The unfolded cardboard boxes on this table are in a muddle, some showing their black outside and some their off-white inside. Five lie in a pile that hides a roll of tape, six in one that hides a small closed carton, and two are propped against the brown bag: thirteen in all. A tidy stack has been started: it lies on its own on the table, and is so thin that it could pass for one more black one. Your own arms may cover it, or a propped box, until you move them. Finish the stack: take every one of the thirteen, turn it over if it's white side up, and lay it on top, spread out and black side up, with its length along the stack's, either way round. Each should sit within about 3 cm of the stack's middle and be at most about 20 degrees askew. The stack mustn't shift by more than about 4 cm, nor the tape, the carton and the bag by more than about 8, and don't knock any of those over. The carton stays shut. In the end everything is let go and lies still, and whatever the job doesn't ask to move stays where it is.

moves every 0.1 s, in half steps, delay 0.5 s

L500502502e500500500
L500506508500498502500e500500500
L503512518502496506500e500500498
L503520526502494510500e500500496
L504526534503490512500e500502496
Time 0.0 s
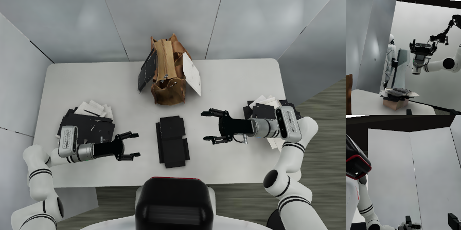C573 R517630281405469497495503600062e569642241 L466668274599500514514482403062e409644225

L504530542505488514500e500502494
L504534548505488514500e500500496
L505538554507486516500e500500498
L503538560507484518500e500502494
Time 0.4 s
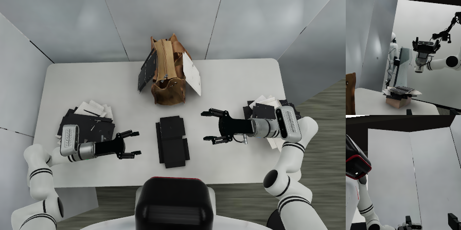C573 R517630281405469497495503600062e569642241 L466670277599502516517483403062e409644225

L501536562509482520500e502502492
L499536566509480520500e502502492
L499534568509480518500e500502496
L497530570511480517500e500500498
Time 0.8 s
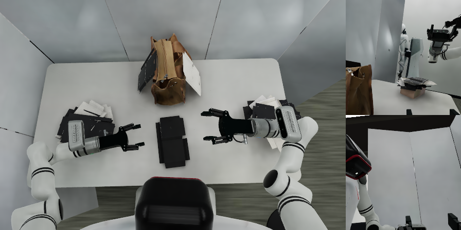C573 R517630281405469497495503600062e569642241 L467677286596512525526489404062e409644224

L497526570511480517500e500502496
L497522568511478517500e500502494
L495518566511478517500e500502492
L495514564511476515500e502502494
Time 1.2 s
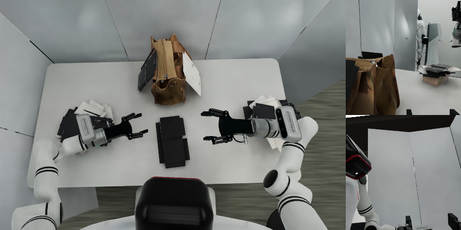C573 R517630281405469497495503600062e569642241 L467685300589523538540499408062e409644223

L495510560511476513500e502502494
L495508552509478512500e502502494
L492504548509476512500e500502494
L494502542508476510500e500502492
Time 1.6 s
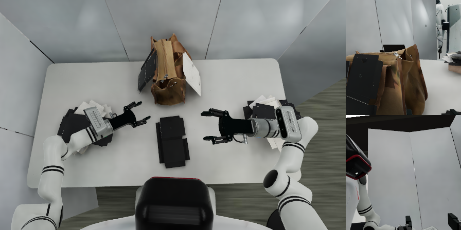C573 R517630281405469497495503600062e569642241 L467690314579530553552513416062e409644222

L494502534506476510500e500502494
L491502528504476508500e500502494
L491502520502478508500e500502494
L487504515500478506500e502502494
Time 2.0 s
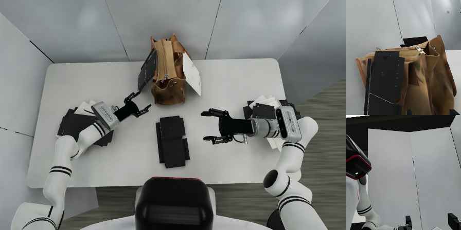C573 R517630281405469497495503600062e569642241 L466692327565533568564524427062e409644221

L488502509502480506500e502502494
L488506501500480506500e500502494
L488510497498480504500e500500496
L486510493496482504500e500500496
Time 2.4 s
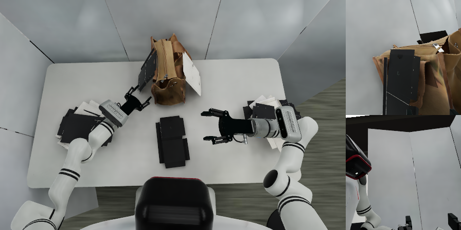C573 R517630281405469497495503600062e569642241 L464692334551534579573532440062e409645220

L484510491496484506500e500500494
L489512487494484502500e500500496
L487512485496486504500e502500496
L491510484496490502500e502502496
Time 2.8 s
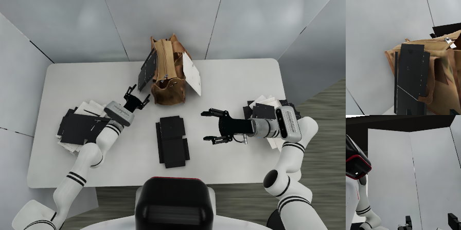C573 R517630281405469497495503600062e569642241 L462692335537535586580536451062e410645219

L489510487496490502500e500500496
L493508488496492502500e500500498
L496506490e500500498
L498502494500498500500e500500498
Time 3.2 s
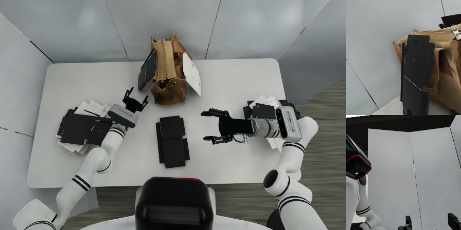C573 R517630281405469497495503600062e569642241 L459694333525539589583538460062e409645218

L498502496e502500498
hold
hold
hold
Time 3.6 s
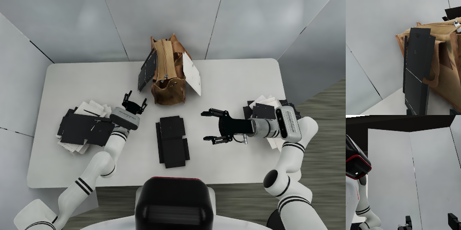C573 R517630281405469497495503600062e569642241 L458696331519541589585538464062e409645218

hold
L502506510498498500480
L505510520498498500480
L509508526500500500487
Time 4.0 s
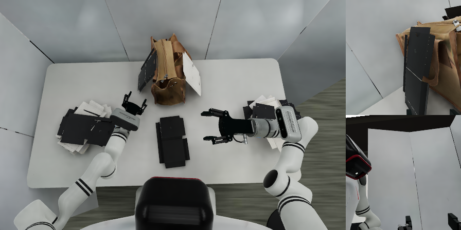C573 R517630281405469497495503600062e569642241 L457696330519541589585539464062e410645218

L511510525
L513510525
L513508523
L513508523
L511508525500500502500
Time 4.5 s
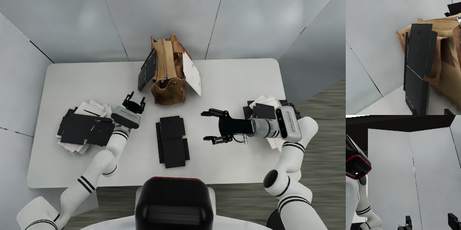C573 R517630281405469497495503600062e569642241 L457698332518542589585538465044e411645220

L511508525e510496534
L509506526e508494532
L503506524
L503506524
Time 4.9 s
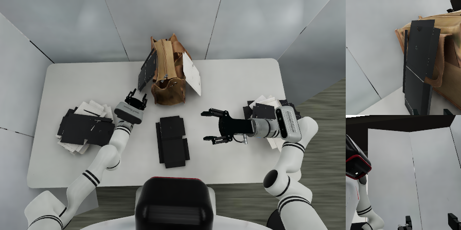C573 R517630281405469497495503600062e569642241 L459701337518542589585538465042e414646224

L507506522
L507504524
L507502516500502500460
L506500508502502500460e497492518
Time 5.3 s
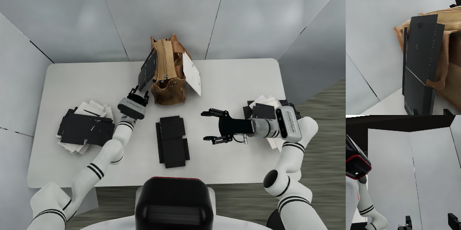C573 R517630281405469497495503600062e569642241 L460703342517543589585539465042e417646229

L504500504500500500471e493492516
L498498506500500504491
L502498504
hold
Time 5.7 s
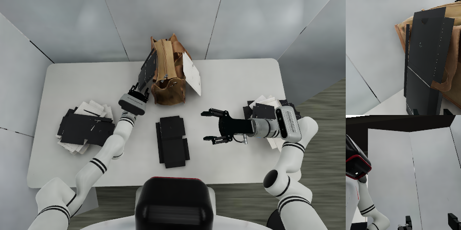C573 R517630281405469497495503600062e569642241 L460705346517543589585539465035e420646232

L498492502
L494484502
L474452501
L454426502
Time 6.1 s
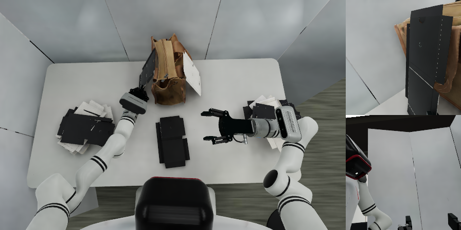C573 R517630281405469497495503600062e569642241 L461705347517543589585539465000e420645234

L458454502
L478490501
hold
hold
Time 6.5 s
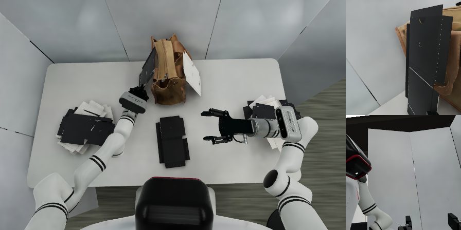C573 R517630281405469497495503600062e569642241 L461701347518542589585539464000e417644235

hold
hold
L498500496502504502500e496502492
L493500484502510506500e485502475
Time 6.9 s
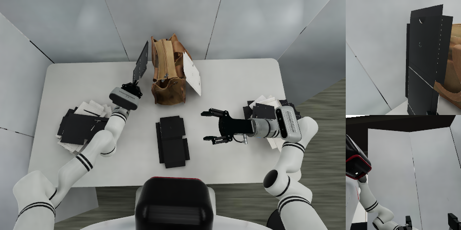C573 R517630281405469497495503600062e569642241 L456694347517542589585539465000e409639236

L480498465505516512500e472502453
L471494445507524518500e461500432
L464490428509530524500e456496412
L462482414513532527500e457488398
L465476398518536531500e461480390
L470474387518538537500e468470387
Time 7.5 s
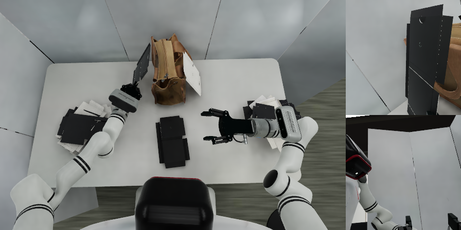C573 R517630281405469497495503600062e569642241 L455693344521541589582543461001e407639232

L478474381518538537500e475462391
L488478384518538537500e485460401
L495482396511530527500e492462418
L498486420509524522500e497468438
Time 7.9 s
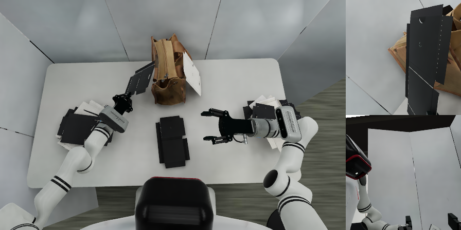C573 R517630281405469497495503600062e569642241 L450689329534538586561561449001e399638214

L498492450507514514500e500480464
L497498480500504504500e499490484
L500500496
hold
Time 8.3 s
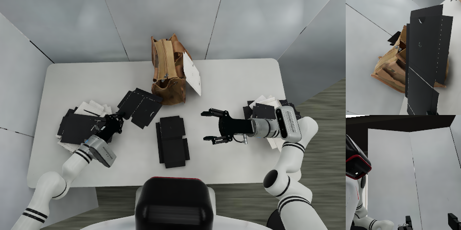C573 R517630281405469497495503600062e569642241 L448683306548538579527580446001e394631194

hold
hold
L502504502502502504500e504506502
L512516507506510510500e507516516
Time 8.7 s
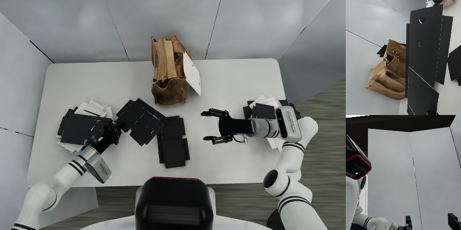C573 R517630281405469497495503600062e569642241 L448682297552539576515583447001e394627187

L529532513513522517500e510528534
L547544518517532523500e513536551
L563552517519540527500e517542563
L579556512521546529500e524542571
L586556506523548527500e530540575
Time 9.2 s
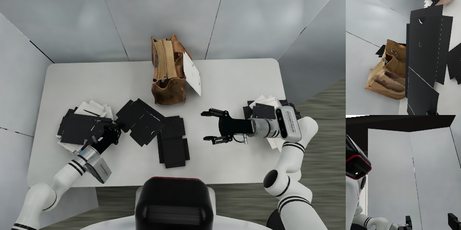C573 R517630281405469497495503600062e569642241 L448683297552540576512584447001e394628188

L592554497523550523500e534536574
L590548488519548519500e535530568
L581536484517542515500e533522558
L563526485515532511500e526514545
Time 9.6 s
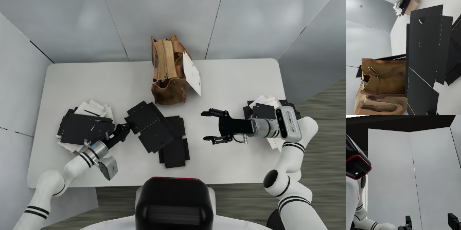C573 R517630281405469497495503600062e569642241 L458694300562542566483590459001e397635198

L540516490508520506500e517508529
L518506495502508502500e509504514
L506500500
hold
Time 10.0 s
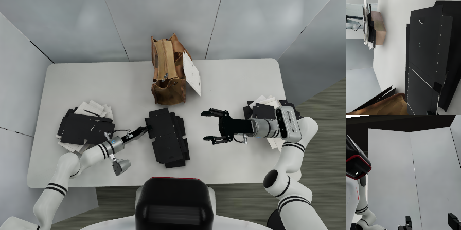C573 R517630281405469497495503600062e569642241 L474705298574545549457589484001e403641211

hold
hold
L502508500
L504518500500502498500
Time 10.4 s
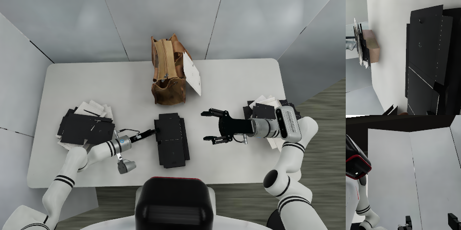C573 R517630281405469497495503600062e569642241 L481708296578546542451587495001e406643217

L504518500
L504514502
L502508502500500500514
L502500502500500500509
L502498500500500500506
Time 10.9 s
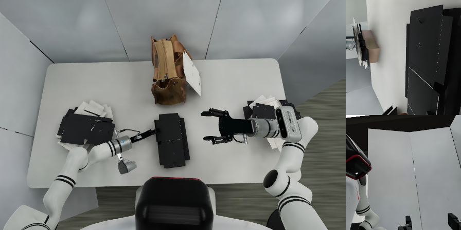C573 R517630281405469497495503600062e569642241 L481710296578546542451587495000e407643217

hold
hold
hold
L492502496496500506500
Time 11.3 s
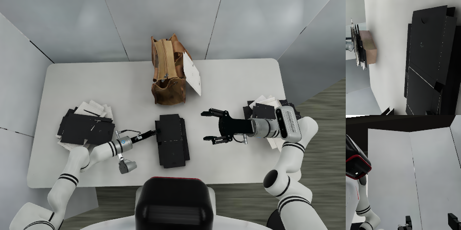C573 R517630281405469497495503600062e569642241 L481712296579546542452588495006e409644218

L484500493493500514500
L475500489493500516500
L471502487495500516500
L469498487498500510509
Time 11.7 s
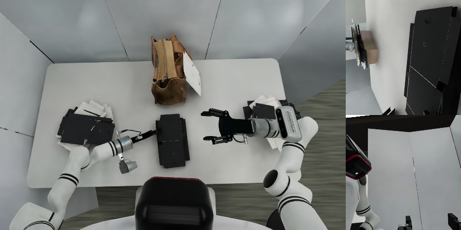C573 R517630281405469497495503600062e569642241 L481712296579545542452588495009e408644218

L471494489502502504509
L475464489500500500518
L480430491500500500513
L484454495500500502507
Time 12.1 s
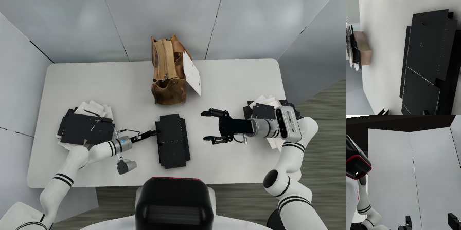C573 R517630281405469497495503600062e569642241 L479712295575554539445583490009e403641218

L488492497
L498504496
hold
hold
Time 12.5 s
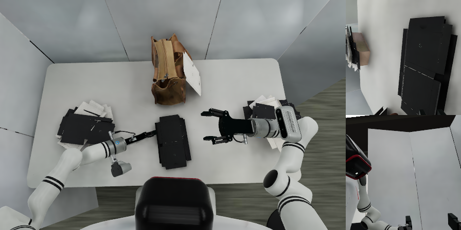C573 R517630281405469497495503600062e569642241 L475706292574555539444582490025e397637216

L500502496e502502496
L499508486496500496500e504504490
L501512474492498490500e507508482
L500516464489494485500e511510471
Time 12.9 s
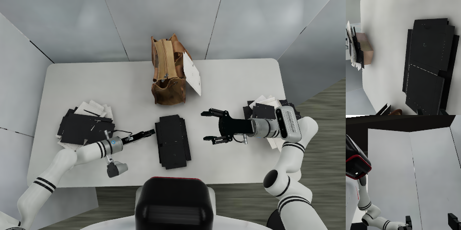C573 R517630281405469497495503600062e569642241 L473702292573556539443582490029e394634215

L502514456487490479500e514512463
L502510452487486475500e518514455
L502504454489484471500e522516451
L494498462492478468500e528514449
L485488475498470468500e529512444
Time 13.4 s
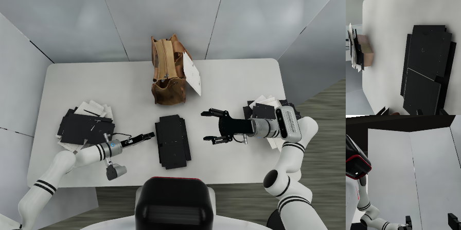C573 R517630281405469497495503600062e569642241 L472704288575554538446583487029e395635212

L469484485501464470500e533510442
L452484492505458472500e537510444
L432484499511452477500e539508446
L414488498511448485500e541504446
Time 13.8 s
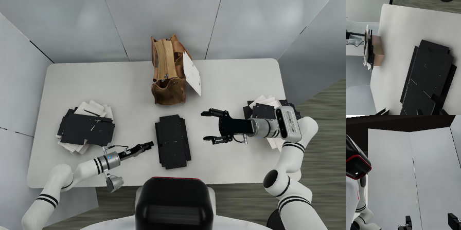C573 R517630281405469497495503600062e569642241 L472706279580543541464590476029e398637203

L398494495512444493500e542502450
L385502486512442499500e542500456
L383506476510444506500e540500462
L390506467506450510500e538498466
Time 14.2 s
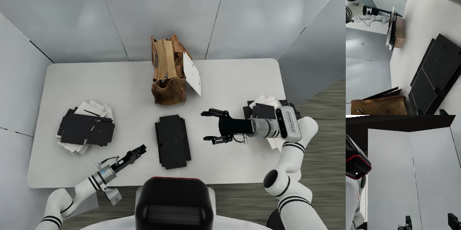C573 R517630281405469497495503600062e569642241 L464704276573526563489596474029e405639192

L400506461505456512500e533496470
L414506460503462514500e527498479
L436506467500472510500e521498485
L465504480500484506500e514500491
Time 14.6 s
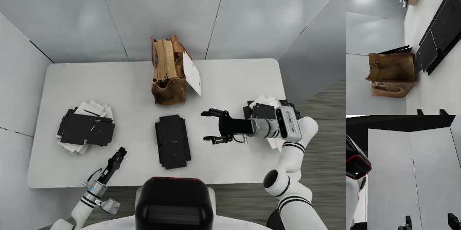C573 R517630281405469497495503600062e569642241 L442703274543517589499598481029e413640182

L486500493500494502500e506500498
hold
hold
hold
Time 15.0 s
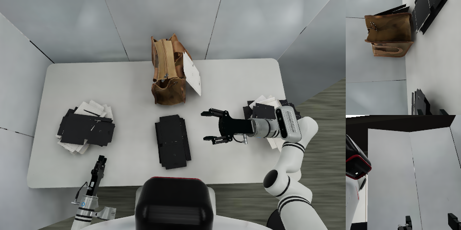C573 R517630281405469497495503600062e569642241 L423705266514517597495598483029e419639177

hold
L503500522500498502491
L510502542498498504491
L514502549496498506494
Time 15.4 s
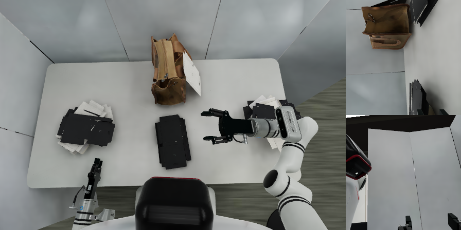C573 R517630281405469497495503600062e569642241 L420705265509517598494598483029e420639176

L512504545496498506500
L510506542
L508504540498500502500
L506500534
L503500528
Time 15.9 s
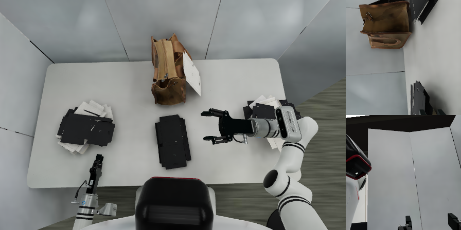C573 R517630281405469497495503600062e569642241 L421705270508518598492598482021e421639176

L503500526
L505498526
L503500518500500500479e487504513
L502500510500500500479e486500509
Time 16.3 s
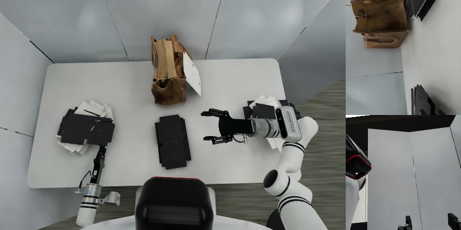C573 R517630281405469497495503600062e569642241 L422706278507521598489597480020e422640177

L500500506500502500491
L500500506
hold
hold
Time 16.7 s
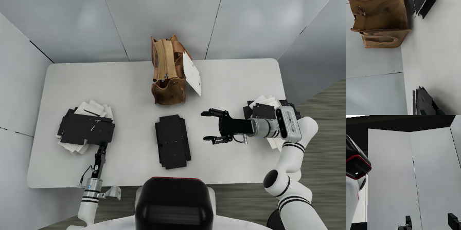C573 R517630281405469497495503600062e569642241 L423706283507521598489597480015e422641179

L500492500
L500484500
L500446498
L500412498
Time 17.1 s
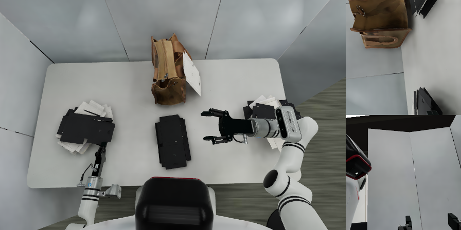C573 R517630281405469497495503600062e569642241 L423706284507521598489597480000e420641180

L496398492
L494404490
L496448492
L496490494
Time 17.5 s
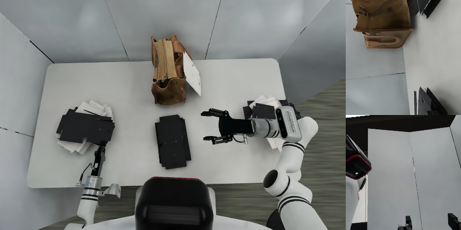C573 R517630281405469497495503600062e569642241 L423702284507520598489597480000e419639177

L498506496
hold
hold
L510502502502502500500e500504504
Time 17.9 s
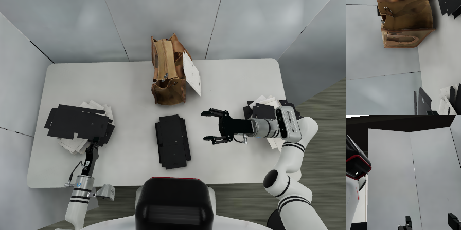C573 R517630281405469497495503600062e569642241 L423682284508520598489598481000e417629166

L539506510504512498500e489512515
L577510520506526496500e474522533
L613512522508542496500e462528552
L639516515508554496500e453532568
L654520502508562498500e450532583
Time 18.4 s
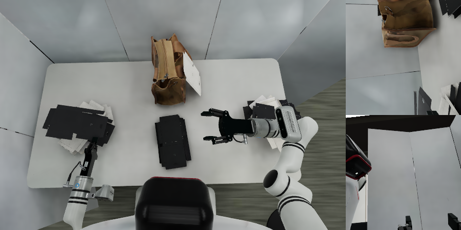C573 R517630281405469497495503600062e569642241 L423682284508521598489597480000e417628166

L661526484506568500500e453530596
L652532462504574502500e457524606
L633538443502576506500e463518612
L605544433500572510500e469508612
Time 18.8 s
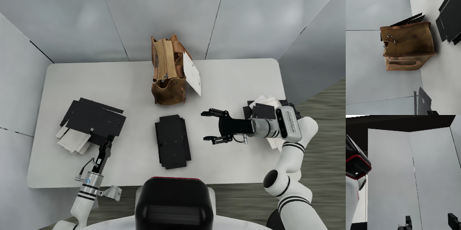C573 R517630281405469497495503600062e569642241 L441686286529517594489598486000e412632174

L575546428497568514500e479502607
L543546436497560516500e487496597
L519544447499550516500e494494584
L506534462497536514500e499492564
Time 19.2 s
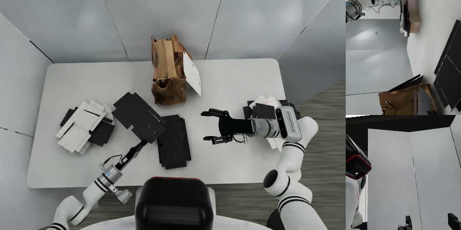C573 R517630281405469497495503600062e569642241 L472693281571515569484599494000e403638193

L501518478498522508500e500494536
L500506492500510502500e501498516
hold
L506496500
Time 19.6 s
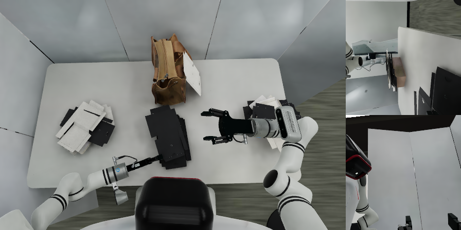C573 R517630281405469497495503600062e569642241 L485703266592525531474596500000e399638212

L504498500
L504498500
hold
hold
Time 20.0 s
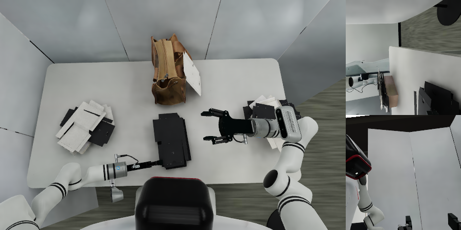C573 R517630281405469497495503600062e569642241 L485707262594530518469595503000e399637220

hold
hold
L500508500
L500518502502498502500
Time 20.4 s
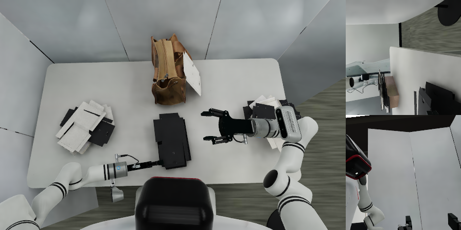C573 R517630281405469497495503600062e569642241 L485707262594530518469595503000e399638220

L502520502
L500522500
L500512500500500500514
L502500502500500498509
L500498502500500500506
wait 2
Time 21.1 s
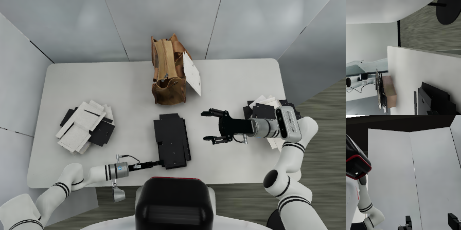C573 R517630281405469497495503600062e569642241 L485710262593531519468595503000e401639221

L496504498
L488502497498500508500
L482500495497500516500
L472502495497500518500
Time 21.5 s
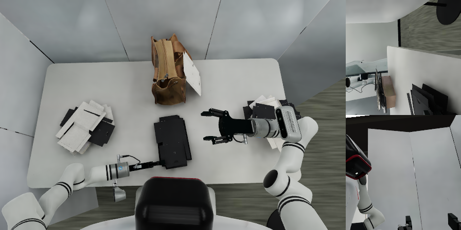C573 R517630281405469497495503600062e569642241 L486711263594530519469595503009e402640221

L468504496497500516500
L468498496498500510509
L470494495500500504509
L474464495500500500517
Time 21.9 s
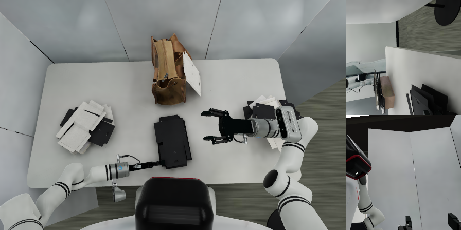C573 R517630281405469497495503600062e569642241 L485711262593533518466594503009e400638221

L478430497500500500513
L484454499500498502508
L488492501
hold
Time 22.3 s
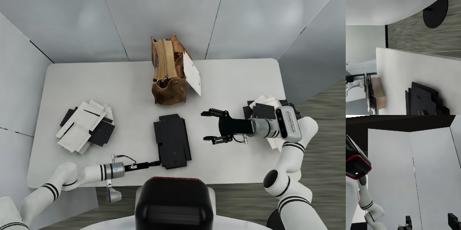C573 R517630281405469497495503600062e569642241 L480710261589542517458591501014e392632219

hold
hold
L502496500500500498500e500502498
L506490500500496494500e502504494
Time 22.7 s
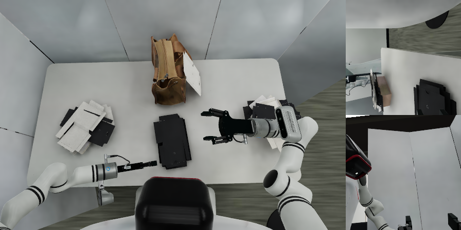C573 R517630281405469497495503600062e569642241 L476701261589542517458591501029e387625217

L514480501499492488500e503508488
L522470499497488482500e507512482
L526462503497484478500e509514478
L524454509499480474500e511516471
L521446519499474470500e514518467
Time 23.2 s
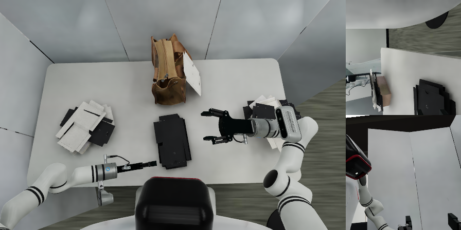C573 R517630281405469497495503600062e569642241 L476701261589541518458591501029e387625216

L511444527498470468500e516520463
L500442536500464468500e520520459
L484444545501458470500e522518455
L466450550501452470500e524516453
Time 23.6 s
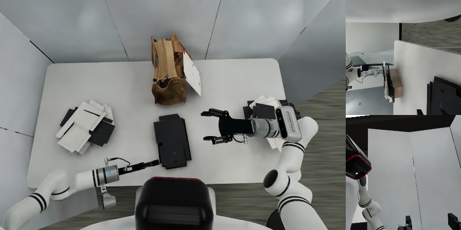C573 R517630281405469497495503600062e569642241 L480694261592529526470595497029e388627212

L447458555501446472500e528516453
L427472554499442476500e530514452
L406486551497440482500e532512450
L392502539495438486500e534510450
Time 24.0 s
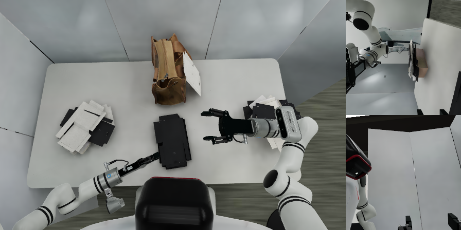C573 R517630281405469497495503600062e569642241 L481683268587509548493600494029e391631205

L381514526494436490500e536510454
L376530508490436494500e536508456
L371540492486436499500e536504458
L375548476482438501500e536504460
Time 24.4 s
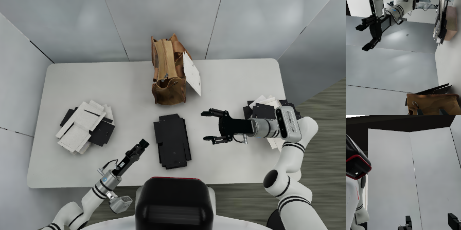C573 R517630281405469497495503600062e569642241 L468675279563495578512599496029e397634195

L382554460482442503500e536502464
L395556447480448505500e534502468
L407554440478454505500e531500470
L421548438480460505500e527498475
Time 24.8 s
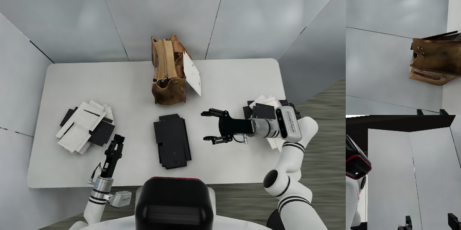C573 R517630281405469497495503600062e569642241 L443679283522498598517599498029e403636186

L437544439482466505500e525500481
L453536446484472503500e521500485
L468526460488480503500e513498487
L481514475492490500500e508498494
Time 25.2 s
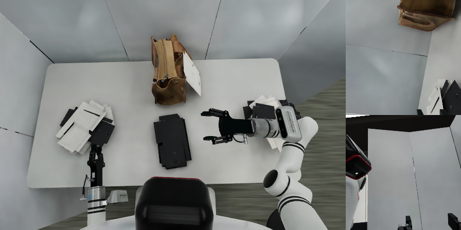C573 R517630281405469497495503600062e569642241 L420690275482511598515599491029e410636179

L494506490e502498496
hold
hold
hold
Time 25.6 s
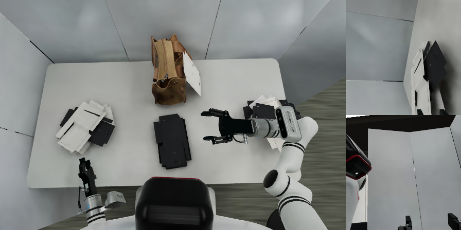C573 R517630281405469497495503600062e569642241 L407698263460522589514597482029e415636175

hold
L489508517
L480518533
L478520543502498502500
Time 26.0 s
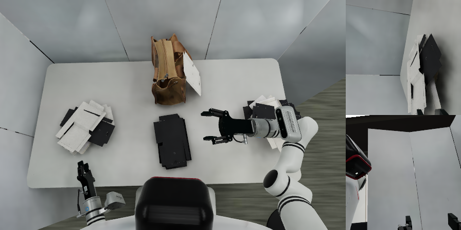C573 R517630281405469497495503600062e569642241 L406699261458524587515597480029e415636175

L480520545
L484516543
L484510539
L488506533
L491504526
L491504522
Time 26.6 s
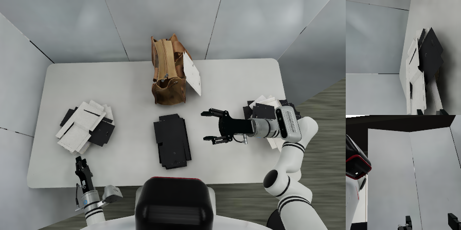C573 R517630281405469497495503600062e569642241 L401703267456524587514597480029e414638179

L491502522
L495500516500502500470
L498500510500502500470
L498500506500500500483
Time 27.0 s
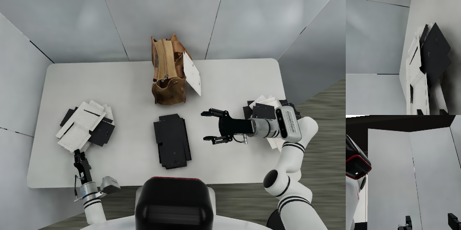C573 R517630281405469497495503600062e569642241 L398705274456524587514597480029e413640183

L498500506
L500500506
L502498504
L502492502
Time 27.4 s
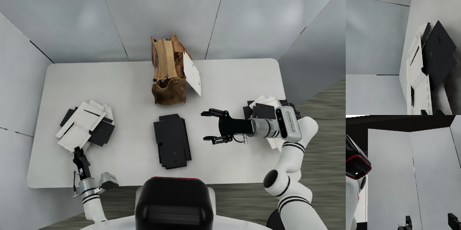C573 R517630281405469497495503600062e569642241 L397706277457524587514597480009e412641185

L502484502
L500450500
L498416498
L494404496
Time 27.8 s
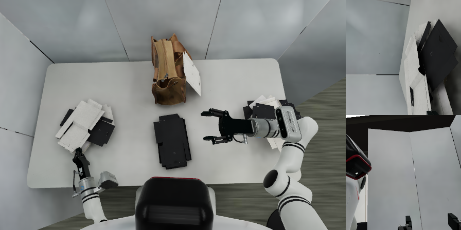C573 R517630281405469497495503600062e569642241 L396706277457524587514597480000e412641185

L494408494
L496448496
L496488496
hold
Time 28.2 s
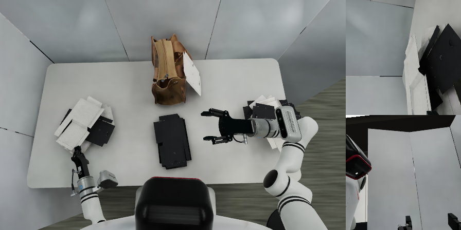C573 R517630281405469497495503600062e569642241 L397698278457524587514597480000e410638182

hold
hold
L504498502502502500500e498500500
L514492505506508500500e498498500
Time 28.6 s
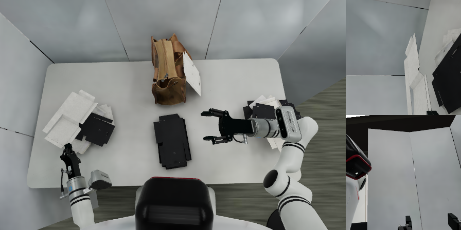C573 R517630281405469497495503600062e569642241 L397684278457524587514597481000e405630175

L531484511512514499500e496498502
L549480514516522497500e496500502
L567478515518528495500e496500504
L583482510518534495500e494500504
L598488503516540491500e494500504
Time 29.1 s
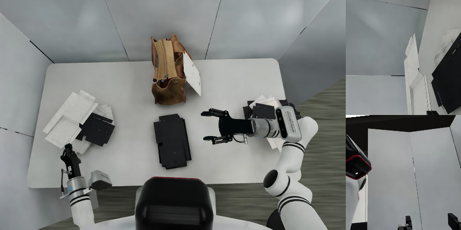C573 R517630281405469497495503600062e569642241 L397683278458523588514597482000e405630175

L606496493511542489500e494498504
L607506483506542490500e494498504
L601510475503540488500e494498504
L587512472499536488500e494498502
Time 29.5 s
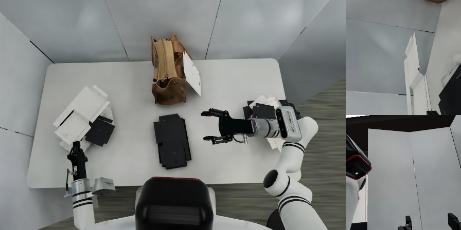C573 R517630281405469497495503600062e569642241 L408680280474514596515598490000e404630176

L567512473498528492500e496498502
L539508482498516496500e498500502
L516504493500506498500e500500502
L504500500
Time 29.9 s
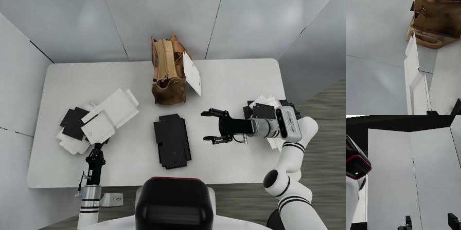C573 R517630281405469497495503600062e569642241 L429680278503508600522597492000e404629176

hold
L504496502
L502496502
L502496502
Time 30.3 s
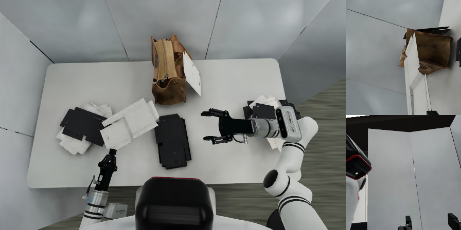C573 R517630281405469497495503600062e569642241 L441682273520509598525596486000e403629177

L502498500492498454500
L500500500482494409500
L496500500477492399500
L498500500477492399500
L498500500479492397500
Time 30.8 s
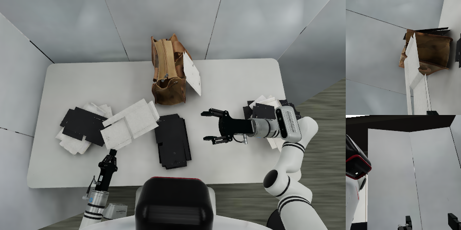C573 R517630281405469497495503600062e569642241 L441682273520508598525596487000e403629177

L498500502479492399500e498502504
L498502502477492399500e502500498
L498502498477490399500
L498502498477490397500
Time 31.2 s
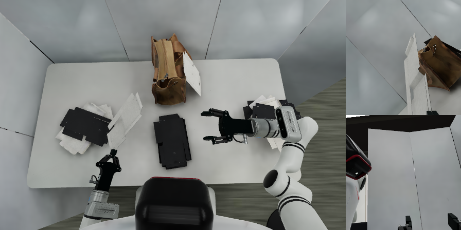C573 R517630281405469497495503600062e569642241 L441682273521508597578558478000e400630181

L498500500479492399500
L498500500479492399500e500500500
L498500500477492397500e502498494
L498502498487494445500
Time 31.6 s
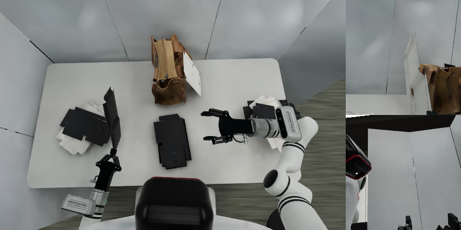C573 R517630281405469497495503600062e569642241 L441682273521508597596480481000e399630183

L498502498498498492500
hold
hold
hold
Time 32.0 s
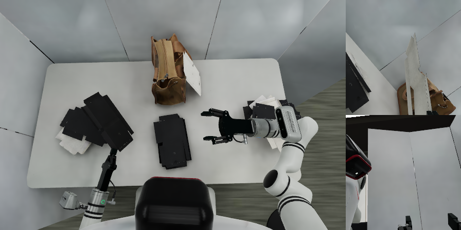C573 R517630281405469497495503600062e569642241 L442682273521508597552415495000e398631185

hold
L514502501500506498500e498500504
L554504503500522492500e499506514
L604508501499540488500e499514526
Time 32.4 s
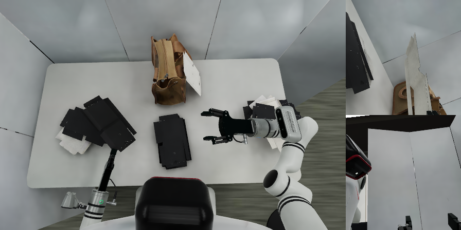C573 R517630281405469497495503600062e569642241 L442682273521508598540408499000e398631185

L638516489497552486500e502520534
L647528475492558490500e502520540
L636542463488558497500e502518542
L610548459488552503500e504518540
L578548464490540506500e506514532
L543532478494524506500e503510522
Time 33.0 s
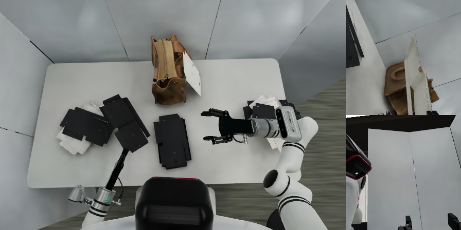C573 R517630281405469497495503600062e569642241 L456684273540507591532406493000e398632188

L518512491498510502500e502504510
L504502500
hold
hold
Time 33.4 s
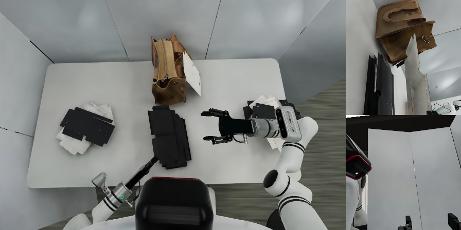C573 R517630281405469497495503600062e569642241 L481692265571513569527404491000e398636196

hold
hold
L500512500
L502524500
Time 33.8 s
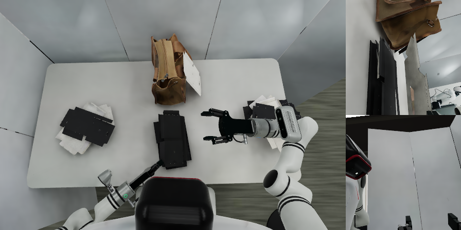C573 R517630281405469497495503600062e569642241 L485695263576516563528404490000e399637198

L504526500
L504524500
L500524500e528518495
L498524500e528516495
L494526498
L492526498
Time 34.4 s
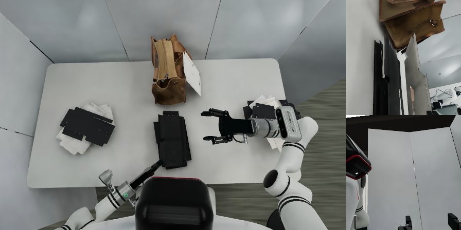C573 R517630281405469497495503600062e569642241 L485699263576516563528404490000e401639199

L494524500
L496524500
L500512500502500500514
L502500502502500500509
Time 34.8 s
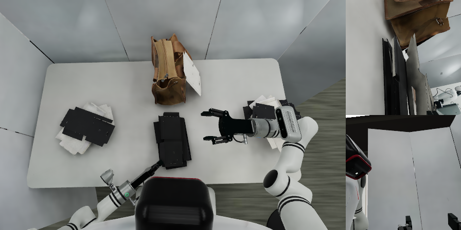C573 R517630281405469497495503600062e569642241 L484704263576516563528404490000e406642199

L502498500500500500506
hold
hold
L496504498
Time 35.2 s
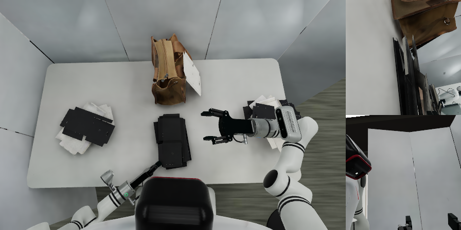C573 R517630281405469497495503600062e569642241 L483709263576516563528404490002e410645202

L492502494494498506500
L487500489491498512500
L477504481489500515500
L473506479489500513500
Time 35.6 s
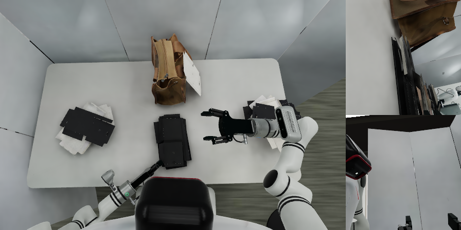C573 R517630281405469497495503600062e569642241 L483709263576515563527404490009e410645202

L475500481492500508509
L475496481496500504509
L479464483500500500517
L483432485500500500513e460448458
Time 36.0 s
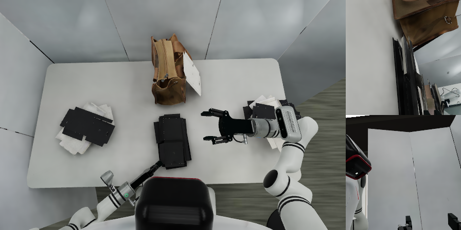C573 R517630281405469497495503600062e569642241 L482708262575521563532406494009e405642199

L488456491498500502508e474462469
L490494492
L498504498
L500500500
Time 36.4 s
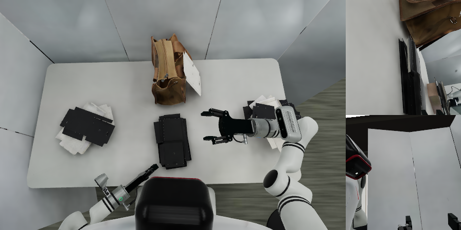C573 R517630281405469497495503600062e569642241 L477707258574527562536407497019e399636195

hold
L469508516496488496500e504502494
L386526550488456491500e513500477
L285540573481422485500e522498459
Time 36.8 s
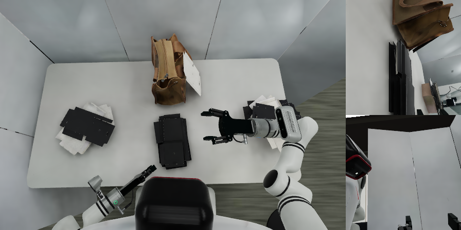C573 R517630281405469497495503600062e569642241 L476699257574528562537407497029e395630190

L218534556483404483500e526496451
L222516516491410488500e526492453
L307502487498438494500e518494467
L421498488500474496500e509498486
L490498498
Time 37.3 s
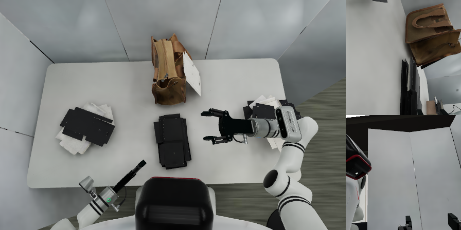C573 R517630281405469497495503600062e569642241 L459703264560529575531406511030e396630187

hold
hold
hold
L505504520
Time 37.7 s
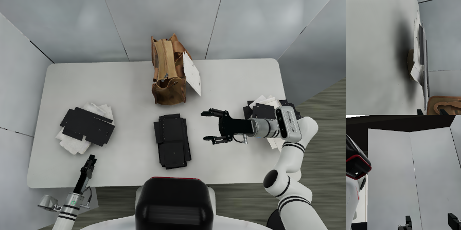C573 R517630281405469497495503600062e569642241 L412706267517531594513405529030e400629180

L510510538
L512508549
L512510549
L510508544
L510506540
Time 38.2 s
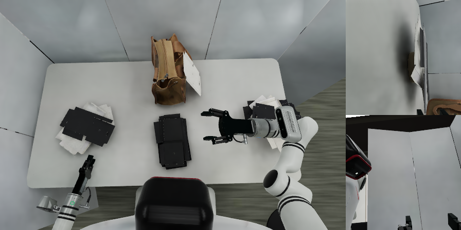C573 R517630281405469497495503600062e569642241 L412707267516531594512405529030e401629180

L506506532
L507502528
L505504524
L505502524
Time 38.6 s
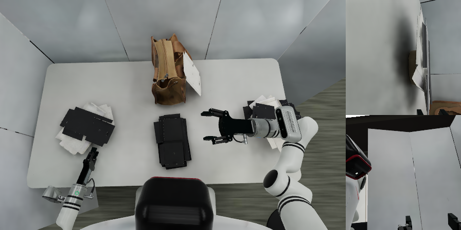C573 R517630281405469497495503600062e569642241 L414709276516531594512405529030e401632183

L503502516502500502470
L500502508502500502470
L500500506500500500483
L502500506
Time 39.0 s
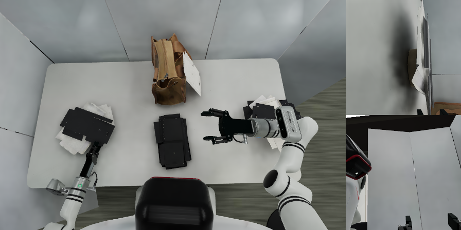C573 R517630281405469497495503600062e569642241 L415710282516531594512405529030e401634187

L500498504
hold
L498490504
L498484502
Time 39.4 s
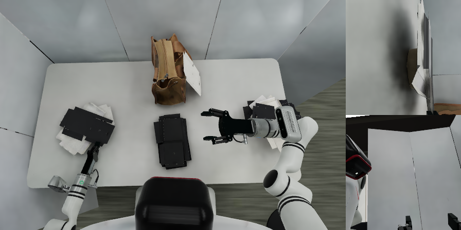C573 R517630281405469497495503600062e569642241 L415711284516530594513405529001e402636188

L498452498
L496424496
L492450494
L492492492
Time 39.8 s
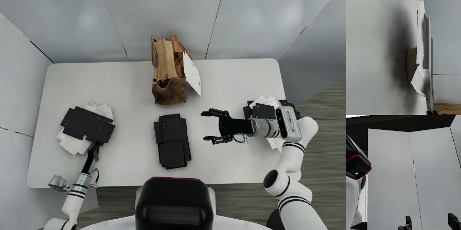C573 R517630281405469497495503600062e569642241 L416710285516530594512405529001e401635188

L498504496
hold
hold
L562504499500522500500e491504518
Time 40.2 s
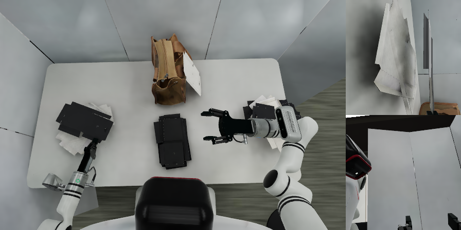C573 R517630281405469497495503600062e569642241 L416699286516530594512405528001e398629183

L691514481498568502500e471508558
L771518441500602506500e460508590
L711514424500586506500e470506580
L584508460500538504500e486500539
L512502493500508502500
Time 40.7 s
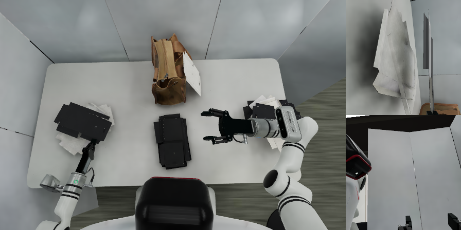C573 R517630281405469497495503600062e569642241 L418699285519531593513405529001e397628183

hold
hold
hold
L522496499502510498500e499504514
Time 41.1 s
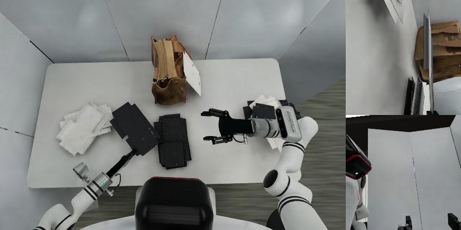C573 R517630281405469497495503600062e569642241 L459702274563533570529406518001e392629195

L568490493502530496500e494506546
L609486479502554498500e492508580
L616490466500566502500e495504600
L590500462500560508500e499498594
L553506471502540508500e501496566
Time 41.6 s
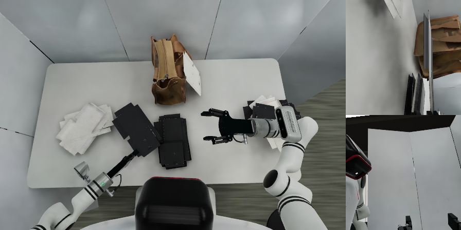C573 R517630281405469497495503600062e569642241 L460703273565533568529406517001e391629198

L519504487502518504500e501498530
L502502498
hold
hold
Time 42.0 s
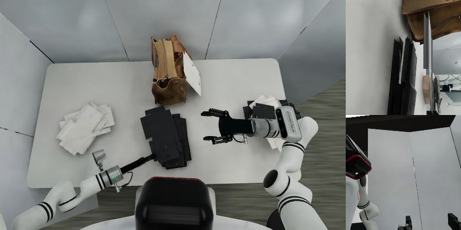C573 R517630281405469497495503600062e569642241 L480701268586533540533406507001e390630211

hold
L500508502
L500516502502498500500
L504518502
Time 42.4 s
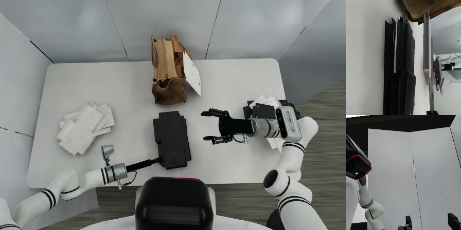C573 R517630281405469497495503600062e569642241 L484702265589535529536407502001e390629218

L504518498
L504510498500500500514
L504500500500500500509
L502498500500500500506
hold
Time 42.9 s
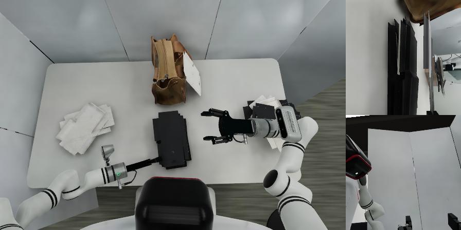C573 R517630281405469497495503600062e569642241 L484704266589535530536407502001e391631219

hold
hold
L492500496496500508500
L484500493495500514500
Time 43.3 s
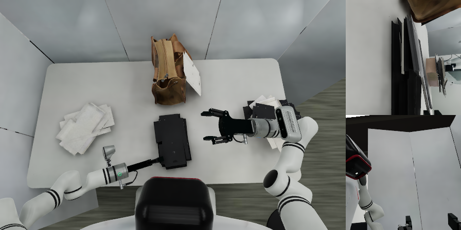C573 R517630281405469497495503600062e569642241 L484705265589535530536407502010e392632218

L476502493495500516500
L472502491495500516500
L472498491498500510508
L472496491500500504508
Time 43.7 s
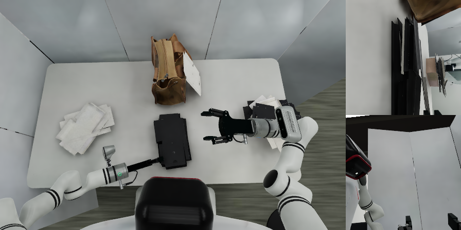C573 R517630281405469497495503600062e569642241 L484705265589536530537407502009e392631218

L476462491500500500518
L480430493500500500514
L484456499500500502508
L486494501
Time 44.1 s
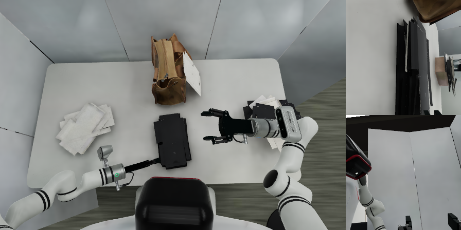C573 R517630281405469497495503600062e569642241 L480705264585545529546411505011e386624218

L496502500
hold
hold
hold
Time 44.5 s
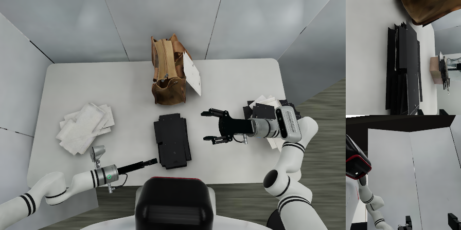C573 R517630281405469497495503600062e569642241 L476696262585545528546411505029e382617217

L502498500500498498500e502504496
L508492500498496492500e504508492
L516482501497490486500e505514486
L522472507495484480500e509520478
L525464511493478472500e513524469
L521458521497472470500e516530465
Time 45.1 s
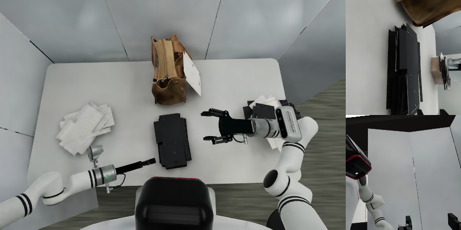C573 R517630281405469497495503600062e569642241 L475696262584546528547412505029e381616217

L512456531496466468500e520530459
L498454542494460464500e524532455
L481456553496452466500e528534451
L459462562496446468500e532532448
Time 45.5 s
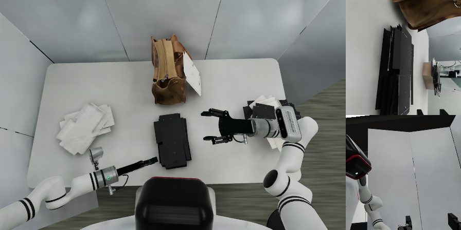C573 R517630281405469497495503600062e569642241 L478691263586537534536407511029e382619213

L435474561497440470500e535532446
L411490558497436476500e541530444
L392508547493432480500e543526444
L374524534491430486500e547524446
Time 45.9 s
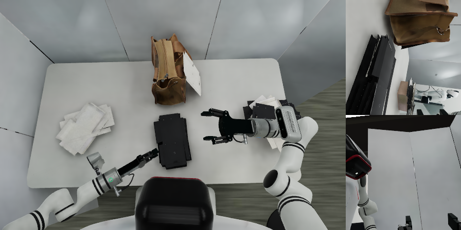C573 R517630281405469497495503600062e569642241 L479682271581519556510402518029e386625205

L364540513488428491500e549520448
L359552491484430495500e550516452
L364562467482434497500e550514456
L371566448480438501500e548510460
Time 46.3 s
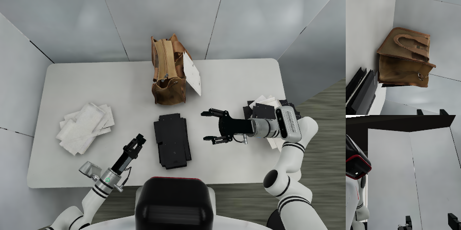C573 R517630281405469497495503600062e569642241 L464678284552507585484403518029e394631195

L387566435478442503500e546508464
L402562427476450505500e543506470
L422556426478458503500e535504474
L441544431482466503500e531502480
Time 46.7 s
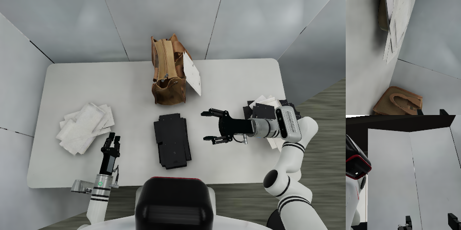C573 R517630281405469497495503600062e569642241 L437686285506514599471406515029e403634185

L461532446486476503500e523502487
L478520467490486502500e514502491
L491508486496494500500e508500496
L498502494
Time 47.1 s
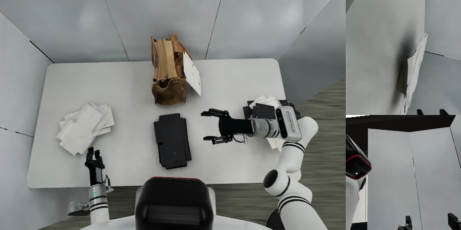C573 R517630281405469497495503600062e569642241 L414699272468528591467407518029e411636178

hold
hold
hold
L489510513500498500494
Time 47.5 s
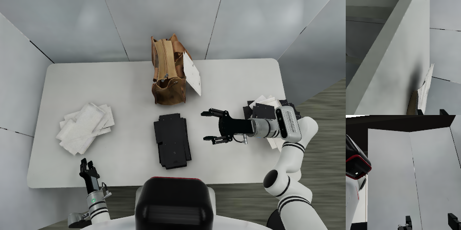C573 R517630281405469497495503600062e569642241 L407705263455535582466408521029e415636176

L479520529500500500494
L478522541
L478522539
L482518535
L484514533
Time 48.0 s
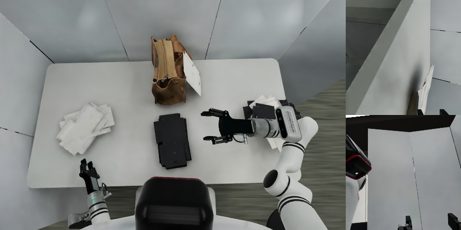C573 R517630281405469497495503600062e569642241 L407705263455535582466408521029e415637176

L487510529
L489506523
L491504520
L491504520
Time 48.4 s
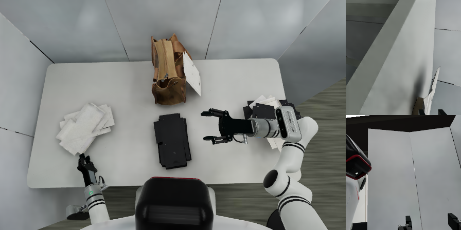C573 R517630281405469497495503600062e569642241 L402710270455535582466408521024e414639181

L493504514500502500476
L496502508500502500476
L496500504500500502488
L498502504
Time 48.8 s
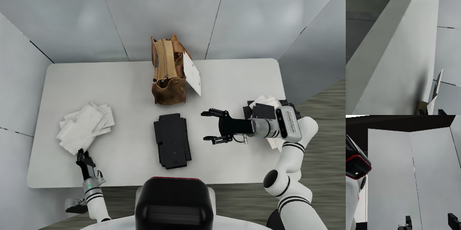C573 R517630281405469497495503600062e569642241 L399712275455535582466408521024e413641185

hold
hold
L500494500
L500486500
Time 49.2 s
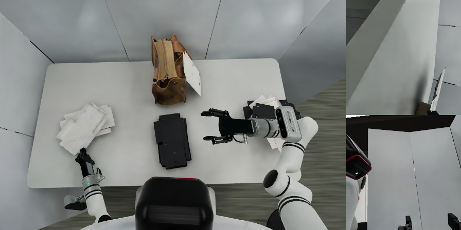C573 R517630281405469497495503600062e569642241 L398712277455535582466408521001e412641186

L498450498
L496416498
L492404496
L492408492
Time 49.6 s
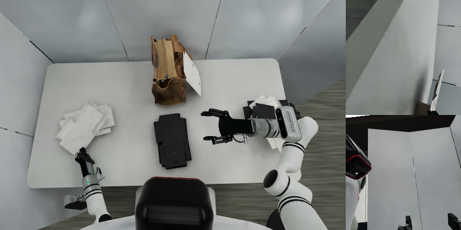C573 R517630281405469497495503600062e569642241 L398712278455535582466408520000e412641186

L494448492
L494486494
L496502496
hold
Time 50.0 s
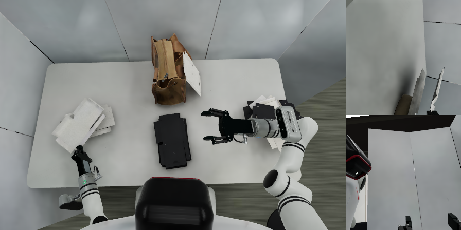C573 R517630281405469497495503600062e569642241 L399699279456535583466408521001e409637181

hold
hold
hold
L500496502498502504500e498498500
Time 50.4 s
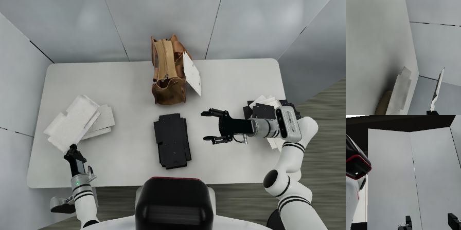C573 R517630281405469497495503600062e569642241 L398690278455535582466408521001e406632177

L502488508497510514500e496496500
L507478514497518528500e494496500
L511470519496526544500e494498502
L523464523495532556500e492498504
L535458526495538566500e488496507
L547456526496542574500e488496507
L559460521496544582500e488494507
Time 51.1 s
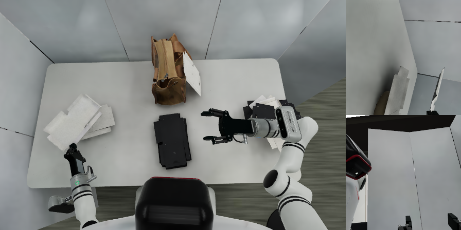C573 R517630281405469497495503600062e569642241 L398689279457533584474406523001e405631177

L571468515498546584500e488494507
L580474508502548584500e486494507
L586482498504546586500e486494507
L588492490506544582500e488494507
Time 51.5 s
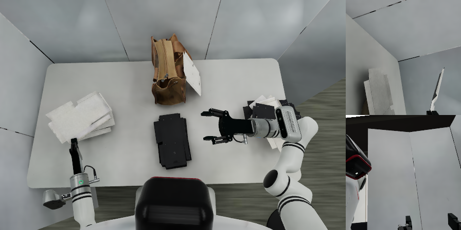C573 R517630281405469497495503600062e569642241 L404681283467519592524407528001e404630178

L585500482508542576500e488494507
L579508474509540570500e488494507
L571512473509536558500e490494506
L557512473508528548500e492496504
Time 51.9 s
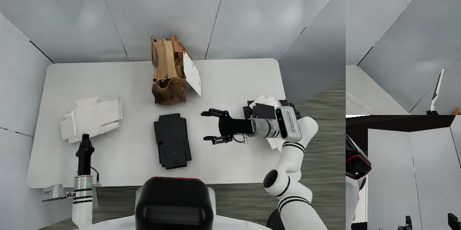C573 R517630281405469497495503600062e569642241 L418675285492507599581442511000e401629178

L541510478508522534500e494498504
L523508487505514518500e496498502
L508502498502506508500e498500502
L504498502
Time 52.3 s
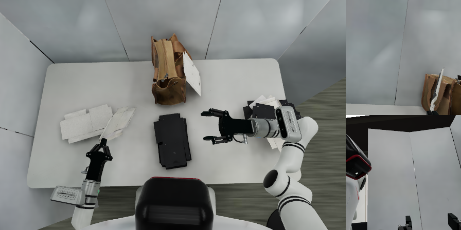C573 R517630281405469497495503600062e569642241 L435675281519504598598493481001e399628180

hold
hold
hold
L510496502504504506500e500502502
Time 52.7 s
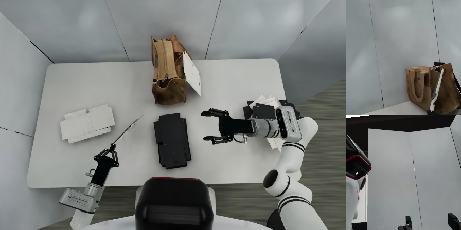C573 R517630281405469497495503600062e569642241 L442678277531505595594514469001e398627180

L538494504511516521500e497506514
L574494506522532541500e489510529
L602494503533546556500e484514543
L616500492543556568500e483514553
L615512482552560576500e481512559
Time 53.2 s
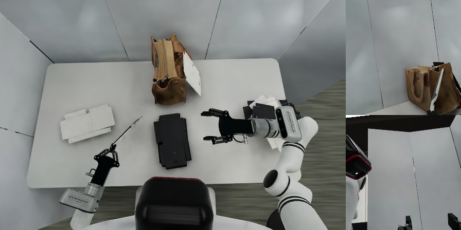C573 R517630281405469497495503600062e569642241 L443677277532505595593516468001e398627181

L605526475560560579500e483512563
L589534474566558575500e487510565
L567540477565552567500e489508561
L545538482557544557500e493504552
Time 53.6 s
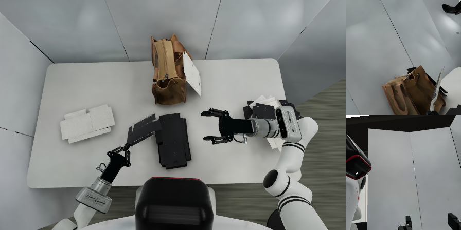C573 R517630281405469497495503600062e569642241 L459676277554502584571552453000e396629187

L529532489544534544500e494500540
L514520495529520525500e497500526
L506508500510508509500e501502512
L504502498
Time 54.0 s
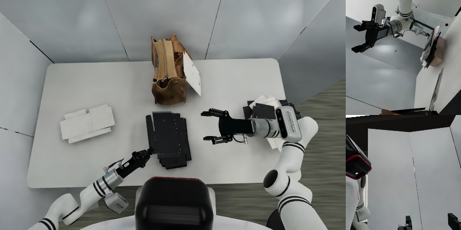C573 R517630281405469497495503600062e569642241 L479682272582509557510595471001e393631198

hold
hold
hold
hold
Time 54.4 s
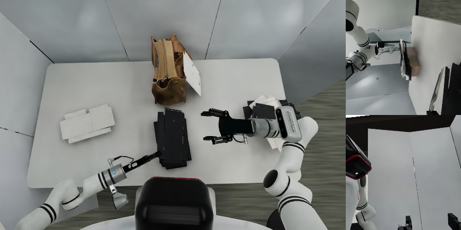C573 R517630281405469497495503600062e569642241 L485688270588519544480598499001e392632206

L500510500500500498500
L500522502
L500524502
L500520502
L494520500
L492520500
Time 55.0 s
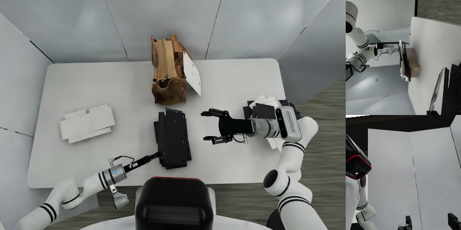C573 R517630281405469497495503600062e569642241 L485688269588519543480598499001e392632206

L490522502
L492520502
L494520502
L496522502
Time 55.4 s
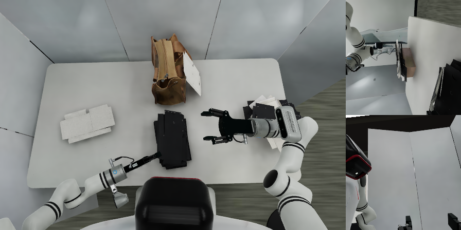C573 R517630281405469497495503600062e569642241 L484694270588519543480598499001e395635207

L498522502
L498522502
L500512504502500498514
L504500504502500498509
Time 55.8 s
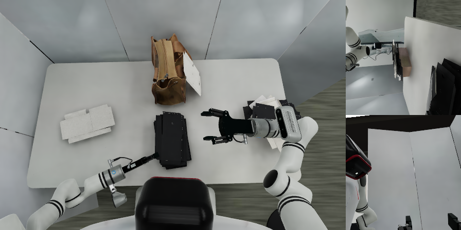C573 R517630281405469497495503600062e569642241 L481699269588519543480598499001e398637209

L504496502502500500506
L502498502
hold
hold
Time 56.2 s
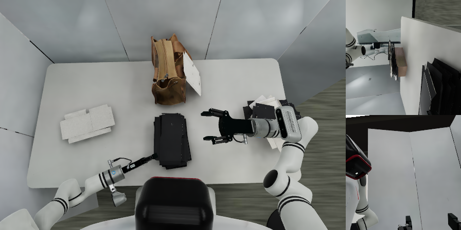C573 R517630281405469497495503600062e569642241 L480704269588519543480598499002e401640211

L494498496496500506500
L486498493493500514500
L475504487493500516500
L471506485493500514500
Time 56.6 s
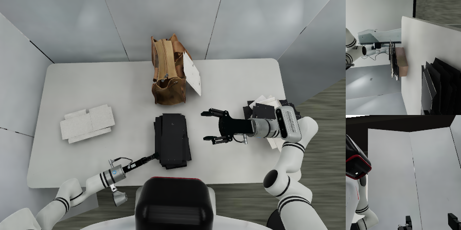C573 R517630281405469497495503600062e569642241 L480704270588518543480598500009e401640211

L473500485494500508508
L471496487498500504508
L475464487500500502518
L481430489500500500514
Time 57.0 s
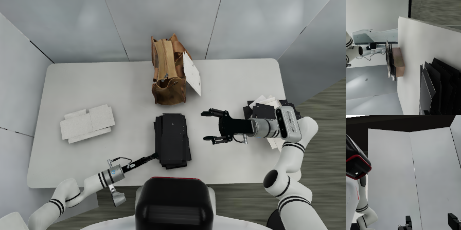C573 R517630281405469497495503600062e569642241 L479703269587524543475597497009e397637209

L486456495498500500508
L488494499
hold
hold
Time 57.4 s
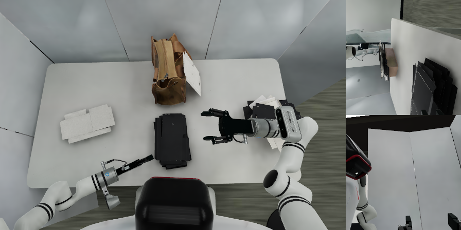C573 R517630281405469497495503600062e569642241 L474701267586529542470595495019e392632207

hold
hold
L481502521498486498500e505504484
L415510570494448490500e522516449
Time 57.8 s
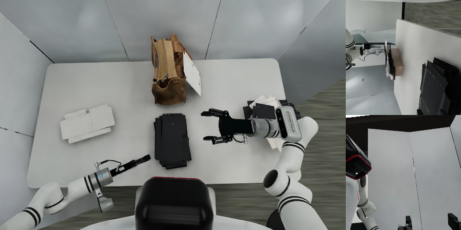C573 R517630281405469497495503600062e569642241 L471694266586529542470595494029e387626204

L315528605489404485500e546528410
L216546580487374483500e569528389
L160554503489364487500e583522386
L296536470494422494500e551508433
L333526434494436498500e546502450
L351514433498442500500e540502458
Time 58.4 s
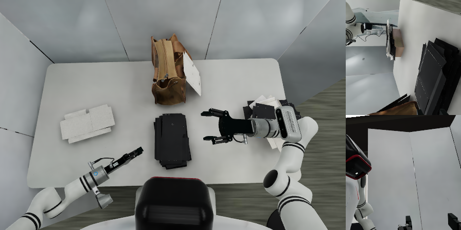C573 R517630281405469497495503600062e569642241 L458695276574527562477596485029e390627198

L407520444494466500500e525498473
L490500491500494498500
hold
hold
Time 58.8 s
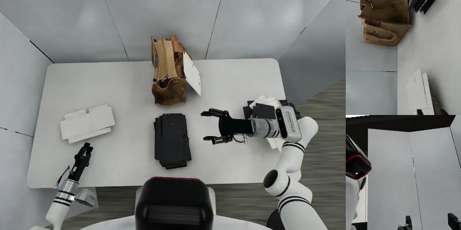C573 R517630281405469497495503600062e569642241 L405704279515529595501596471029e402631181

hold
hold
L499510518
L498518536
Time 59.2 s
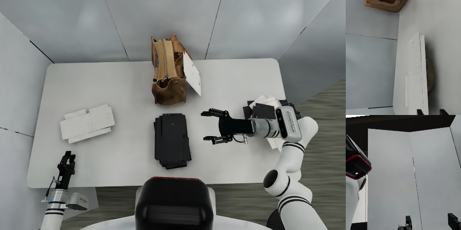C573 R517630281405469497495503600062e569642241 L390705271496531595507595470029e406631176

L498518550
L498518550502502498500
L500514544
L500510542
L500508534
L499504528
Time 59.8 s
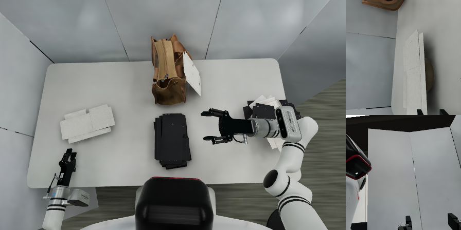C573 R517630281405469497495503600062e569642241 L389708275495531595507595469029e406633179

L501502524
L499502524
L499502518502500500470
L500502510502500500470
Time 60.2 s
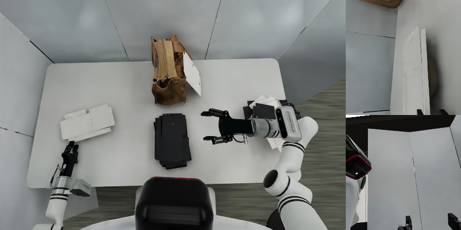C573 R517630281405469497495503600062e569642241 L389711283496531595507595470029e405637187

L502500506502500500483
L500500506
L500500504
hold
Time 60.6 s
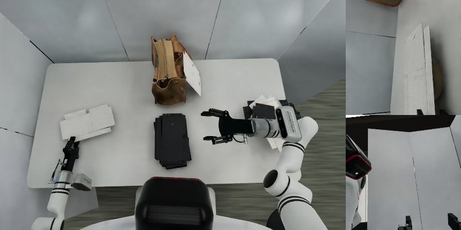C573 R517630281405469497495503600062e569642241 L389712288496531595507595470023e405639190

L500492502
L500484502
L496462498
L494446496
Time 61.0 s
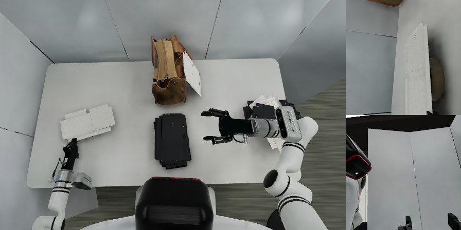C573 R517630281405469497495503600062e569642241 L389712289496530595507595471000e405639191

L492438494
L492442492
L492466492
L492494494
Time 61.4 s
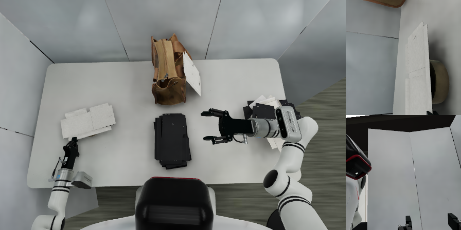C573 R517630281405469497495503600062e569642241 L390709290497529596508595471000e405638189

L498502496
L500500500
hold
hold
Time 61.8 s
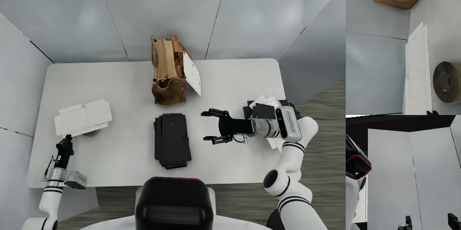C573 R517630281405469497495503600062e569642241 L389697290497529596508595471000e402631180

hold
L539490514502514498500e488496509
L636468533510548492500e464490534
L741444524513588481500e439480565
L779442468507608478500e432472581
L734458412497602480500e440466579
L642476413493570488500e461474556
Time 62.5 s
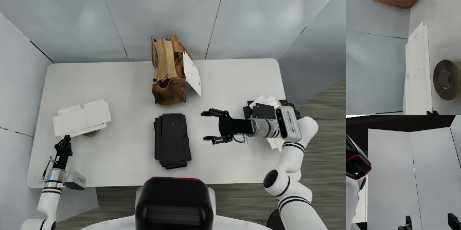C573 R517630281405469497495503600062e569642241 L390697289498530595507595470000e400630181

L550492461496528498500e483486525
L510498494
hold
hold
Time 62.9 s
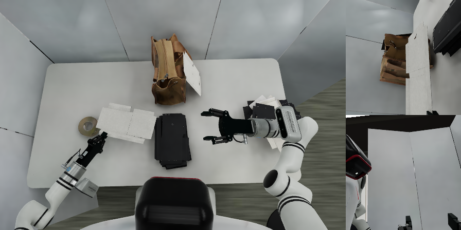C573 R517630281405469497495503600062e569642241 L436688287557521580505596471000e391626191

hold
L500498500466490468500
L500498500431480437500
L498500502422478430500
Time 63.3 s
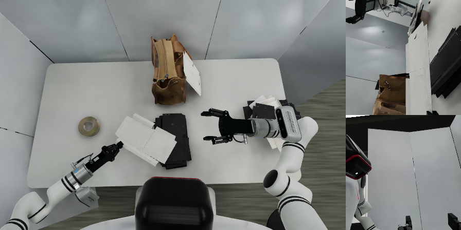C573 R517630281405469497495503600062e569642241 L448686279572521566501595468000e386623197

L500498502425478432500
L500498502425478432500
L498498502422478430500
L498500502422478430500
L498500502425478432500
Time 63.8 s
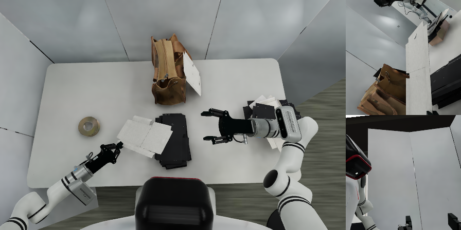C573 R517630281405469497495503600062e569642241 L448686279573521565532573440001e385622200

L500500500423478432500
L498498502423478432500
L500496502422478430500
L500498502424478430500e500500504
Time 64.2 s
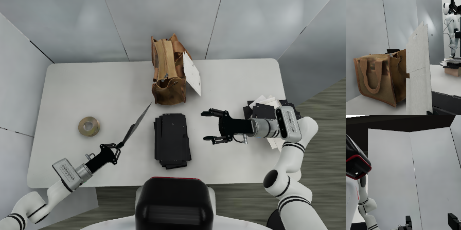C573 R517630281405469497495503600062e569642241 L448686279573521565566502425001e383620206

L500500502458488462500e502504492
L500502498492498494500
hold
hold
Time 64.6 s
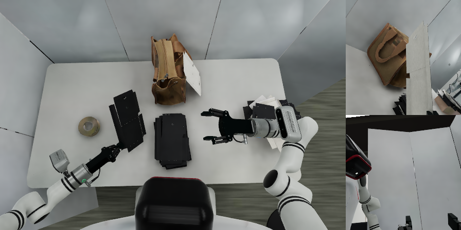C573 R517630281405469497495503600062e569642241 L448686279573521565558429459000e382618210

L512502495498502496500e502506498
L545506488492508490500e508514504
L585510480483518485500e513524511
L613510472477524481500e519530519
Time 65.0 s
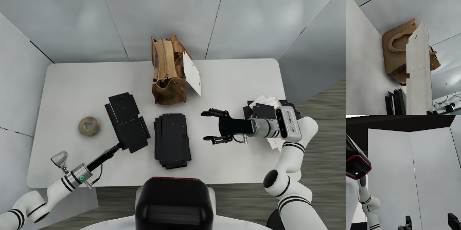C573 R517630281405469497495503600062e569642241 L448686279573521565541410483001e382618211

L623510470477528483500e523534521
L619510468477528487500e525534521
L603506475482522491500e523530521
L579504480488516495500e521524517
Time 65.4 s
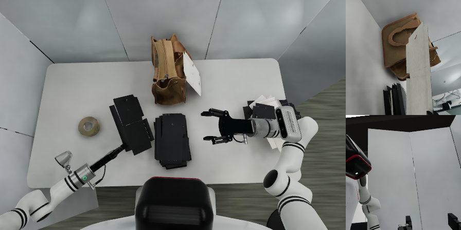C573 R517630281405469497495503600062e569642241 L454687277577521561536408487001e383620211

L550502490494510498500e515516511
L520500497e506508506
L506500502
hold
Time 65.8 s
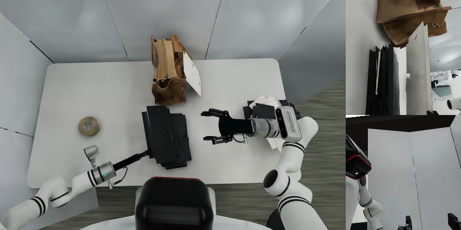C573 R517630281405469497495503600062e569642241 L477690271588521542524403499000e387626215

hold
hold
hold
L502510500
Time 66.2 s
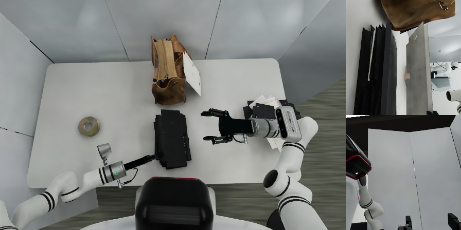C573 R517630281405469497495503600062e569642241 L486690269591522535522403502001e390629217

L502520500498502498500
L502522498
L500520498
L496522496
L494522496
L496520496
L496522496
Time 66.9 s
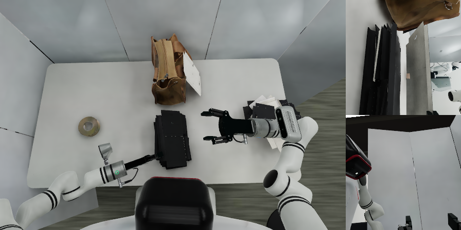C573 R517630281405469497495503600062e569642241 L486693269591522535522403503001e391631218

L496524496
L498524496
L502512498502500500514
L504502498502500500509
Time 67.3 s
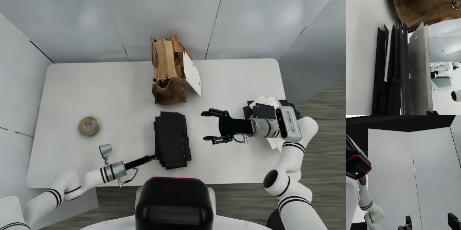C573 R517630281405469497495503600062e569642241 L484698269591521535522402503001e394634219

L502498498500500500506
hold
hold
hold
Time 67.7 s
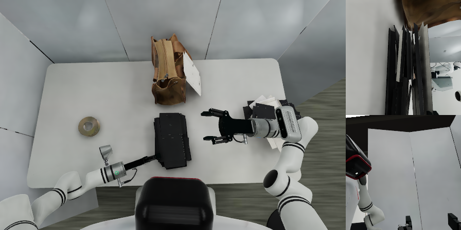C573 R517630281405469497495503600062e569642241 L483703269591521535522402503002e398637220

L490502496496500508500
L484500493495500514500
L474502491495500516500
L471504489493500516500
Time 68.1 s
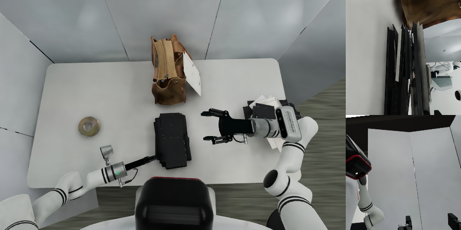C573 R517630281405469497495503600062e569642241 L484702269591521535522402502009e397636220

L472498491496500510508
L472494491500500502508e485486481
L476462491500500500518e473468477
L480430491500500500513
L484452497500500502508
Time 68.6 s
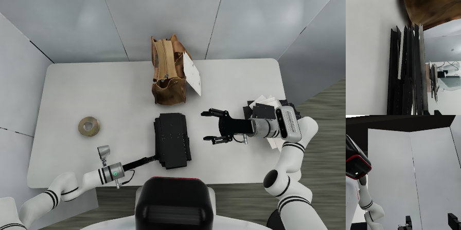C573 R517630281405469497495503600062e569642241 L480702267589530534530405506009e392631218

L488494501
hold
hold
hold
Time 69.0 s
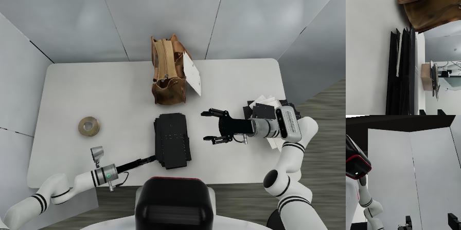C573 R517630281405469497495503600062e569642241 L476696265589532533532405506025e387626216

Re500500500
R502498500502502502500e502502496
R504496502e504502494
R506494504502506504500e506504490
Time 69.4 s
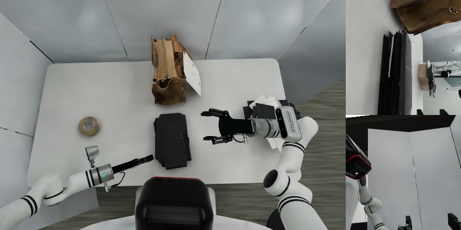C573 R517630281405469497495503600062e569642241 L474693265588533533533406506029e384621215

R508490504504508508500e505506484
R510488504504508510500e507508482
R510484504504510510500e509508480
R514482505505512512500e509510476
R518480503505512514500e511508473
R520476505505514516500e511508471
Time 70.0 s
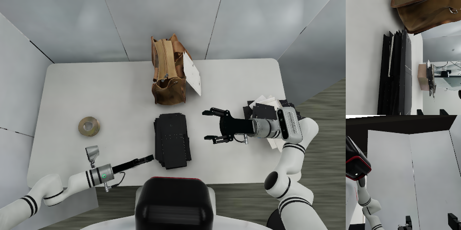C573 R517629281406466498498501600062e570643239 L474693265588533533533406507029e384621215

R524472505503516518500e512510467
R528472505501516522500e512508465
R532472506499516524500e510508465
R536470508497516524500e510506463
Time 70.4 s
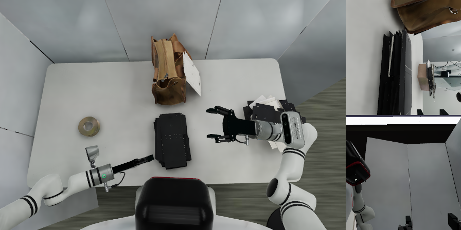C573 R520625282409459503505497600062e572645235 L474693265588533533533406507029e384621215

R543470510495518526500e510506459
R549472514491520528500e510506455
R555478515489522531500e508506454
R563484519486522533500e508504454
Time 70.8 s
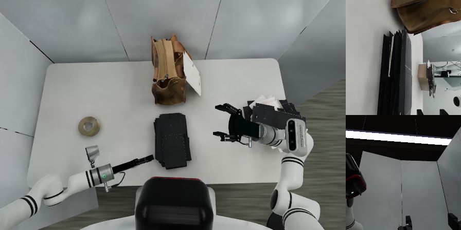C573 R524619282416446511515497599062e574646228 L474693265588533533533406507029e384621215

R569492523482522533500e506502454
R573502526478524533500e506502452
R577514528474524535500e504500450
R581530528472524535500e502498452
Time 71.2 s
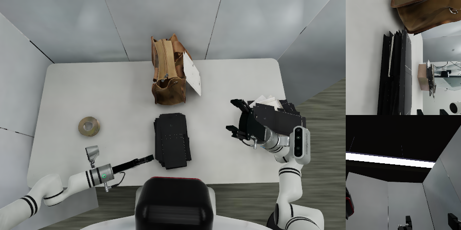C573 R533613284431432523527505596062e576648220 L474693265588533533533406507029e384621215

R583546528468524536500e500498454
R583560526466524536500e498496452
R581576522462524536500e498494454
R577590516460522536500e498492454
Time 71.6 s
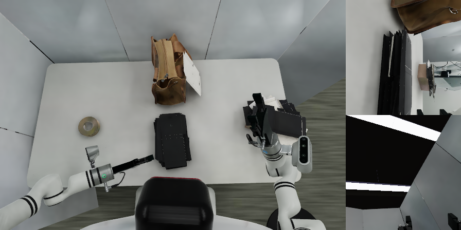C573 R546612289454422542538526589062e577648210 L474693265588533533533406507029e384621215

R573606508458522534500e496492456
R564614501458520532500e494492460
R554624491457518530500e492492462
R545628480457518530500e492492464
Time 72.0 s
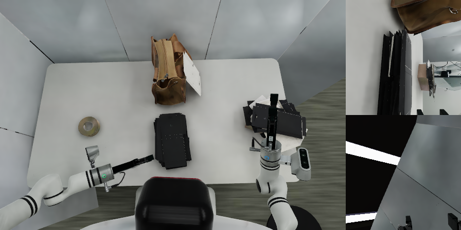C573 R563622295484426566541556572062e576648201 L474693265588533533533406507029e384621215

R533628472459516530500e492490466
R524626465461514526500e490490468
R516622459461514524500e491490470
R506614454465512524500e493490472
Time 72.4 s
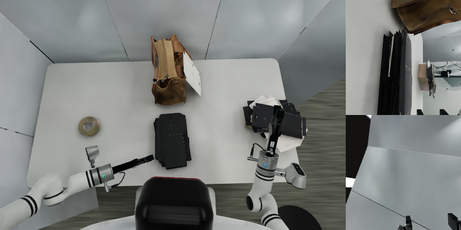C573 R576644296510449585532583546062e576646192 L474693265588533533533406507029e384621215

R500602452469510522500e493492476
R498588454471508517500e493492478
R492574458477506515500e495492482
R494560464481506513500e495494488
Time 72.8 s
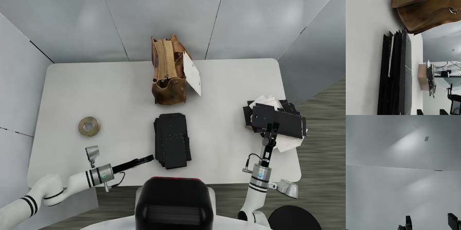C573 R582670291528479594517597517062e574644186 L474693265588533533533406507029e384621215

R495544472486504509500e496496490
R495526482492502506500e498498494
R498512492e500498496
R498504498
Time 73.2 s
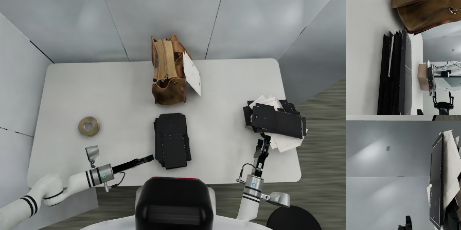C573 R582689282535504594503600495062e572643181 L474693265588533533533406507029e384621215

R500504496
R500504496
R500504496
R500504498
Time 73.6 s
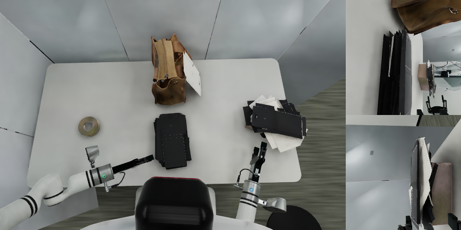C573 R581696277537513592497599487062e572642180 L474693265588533533533406507029e384621215

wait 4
R499500512498498500462
R499500524498496500462
R501498520500498500474
R499498520498498500492
R497498526
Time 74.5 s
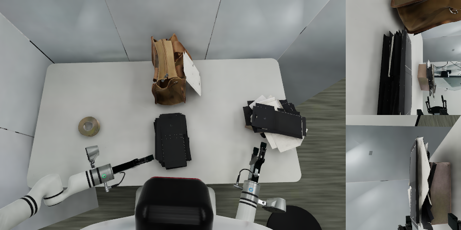C573 R581697277537514592496599487062e572642180 L474693265588533533533406507029e384621215

R499496518
R499498520500498502500e517502513
R499498528498496502500e521502517
R499494522
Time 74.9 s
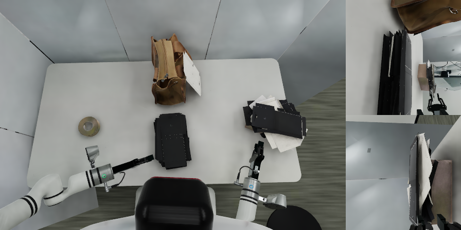C573 R581697280535515592497599485025e573642181 L474693265588533533533406507029e384621215

R501498518
R503500524500498500500
R503498530
R505498528
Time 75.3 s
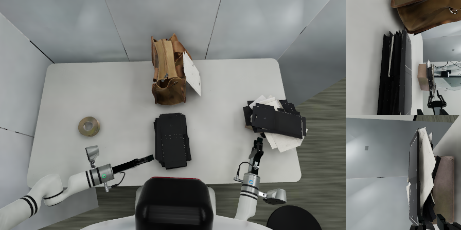C573 R580697284534517593496599483024e575642182 L474693265588533533533406507029e384621215

R505498528
R507498526
R503498518500500502476
R500498510500500502476e511500513
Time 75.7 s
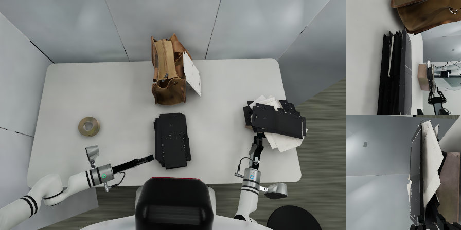C573 R581697288532518593496598483024e577643185 L474693265588533533533406507029e384621215

R500498506500500500488e511500513
R502496508
R500498504
hold
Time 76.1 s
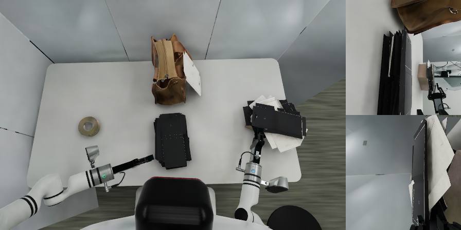C573 R582697293532518593496598483018e578644188 L474693265588533533533406507029e384621215

R500490502
R500482502
R502476500
R504474500
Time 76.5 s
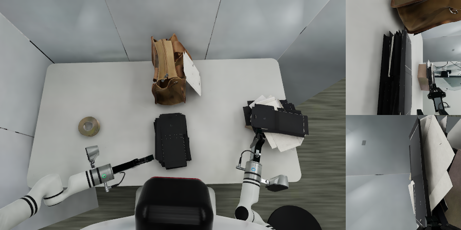C573 R583698294532518593496598482001e579644189 L474693265588533533533406507029e384621215

R502472500
R504472498
R504472498
R504474498
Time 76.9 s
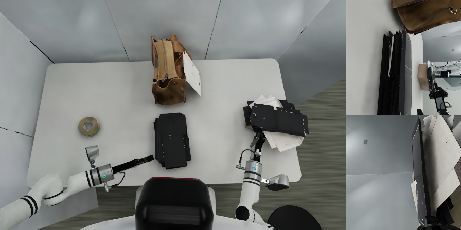C573 R582695295532518593496598483000e580643188 L474693265588533533533406507029e384621215

R502474498
R504484498
R504496500
hold
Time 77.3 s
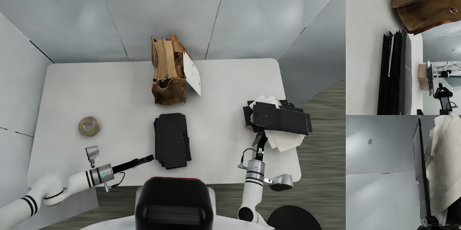C573 R582689295532518593496598483000e581641185 L474693265588533533533406507029e384621215

hold
hold
hold
hold
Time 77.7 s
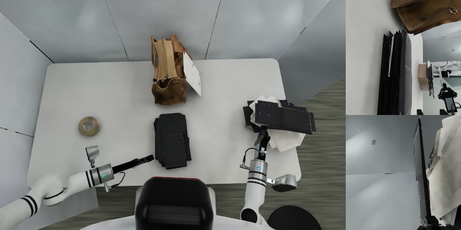C573 R582685295532518593496598482000e582639183 L474693265588533533533406507029e384621215

hold
R498498500502498500500e504498502
R490492502506492498500e508496504
R476484503512482493500e516494505
R460482500516474491500e522492509
R444484495516464491500e529488513
R427488488514456493500e533486512
R417498474510448496500e533484514
R406510461506444498500e533484516
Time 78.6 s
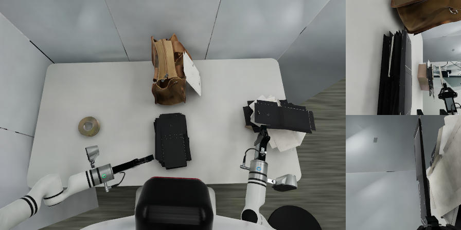C573 R581684295528515595498599485000e584639184 L474693265588533533533406507029e384621215

R411524444500444500500e531484517
R419530436494448502500e527484517
R435534433490454500500e525486513
R453530444490464500500e518488509
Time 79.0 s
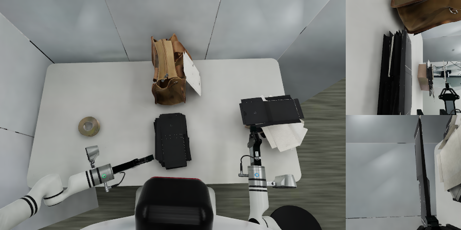C573 R568682293502504600504600496000e589637186 L474693265588533533533406507029e384621215

R474520463492478500500e512492505
R489506485496492500500e506496504
R498500494
hold
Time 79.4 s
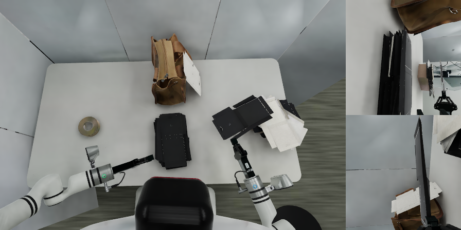C573 R550687281464505593504600496000e594634189 L474693265588533533533406507029e384621215

hold
hold
R488498501500494502500e500504510
R460490504502480506500e505506528
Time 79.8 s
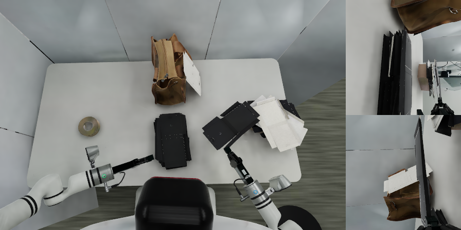C573 R545690275452509587505600492000e596633190 L474693265588533533533406507029e384621215

R426482508504462508500e511508554
R400478503506446506500e514508577
R387482492504434504500e513504595
R391490479500428498500e509498606
R404502471498426490500e503490610
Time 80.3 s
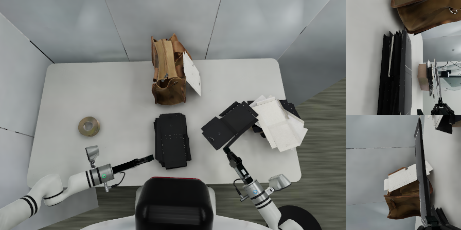C573 R543690275449509585504600492000e597633192 L474693265588533533533406507029e384621215

R428518469495430482500e497484610
R453526474497440476500e491480601
R475528481497452476500e488478583
R492526490497466478500e489480563
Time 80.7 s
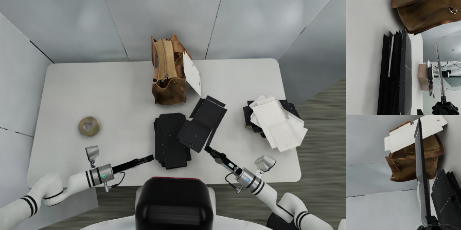C573 R522687274419505558502600494000e599634208 L474693265588533533533406507029e384621215

R496514494499480486500e492486538
R500506498500492494500e497494516
hold
hold
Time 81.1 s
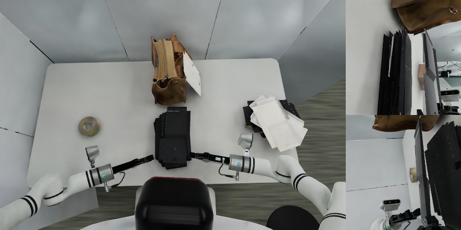C573 R509691268403518515518598494000e599631228 L474693265588533533533406507029e384621215

hold
hold
R500510500
R500522500500498500500
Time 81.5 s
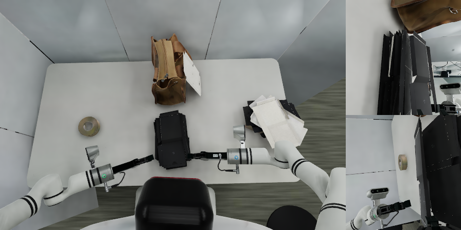C573 R508694267404527503526596496000e597629236 L474693265588533533533406507029e384621215

R496524498
R494520496
R498520494
R500522496
R498514496500498500514
R494502496500498502509
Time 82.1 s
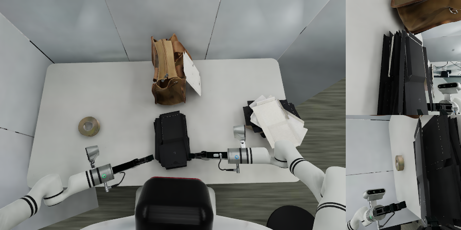C573 R509697267404527503527596495000e595630236 L474693265588533533533406507029e384621215

R496498498500500502506
R496500498
hold
hold
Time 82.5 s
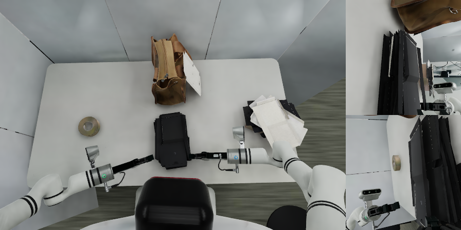C573 R510701267404527502527596495001e590634237 L474693265588533533533406507029e384621215

R506500500500500492500
R516498499501500484500
R534504502501502480500
R540508504499502482500
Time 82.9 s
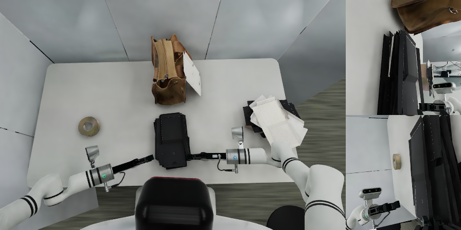C573 R509701267404527502527596496009e590634237 L474693265588533533533406507029e384621215

R526504501500500490500
R520500501500500496509
R518496499500500498509
R520496499500500498506
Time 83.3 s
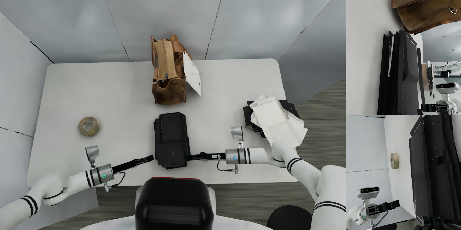C573 R510700267405532502532595496009e595630237 L474693265588533533533406507029e384621215

R514486497500500500513
R510476500500500500513
R510472502500500500508
R512474503
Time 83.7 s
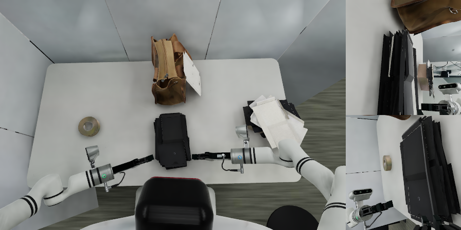C573 R515701267407538502538593496013e599626236 L474693265588533533533406507029e384621215

R512474501
R512476501e519480487
R508488502
R504500500
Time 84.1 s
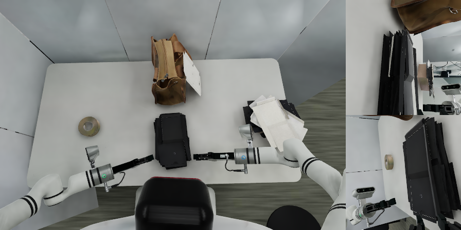C573 R517697266407538501538593496028e602623236 L474693265588533533533406507029e384621215

hold
hold
hold
R500498498498502500500e502498496
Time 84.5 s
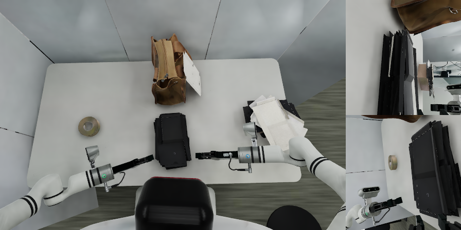C573 R518692267407538502537593496028e605619235 L474693265588533533533406507029e384621215

R490488496498506506500e504504490
R480476497501510516500e501512482
R472464497501514524500e499520472
R466450498501520530500e498526462
R466438508502526534500e498528454
R477434519502534538500e493532446
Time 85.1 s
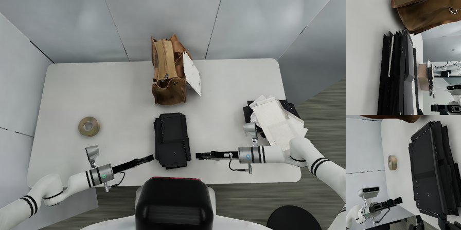C573 R518691267407537503537593495028e606619233 L474693265588533533533406507029e384621215

R490430533504542538500e491532440
R506430542502550538500e489532432
R531436553502556536500e484530427
R557450557500564532500e478528423
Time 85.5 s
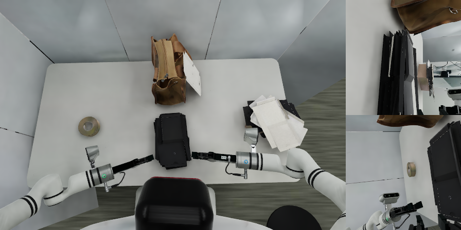C573 R512682267403520515519598494028e606623227 L474693265588533533533406507029e384621215

R581464560497570528500e474524419
R605484553491574522500e470520419
R624504542487576517500e466514420
R637526523483576513500e460512422
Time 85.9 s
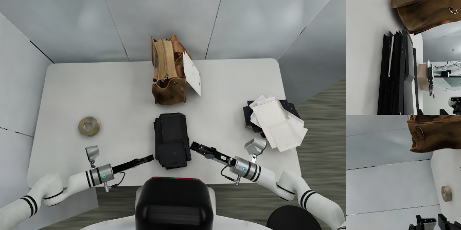C573 R512668275411494546491600497028e604629215 L474693265588533533533406507029e384621215

R642544503478576507500e456508426
R639558481474572505500e455504430
R630570462470566503500e453502436
R619574444468560502500e453498442
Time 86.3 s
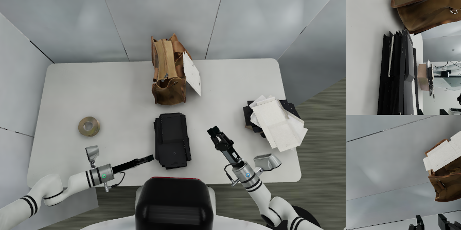C573 R531662287448482583474597504028e598633199 L474693265588533533533406507029e384621215

R603572433470554501500e456496450
R585568428470548501500e458496458
R565560431472538503500e464494466
R547550438478530503500e473494473
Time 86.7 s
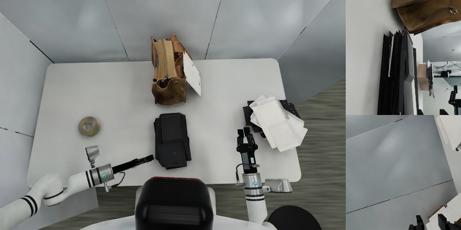C573 R560672287498497600473596503028e590635184 L474693265588533533533406507029e384621215

R532536450482522501500e477496481
R515520471490512502500e485498489
R503508488496504502500e494500496
R500504498
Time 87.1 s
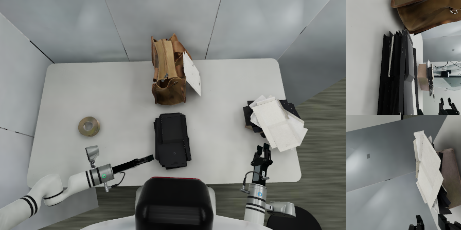C573 R580686273534518592472596491028e582634174 L474693265588533533533406507029e384621215

hold
hold
hold
R504504510
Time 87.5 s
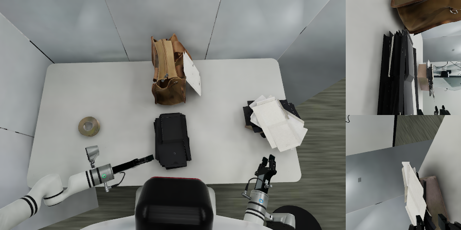C573 R586692265545528585470594485028e578633171 L474693265588533533533406507029e384621215

R511508519
R513510525
R507508520
R507508520
R511510521
R511508525
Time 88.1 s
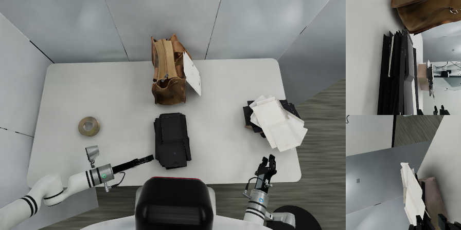C573 R587693266546529584469594485028e578633171 L474693265588533533533406507029e384621215

R507506520
R509506520
R511508523498500502500
R509506522
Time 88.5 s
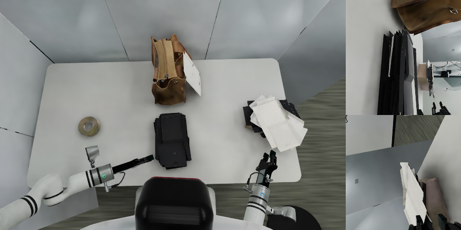C573 R589695270546529584470594485028e579635174 L474693265588533533533406507029e384621215

R509504520
R513504517
R511502519
R511504519
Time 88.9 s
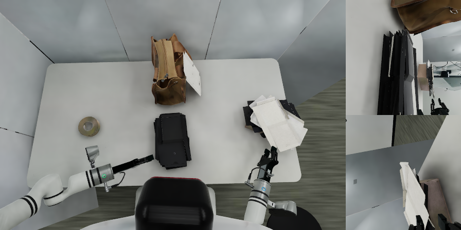C573 R591697274546529584469594484028e580637177 L474693265588533533533406507029e384621215

R507502514500500500471
R504500506500500500471
R502500504500500500483
R502502504
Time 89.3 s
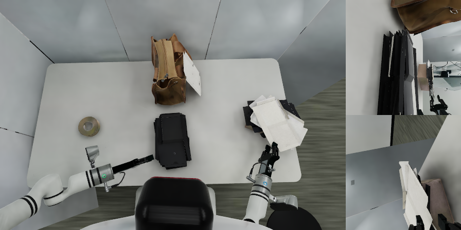C573 R593698279545530584468594484028e582638179 L474693265588533533533406507029e384621215

hold
hold
R500492500
R500484500
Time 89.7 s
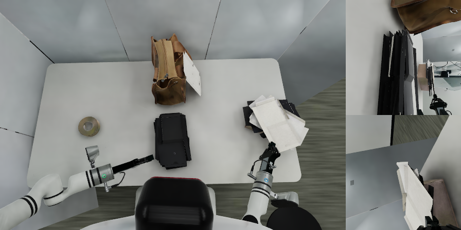C573 R595698281545530584468594484000e582638181 L474693265588533533533406507029e384621215

R502476498
R504474498
R504472498
R506472496
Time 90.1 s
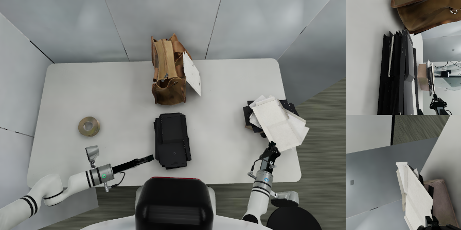C573 R595698281545530584469594484000e582638181 L474693265588533533533406507029e384621215

R506472496
R504482498
R502482498
R502476498
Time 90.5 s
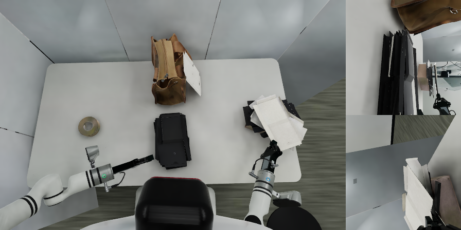C573 R594693282545530584468593484000e583636179 L474693265588533533533406507029e384621215

R504472498
R504472496
R504472496
R504482498
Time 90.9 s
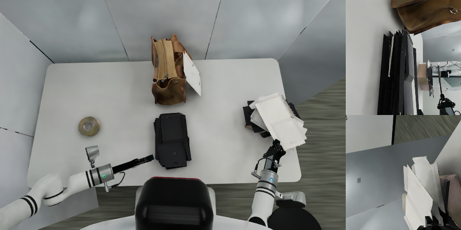C573 R594688281545530584468593484000e585634177 L474693265588533533533406507029e384621215

R504494498
R504500498
hold
hold
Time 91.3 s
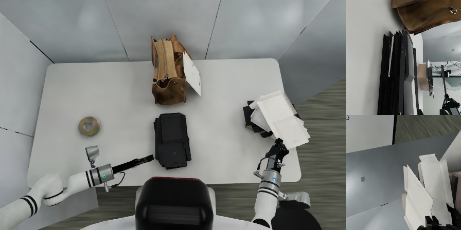C573 R594683281545530584468593484000e585632175 L474693265588533533533406507029e384621215

R502498500500498494500e500500500
R500492504497492480500e502500500
R494484508494482460500e504498502
R487476515491474444500e508496504
R479472517489468430500e512496505
R467474518488462418500e514494505
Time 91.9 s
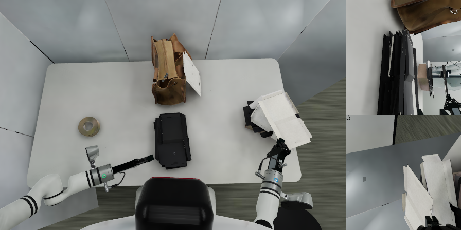C573 R595681281545529584469594484000e586631175 L474693265588533533533406507029e384621215

R453478514488458410500e514494507
R438486509489456406500e514494507
R428496502491454402500e514494507
R422506494493454404500e514494507
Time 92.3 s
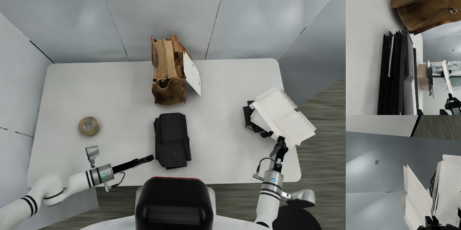C573 R593678283541520589504597476000e587631175 L474693265588533533533406507029e384621215

R419514486498454410500e514494507
R421522478500456418500e512494507
R431526473500460428500e512494507
R443528473503466442500e510496506
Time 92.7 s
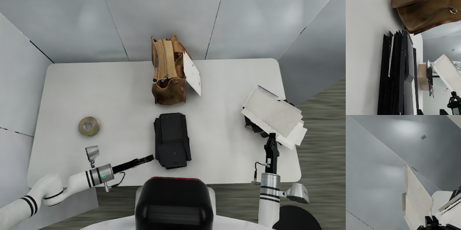C573 R582674285520507598571568480000e590630176 L474693265588533533533406507029e384621215

R459524476502474458500e506498506
R473512485503484476500e504498502
R490504494502494490500e502500502
hold
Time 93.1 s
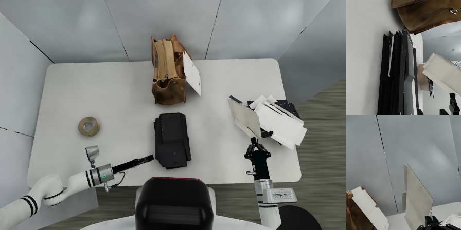C573 R566678282491505599599510508000e592629177 L474693265588533533533406507029e384621215

R496498500
R498498500
hold
R488496505502496496500e502502504
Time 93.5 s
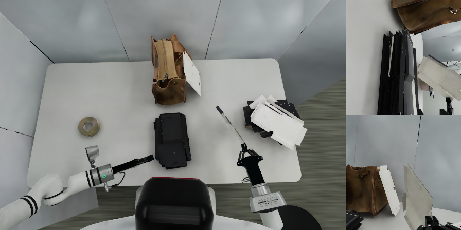C573 R559682277478508597596483523000e593628178 L474693265588533533533406507029e384621215

R462492510507484484500e507504514
R429486514516468467500e511508527
R403484513526456451500e516512539
R386488508535448438500e518512549
R380494498545442430500e519512557
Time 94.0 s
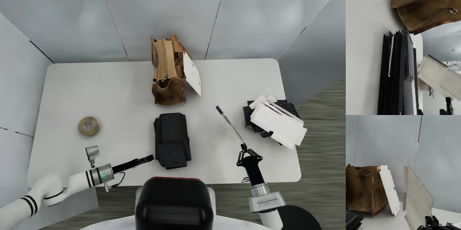C573 R559682278477508597595482524000e594628179 L474693265588533533533406507029e384621215

R383502488553440427500e519510561
R395512479558442427500e515508563
R411520476561446431500e513506561
R433526477557452439500e511502556
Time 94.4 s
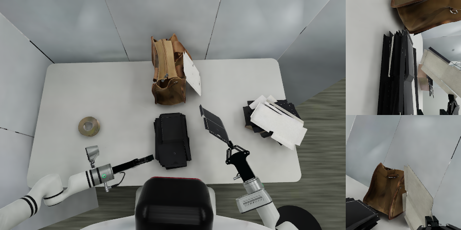C573 R542679280455504589577451541000e596630185 L474693265588533533533406507029e384621215

R451530482552460449500e508502548
R469526487540470462500e506500538
R484514495523482477500e503498522
R496504500510492492500e502498508
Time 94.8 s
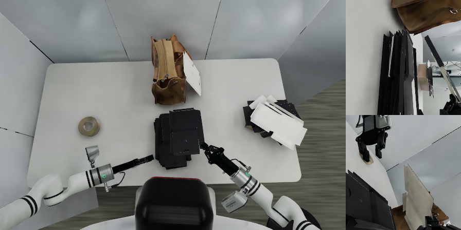C573 R518680276424506565520408532000e599632197 L474693265588533533533406507029e384621215

hold
hold
hold
hold
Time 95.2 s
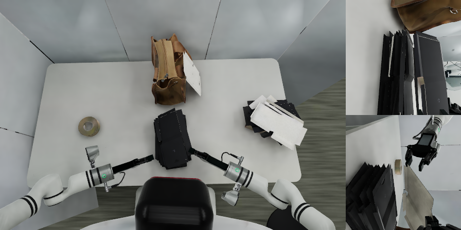C573 R509685272413515546483401500000e600633205 L474693265588533533533406507029e384621215

hold
R498510500
R498522500
R500528500
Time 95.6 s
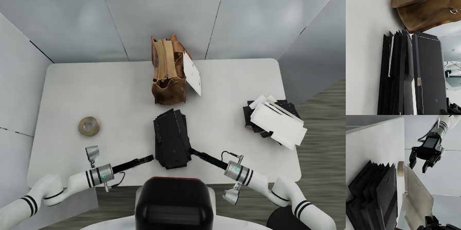C573 R509686273412516545481402497000e600633207 L474693265588533533533406507029e384621215

R500524500
R504524500
R508524502
R508526502
R506524502
R504524502
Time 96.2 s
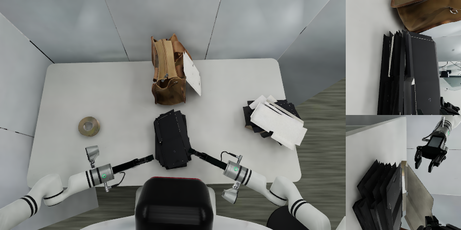C573 R509690273412516545481402497000e598635208 L474693265588533533533406507029e384621215

R504524504
R502514502500502500514
R498502502500502500509
R500500500500500500506
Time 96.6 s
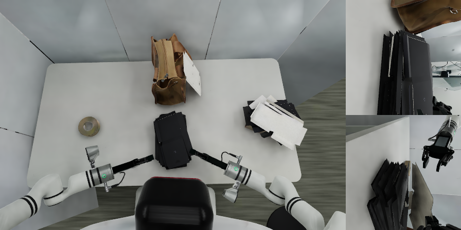C573 R511696273412516545481402497000e595638210 L474693265588533533533406507029e384621215

hold
hold
hold
R508502496496500494500
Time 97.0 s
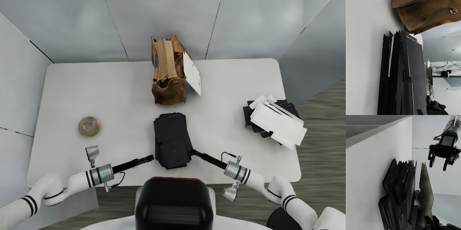C573 R512699273412516545481402497006e592640212 L474693265588533533533406507029e384621215

R516500491491500486500
R529506489491500482500
R535510488493502482500
R522508491496502490500
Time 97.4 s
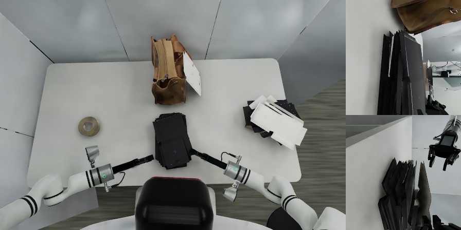C573 R512699273412516545481402497009e593640211 L474693265588533533533406507029e384621215

R519502489498500496509
R519498489498500498509
R517496489500500498506
R514488493500500500513
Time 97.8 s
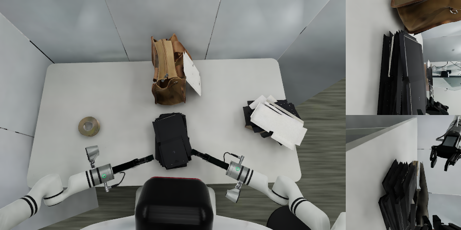C573 R514699272414524544474403502009e598635209 L474693265588533533533406507029e384621215

R510478496500500500512
R510472498500500500508
R512476497
R514478497
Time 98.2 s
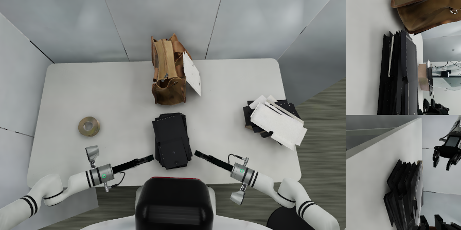C573 R518698270415527544471404503016e602632207 L474693265588533533533406507029e384621215

R512478495
R510490498
R506500500
R504502502
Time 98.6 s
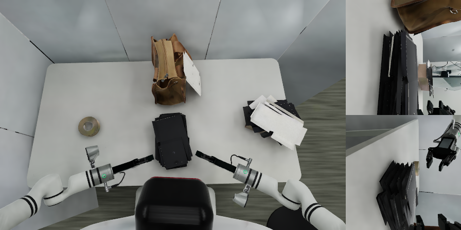C573 R519693270414526544472404503029e604629205 L474693265588533533533406507029e384621215

hold
hold
R514502507498510504500e495504486
R553506523495536516500e476520451
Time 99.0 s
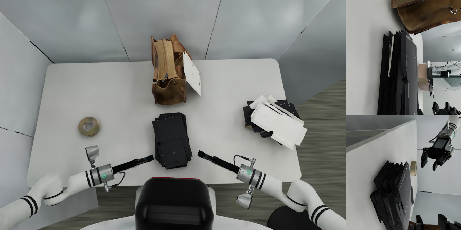C573 R520690269414527544472404503029e606626204 L474693265588533533533406507029e384621215

R610516533493570528500e448536410
R669528520497596528500e420540386
R707536482501606518500e406530384
R701536442500596508500e407518404
R631522440500564502500e435508441
R551506471500526500500e471502475
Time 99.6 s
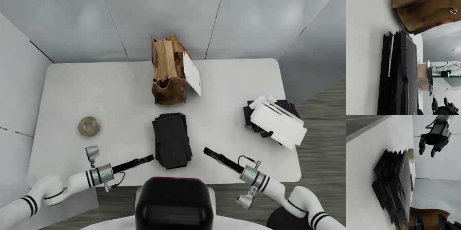C573 R529691273422522559479403509029e603628197 L474693265588533533533406507029e384621215

R506498496
hold
hold
hold
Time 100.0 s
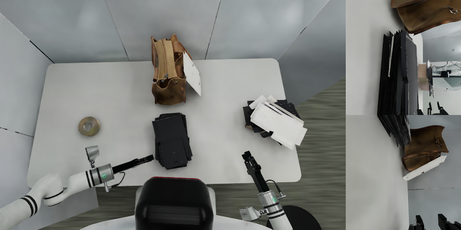C573 R569698268475516595498401516029e587633178 L474693265588533533533406507029e384621215

R546504504500518502500e488508501
R648510501502554508500e468518500
R717512473505582512500e454526502
R672506458506568510500e462520502
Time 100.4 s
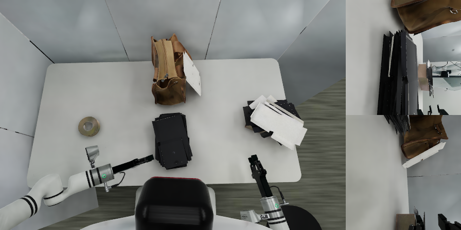C573 R572698266481516597499401516029e584634175 L474693265588533533533406507029e384621215

R571504474504530506500e480510501
R510500496502506502500
R496498502
hold
hold
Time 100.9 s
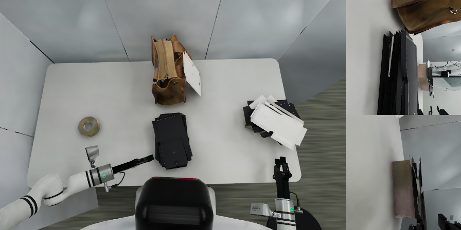C573 R604699263519514597510401512029e579636175 L474693265588533533533406507029e384621215

hold
R505500512500500500491
R509500524500500500491
R511500529500500500494
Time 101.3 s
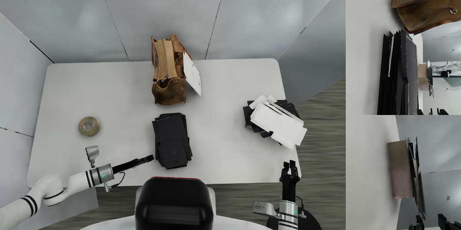C573 R609700261527513595512401510029e577637175 L474693265588533533533406507029e384621215

R509500520
R509500520
R513500525
R513498529
R509500522
R509500522
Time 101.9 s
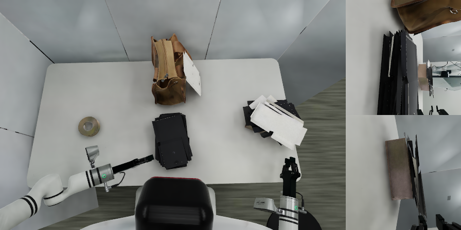C573 R610700265527513595513401510021e578638177 L474693265588533533533406507029e384621215

R511500525
R509500522
R507500520
R507500520
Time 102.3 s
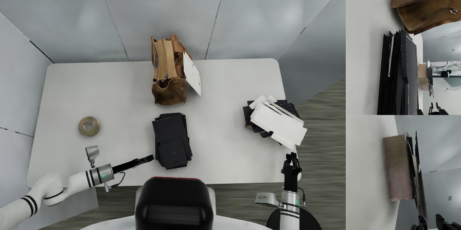C573 R612700270527513595513401510021e579639179 L474693265588533533533406507029e384621215

R507500522
R507500522
R507500514498500498479
R504500508498500498479
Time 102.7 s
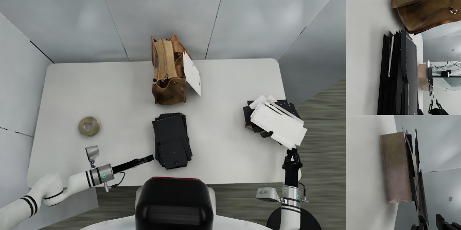C573 R614700274527513595513401510021e581639181 L474693265588533533533406507029e384621215

R504500504500500500490
R504502502
R502498504
hold
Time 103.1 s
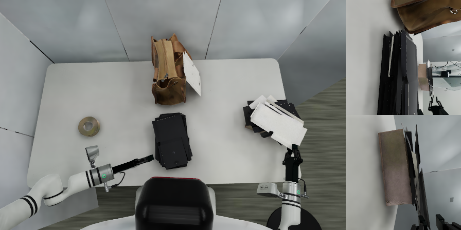C573 R615700278527513595513401510015e581640183 L474693265588533533533406507029e384621215

R500490502
R502484500
R504478498
R506476496
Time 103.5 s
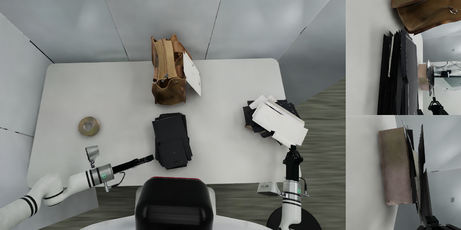C573 R615700279527514595512401511000e582640183 L474693265588533533533406507029e384621215

R506474496
R506474496
R504482496
R504482496
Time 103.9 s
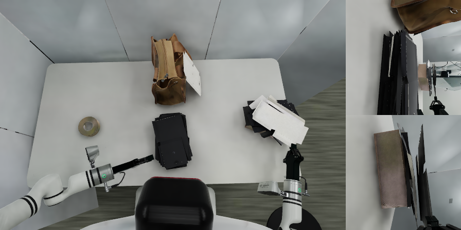C573 R615698279527513595513401510000e582638181 L474693265588533533533406507029e384621215

R504476498
R504472498
R504474496
R504482496
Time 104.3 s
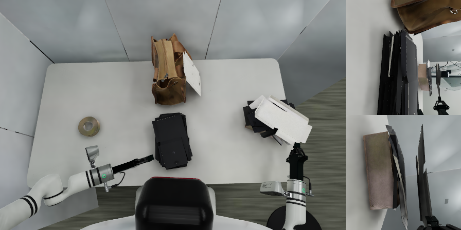C573 R615692279527513595513401510000e583635176 L474693265588533533533406507029e384621215

R506494496
hold
hold
hold
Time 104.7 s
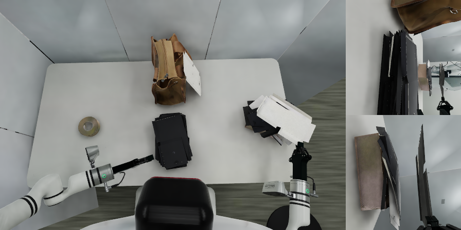C573 R615687279527513595513401510000e583632173 L474693265588533533533406507029e384621215

hold
hold
hold
R465500518502488502500e508500508
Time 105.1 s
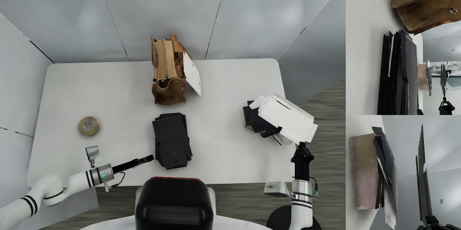C573 R615685279527514595513401510000e584630172 L474693265588533533533406507029e384621215

R374496552506458510500e531502528
R267488567509422520500e555502555
R207484536507398526500e568498575
R214490476499392526500e566494585
R272496431493406520500e554490577
R369498436492440510500e535490550
R453498472498476502500e513496521
R492498494
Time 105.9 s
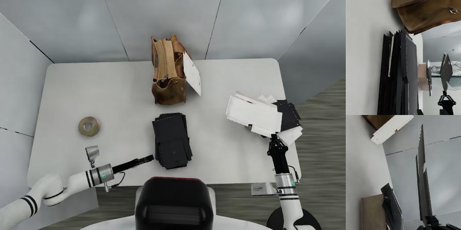C573 R581685287487511599519403513000e591630178 L474693265588533533533406507029e384621215

hold
hold
hold
R498500500470504538500
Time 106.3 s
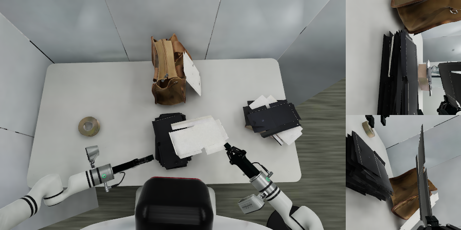C573 R542684277436509576520406529000e600629191 L474693265588533533533406507029e384621215

R498500500438508573500
R500498502430510580500
R502498502432510579500
R502500502432510581500
R502498504432510579500
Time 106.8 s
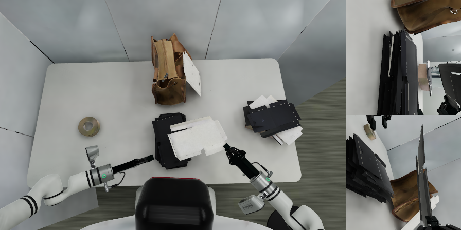C573 R542684277435509576526409533000e601629192 L474693265588533533533406507029e384621215

R502498504432508579500
R502498504432508581500
R502498504432510579500
R500498502432510579500e502498506
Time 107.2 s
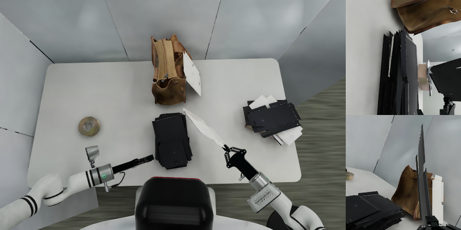C573 R541684276435509576570467564000e604627197 L474693265588533533533406507029e384621215

R500498502432510579500e500500500
R500502500430510580500
R500500500460506546500
R502496504494502510500
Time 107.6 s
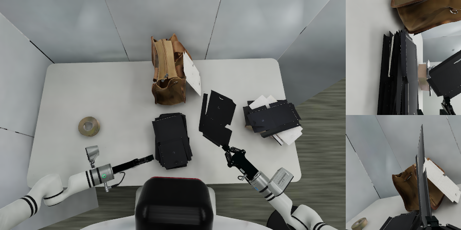C573 R541684277435509575570547554000e606626202 L474693265588533533533406507029e384621215

R500498500
hold
hold
R490498498498496502500e500500504
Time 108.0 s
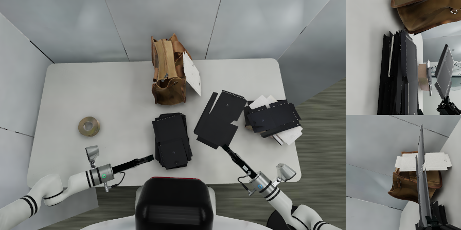C573 R541684277435510575531594514000e606626204 L474693265588533533533406507029e384621215

R470494497498486506500e501502512
R446490497496476508500e497506524
R426490492494466510500e496508534
R415494482492460510500e492512542
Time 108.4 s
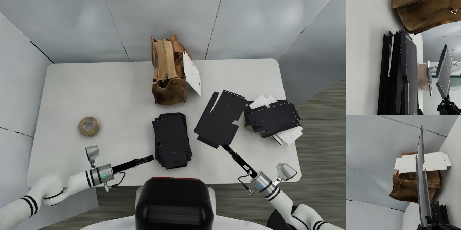C573 R542684277435509576529595513000e606626205 L474693265588533533533406507029e384621215

R415504478490456504500e490512547
R421512474486456501500e488510549
R435520475486460495500e486508549
R447526479488464491500e486508545
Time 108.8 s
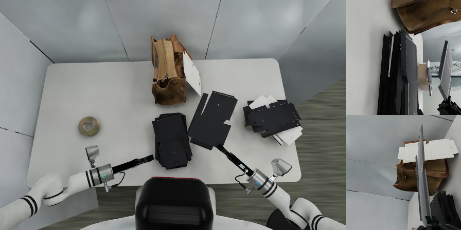C573 R534683276426508566522597514000e606626208 L474693265588533533533406507029e384621215

R461528486490472491500e486506539
R475524489492480490500e487506531
R486514495496488494500e493502518
R494506500e496502508
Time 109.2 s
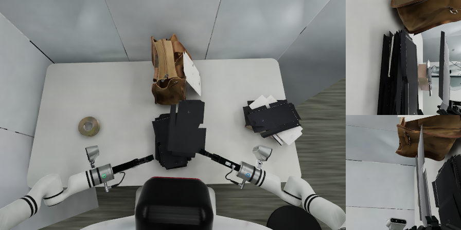C573 R517684270409510540515598509000e604628217 L474693265588533533533406507029e384621215

hold
hold
hold
hold
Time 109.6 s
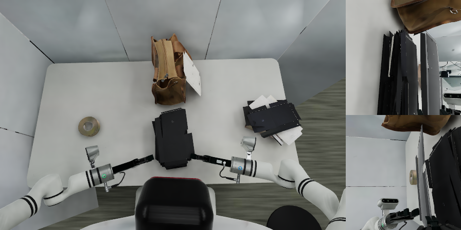C573 R510689267404518521520598505000e602629224 L474693265588533533533406507029e384621215

R500508500
R500518500498498498500
R498520500
R498520500
R500520498
R500518498
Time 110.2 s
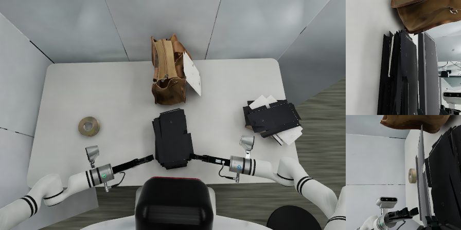C573 R510690267404519520520598505000e601630225 L474693265588533533533406507029e384621215

R502518498
R502520498
R498512498502500502514
R496502498502500502509
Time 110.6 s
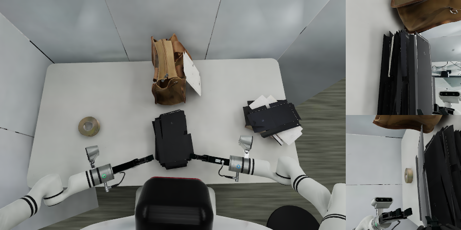C573 R510695267404520519521598504000e598632226 L474693265588533533533406507029e384621215

R498498500500500500506
hold
R504502502
R504502500
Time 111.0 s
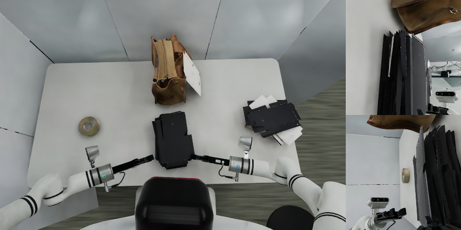C573 R511699267404520520521598504001e595635227 L474693265588533533533406507029e384621215

R510500498498500492500
R516500497497500484500
R530504499497500482500
R536506496497502482500
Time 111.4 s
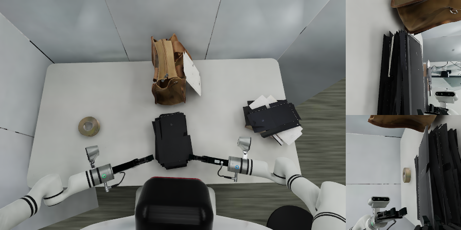C573 R511698267404519519521598504009e595635227 L474693265588533533533406507029e384621215

R524504497498502490500
R522502497498500496509
R518496495500500498509
R518494497500500498506
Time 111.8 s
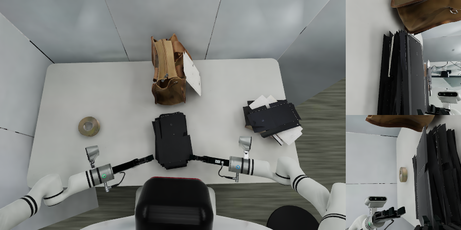C573 R512698267405525519526596503009e599631226 L474693265588533533533406507029e384621215

R514488497500500500513
R510478500500500500513
R508472500500500500508
R512474501
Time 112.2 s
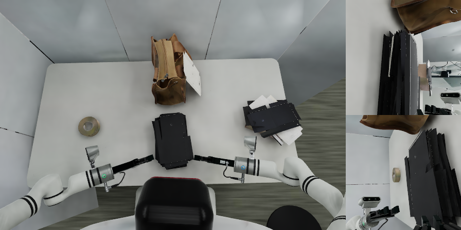C573 R516698266407531519532595502014e604627225 L474693265588533533533406507029e384621215

R510474502
R510476502
R508488502
R506498502
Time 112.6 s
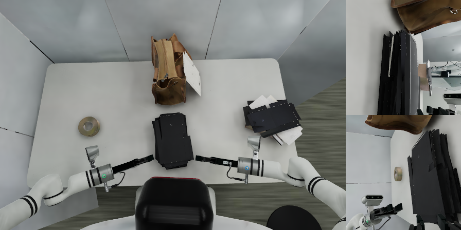C573 R518694265407531518531595502028e606624224 L474693265588533533533406507029e384621215

hold
hold
hold
R500498502500504502500e500502496
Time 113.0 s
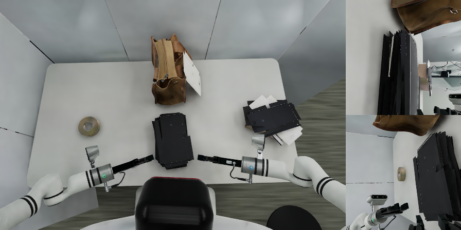C573 R520689265407531518532595502029e609619224 L474693265588533533533406507029e384621215

R498494508500508506500e499508488
R497488512499516512500e495516480
R497478524499526520500e493522470
R506478534499534524500e488530463
R518478543501542524500e484534455
R534482548501550524500e481534447
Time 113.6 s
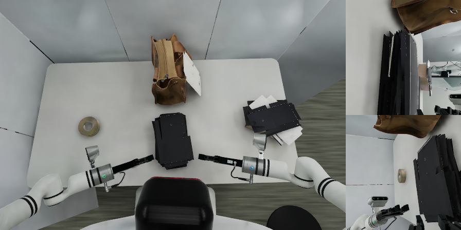C573 R520688266407530520531595502029e609619223 L474693265588533533533406507029e384621215

R559490553503556522500e475536443
R581502550503562518500e471536439
R600510545501568514500e467532438
R618524530498570510500e463528438
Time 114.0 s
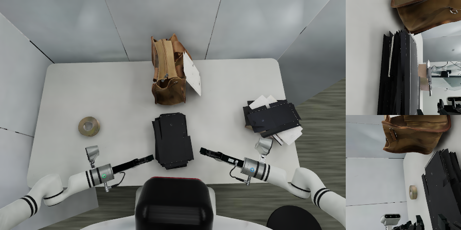C573 R522684272410517539518598497029e607624216 L474693265588533533533406507029e384621215

R631536512498570502500e459526438
R636546489496568496500e459522440
R635548471492564494500e459516446
R624548458490558492500e462512452
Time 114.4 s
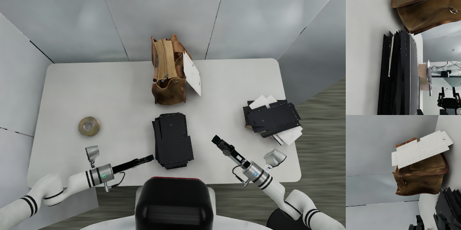C573 R536683283432505573503600496029e603630205 L474693265588533533533406507029e384621215

R610546449490552491500e464510460
R590540448490544491500e468508470
R562530455492530494500e477504477
R535518470494518496500e485502485
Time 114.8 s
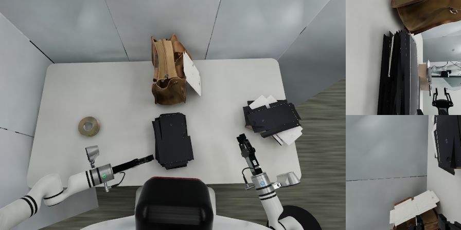C573 R564690285475506597501600494029e595635193 L474693265588533533533406507029e384621215

R513506487498508498500e494500494
hold
hold
hold
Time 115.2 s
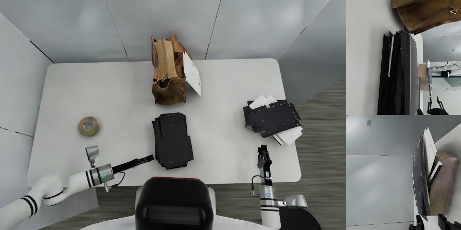C573 R585699275510514599504599486029e589637185 L474693265588533533533406507029e384621215

hold
hold
hold
hold
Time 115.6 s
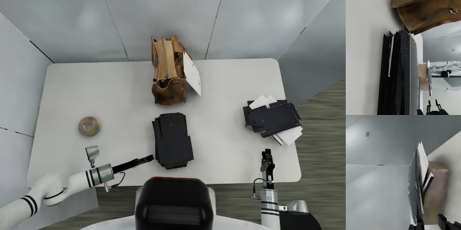C573 R588700272515515598504599484029e587637184 L474693265588533533533406507029e384621215

R503502512500500500490
R505504524500500500490
R505504530500500500493
R503504524
R503504524
R505506526
R505506528
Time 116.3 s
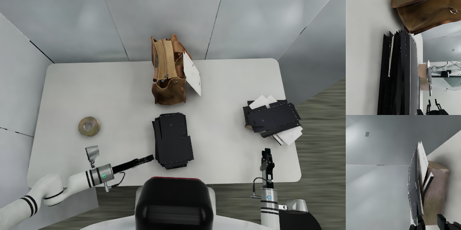C573 R588701274515515598504599484023e587637185 L474693265588533533533406507029e384621215

R503504522
R503502524
R505504528
R503502524
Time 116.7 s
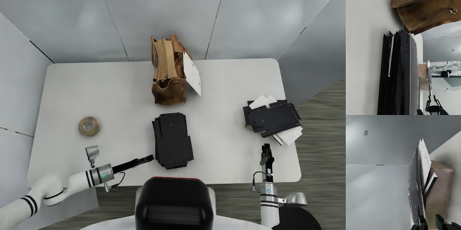C573 R589702279515515598504599484019e588638188 L474693265588533533533406507029e384621215

R501502522
R503502522
R503500524
R505500522
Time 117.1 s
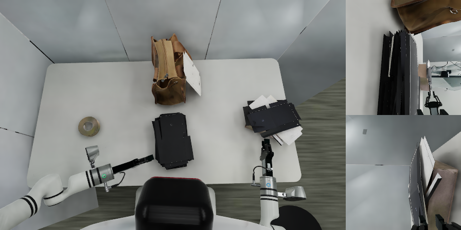C573 R590702284515515598504599484019e588639191 L474693265588533533533406507029e384621215

R503500516498500500480
R502500508498500500480
R504500504500500500491
R504500504
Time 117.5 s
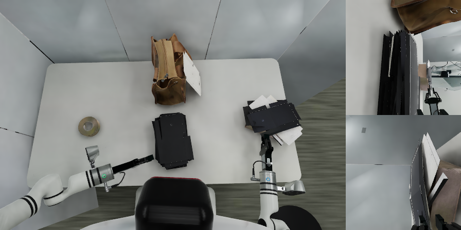C573 R590703289515515598504599484019e588640194 L474693265588533533533406507029e384621215

hold
hold
R502492500
R502484500
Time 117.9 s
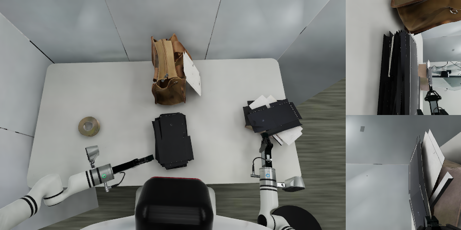C573 R590703292515516598504598483000e589640195 L474693265588533533533406507029e384621215

R504478498
R506474498
R506474498
R508476496
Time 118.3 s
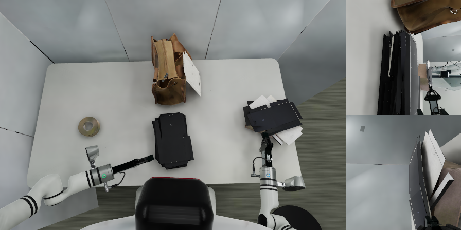C573 R590703292515516598504599484000e589640195 L474693265588533533533406507029e384621215

R506474496
R506474496
R506474496
R506474498
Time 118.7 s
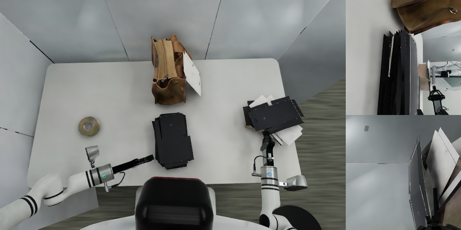C573 R590697293515515598504599484000e592637193 L474693265588533533533406507029e384621215

R506486498
R506498496
R504502498
hold
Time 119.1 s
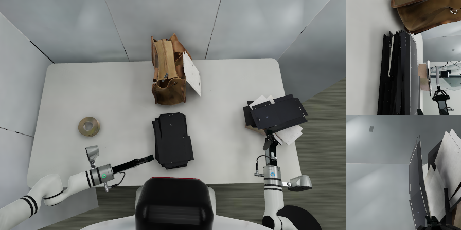C573 R590692292515515598504599484000e595634190 L474693265588533533533406507029e384621215

hold
hold
hold
hold
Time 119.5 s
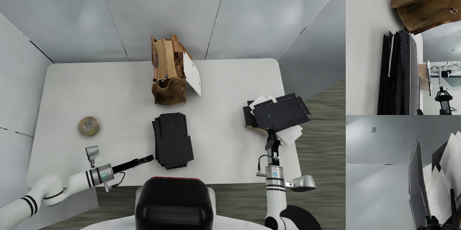C573 R591689292515515598504599484000e596632188 L474693265588533533533406507029e384621215

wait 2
R490498500500496500500e502498500
R462496502502484498500e506496502
R424492500502470498500e508492502
R394494493500458496500e512490501
R377498480500450496500e514488503
R374506464498448494500e514488505
R382510454496450492500e514486505
R399514449496456494500e512488503
R424514452496466494500e508492504
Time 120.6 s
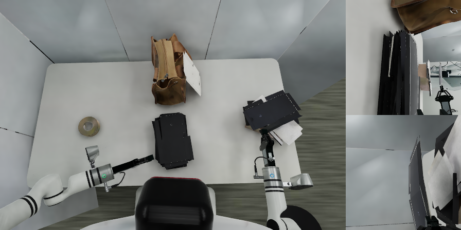C573 R580688292500515599508599485000e598631188 L474693265588533533533406507029e384621215

R454510468496480496500e506494502
R481502489498492500500e504498502
R494502496
R496500498
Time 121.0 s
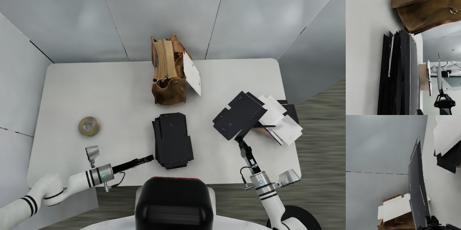C573 R555689284466517592516598487000e600628189 L474693265588533533533406507029e384621215

hold
hold
R484496501502494502500e502502508
R450490502502480504500e507504524
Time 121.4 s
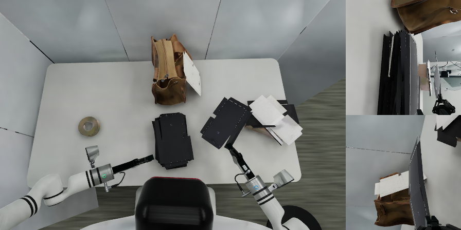C573 R547691279456520587520597487000e601627189 L474693265588533533533406507029e384621215

R412484502502462504500e512506543
R385484492502448502500e515506563
R381492482502440498500e514504575
R388502471502438492500e510502582
R412514470501444486500e508498580
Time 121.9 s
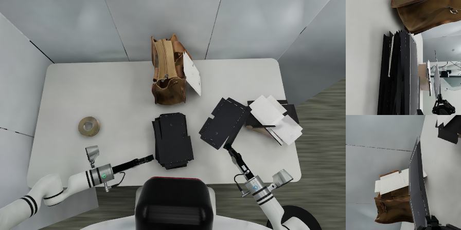C573 R544691278452520585519597488000e602627191 L474693265588533533533406507029e384621215

R437520471501452484500e504494572
R459522478501464484500e501494558
R479516489501478488500e500494536
R494506496502490494500e501498514
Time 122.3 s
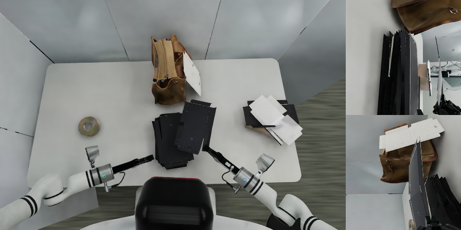C573 R521689275423519561520598495000e604628203 L474693265588533533533406507029e384621215

hold
hold
hold
hold
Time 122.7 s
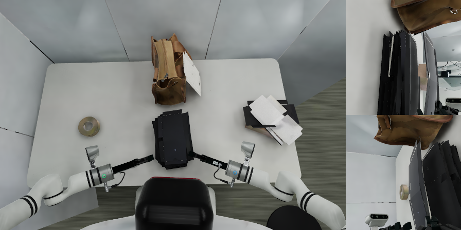C573 R509693270411527536530595503000e605627216 L474693265588533533533406507029e384621215

R500506502
R500514502502502502500
R496518502
R494516498
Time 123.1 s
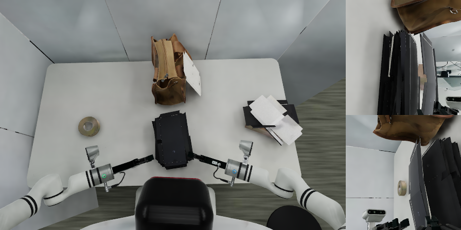C573 R509693269410529533532595504000e605627217 L474693265588533533533406507029e384621215

R496508498500500500514
R496500498500498500509
R498500498500498500506
hold
hold
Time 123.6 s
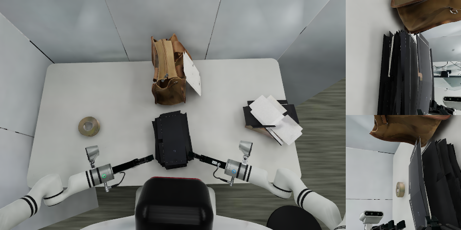C573 R509696270411528535532595505000e603629217 L474693265588533533533406507029e384621215

hold
R506500496496500494500
R514500493493500486500
R526502493495500482500
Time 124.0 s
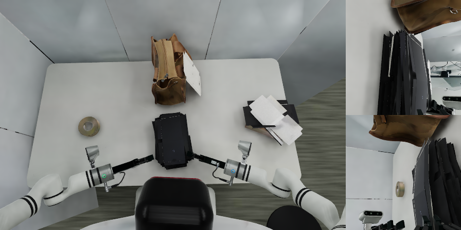C573 R509697270410528534532595505009e603630217 L474693265588533533533406507029e384621215

R532504492495500484500
R522504495498502490500
R518500497500500496509
R518496495500500498509
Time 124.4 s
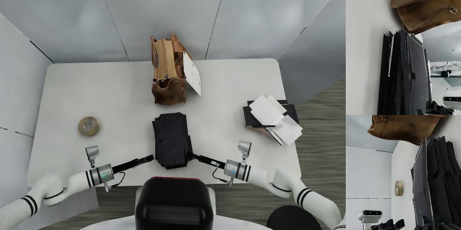C573 R509696269411531533534594503009e604628217 L474693265588533533533406507029e384621215

R518496495500500498506
R512484495500500500513
R510476498500502500513
R510472500500502500508
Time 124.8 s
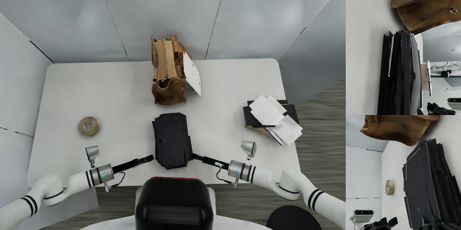C573 R513696268414539533542591501010e609622217 L474693265588533533533406507029e384621215

R510476498
R510474500
R510476500
R508488502
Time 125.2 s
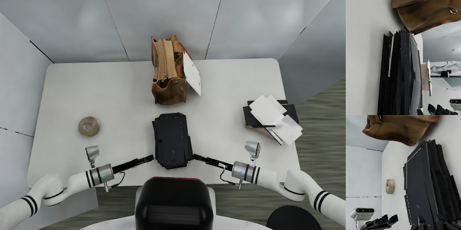C573 R516694267414539532542591501024e610619216 L474693265588533533533406507029e384621215

R504500502
hold
hold
hold
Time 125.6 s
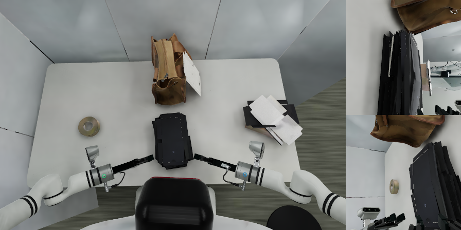C573 R517688266414539532542591501029e613615215 L474693265588533533533406507029e384621215

hold
R500500500496506506500e498506492
R502498500491520518500e490524468
R508496504484538533500e479546437
R527496513480556545500e462560410
R559502525484574549500e445562395
R597512525488588545500e428556385
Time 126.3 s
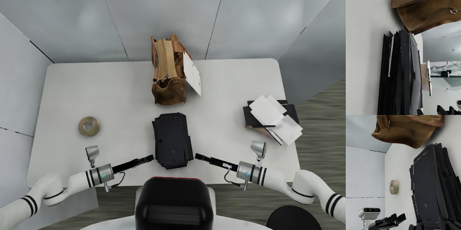C573 R518687267414539533542591500029e613614213 L474693265588533533533406507029e384621215

R625524510492592532500e419544390
R638532489495588520500e417530404
R621532474496572510500e428520429
R577520476498544504500e454510458
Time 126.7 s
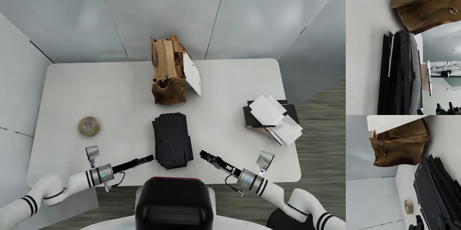C573 R524687269421524557515597481029e607622201 L474693265588533533533406507029e384621215

R527504489500518502500e481502483
R506498498
hold
hold
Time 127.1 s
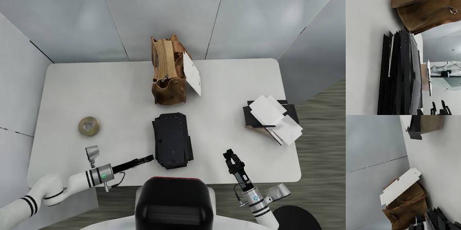C573 R550693270466516593482596477029e593630181 L474693265588533533533406507029e384621215

hold
R510498506500504498500e500500500
R541500520502518494500e492506498
R582502530503534488500e480514499
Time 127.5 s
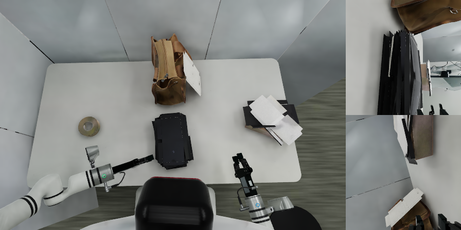C573 R556695268479516596478595480029e588632177 L474693265588533533533406507029e384621215

R612508529503548484500e470520499
R625514516499556482500e466522502
R624520498495556484500e466522502
R611524483491550488500e468518502
R587524476490542491500e474514501
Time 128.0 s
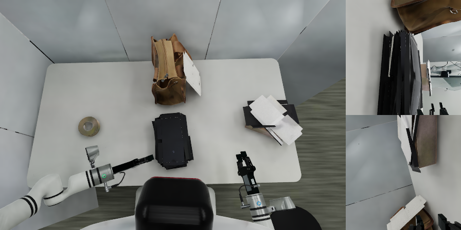C573 R563695270488515598480596482029e587633177 L474693265588533533533406507029e384621215

R551516481494526496500e482510503
R518506493500510500500e492504500
R504502498
hold
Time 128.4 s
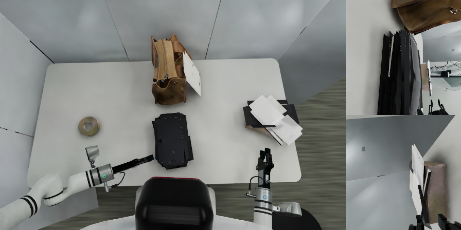C573 R588698272528516595487598487029e581637177 L474693265588533533533406507029e384621215

hold
hold
hold
R507502512500500500495
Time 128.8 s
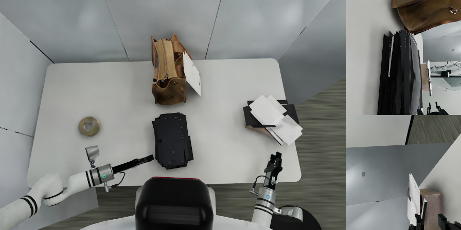C573 R598701269543519588488598485029e577638177 L474693265588533533533406507029e384621215

R511506521500500500495
R511510525
R507508520
R507506520
R509508522
R509510526
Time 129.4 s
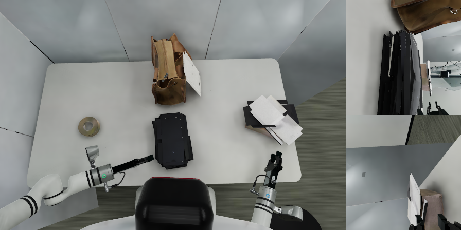C573 R599701270543518588488598485026e577639178 L474693265588533533533406507029e384621215

R507508520
R507506520
R511506523
R507504520
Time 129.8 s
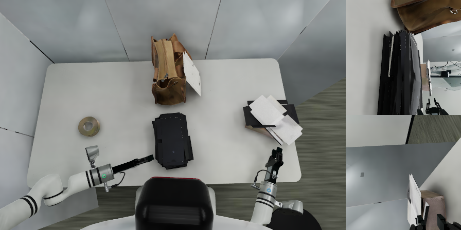C573 R601703275543518588488598485025e578640181 L474693265588533533533406507029e384621215

R507504518
R509504518
R509502522
R509502520
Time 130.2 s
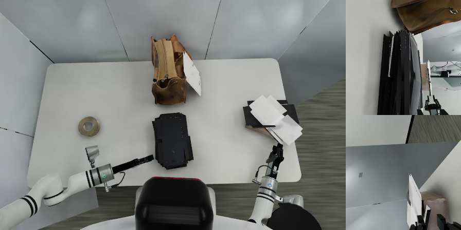C573 R603704279543518588488598485025e579642185 L474693265588533533533406507029e384621215

R507502514500498500475
R504502506498498500475
R502500504498500498487
hold
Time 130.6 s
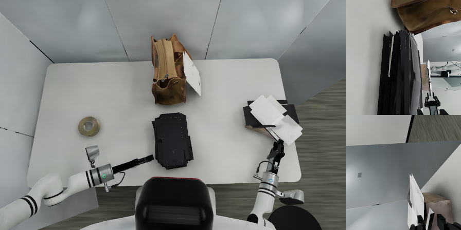C573 R605705283543518588488598485025e580643187 L474693265588533533533406507029e384621215

R502504500
Re508498506
R502494498
R502486500
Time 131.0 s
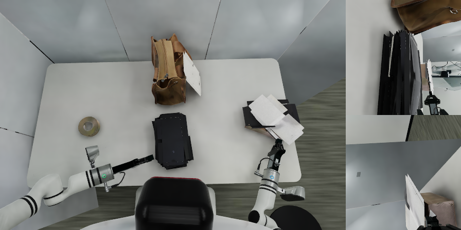C573 R605705285543518588488598485000e581643189 L474693265588533533533406507029e384621215

R502480498
R504474496
R506472496
R506474496
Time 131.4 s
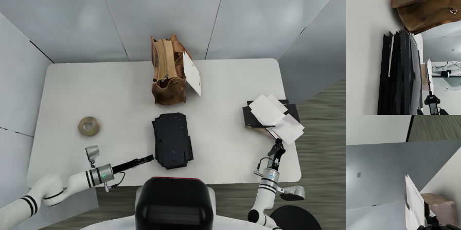C573 R605705286543518588488598485000e581643189 L474693265588533533533406507029e384621215

R504474496
R506484496
R506484496
R502478496
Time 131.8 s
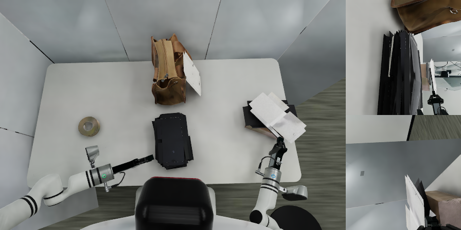C573 R605700286543518588488598485000e583641186 L474693265588533533533406507029e384621215

R504474496
R504474496
R504472498
R504484496
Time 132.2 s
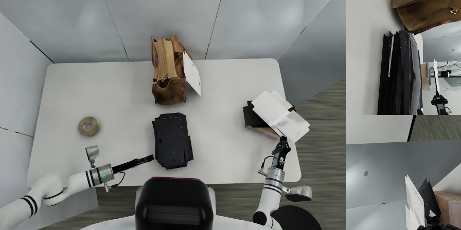C573 R605695286543518588488598485000e585638183 L474693265588533533533406507029e384621215

R504496496
hold
hold
hold
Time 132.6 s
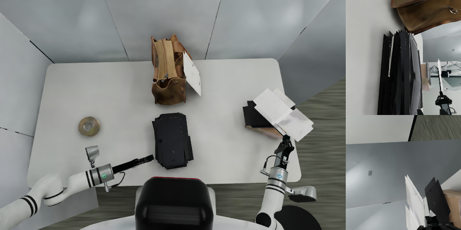C573 R605689286543518588488598485000e586636180 L474693265588533533533406507029e384621215

R498498500500496496500e504496500
R486488507497490484500e506496500
R471474515494480468500e506494498
R455460522494470454500e508492498
R443458523493464440500e512490497
R427458520494460428500e512490499
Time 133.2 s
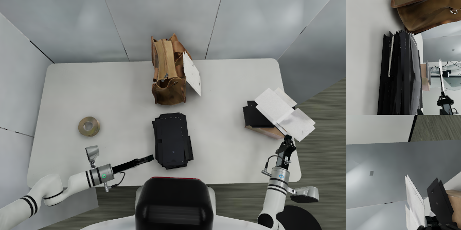C573 R605688286543518588489598485000e587634179 L474693265588533533533406507029e384621215

R413460514496458420500e512490499
R402466507500456418500e514488497
R398474497502454416500e514486497
R395484485504454416500e516484497
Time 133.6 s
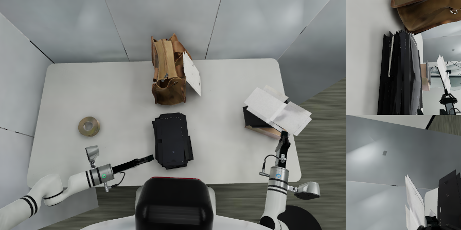C573 R598681289532512594519596482000e588633179 L474693265588533533533406507029e384621215

R401492477508458420500e514484497
R408502470510460427500e512488497
R420508466511466437500e510488498
R438512467509472447500e510488498
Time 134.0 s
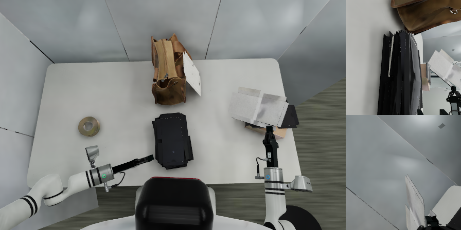C573 R579673292504502600574567495000e591631178 L474693265588533533533406507029e384621215

R455510472508478462500e508492498
R475506483505486478500e504494498
R492504494502494492500e502498498
hold
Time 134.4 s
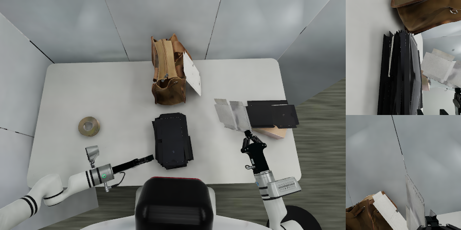C573 R559672287475501597596515525000e593628178 L474693265588533533533406507029e384621215

hold
hold
hold
R488498501502496494500e500502502
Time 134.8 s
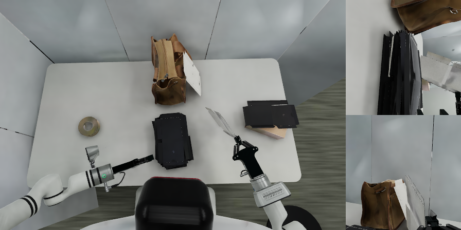C573 R551673282463504593592491538000e595627178 L474693265588533533533406507029e384621215

R458494502511484479500e507504514
R420490500524466461500e516508533
R392492493535450444500e524510549
R379498482547442432500e529508561
R382506472556440425500e529506569
R390516461564438425500e528502573
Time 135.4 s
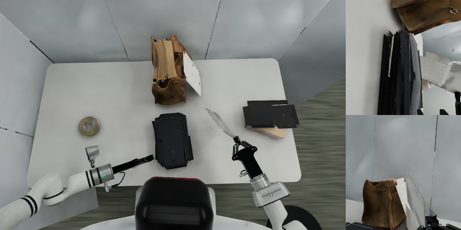C573 R549673282460504592591486540000e595627179 L474693265588533533533406507029e384621215

R410524460569438429500e524502575
R432530463567444437500e518498571
R453530472564452449500e513496561
R469526479548462462500e508496550
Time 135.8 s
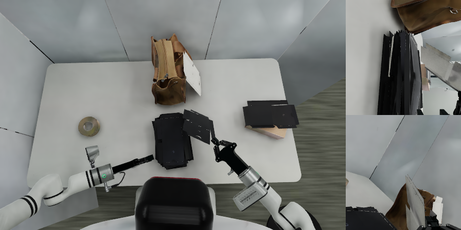C573 R526672280431504573555438556000e599629189 L474693265588533533533406507029e384621215

R485516489529478477500e505496530
R496506494512492491500e503498512
R498502496
hold
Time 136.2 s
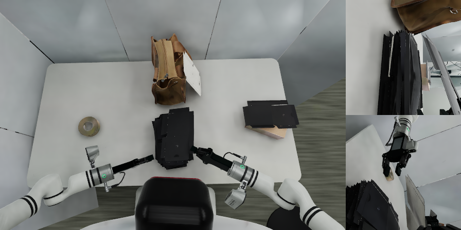C573 R509678272411516543495403525000e604629202 L474693265588533533533406507029e384621215

hold
hold
R500510500
R500520500502496500500
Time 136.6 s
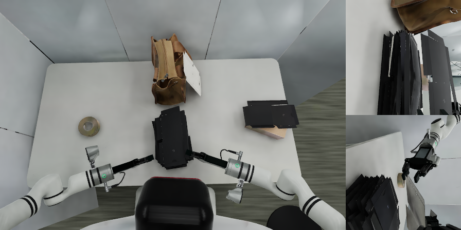C573 R506681270409521535479402506000e605628208 L474693265588533533533406507029e384621215

R498524498
R494520498
R496522498
R500520500
R504522500
R504522500
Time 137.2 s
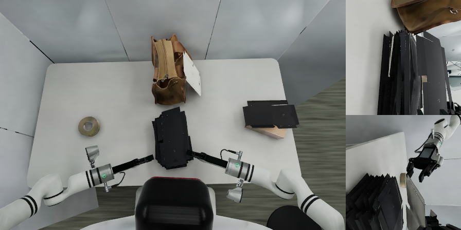C573 R507684270408522534478403505000e604630209 L474693265588533533533406507029e384621215

R502520502
R502520502
R500510502500500502514
R496500502500500502509
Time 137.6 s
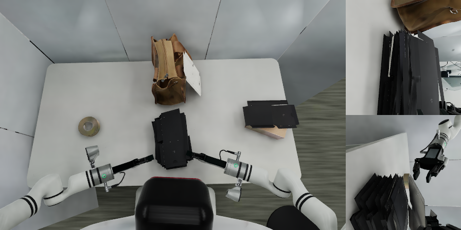C573 R507689270408522533478402505000e601633210 L474693265588533533533406507029e384621215

R496498502500500502506
hold
hold
hold
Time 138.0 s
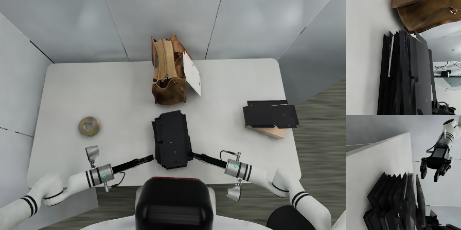C573 R508694270408522533478402505001e599635211 L474693265588533533533406507029e384621215

R506498498498500492500
R514498493495500484500
R530506491493502482500
R536510490493502482500
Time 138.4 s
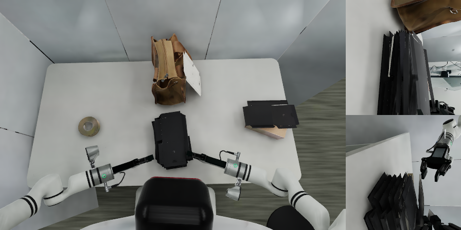C573 R508694270408521533479402505009e598635211 L474693265588533533533406507029e384621215

R524506493496500490500
R522504493500500496509
R520498493500500498509
R520498493498502498506
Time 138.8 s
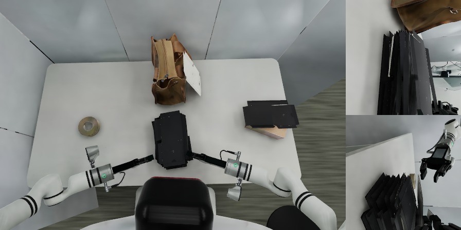C573 R509692269409527532474404506009e602632211 L474693265588533533533406507029e384621215

R514488495498502500513
R512478495500500500513
R512474497500500500508
R512478497
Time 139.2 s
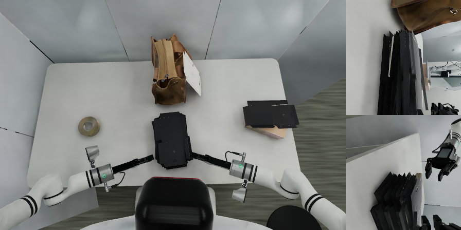C573 R513693268411532532468405508014e606627210 L474693265588533533533406507029e384621215

R512478497
R512480497
R510492500
R506500500
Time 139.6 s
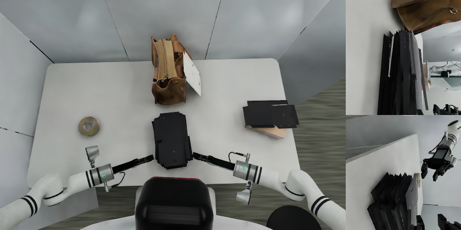C573 R515689267411532532469405508028e608624208 L474693265588533533533406507029e384621215

R504502500
R504502500
R504504500
R504502500
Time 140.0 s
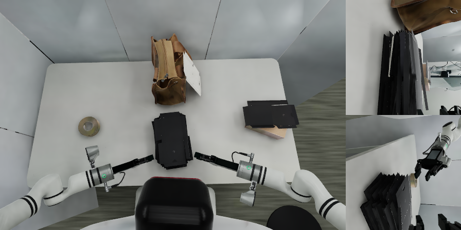C573 R516684267411532532469405508029e610620207 L474693265588533533533406507029e384621215

hold
hold
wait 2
R500500506500502500500e500502498
R505496524502510504500e496508494
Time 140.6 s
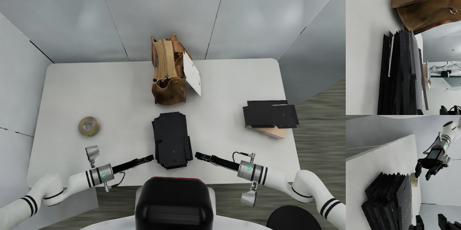C573 R517684267411532532468405508029e610620207 L474693265588533533533406507029e384621215

R514490545504520510500e489516487
R527486567507530514500e483526479
R542484584509538516500e475532471
R565486595511548517500e468538468
R593490598511558517500e464538464
R623500592511564515500e458538460
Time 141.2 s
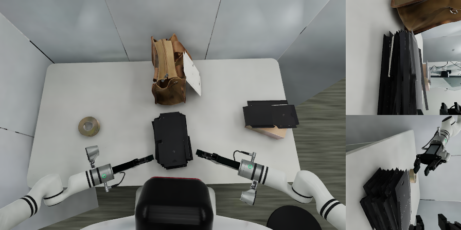C573 R518683270412530537471405509029e610621206 L474693265588533533533406507029e384621215

R650512577509568512500e452538458
R671524554506574508500e448536459
R687536525504576504500e446532461
R692550493498574502500e446530465
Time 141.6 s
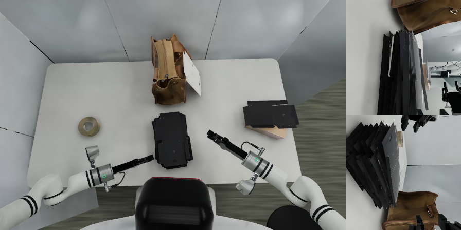C573 R531680289426518565483402508029e604627200 L474693265588533533533406507029e384621215

R684558463496572498500e446526467
R669562438492568496500e449522472
R642560423490558496500e455516476
R612550420490546496500e461512482
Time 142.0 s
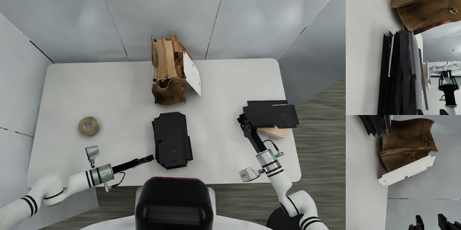C573 R565683304467509594493401507029e595634192 L474693265588533533533406507029e384621215

R579540432492536498500e469508485
R542524460494520498500e482506493
R511510485498508500500e492502498
R500502498
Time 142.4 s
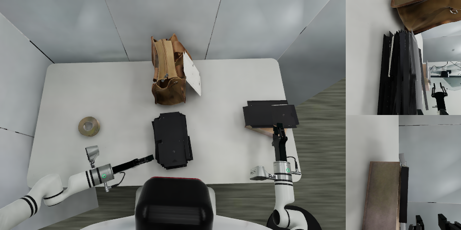C573 R604695295518513598495401514029e585639186 L474693265588533533533406507029e384621215

R496502502
R496500502
R496500502
R496500502
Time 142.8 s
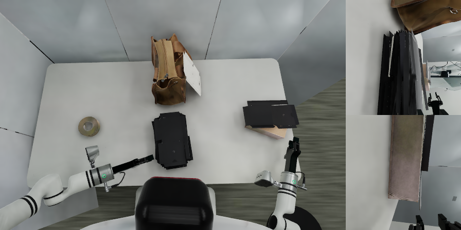C573 R619702283539518591497402520029e580641183 L474693265588533533533406507029e384621215

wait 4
R503504512500498500494
R507508522500498498494
R509508528
R507504522
R505504522
R509508524
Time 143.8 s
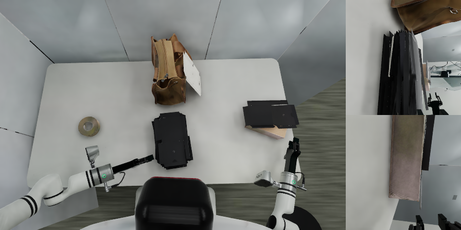C573 R619702284539518590497402521028e580641184 L474693265588533533533406507030e384621215

R509508528
R505504522
R507502522
R509504526
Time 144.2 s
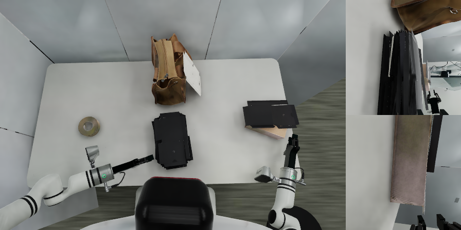C573 R620704288538518591496402521024e581643189 L474693265588533533533406507030e384621215

R507502522
R505500520
R511500519
R511500521
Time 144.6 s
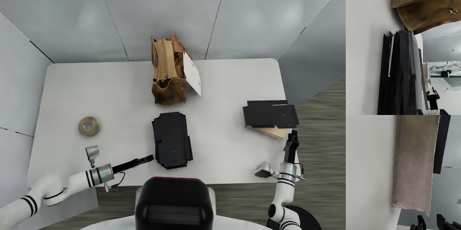C573 R621706292538518591496402521024e581644194 L474693265588533533533406507030e384621215

R511500521
R507498514500500498476
R504498508500500498476
R506500504500500500488
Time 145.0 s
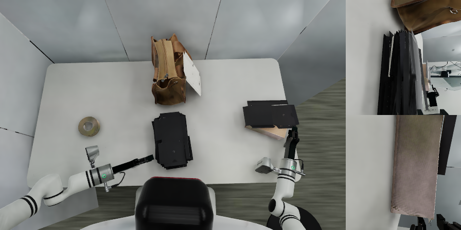C573 R623707297538518591496402521024e582645198 L474693265588533533533406507030e384621215

R504502502
hold
hold
R502494500
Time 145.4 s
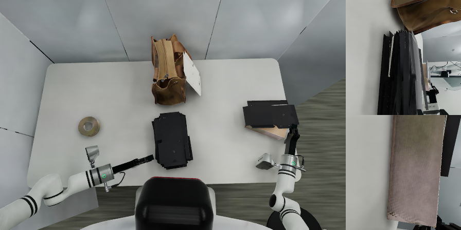C573 R624707300538517591495402520006e582646202 L474693265588533533533406507030e384621215

R502486500
R506478496
R510474494
R508472494
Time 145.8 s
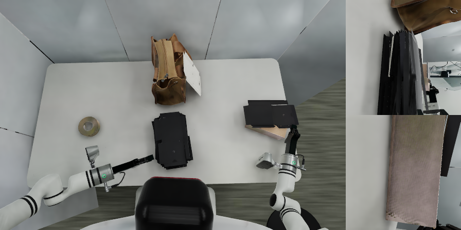C573 R624706301538517591496402520000e582645202 L474693265588533533533406507030e384621215

R508474494
R508474494
R508472496
R508472496
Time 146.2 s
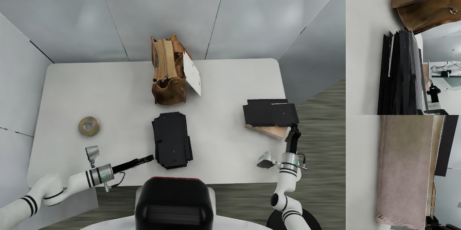C573 R623703301538517591496402520000e583644198 L474693265588533533533406507030e384621215

R506474494
R506486494
R506496496
R506498498
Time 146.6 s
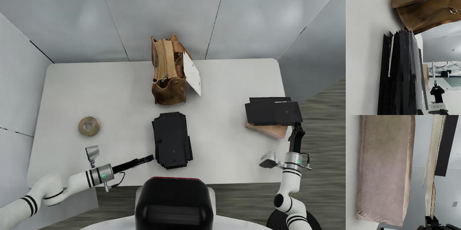C573 R624697301538517591496402520000e585642193 L474693265588533533533406507030e384621215

R504498498
R504498498
R504498498
hold
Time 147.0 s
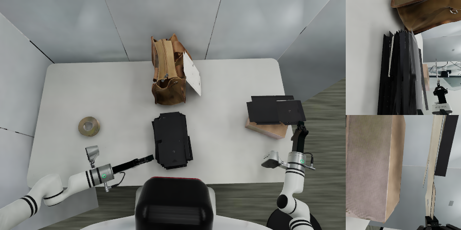C573 R624693301538517591496402520000e585641189 L474693265588533533533406507030e384621215

hold
hold
R479492519502492498500e504500508
R413474560506468496500e523496525
R327456601510438496500e544488548
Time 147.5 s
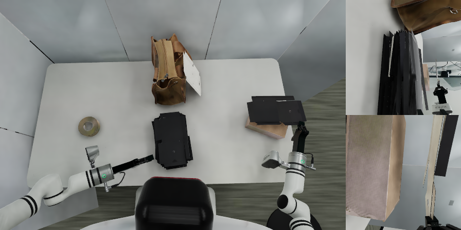C573 R624693301538517591496402521000e585641189 L474693265588533533533406507030e384621215

R263446602512414493500e557480567
R231454565508402492500e562470581
R240476511499404488500e558462583
R282494467495412486500e550458578
R349508449493430488500e535464564
R418510460494458490500e520476541
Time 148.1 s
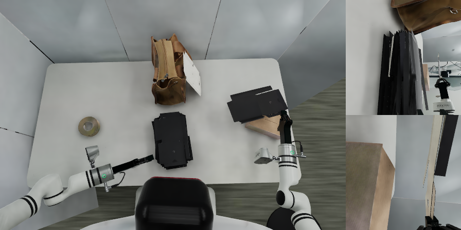C573 R599688314508513599489402514000e591639195 L474693265588533533533406507030e384621215

R469504483498484494500e509488516
R494502496
hold
hold
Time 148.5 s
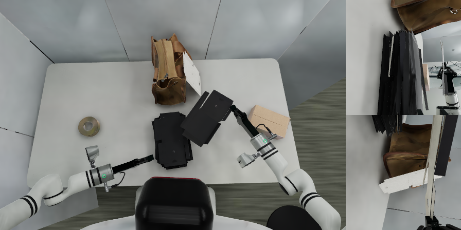C573 R549684314447515583478403504000e601632210 L474693265588533533533406507030e384621215

hold
R486500503500496500500e498502510
R456500504498484500500e496500532
R418496506496470500500e491498563
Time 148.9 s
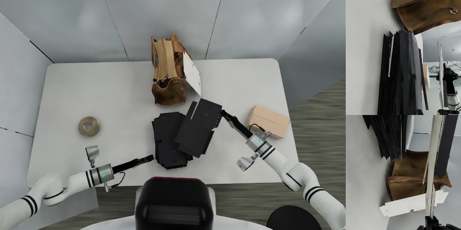C573 R542685310437519576474403502000e604629215 L474693265588533533533406507030e384621215

R388494507494460498500e484492587
R378494504492454494500e477486599
R384498500494454490500e469480602
R398502497493456486500e463474598
R416500496493462484500e462470584
R438500499497472484500e469472564
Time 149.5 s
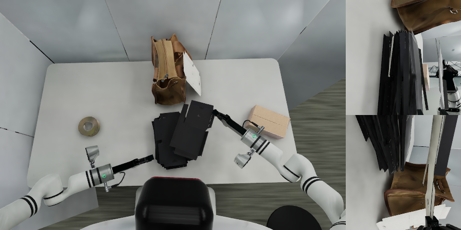C573 R531686310427521565473404502000e602628223 L474693265588533533533406507030e384621215

R464502500499484488500e480482537
R486502501500494496500e491494514
hold
hold
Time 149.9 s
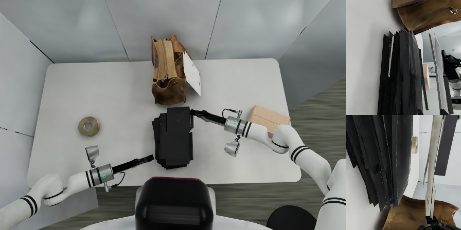C573 R510687310413532538466406500000e597624242 L474693265588533533533406507030e384621215

R496498498
hold
hold
hold
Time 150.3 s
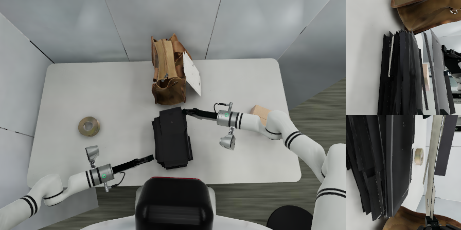C573 R504687310412537529460408497000e593621249 L474693265588533533533406507030e384621215

hold
R500510500
R500520500502498498500
R498522498
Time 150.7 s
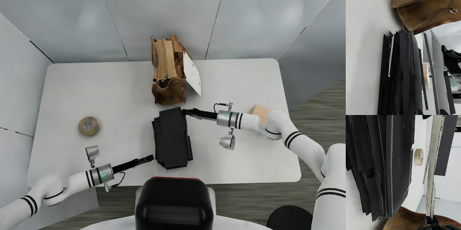C573 R504687310412537529460408497000e593621250 L474693265588533533533406507030e384621215

R496520496
R498522496
R498522498
R498520498
R500518498
R500510498500500502514
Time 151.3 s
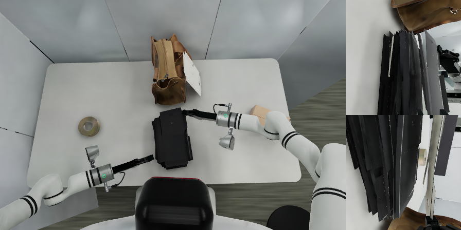C573 R504690310412538528459409496000e590623250 L474693265588533533533406507030e384621215

R498502498500500502509
R498500498500500500506
hold
hold
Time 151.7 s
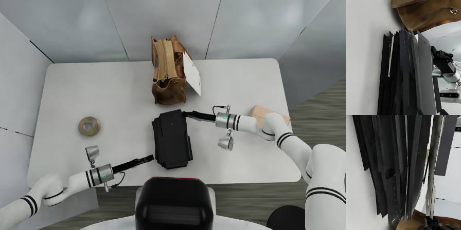C573 R504695310412538528459409496000e587626250 L474693265588533533533406507030e384621215

R506502502
R512500497498500492500
R518500495495500486500
R528500499495502482500
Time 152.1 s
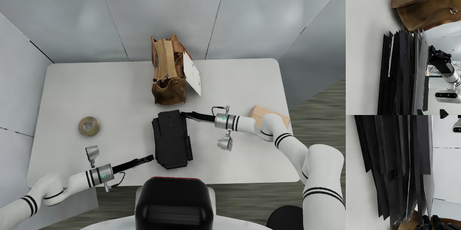C573 R503696310412537528460408496009e586627250 L474693265588533533533406507030e384621215

R530498499497502484500
R522498501500500490500
R520498501500500496509
R516492497500500500509
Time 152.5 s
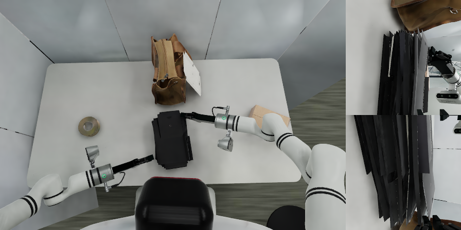C573 R504696309413541527457410497009e588625250 L474693265588533533533406507030e384621215

R516492495500500500506
R512484497500500500513
R508474498500500500513
R508472500500502500508
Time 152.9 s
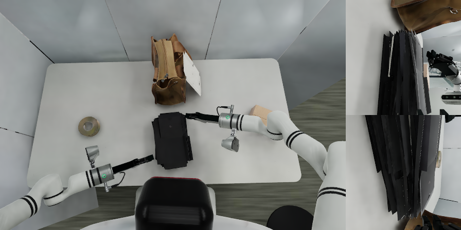C573 R509696308417548527449414499010e593619250 L474693265588533533533406507030e384621215

R510472502
R510472502
R510474504
R506484504
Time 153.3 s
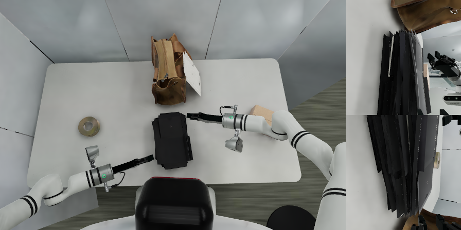C573 R511693307416548526450414499024e596617250 L474693265588533533533406507030e384621215

R502494504
hold
R496498500
R496498500
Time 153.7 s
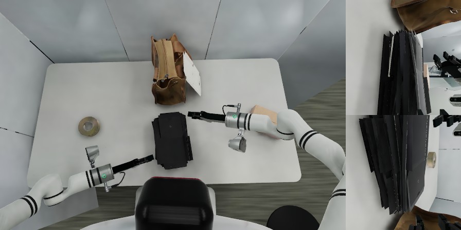C573 R513688307417548527450414499029e599612249 L474693265588533533533406507030e384621215

R498498500
hold
hold
R496498500498502502500e498502500
R486494503494506510500e496512496
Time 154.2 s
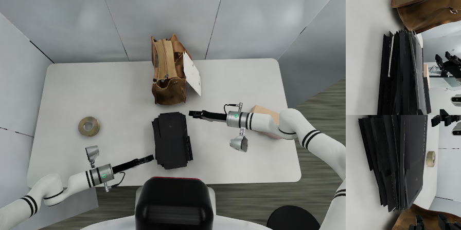C573 R513687307417549527449414499029e600611249 L474693265588533533533406507030e384621215

R476492501487514521500e494526490
R466490502479522531500e491540482
R464488506476528537500e487550477
R467486514472534543500e482558469
R475486523468540550500e478564463
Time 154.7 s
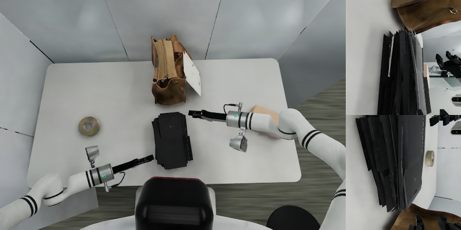C573 R513686308416547528451413501029e600612248 L474693265588533533533406507030e384621215

R489490531465546554500e472566459
R504498536465550554500e468564454
R522508539465552554500e463562450
R536522538464554552500e459558450
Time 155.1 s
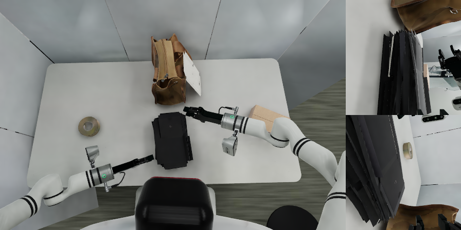C573 R507683310413532537474406521029e598620245 L474693265588533533533406507030e384621215

R548534532464554550500e459552450
R553542521466552546500e458544450
R557550513468548540500e460538454
R552554503472542535500e462530460
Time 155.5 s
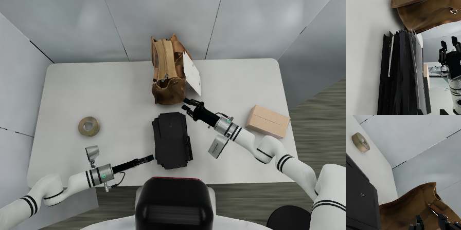C573 R507681318422512561521413544029e592632237 L474693265588533533533406507030e384621215

R546552498477534527500e466524468
R532538494483526521500e475516477
R518524493491516512500e483510487
R504510494496506504500e492504494
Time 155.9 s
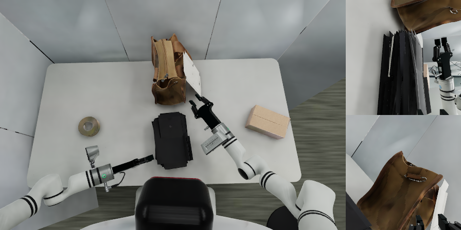C573 R518688325447507585566440546029e584642227 L474693265588533533533406507030e384621215

R500504498
hold
hold
hold
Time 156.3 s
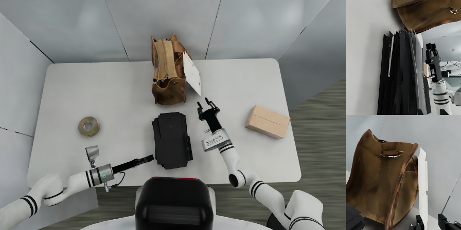C573 R526696325466513593584459536029e579646221 L474693265588533533533406507030e384621215

hold
R492502508500500500505
R487504519500500500505
R483502525
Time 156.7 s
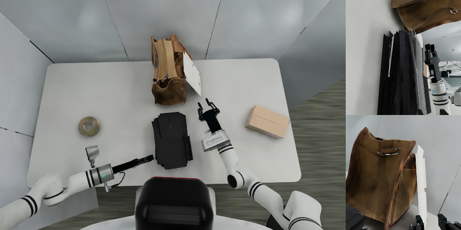C573 R527697325467513594585461535029e578647221 L474693265588533533533406507030e384621215

R485500521
R485498521
R485502523
R483502527
R485498521
R485498521
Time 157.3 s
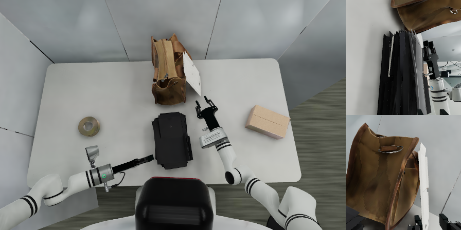C573 R525698328467513594585461535033e575647224 L474693265588533533533406507030e384621215

R489502525
R487498521
R487496519
R491498520e483492529
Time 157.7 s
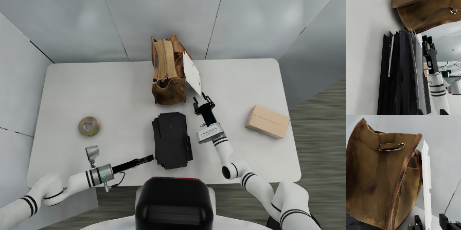C573 R523699333467514594585461535033e571647228 L474693265588533533533406507030e384621215

R491498522e479490529
R491496524
R491496514500498500466
R488496505502498500466
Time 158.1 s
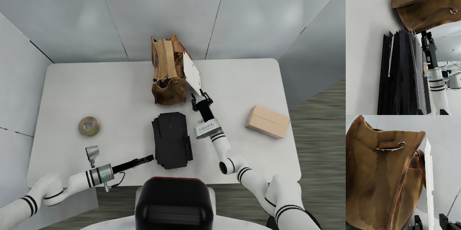C573 R521700337467514594585461535033e567647233 L474693265588533533533406507030e384621215

R498500504502500500479
R494500502
R492498500
R494498498
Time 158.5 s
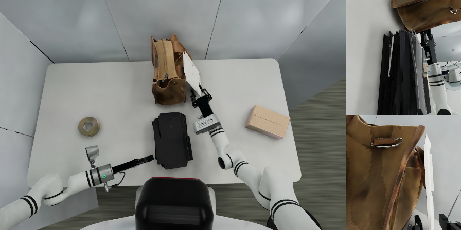C573 R520700341468514594585461535027e563645237 L474693265588533533533406507030e384621215

R502494496
R512490495
R524486497
R532484496
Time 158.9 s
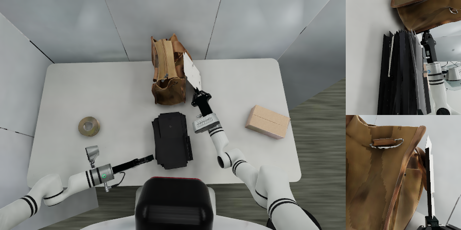C573 R520700342468513594585461535000e561645238 L474693265588533533533406507030e384621215

R532484494
R532486494
R530484495
R524490497e532490498
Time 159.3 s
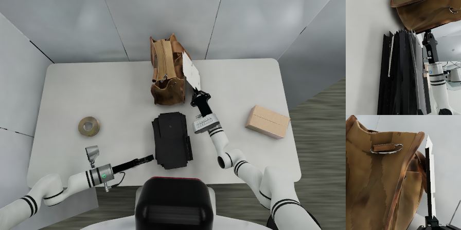C573 R519698342466512593585461536000e565645237 L474693265588533533533406507030e384621215

R524490497e530488499
R522480497
R528480495
R530484495
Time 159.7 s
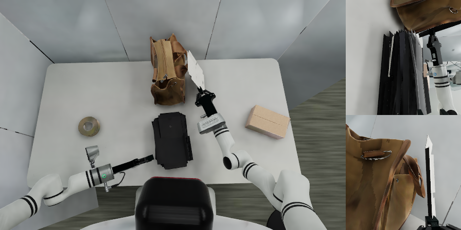C573 R524694340466512593585461536000e573644235 L474693265588533533533406507030e384621215

R528484495
R522488495
R514496499
R506500500
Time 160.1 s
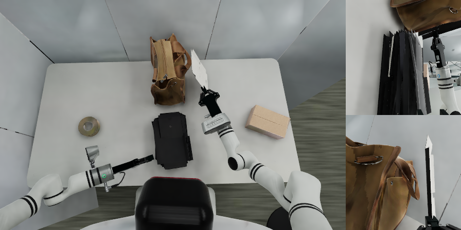C573 R527691339466512593585461536000e579642234 L474693265588533533533406507030e384621215

hold
hold
hold
R502494490498500502500
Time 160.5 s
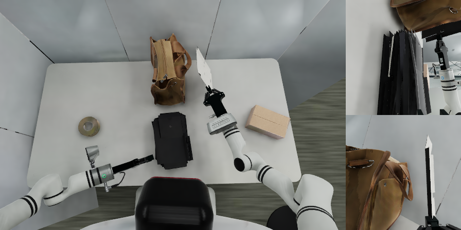C573 R531688338467513593585461535000e584641232 L474693265588533533533406507030e384621215

R501488480496500506500
R503488476496500506500
R505488476496502506500
R505486476496502506500
R505488476496500506500
R505488476496500506500
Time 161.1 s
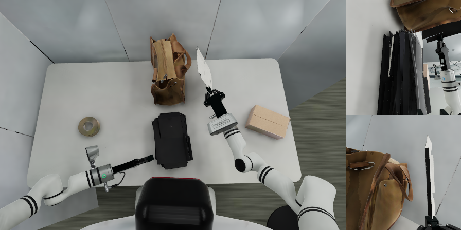C573 R531687337466513593585463536000e586640230 L474693265588533533533406507030e384621215

R503490480496500506500
R501490480496500506500
R503488478496500506500
R503488476496498506500
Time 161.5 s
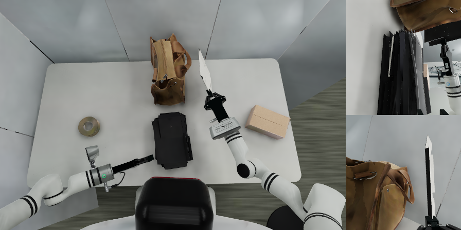C573 R531683332466513593587468537000e589640225 L474693265588533533533406507030e384621215

R503488476496498506500
R501488474494498508500
R501488474494498508500
R501490476496500506500
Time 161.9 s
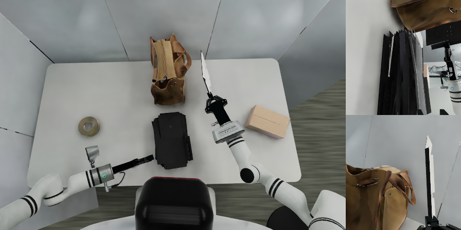C573 R530680327465514593589473538000e592639221 L474693265588533533533406507030e384621215

R501492480496500506500
R499490478496498506500
R501488476494496508500
R499490474494496508500
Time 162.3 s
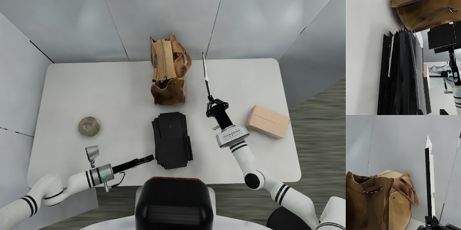C573 R530677322462514592589479540000e596637218 L474693265588533533533406507030e384621215

R501488476494496508500
R499488474494496508500
R501488474494496508500
R499490476494496508500
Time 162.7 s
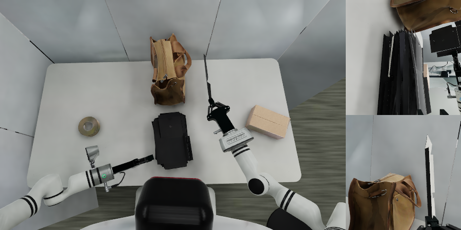C573 R530674318461515591590485541000e598635214 L474693265588533533533406507030e384621215

R499488478494496506500
R497488474492496508500
R499490474491494510500
R499490474492494510500
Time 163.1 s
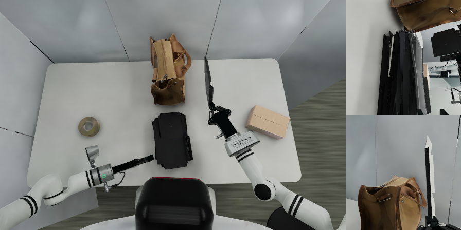C573 R529671313457516589589493544000e602631212 L474693265588533533533406507030e384621215

R499486474494494508500
R499490482494496506500
R499492484492494506500
R495492476491492510500
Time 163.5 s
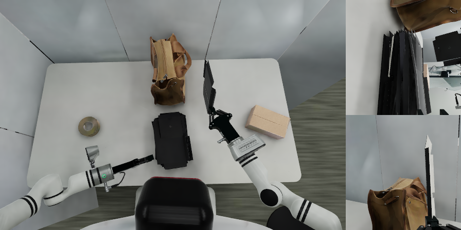C573 R528669308453517587588502547000e605627210 L474693265588533533533406507030e384621215

R493488474491490510500
R495486476491490512500
R493486476489490513500
R491488476489488513500
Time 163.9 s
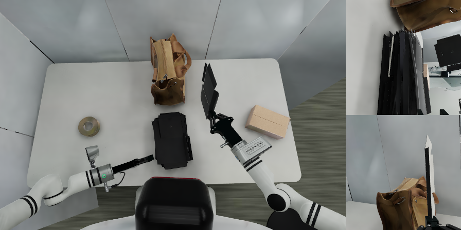C573 R528666303448518584586510550000e609622210 L474693265588533533533406507030e384621215

R491488476487486513500
R497492486492492506500
R493490486490490508500e506478508
R487492477483486515500e507470516
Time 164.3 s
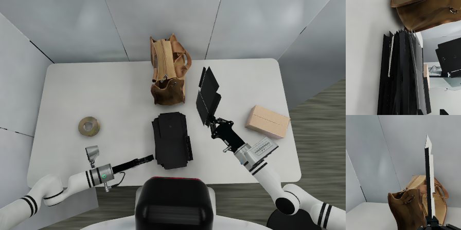C573 R526664298441519579581523554000e612616212 L474693265588533533533406507030e384621215

R491494482488488509500
R489496485485486511500
R483494481477484515500
R490492491488488507500e503482512
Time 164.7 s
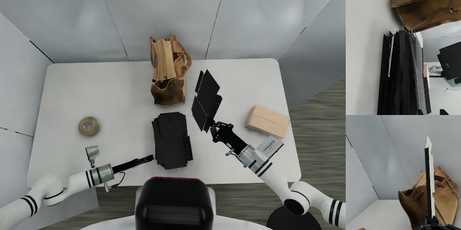C573 R525662294434521572574536557000e615609217 L474693265588533533533406507030e384621215

R488496491486488509500e500488510
R487508481475486513500
R479500485475482513500
R477498489475482513500
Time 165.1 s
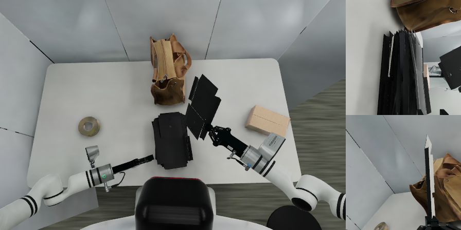C573 R522662289425523562563552557000e616603222 L474693265588533533533406507030e384621215

R475502489473482511500e486486541
R473502489470484509500e486492535
R473506489470484507500
R471508489468484510500
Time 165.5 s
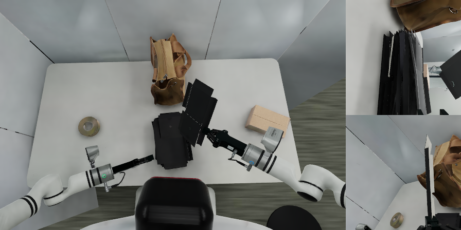C573 R519662286418525551553567553000e615599228 L474693265588533533533406507030e384621215

R472506493470486507500
R472506491474486505500e479510531
R480506493482490505500e487514517
R482508493482492503500
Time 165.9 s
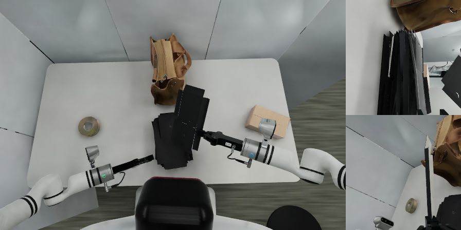C573 R515663284411528535541582540000e612596237 L474693265588533533533406507030e384621215

R480508493480492503500
R480504497482492503500
R484504495486494503500
R486506495488494501500
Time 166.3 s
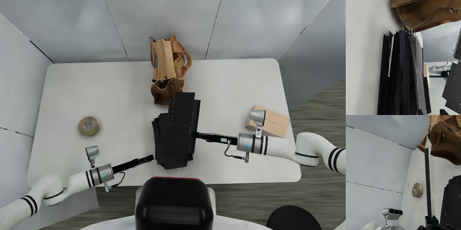C573 R511666282407530521535590525000e608595245 L474693265588533533533406507030e384621215

R486506495486494501500e494516502
R486504495488494501500e496518500
R490508494488496501500
R492506494488498501500
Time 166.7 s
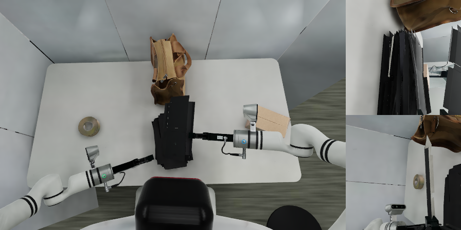C573 R508667282406531513532594513000e604597249 L474693265588533533533406507030e384621215

R490504496490496500500
R492502496494496500500
R492502496496498500500e504520490
R492504496492498500500e505524488
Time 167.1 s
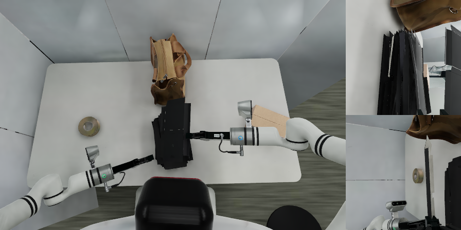C573 R506668282405532507532595505000e603599251 L474693265588533533533406507030e384621215

R496510496490498498500
R492504494492496500500
R490502496492496500500
R490506496492498500500e496518496
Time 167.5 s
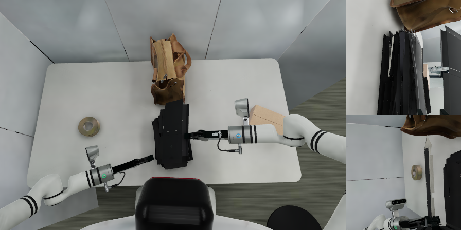C573 R504669281405532504532595500000e601600252 L474693265588533533533406507030e384621215

R490504496492498500500e500522492
R494508494490498498500
R494504496492496500500
R494500496
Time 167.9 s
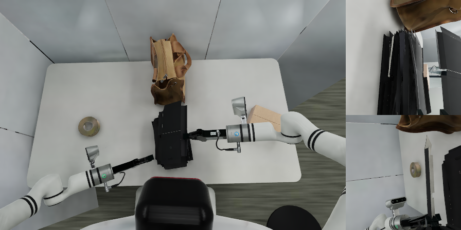C573 R503670281405532501532594495000e601603252 L474693265588533533533406507030e384621215

R494500494e502510494
R496500496e504508494
R500502496
hold
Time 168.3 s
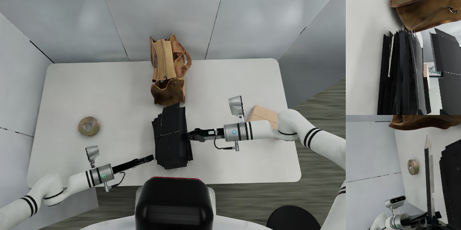C573 R502671281406533498533594489000e600606252 L474693265588533533533406507030e384621215

hold
hold
hold
R498512498
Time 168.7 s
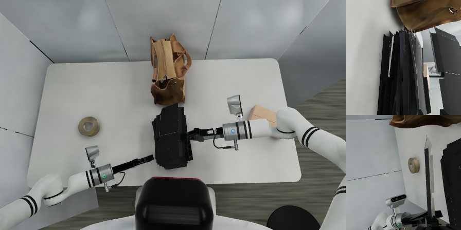C573 R501671281405532496533594489000e599607252 L474693265588533533533406507030e384621215

R498524498
R498520496
R498520496
R500524498e495530488
R502528496e495534484
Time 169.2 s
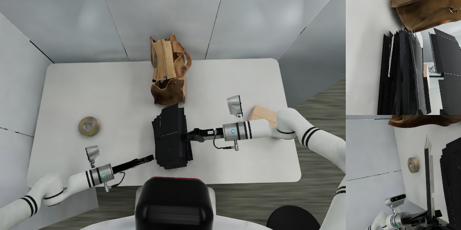C573 R501672281405532496533594489000e599607252 L474693265588533533533406507030e384621215

R506528494
R510526496
R512524497
R512526497
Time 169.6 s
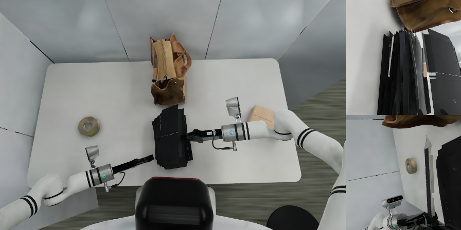C573 R501676281405532496533594489000e597611252 L474693265588533533533406507030e384621215

R512528495
R510528496
R508528496
R506528496
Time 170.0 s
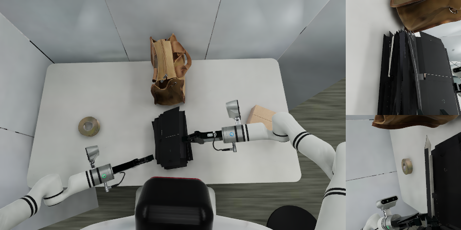C573 R503681281405532496533594489000e596617250 L474693265588533533533406507030e384621215

R504528496
R500516496500500500514e492518492
R498504494500500500509e502508492
R500502498500500500506
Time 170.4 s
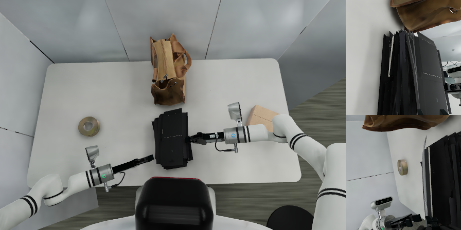C573 R506687281405532496533594489000e593621249 L474693265588533533533406507030e384621215

R502502502
R500502500
hold
R508500500500500492500
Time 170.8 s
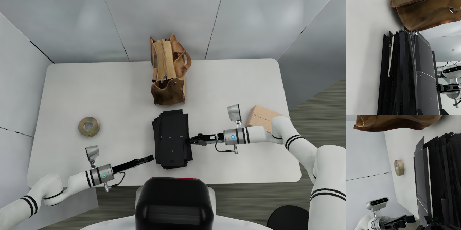C573 R506691280405532496532594489006e590625249 L474693265588533533533406507030e384621215

R516500501501500484500
R532502508501502480500
R537502510501502482500
R524502507502500490500
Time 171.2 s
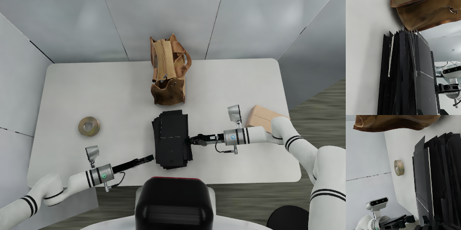C573 R507691280405532496533594489009e591624249 L474693265588533533533406507030e384621215

R520498505502500496509
R520496503500500498509
R520496503500502500506
R516486503500502500513e513494487
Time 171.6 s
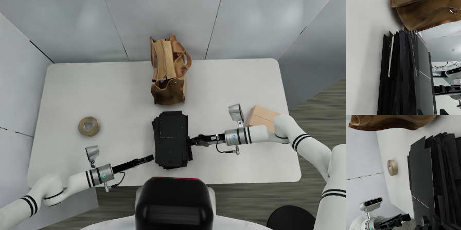C573 R509691280409541496541590488009e596619249 L474693265588533533533406507030e384621215

R512476501500500500513
R512474501500500498508
R512474501
R512472507
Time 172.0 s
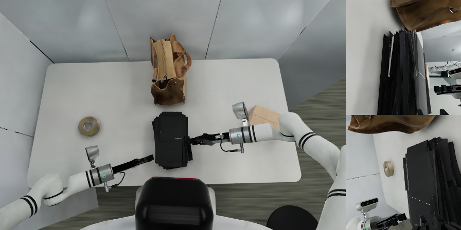C573 R513690280410544496544589489016e598615249 L474693265588533533533406507030e384621215

R510474508
R506486506
R504496504
R502500504
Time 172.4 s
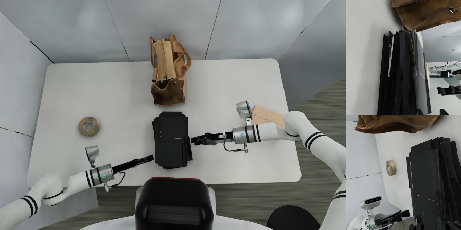C573 R515685280410544496544589489029e601613247 L474693265588533533533406507030e384621215

R502500504
R502500504
hold
hold
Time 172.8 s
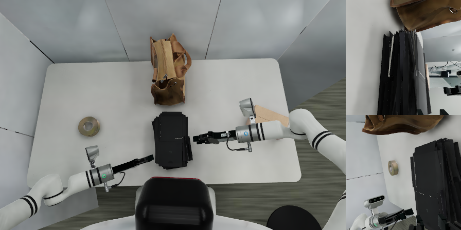C573 R516681280410544496544589489029e603609247 L474693265588533533533406507030e384621215

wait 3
R512494501 L490494496
R522488501 L482486493
R526486501 L476484491
R526486499 L476484491
R526486501 L474486491
R520488501 L480488493
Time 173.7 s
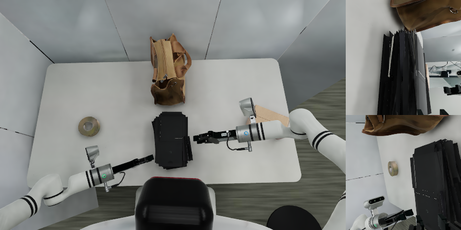C573 R516681280410544496544589489029e603609247 L474693265588533533533406506030e383621214

R520488501 L480488495
R524488499 L478484493
R528488501 L476484491
R526486501 L476484491
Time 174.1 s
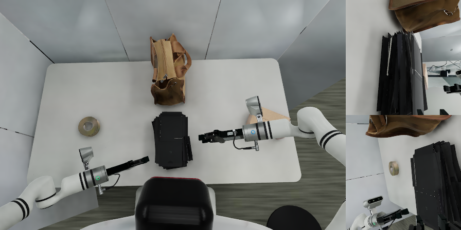C573 R521678281410544496544589489029e605606246 L470690263588533533533406506030e381617213

R526484501 L476484491
R520488499 L480488493
R510496500 L490494496
hold
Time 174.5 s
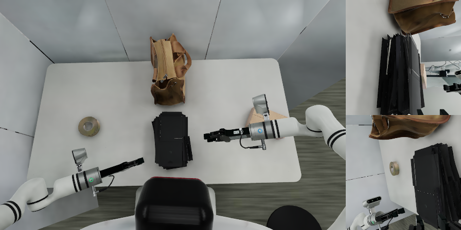C573 R525675281410544496544589489029e606604245 L466687262588533533533406506030e380613212

hold
hold
hold
hold
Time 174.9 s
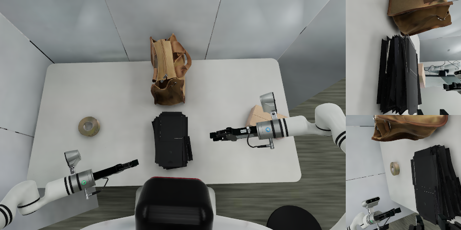C573 R530673281410544496544589489029e607602244 L462684260588533533533406506030e378610210

hold
hold
hold
hold
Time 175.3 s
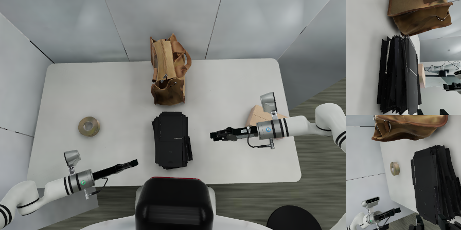C573 R530672281410544496544589489029e607602244 L461684260588533533533406506030e378610210

hold
hold
hold
hold
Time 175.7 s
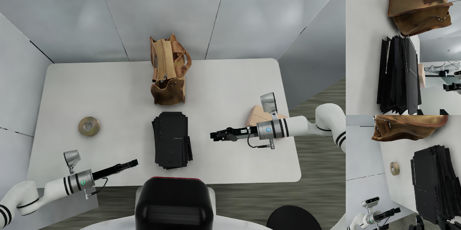C573 R530673281410544496544589489029e607602244 L461684260588533533533406507030e378610210

done
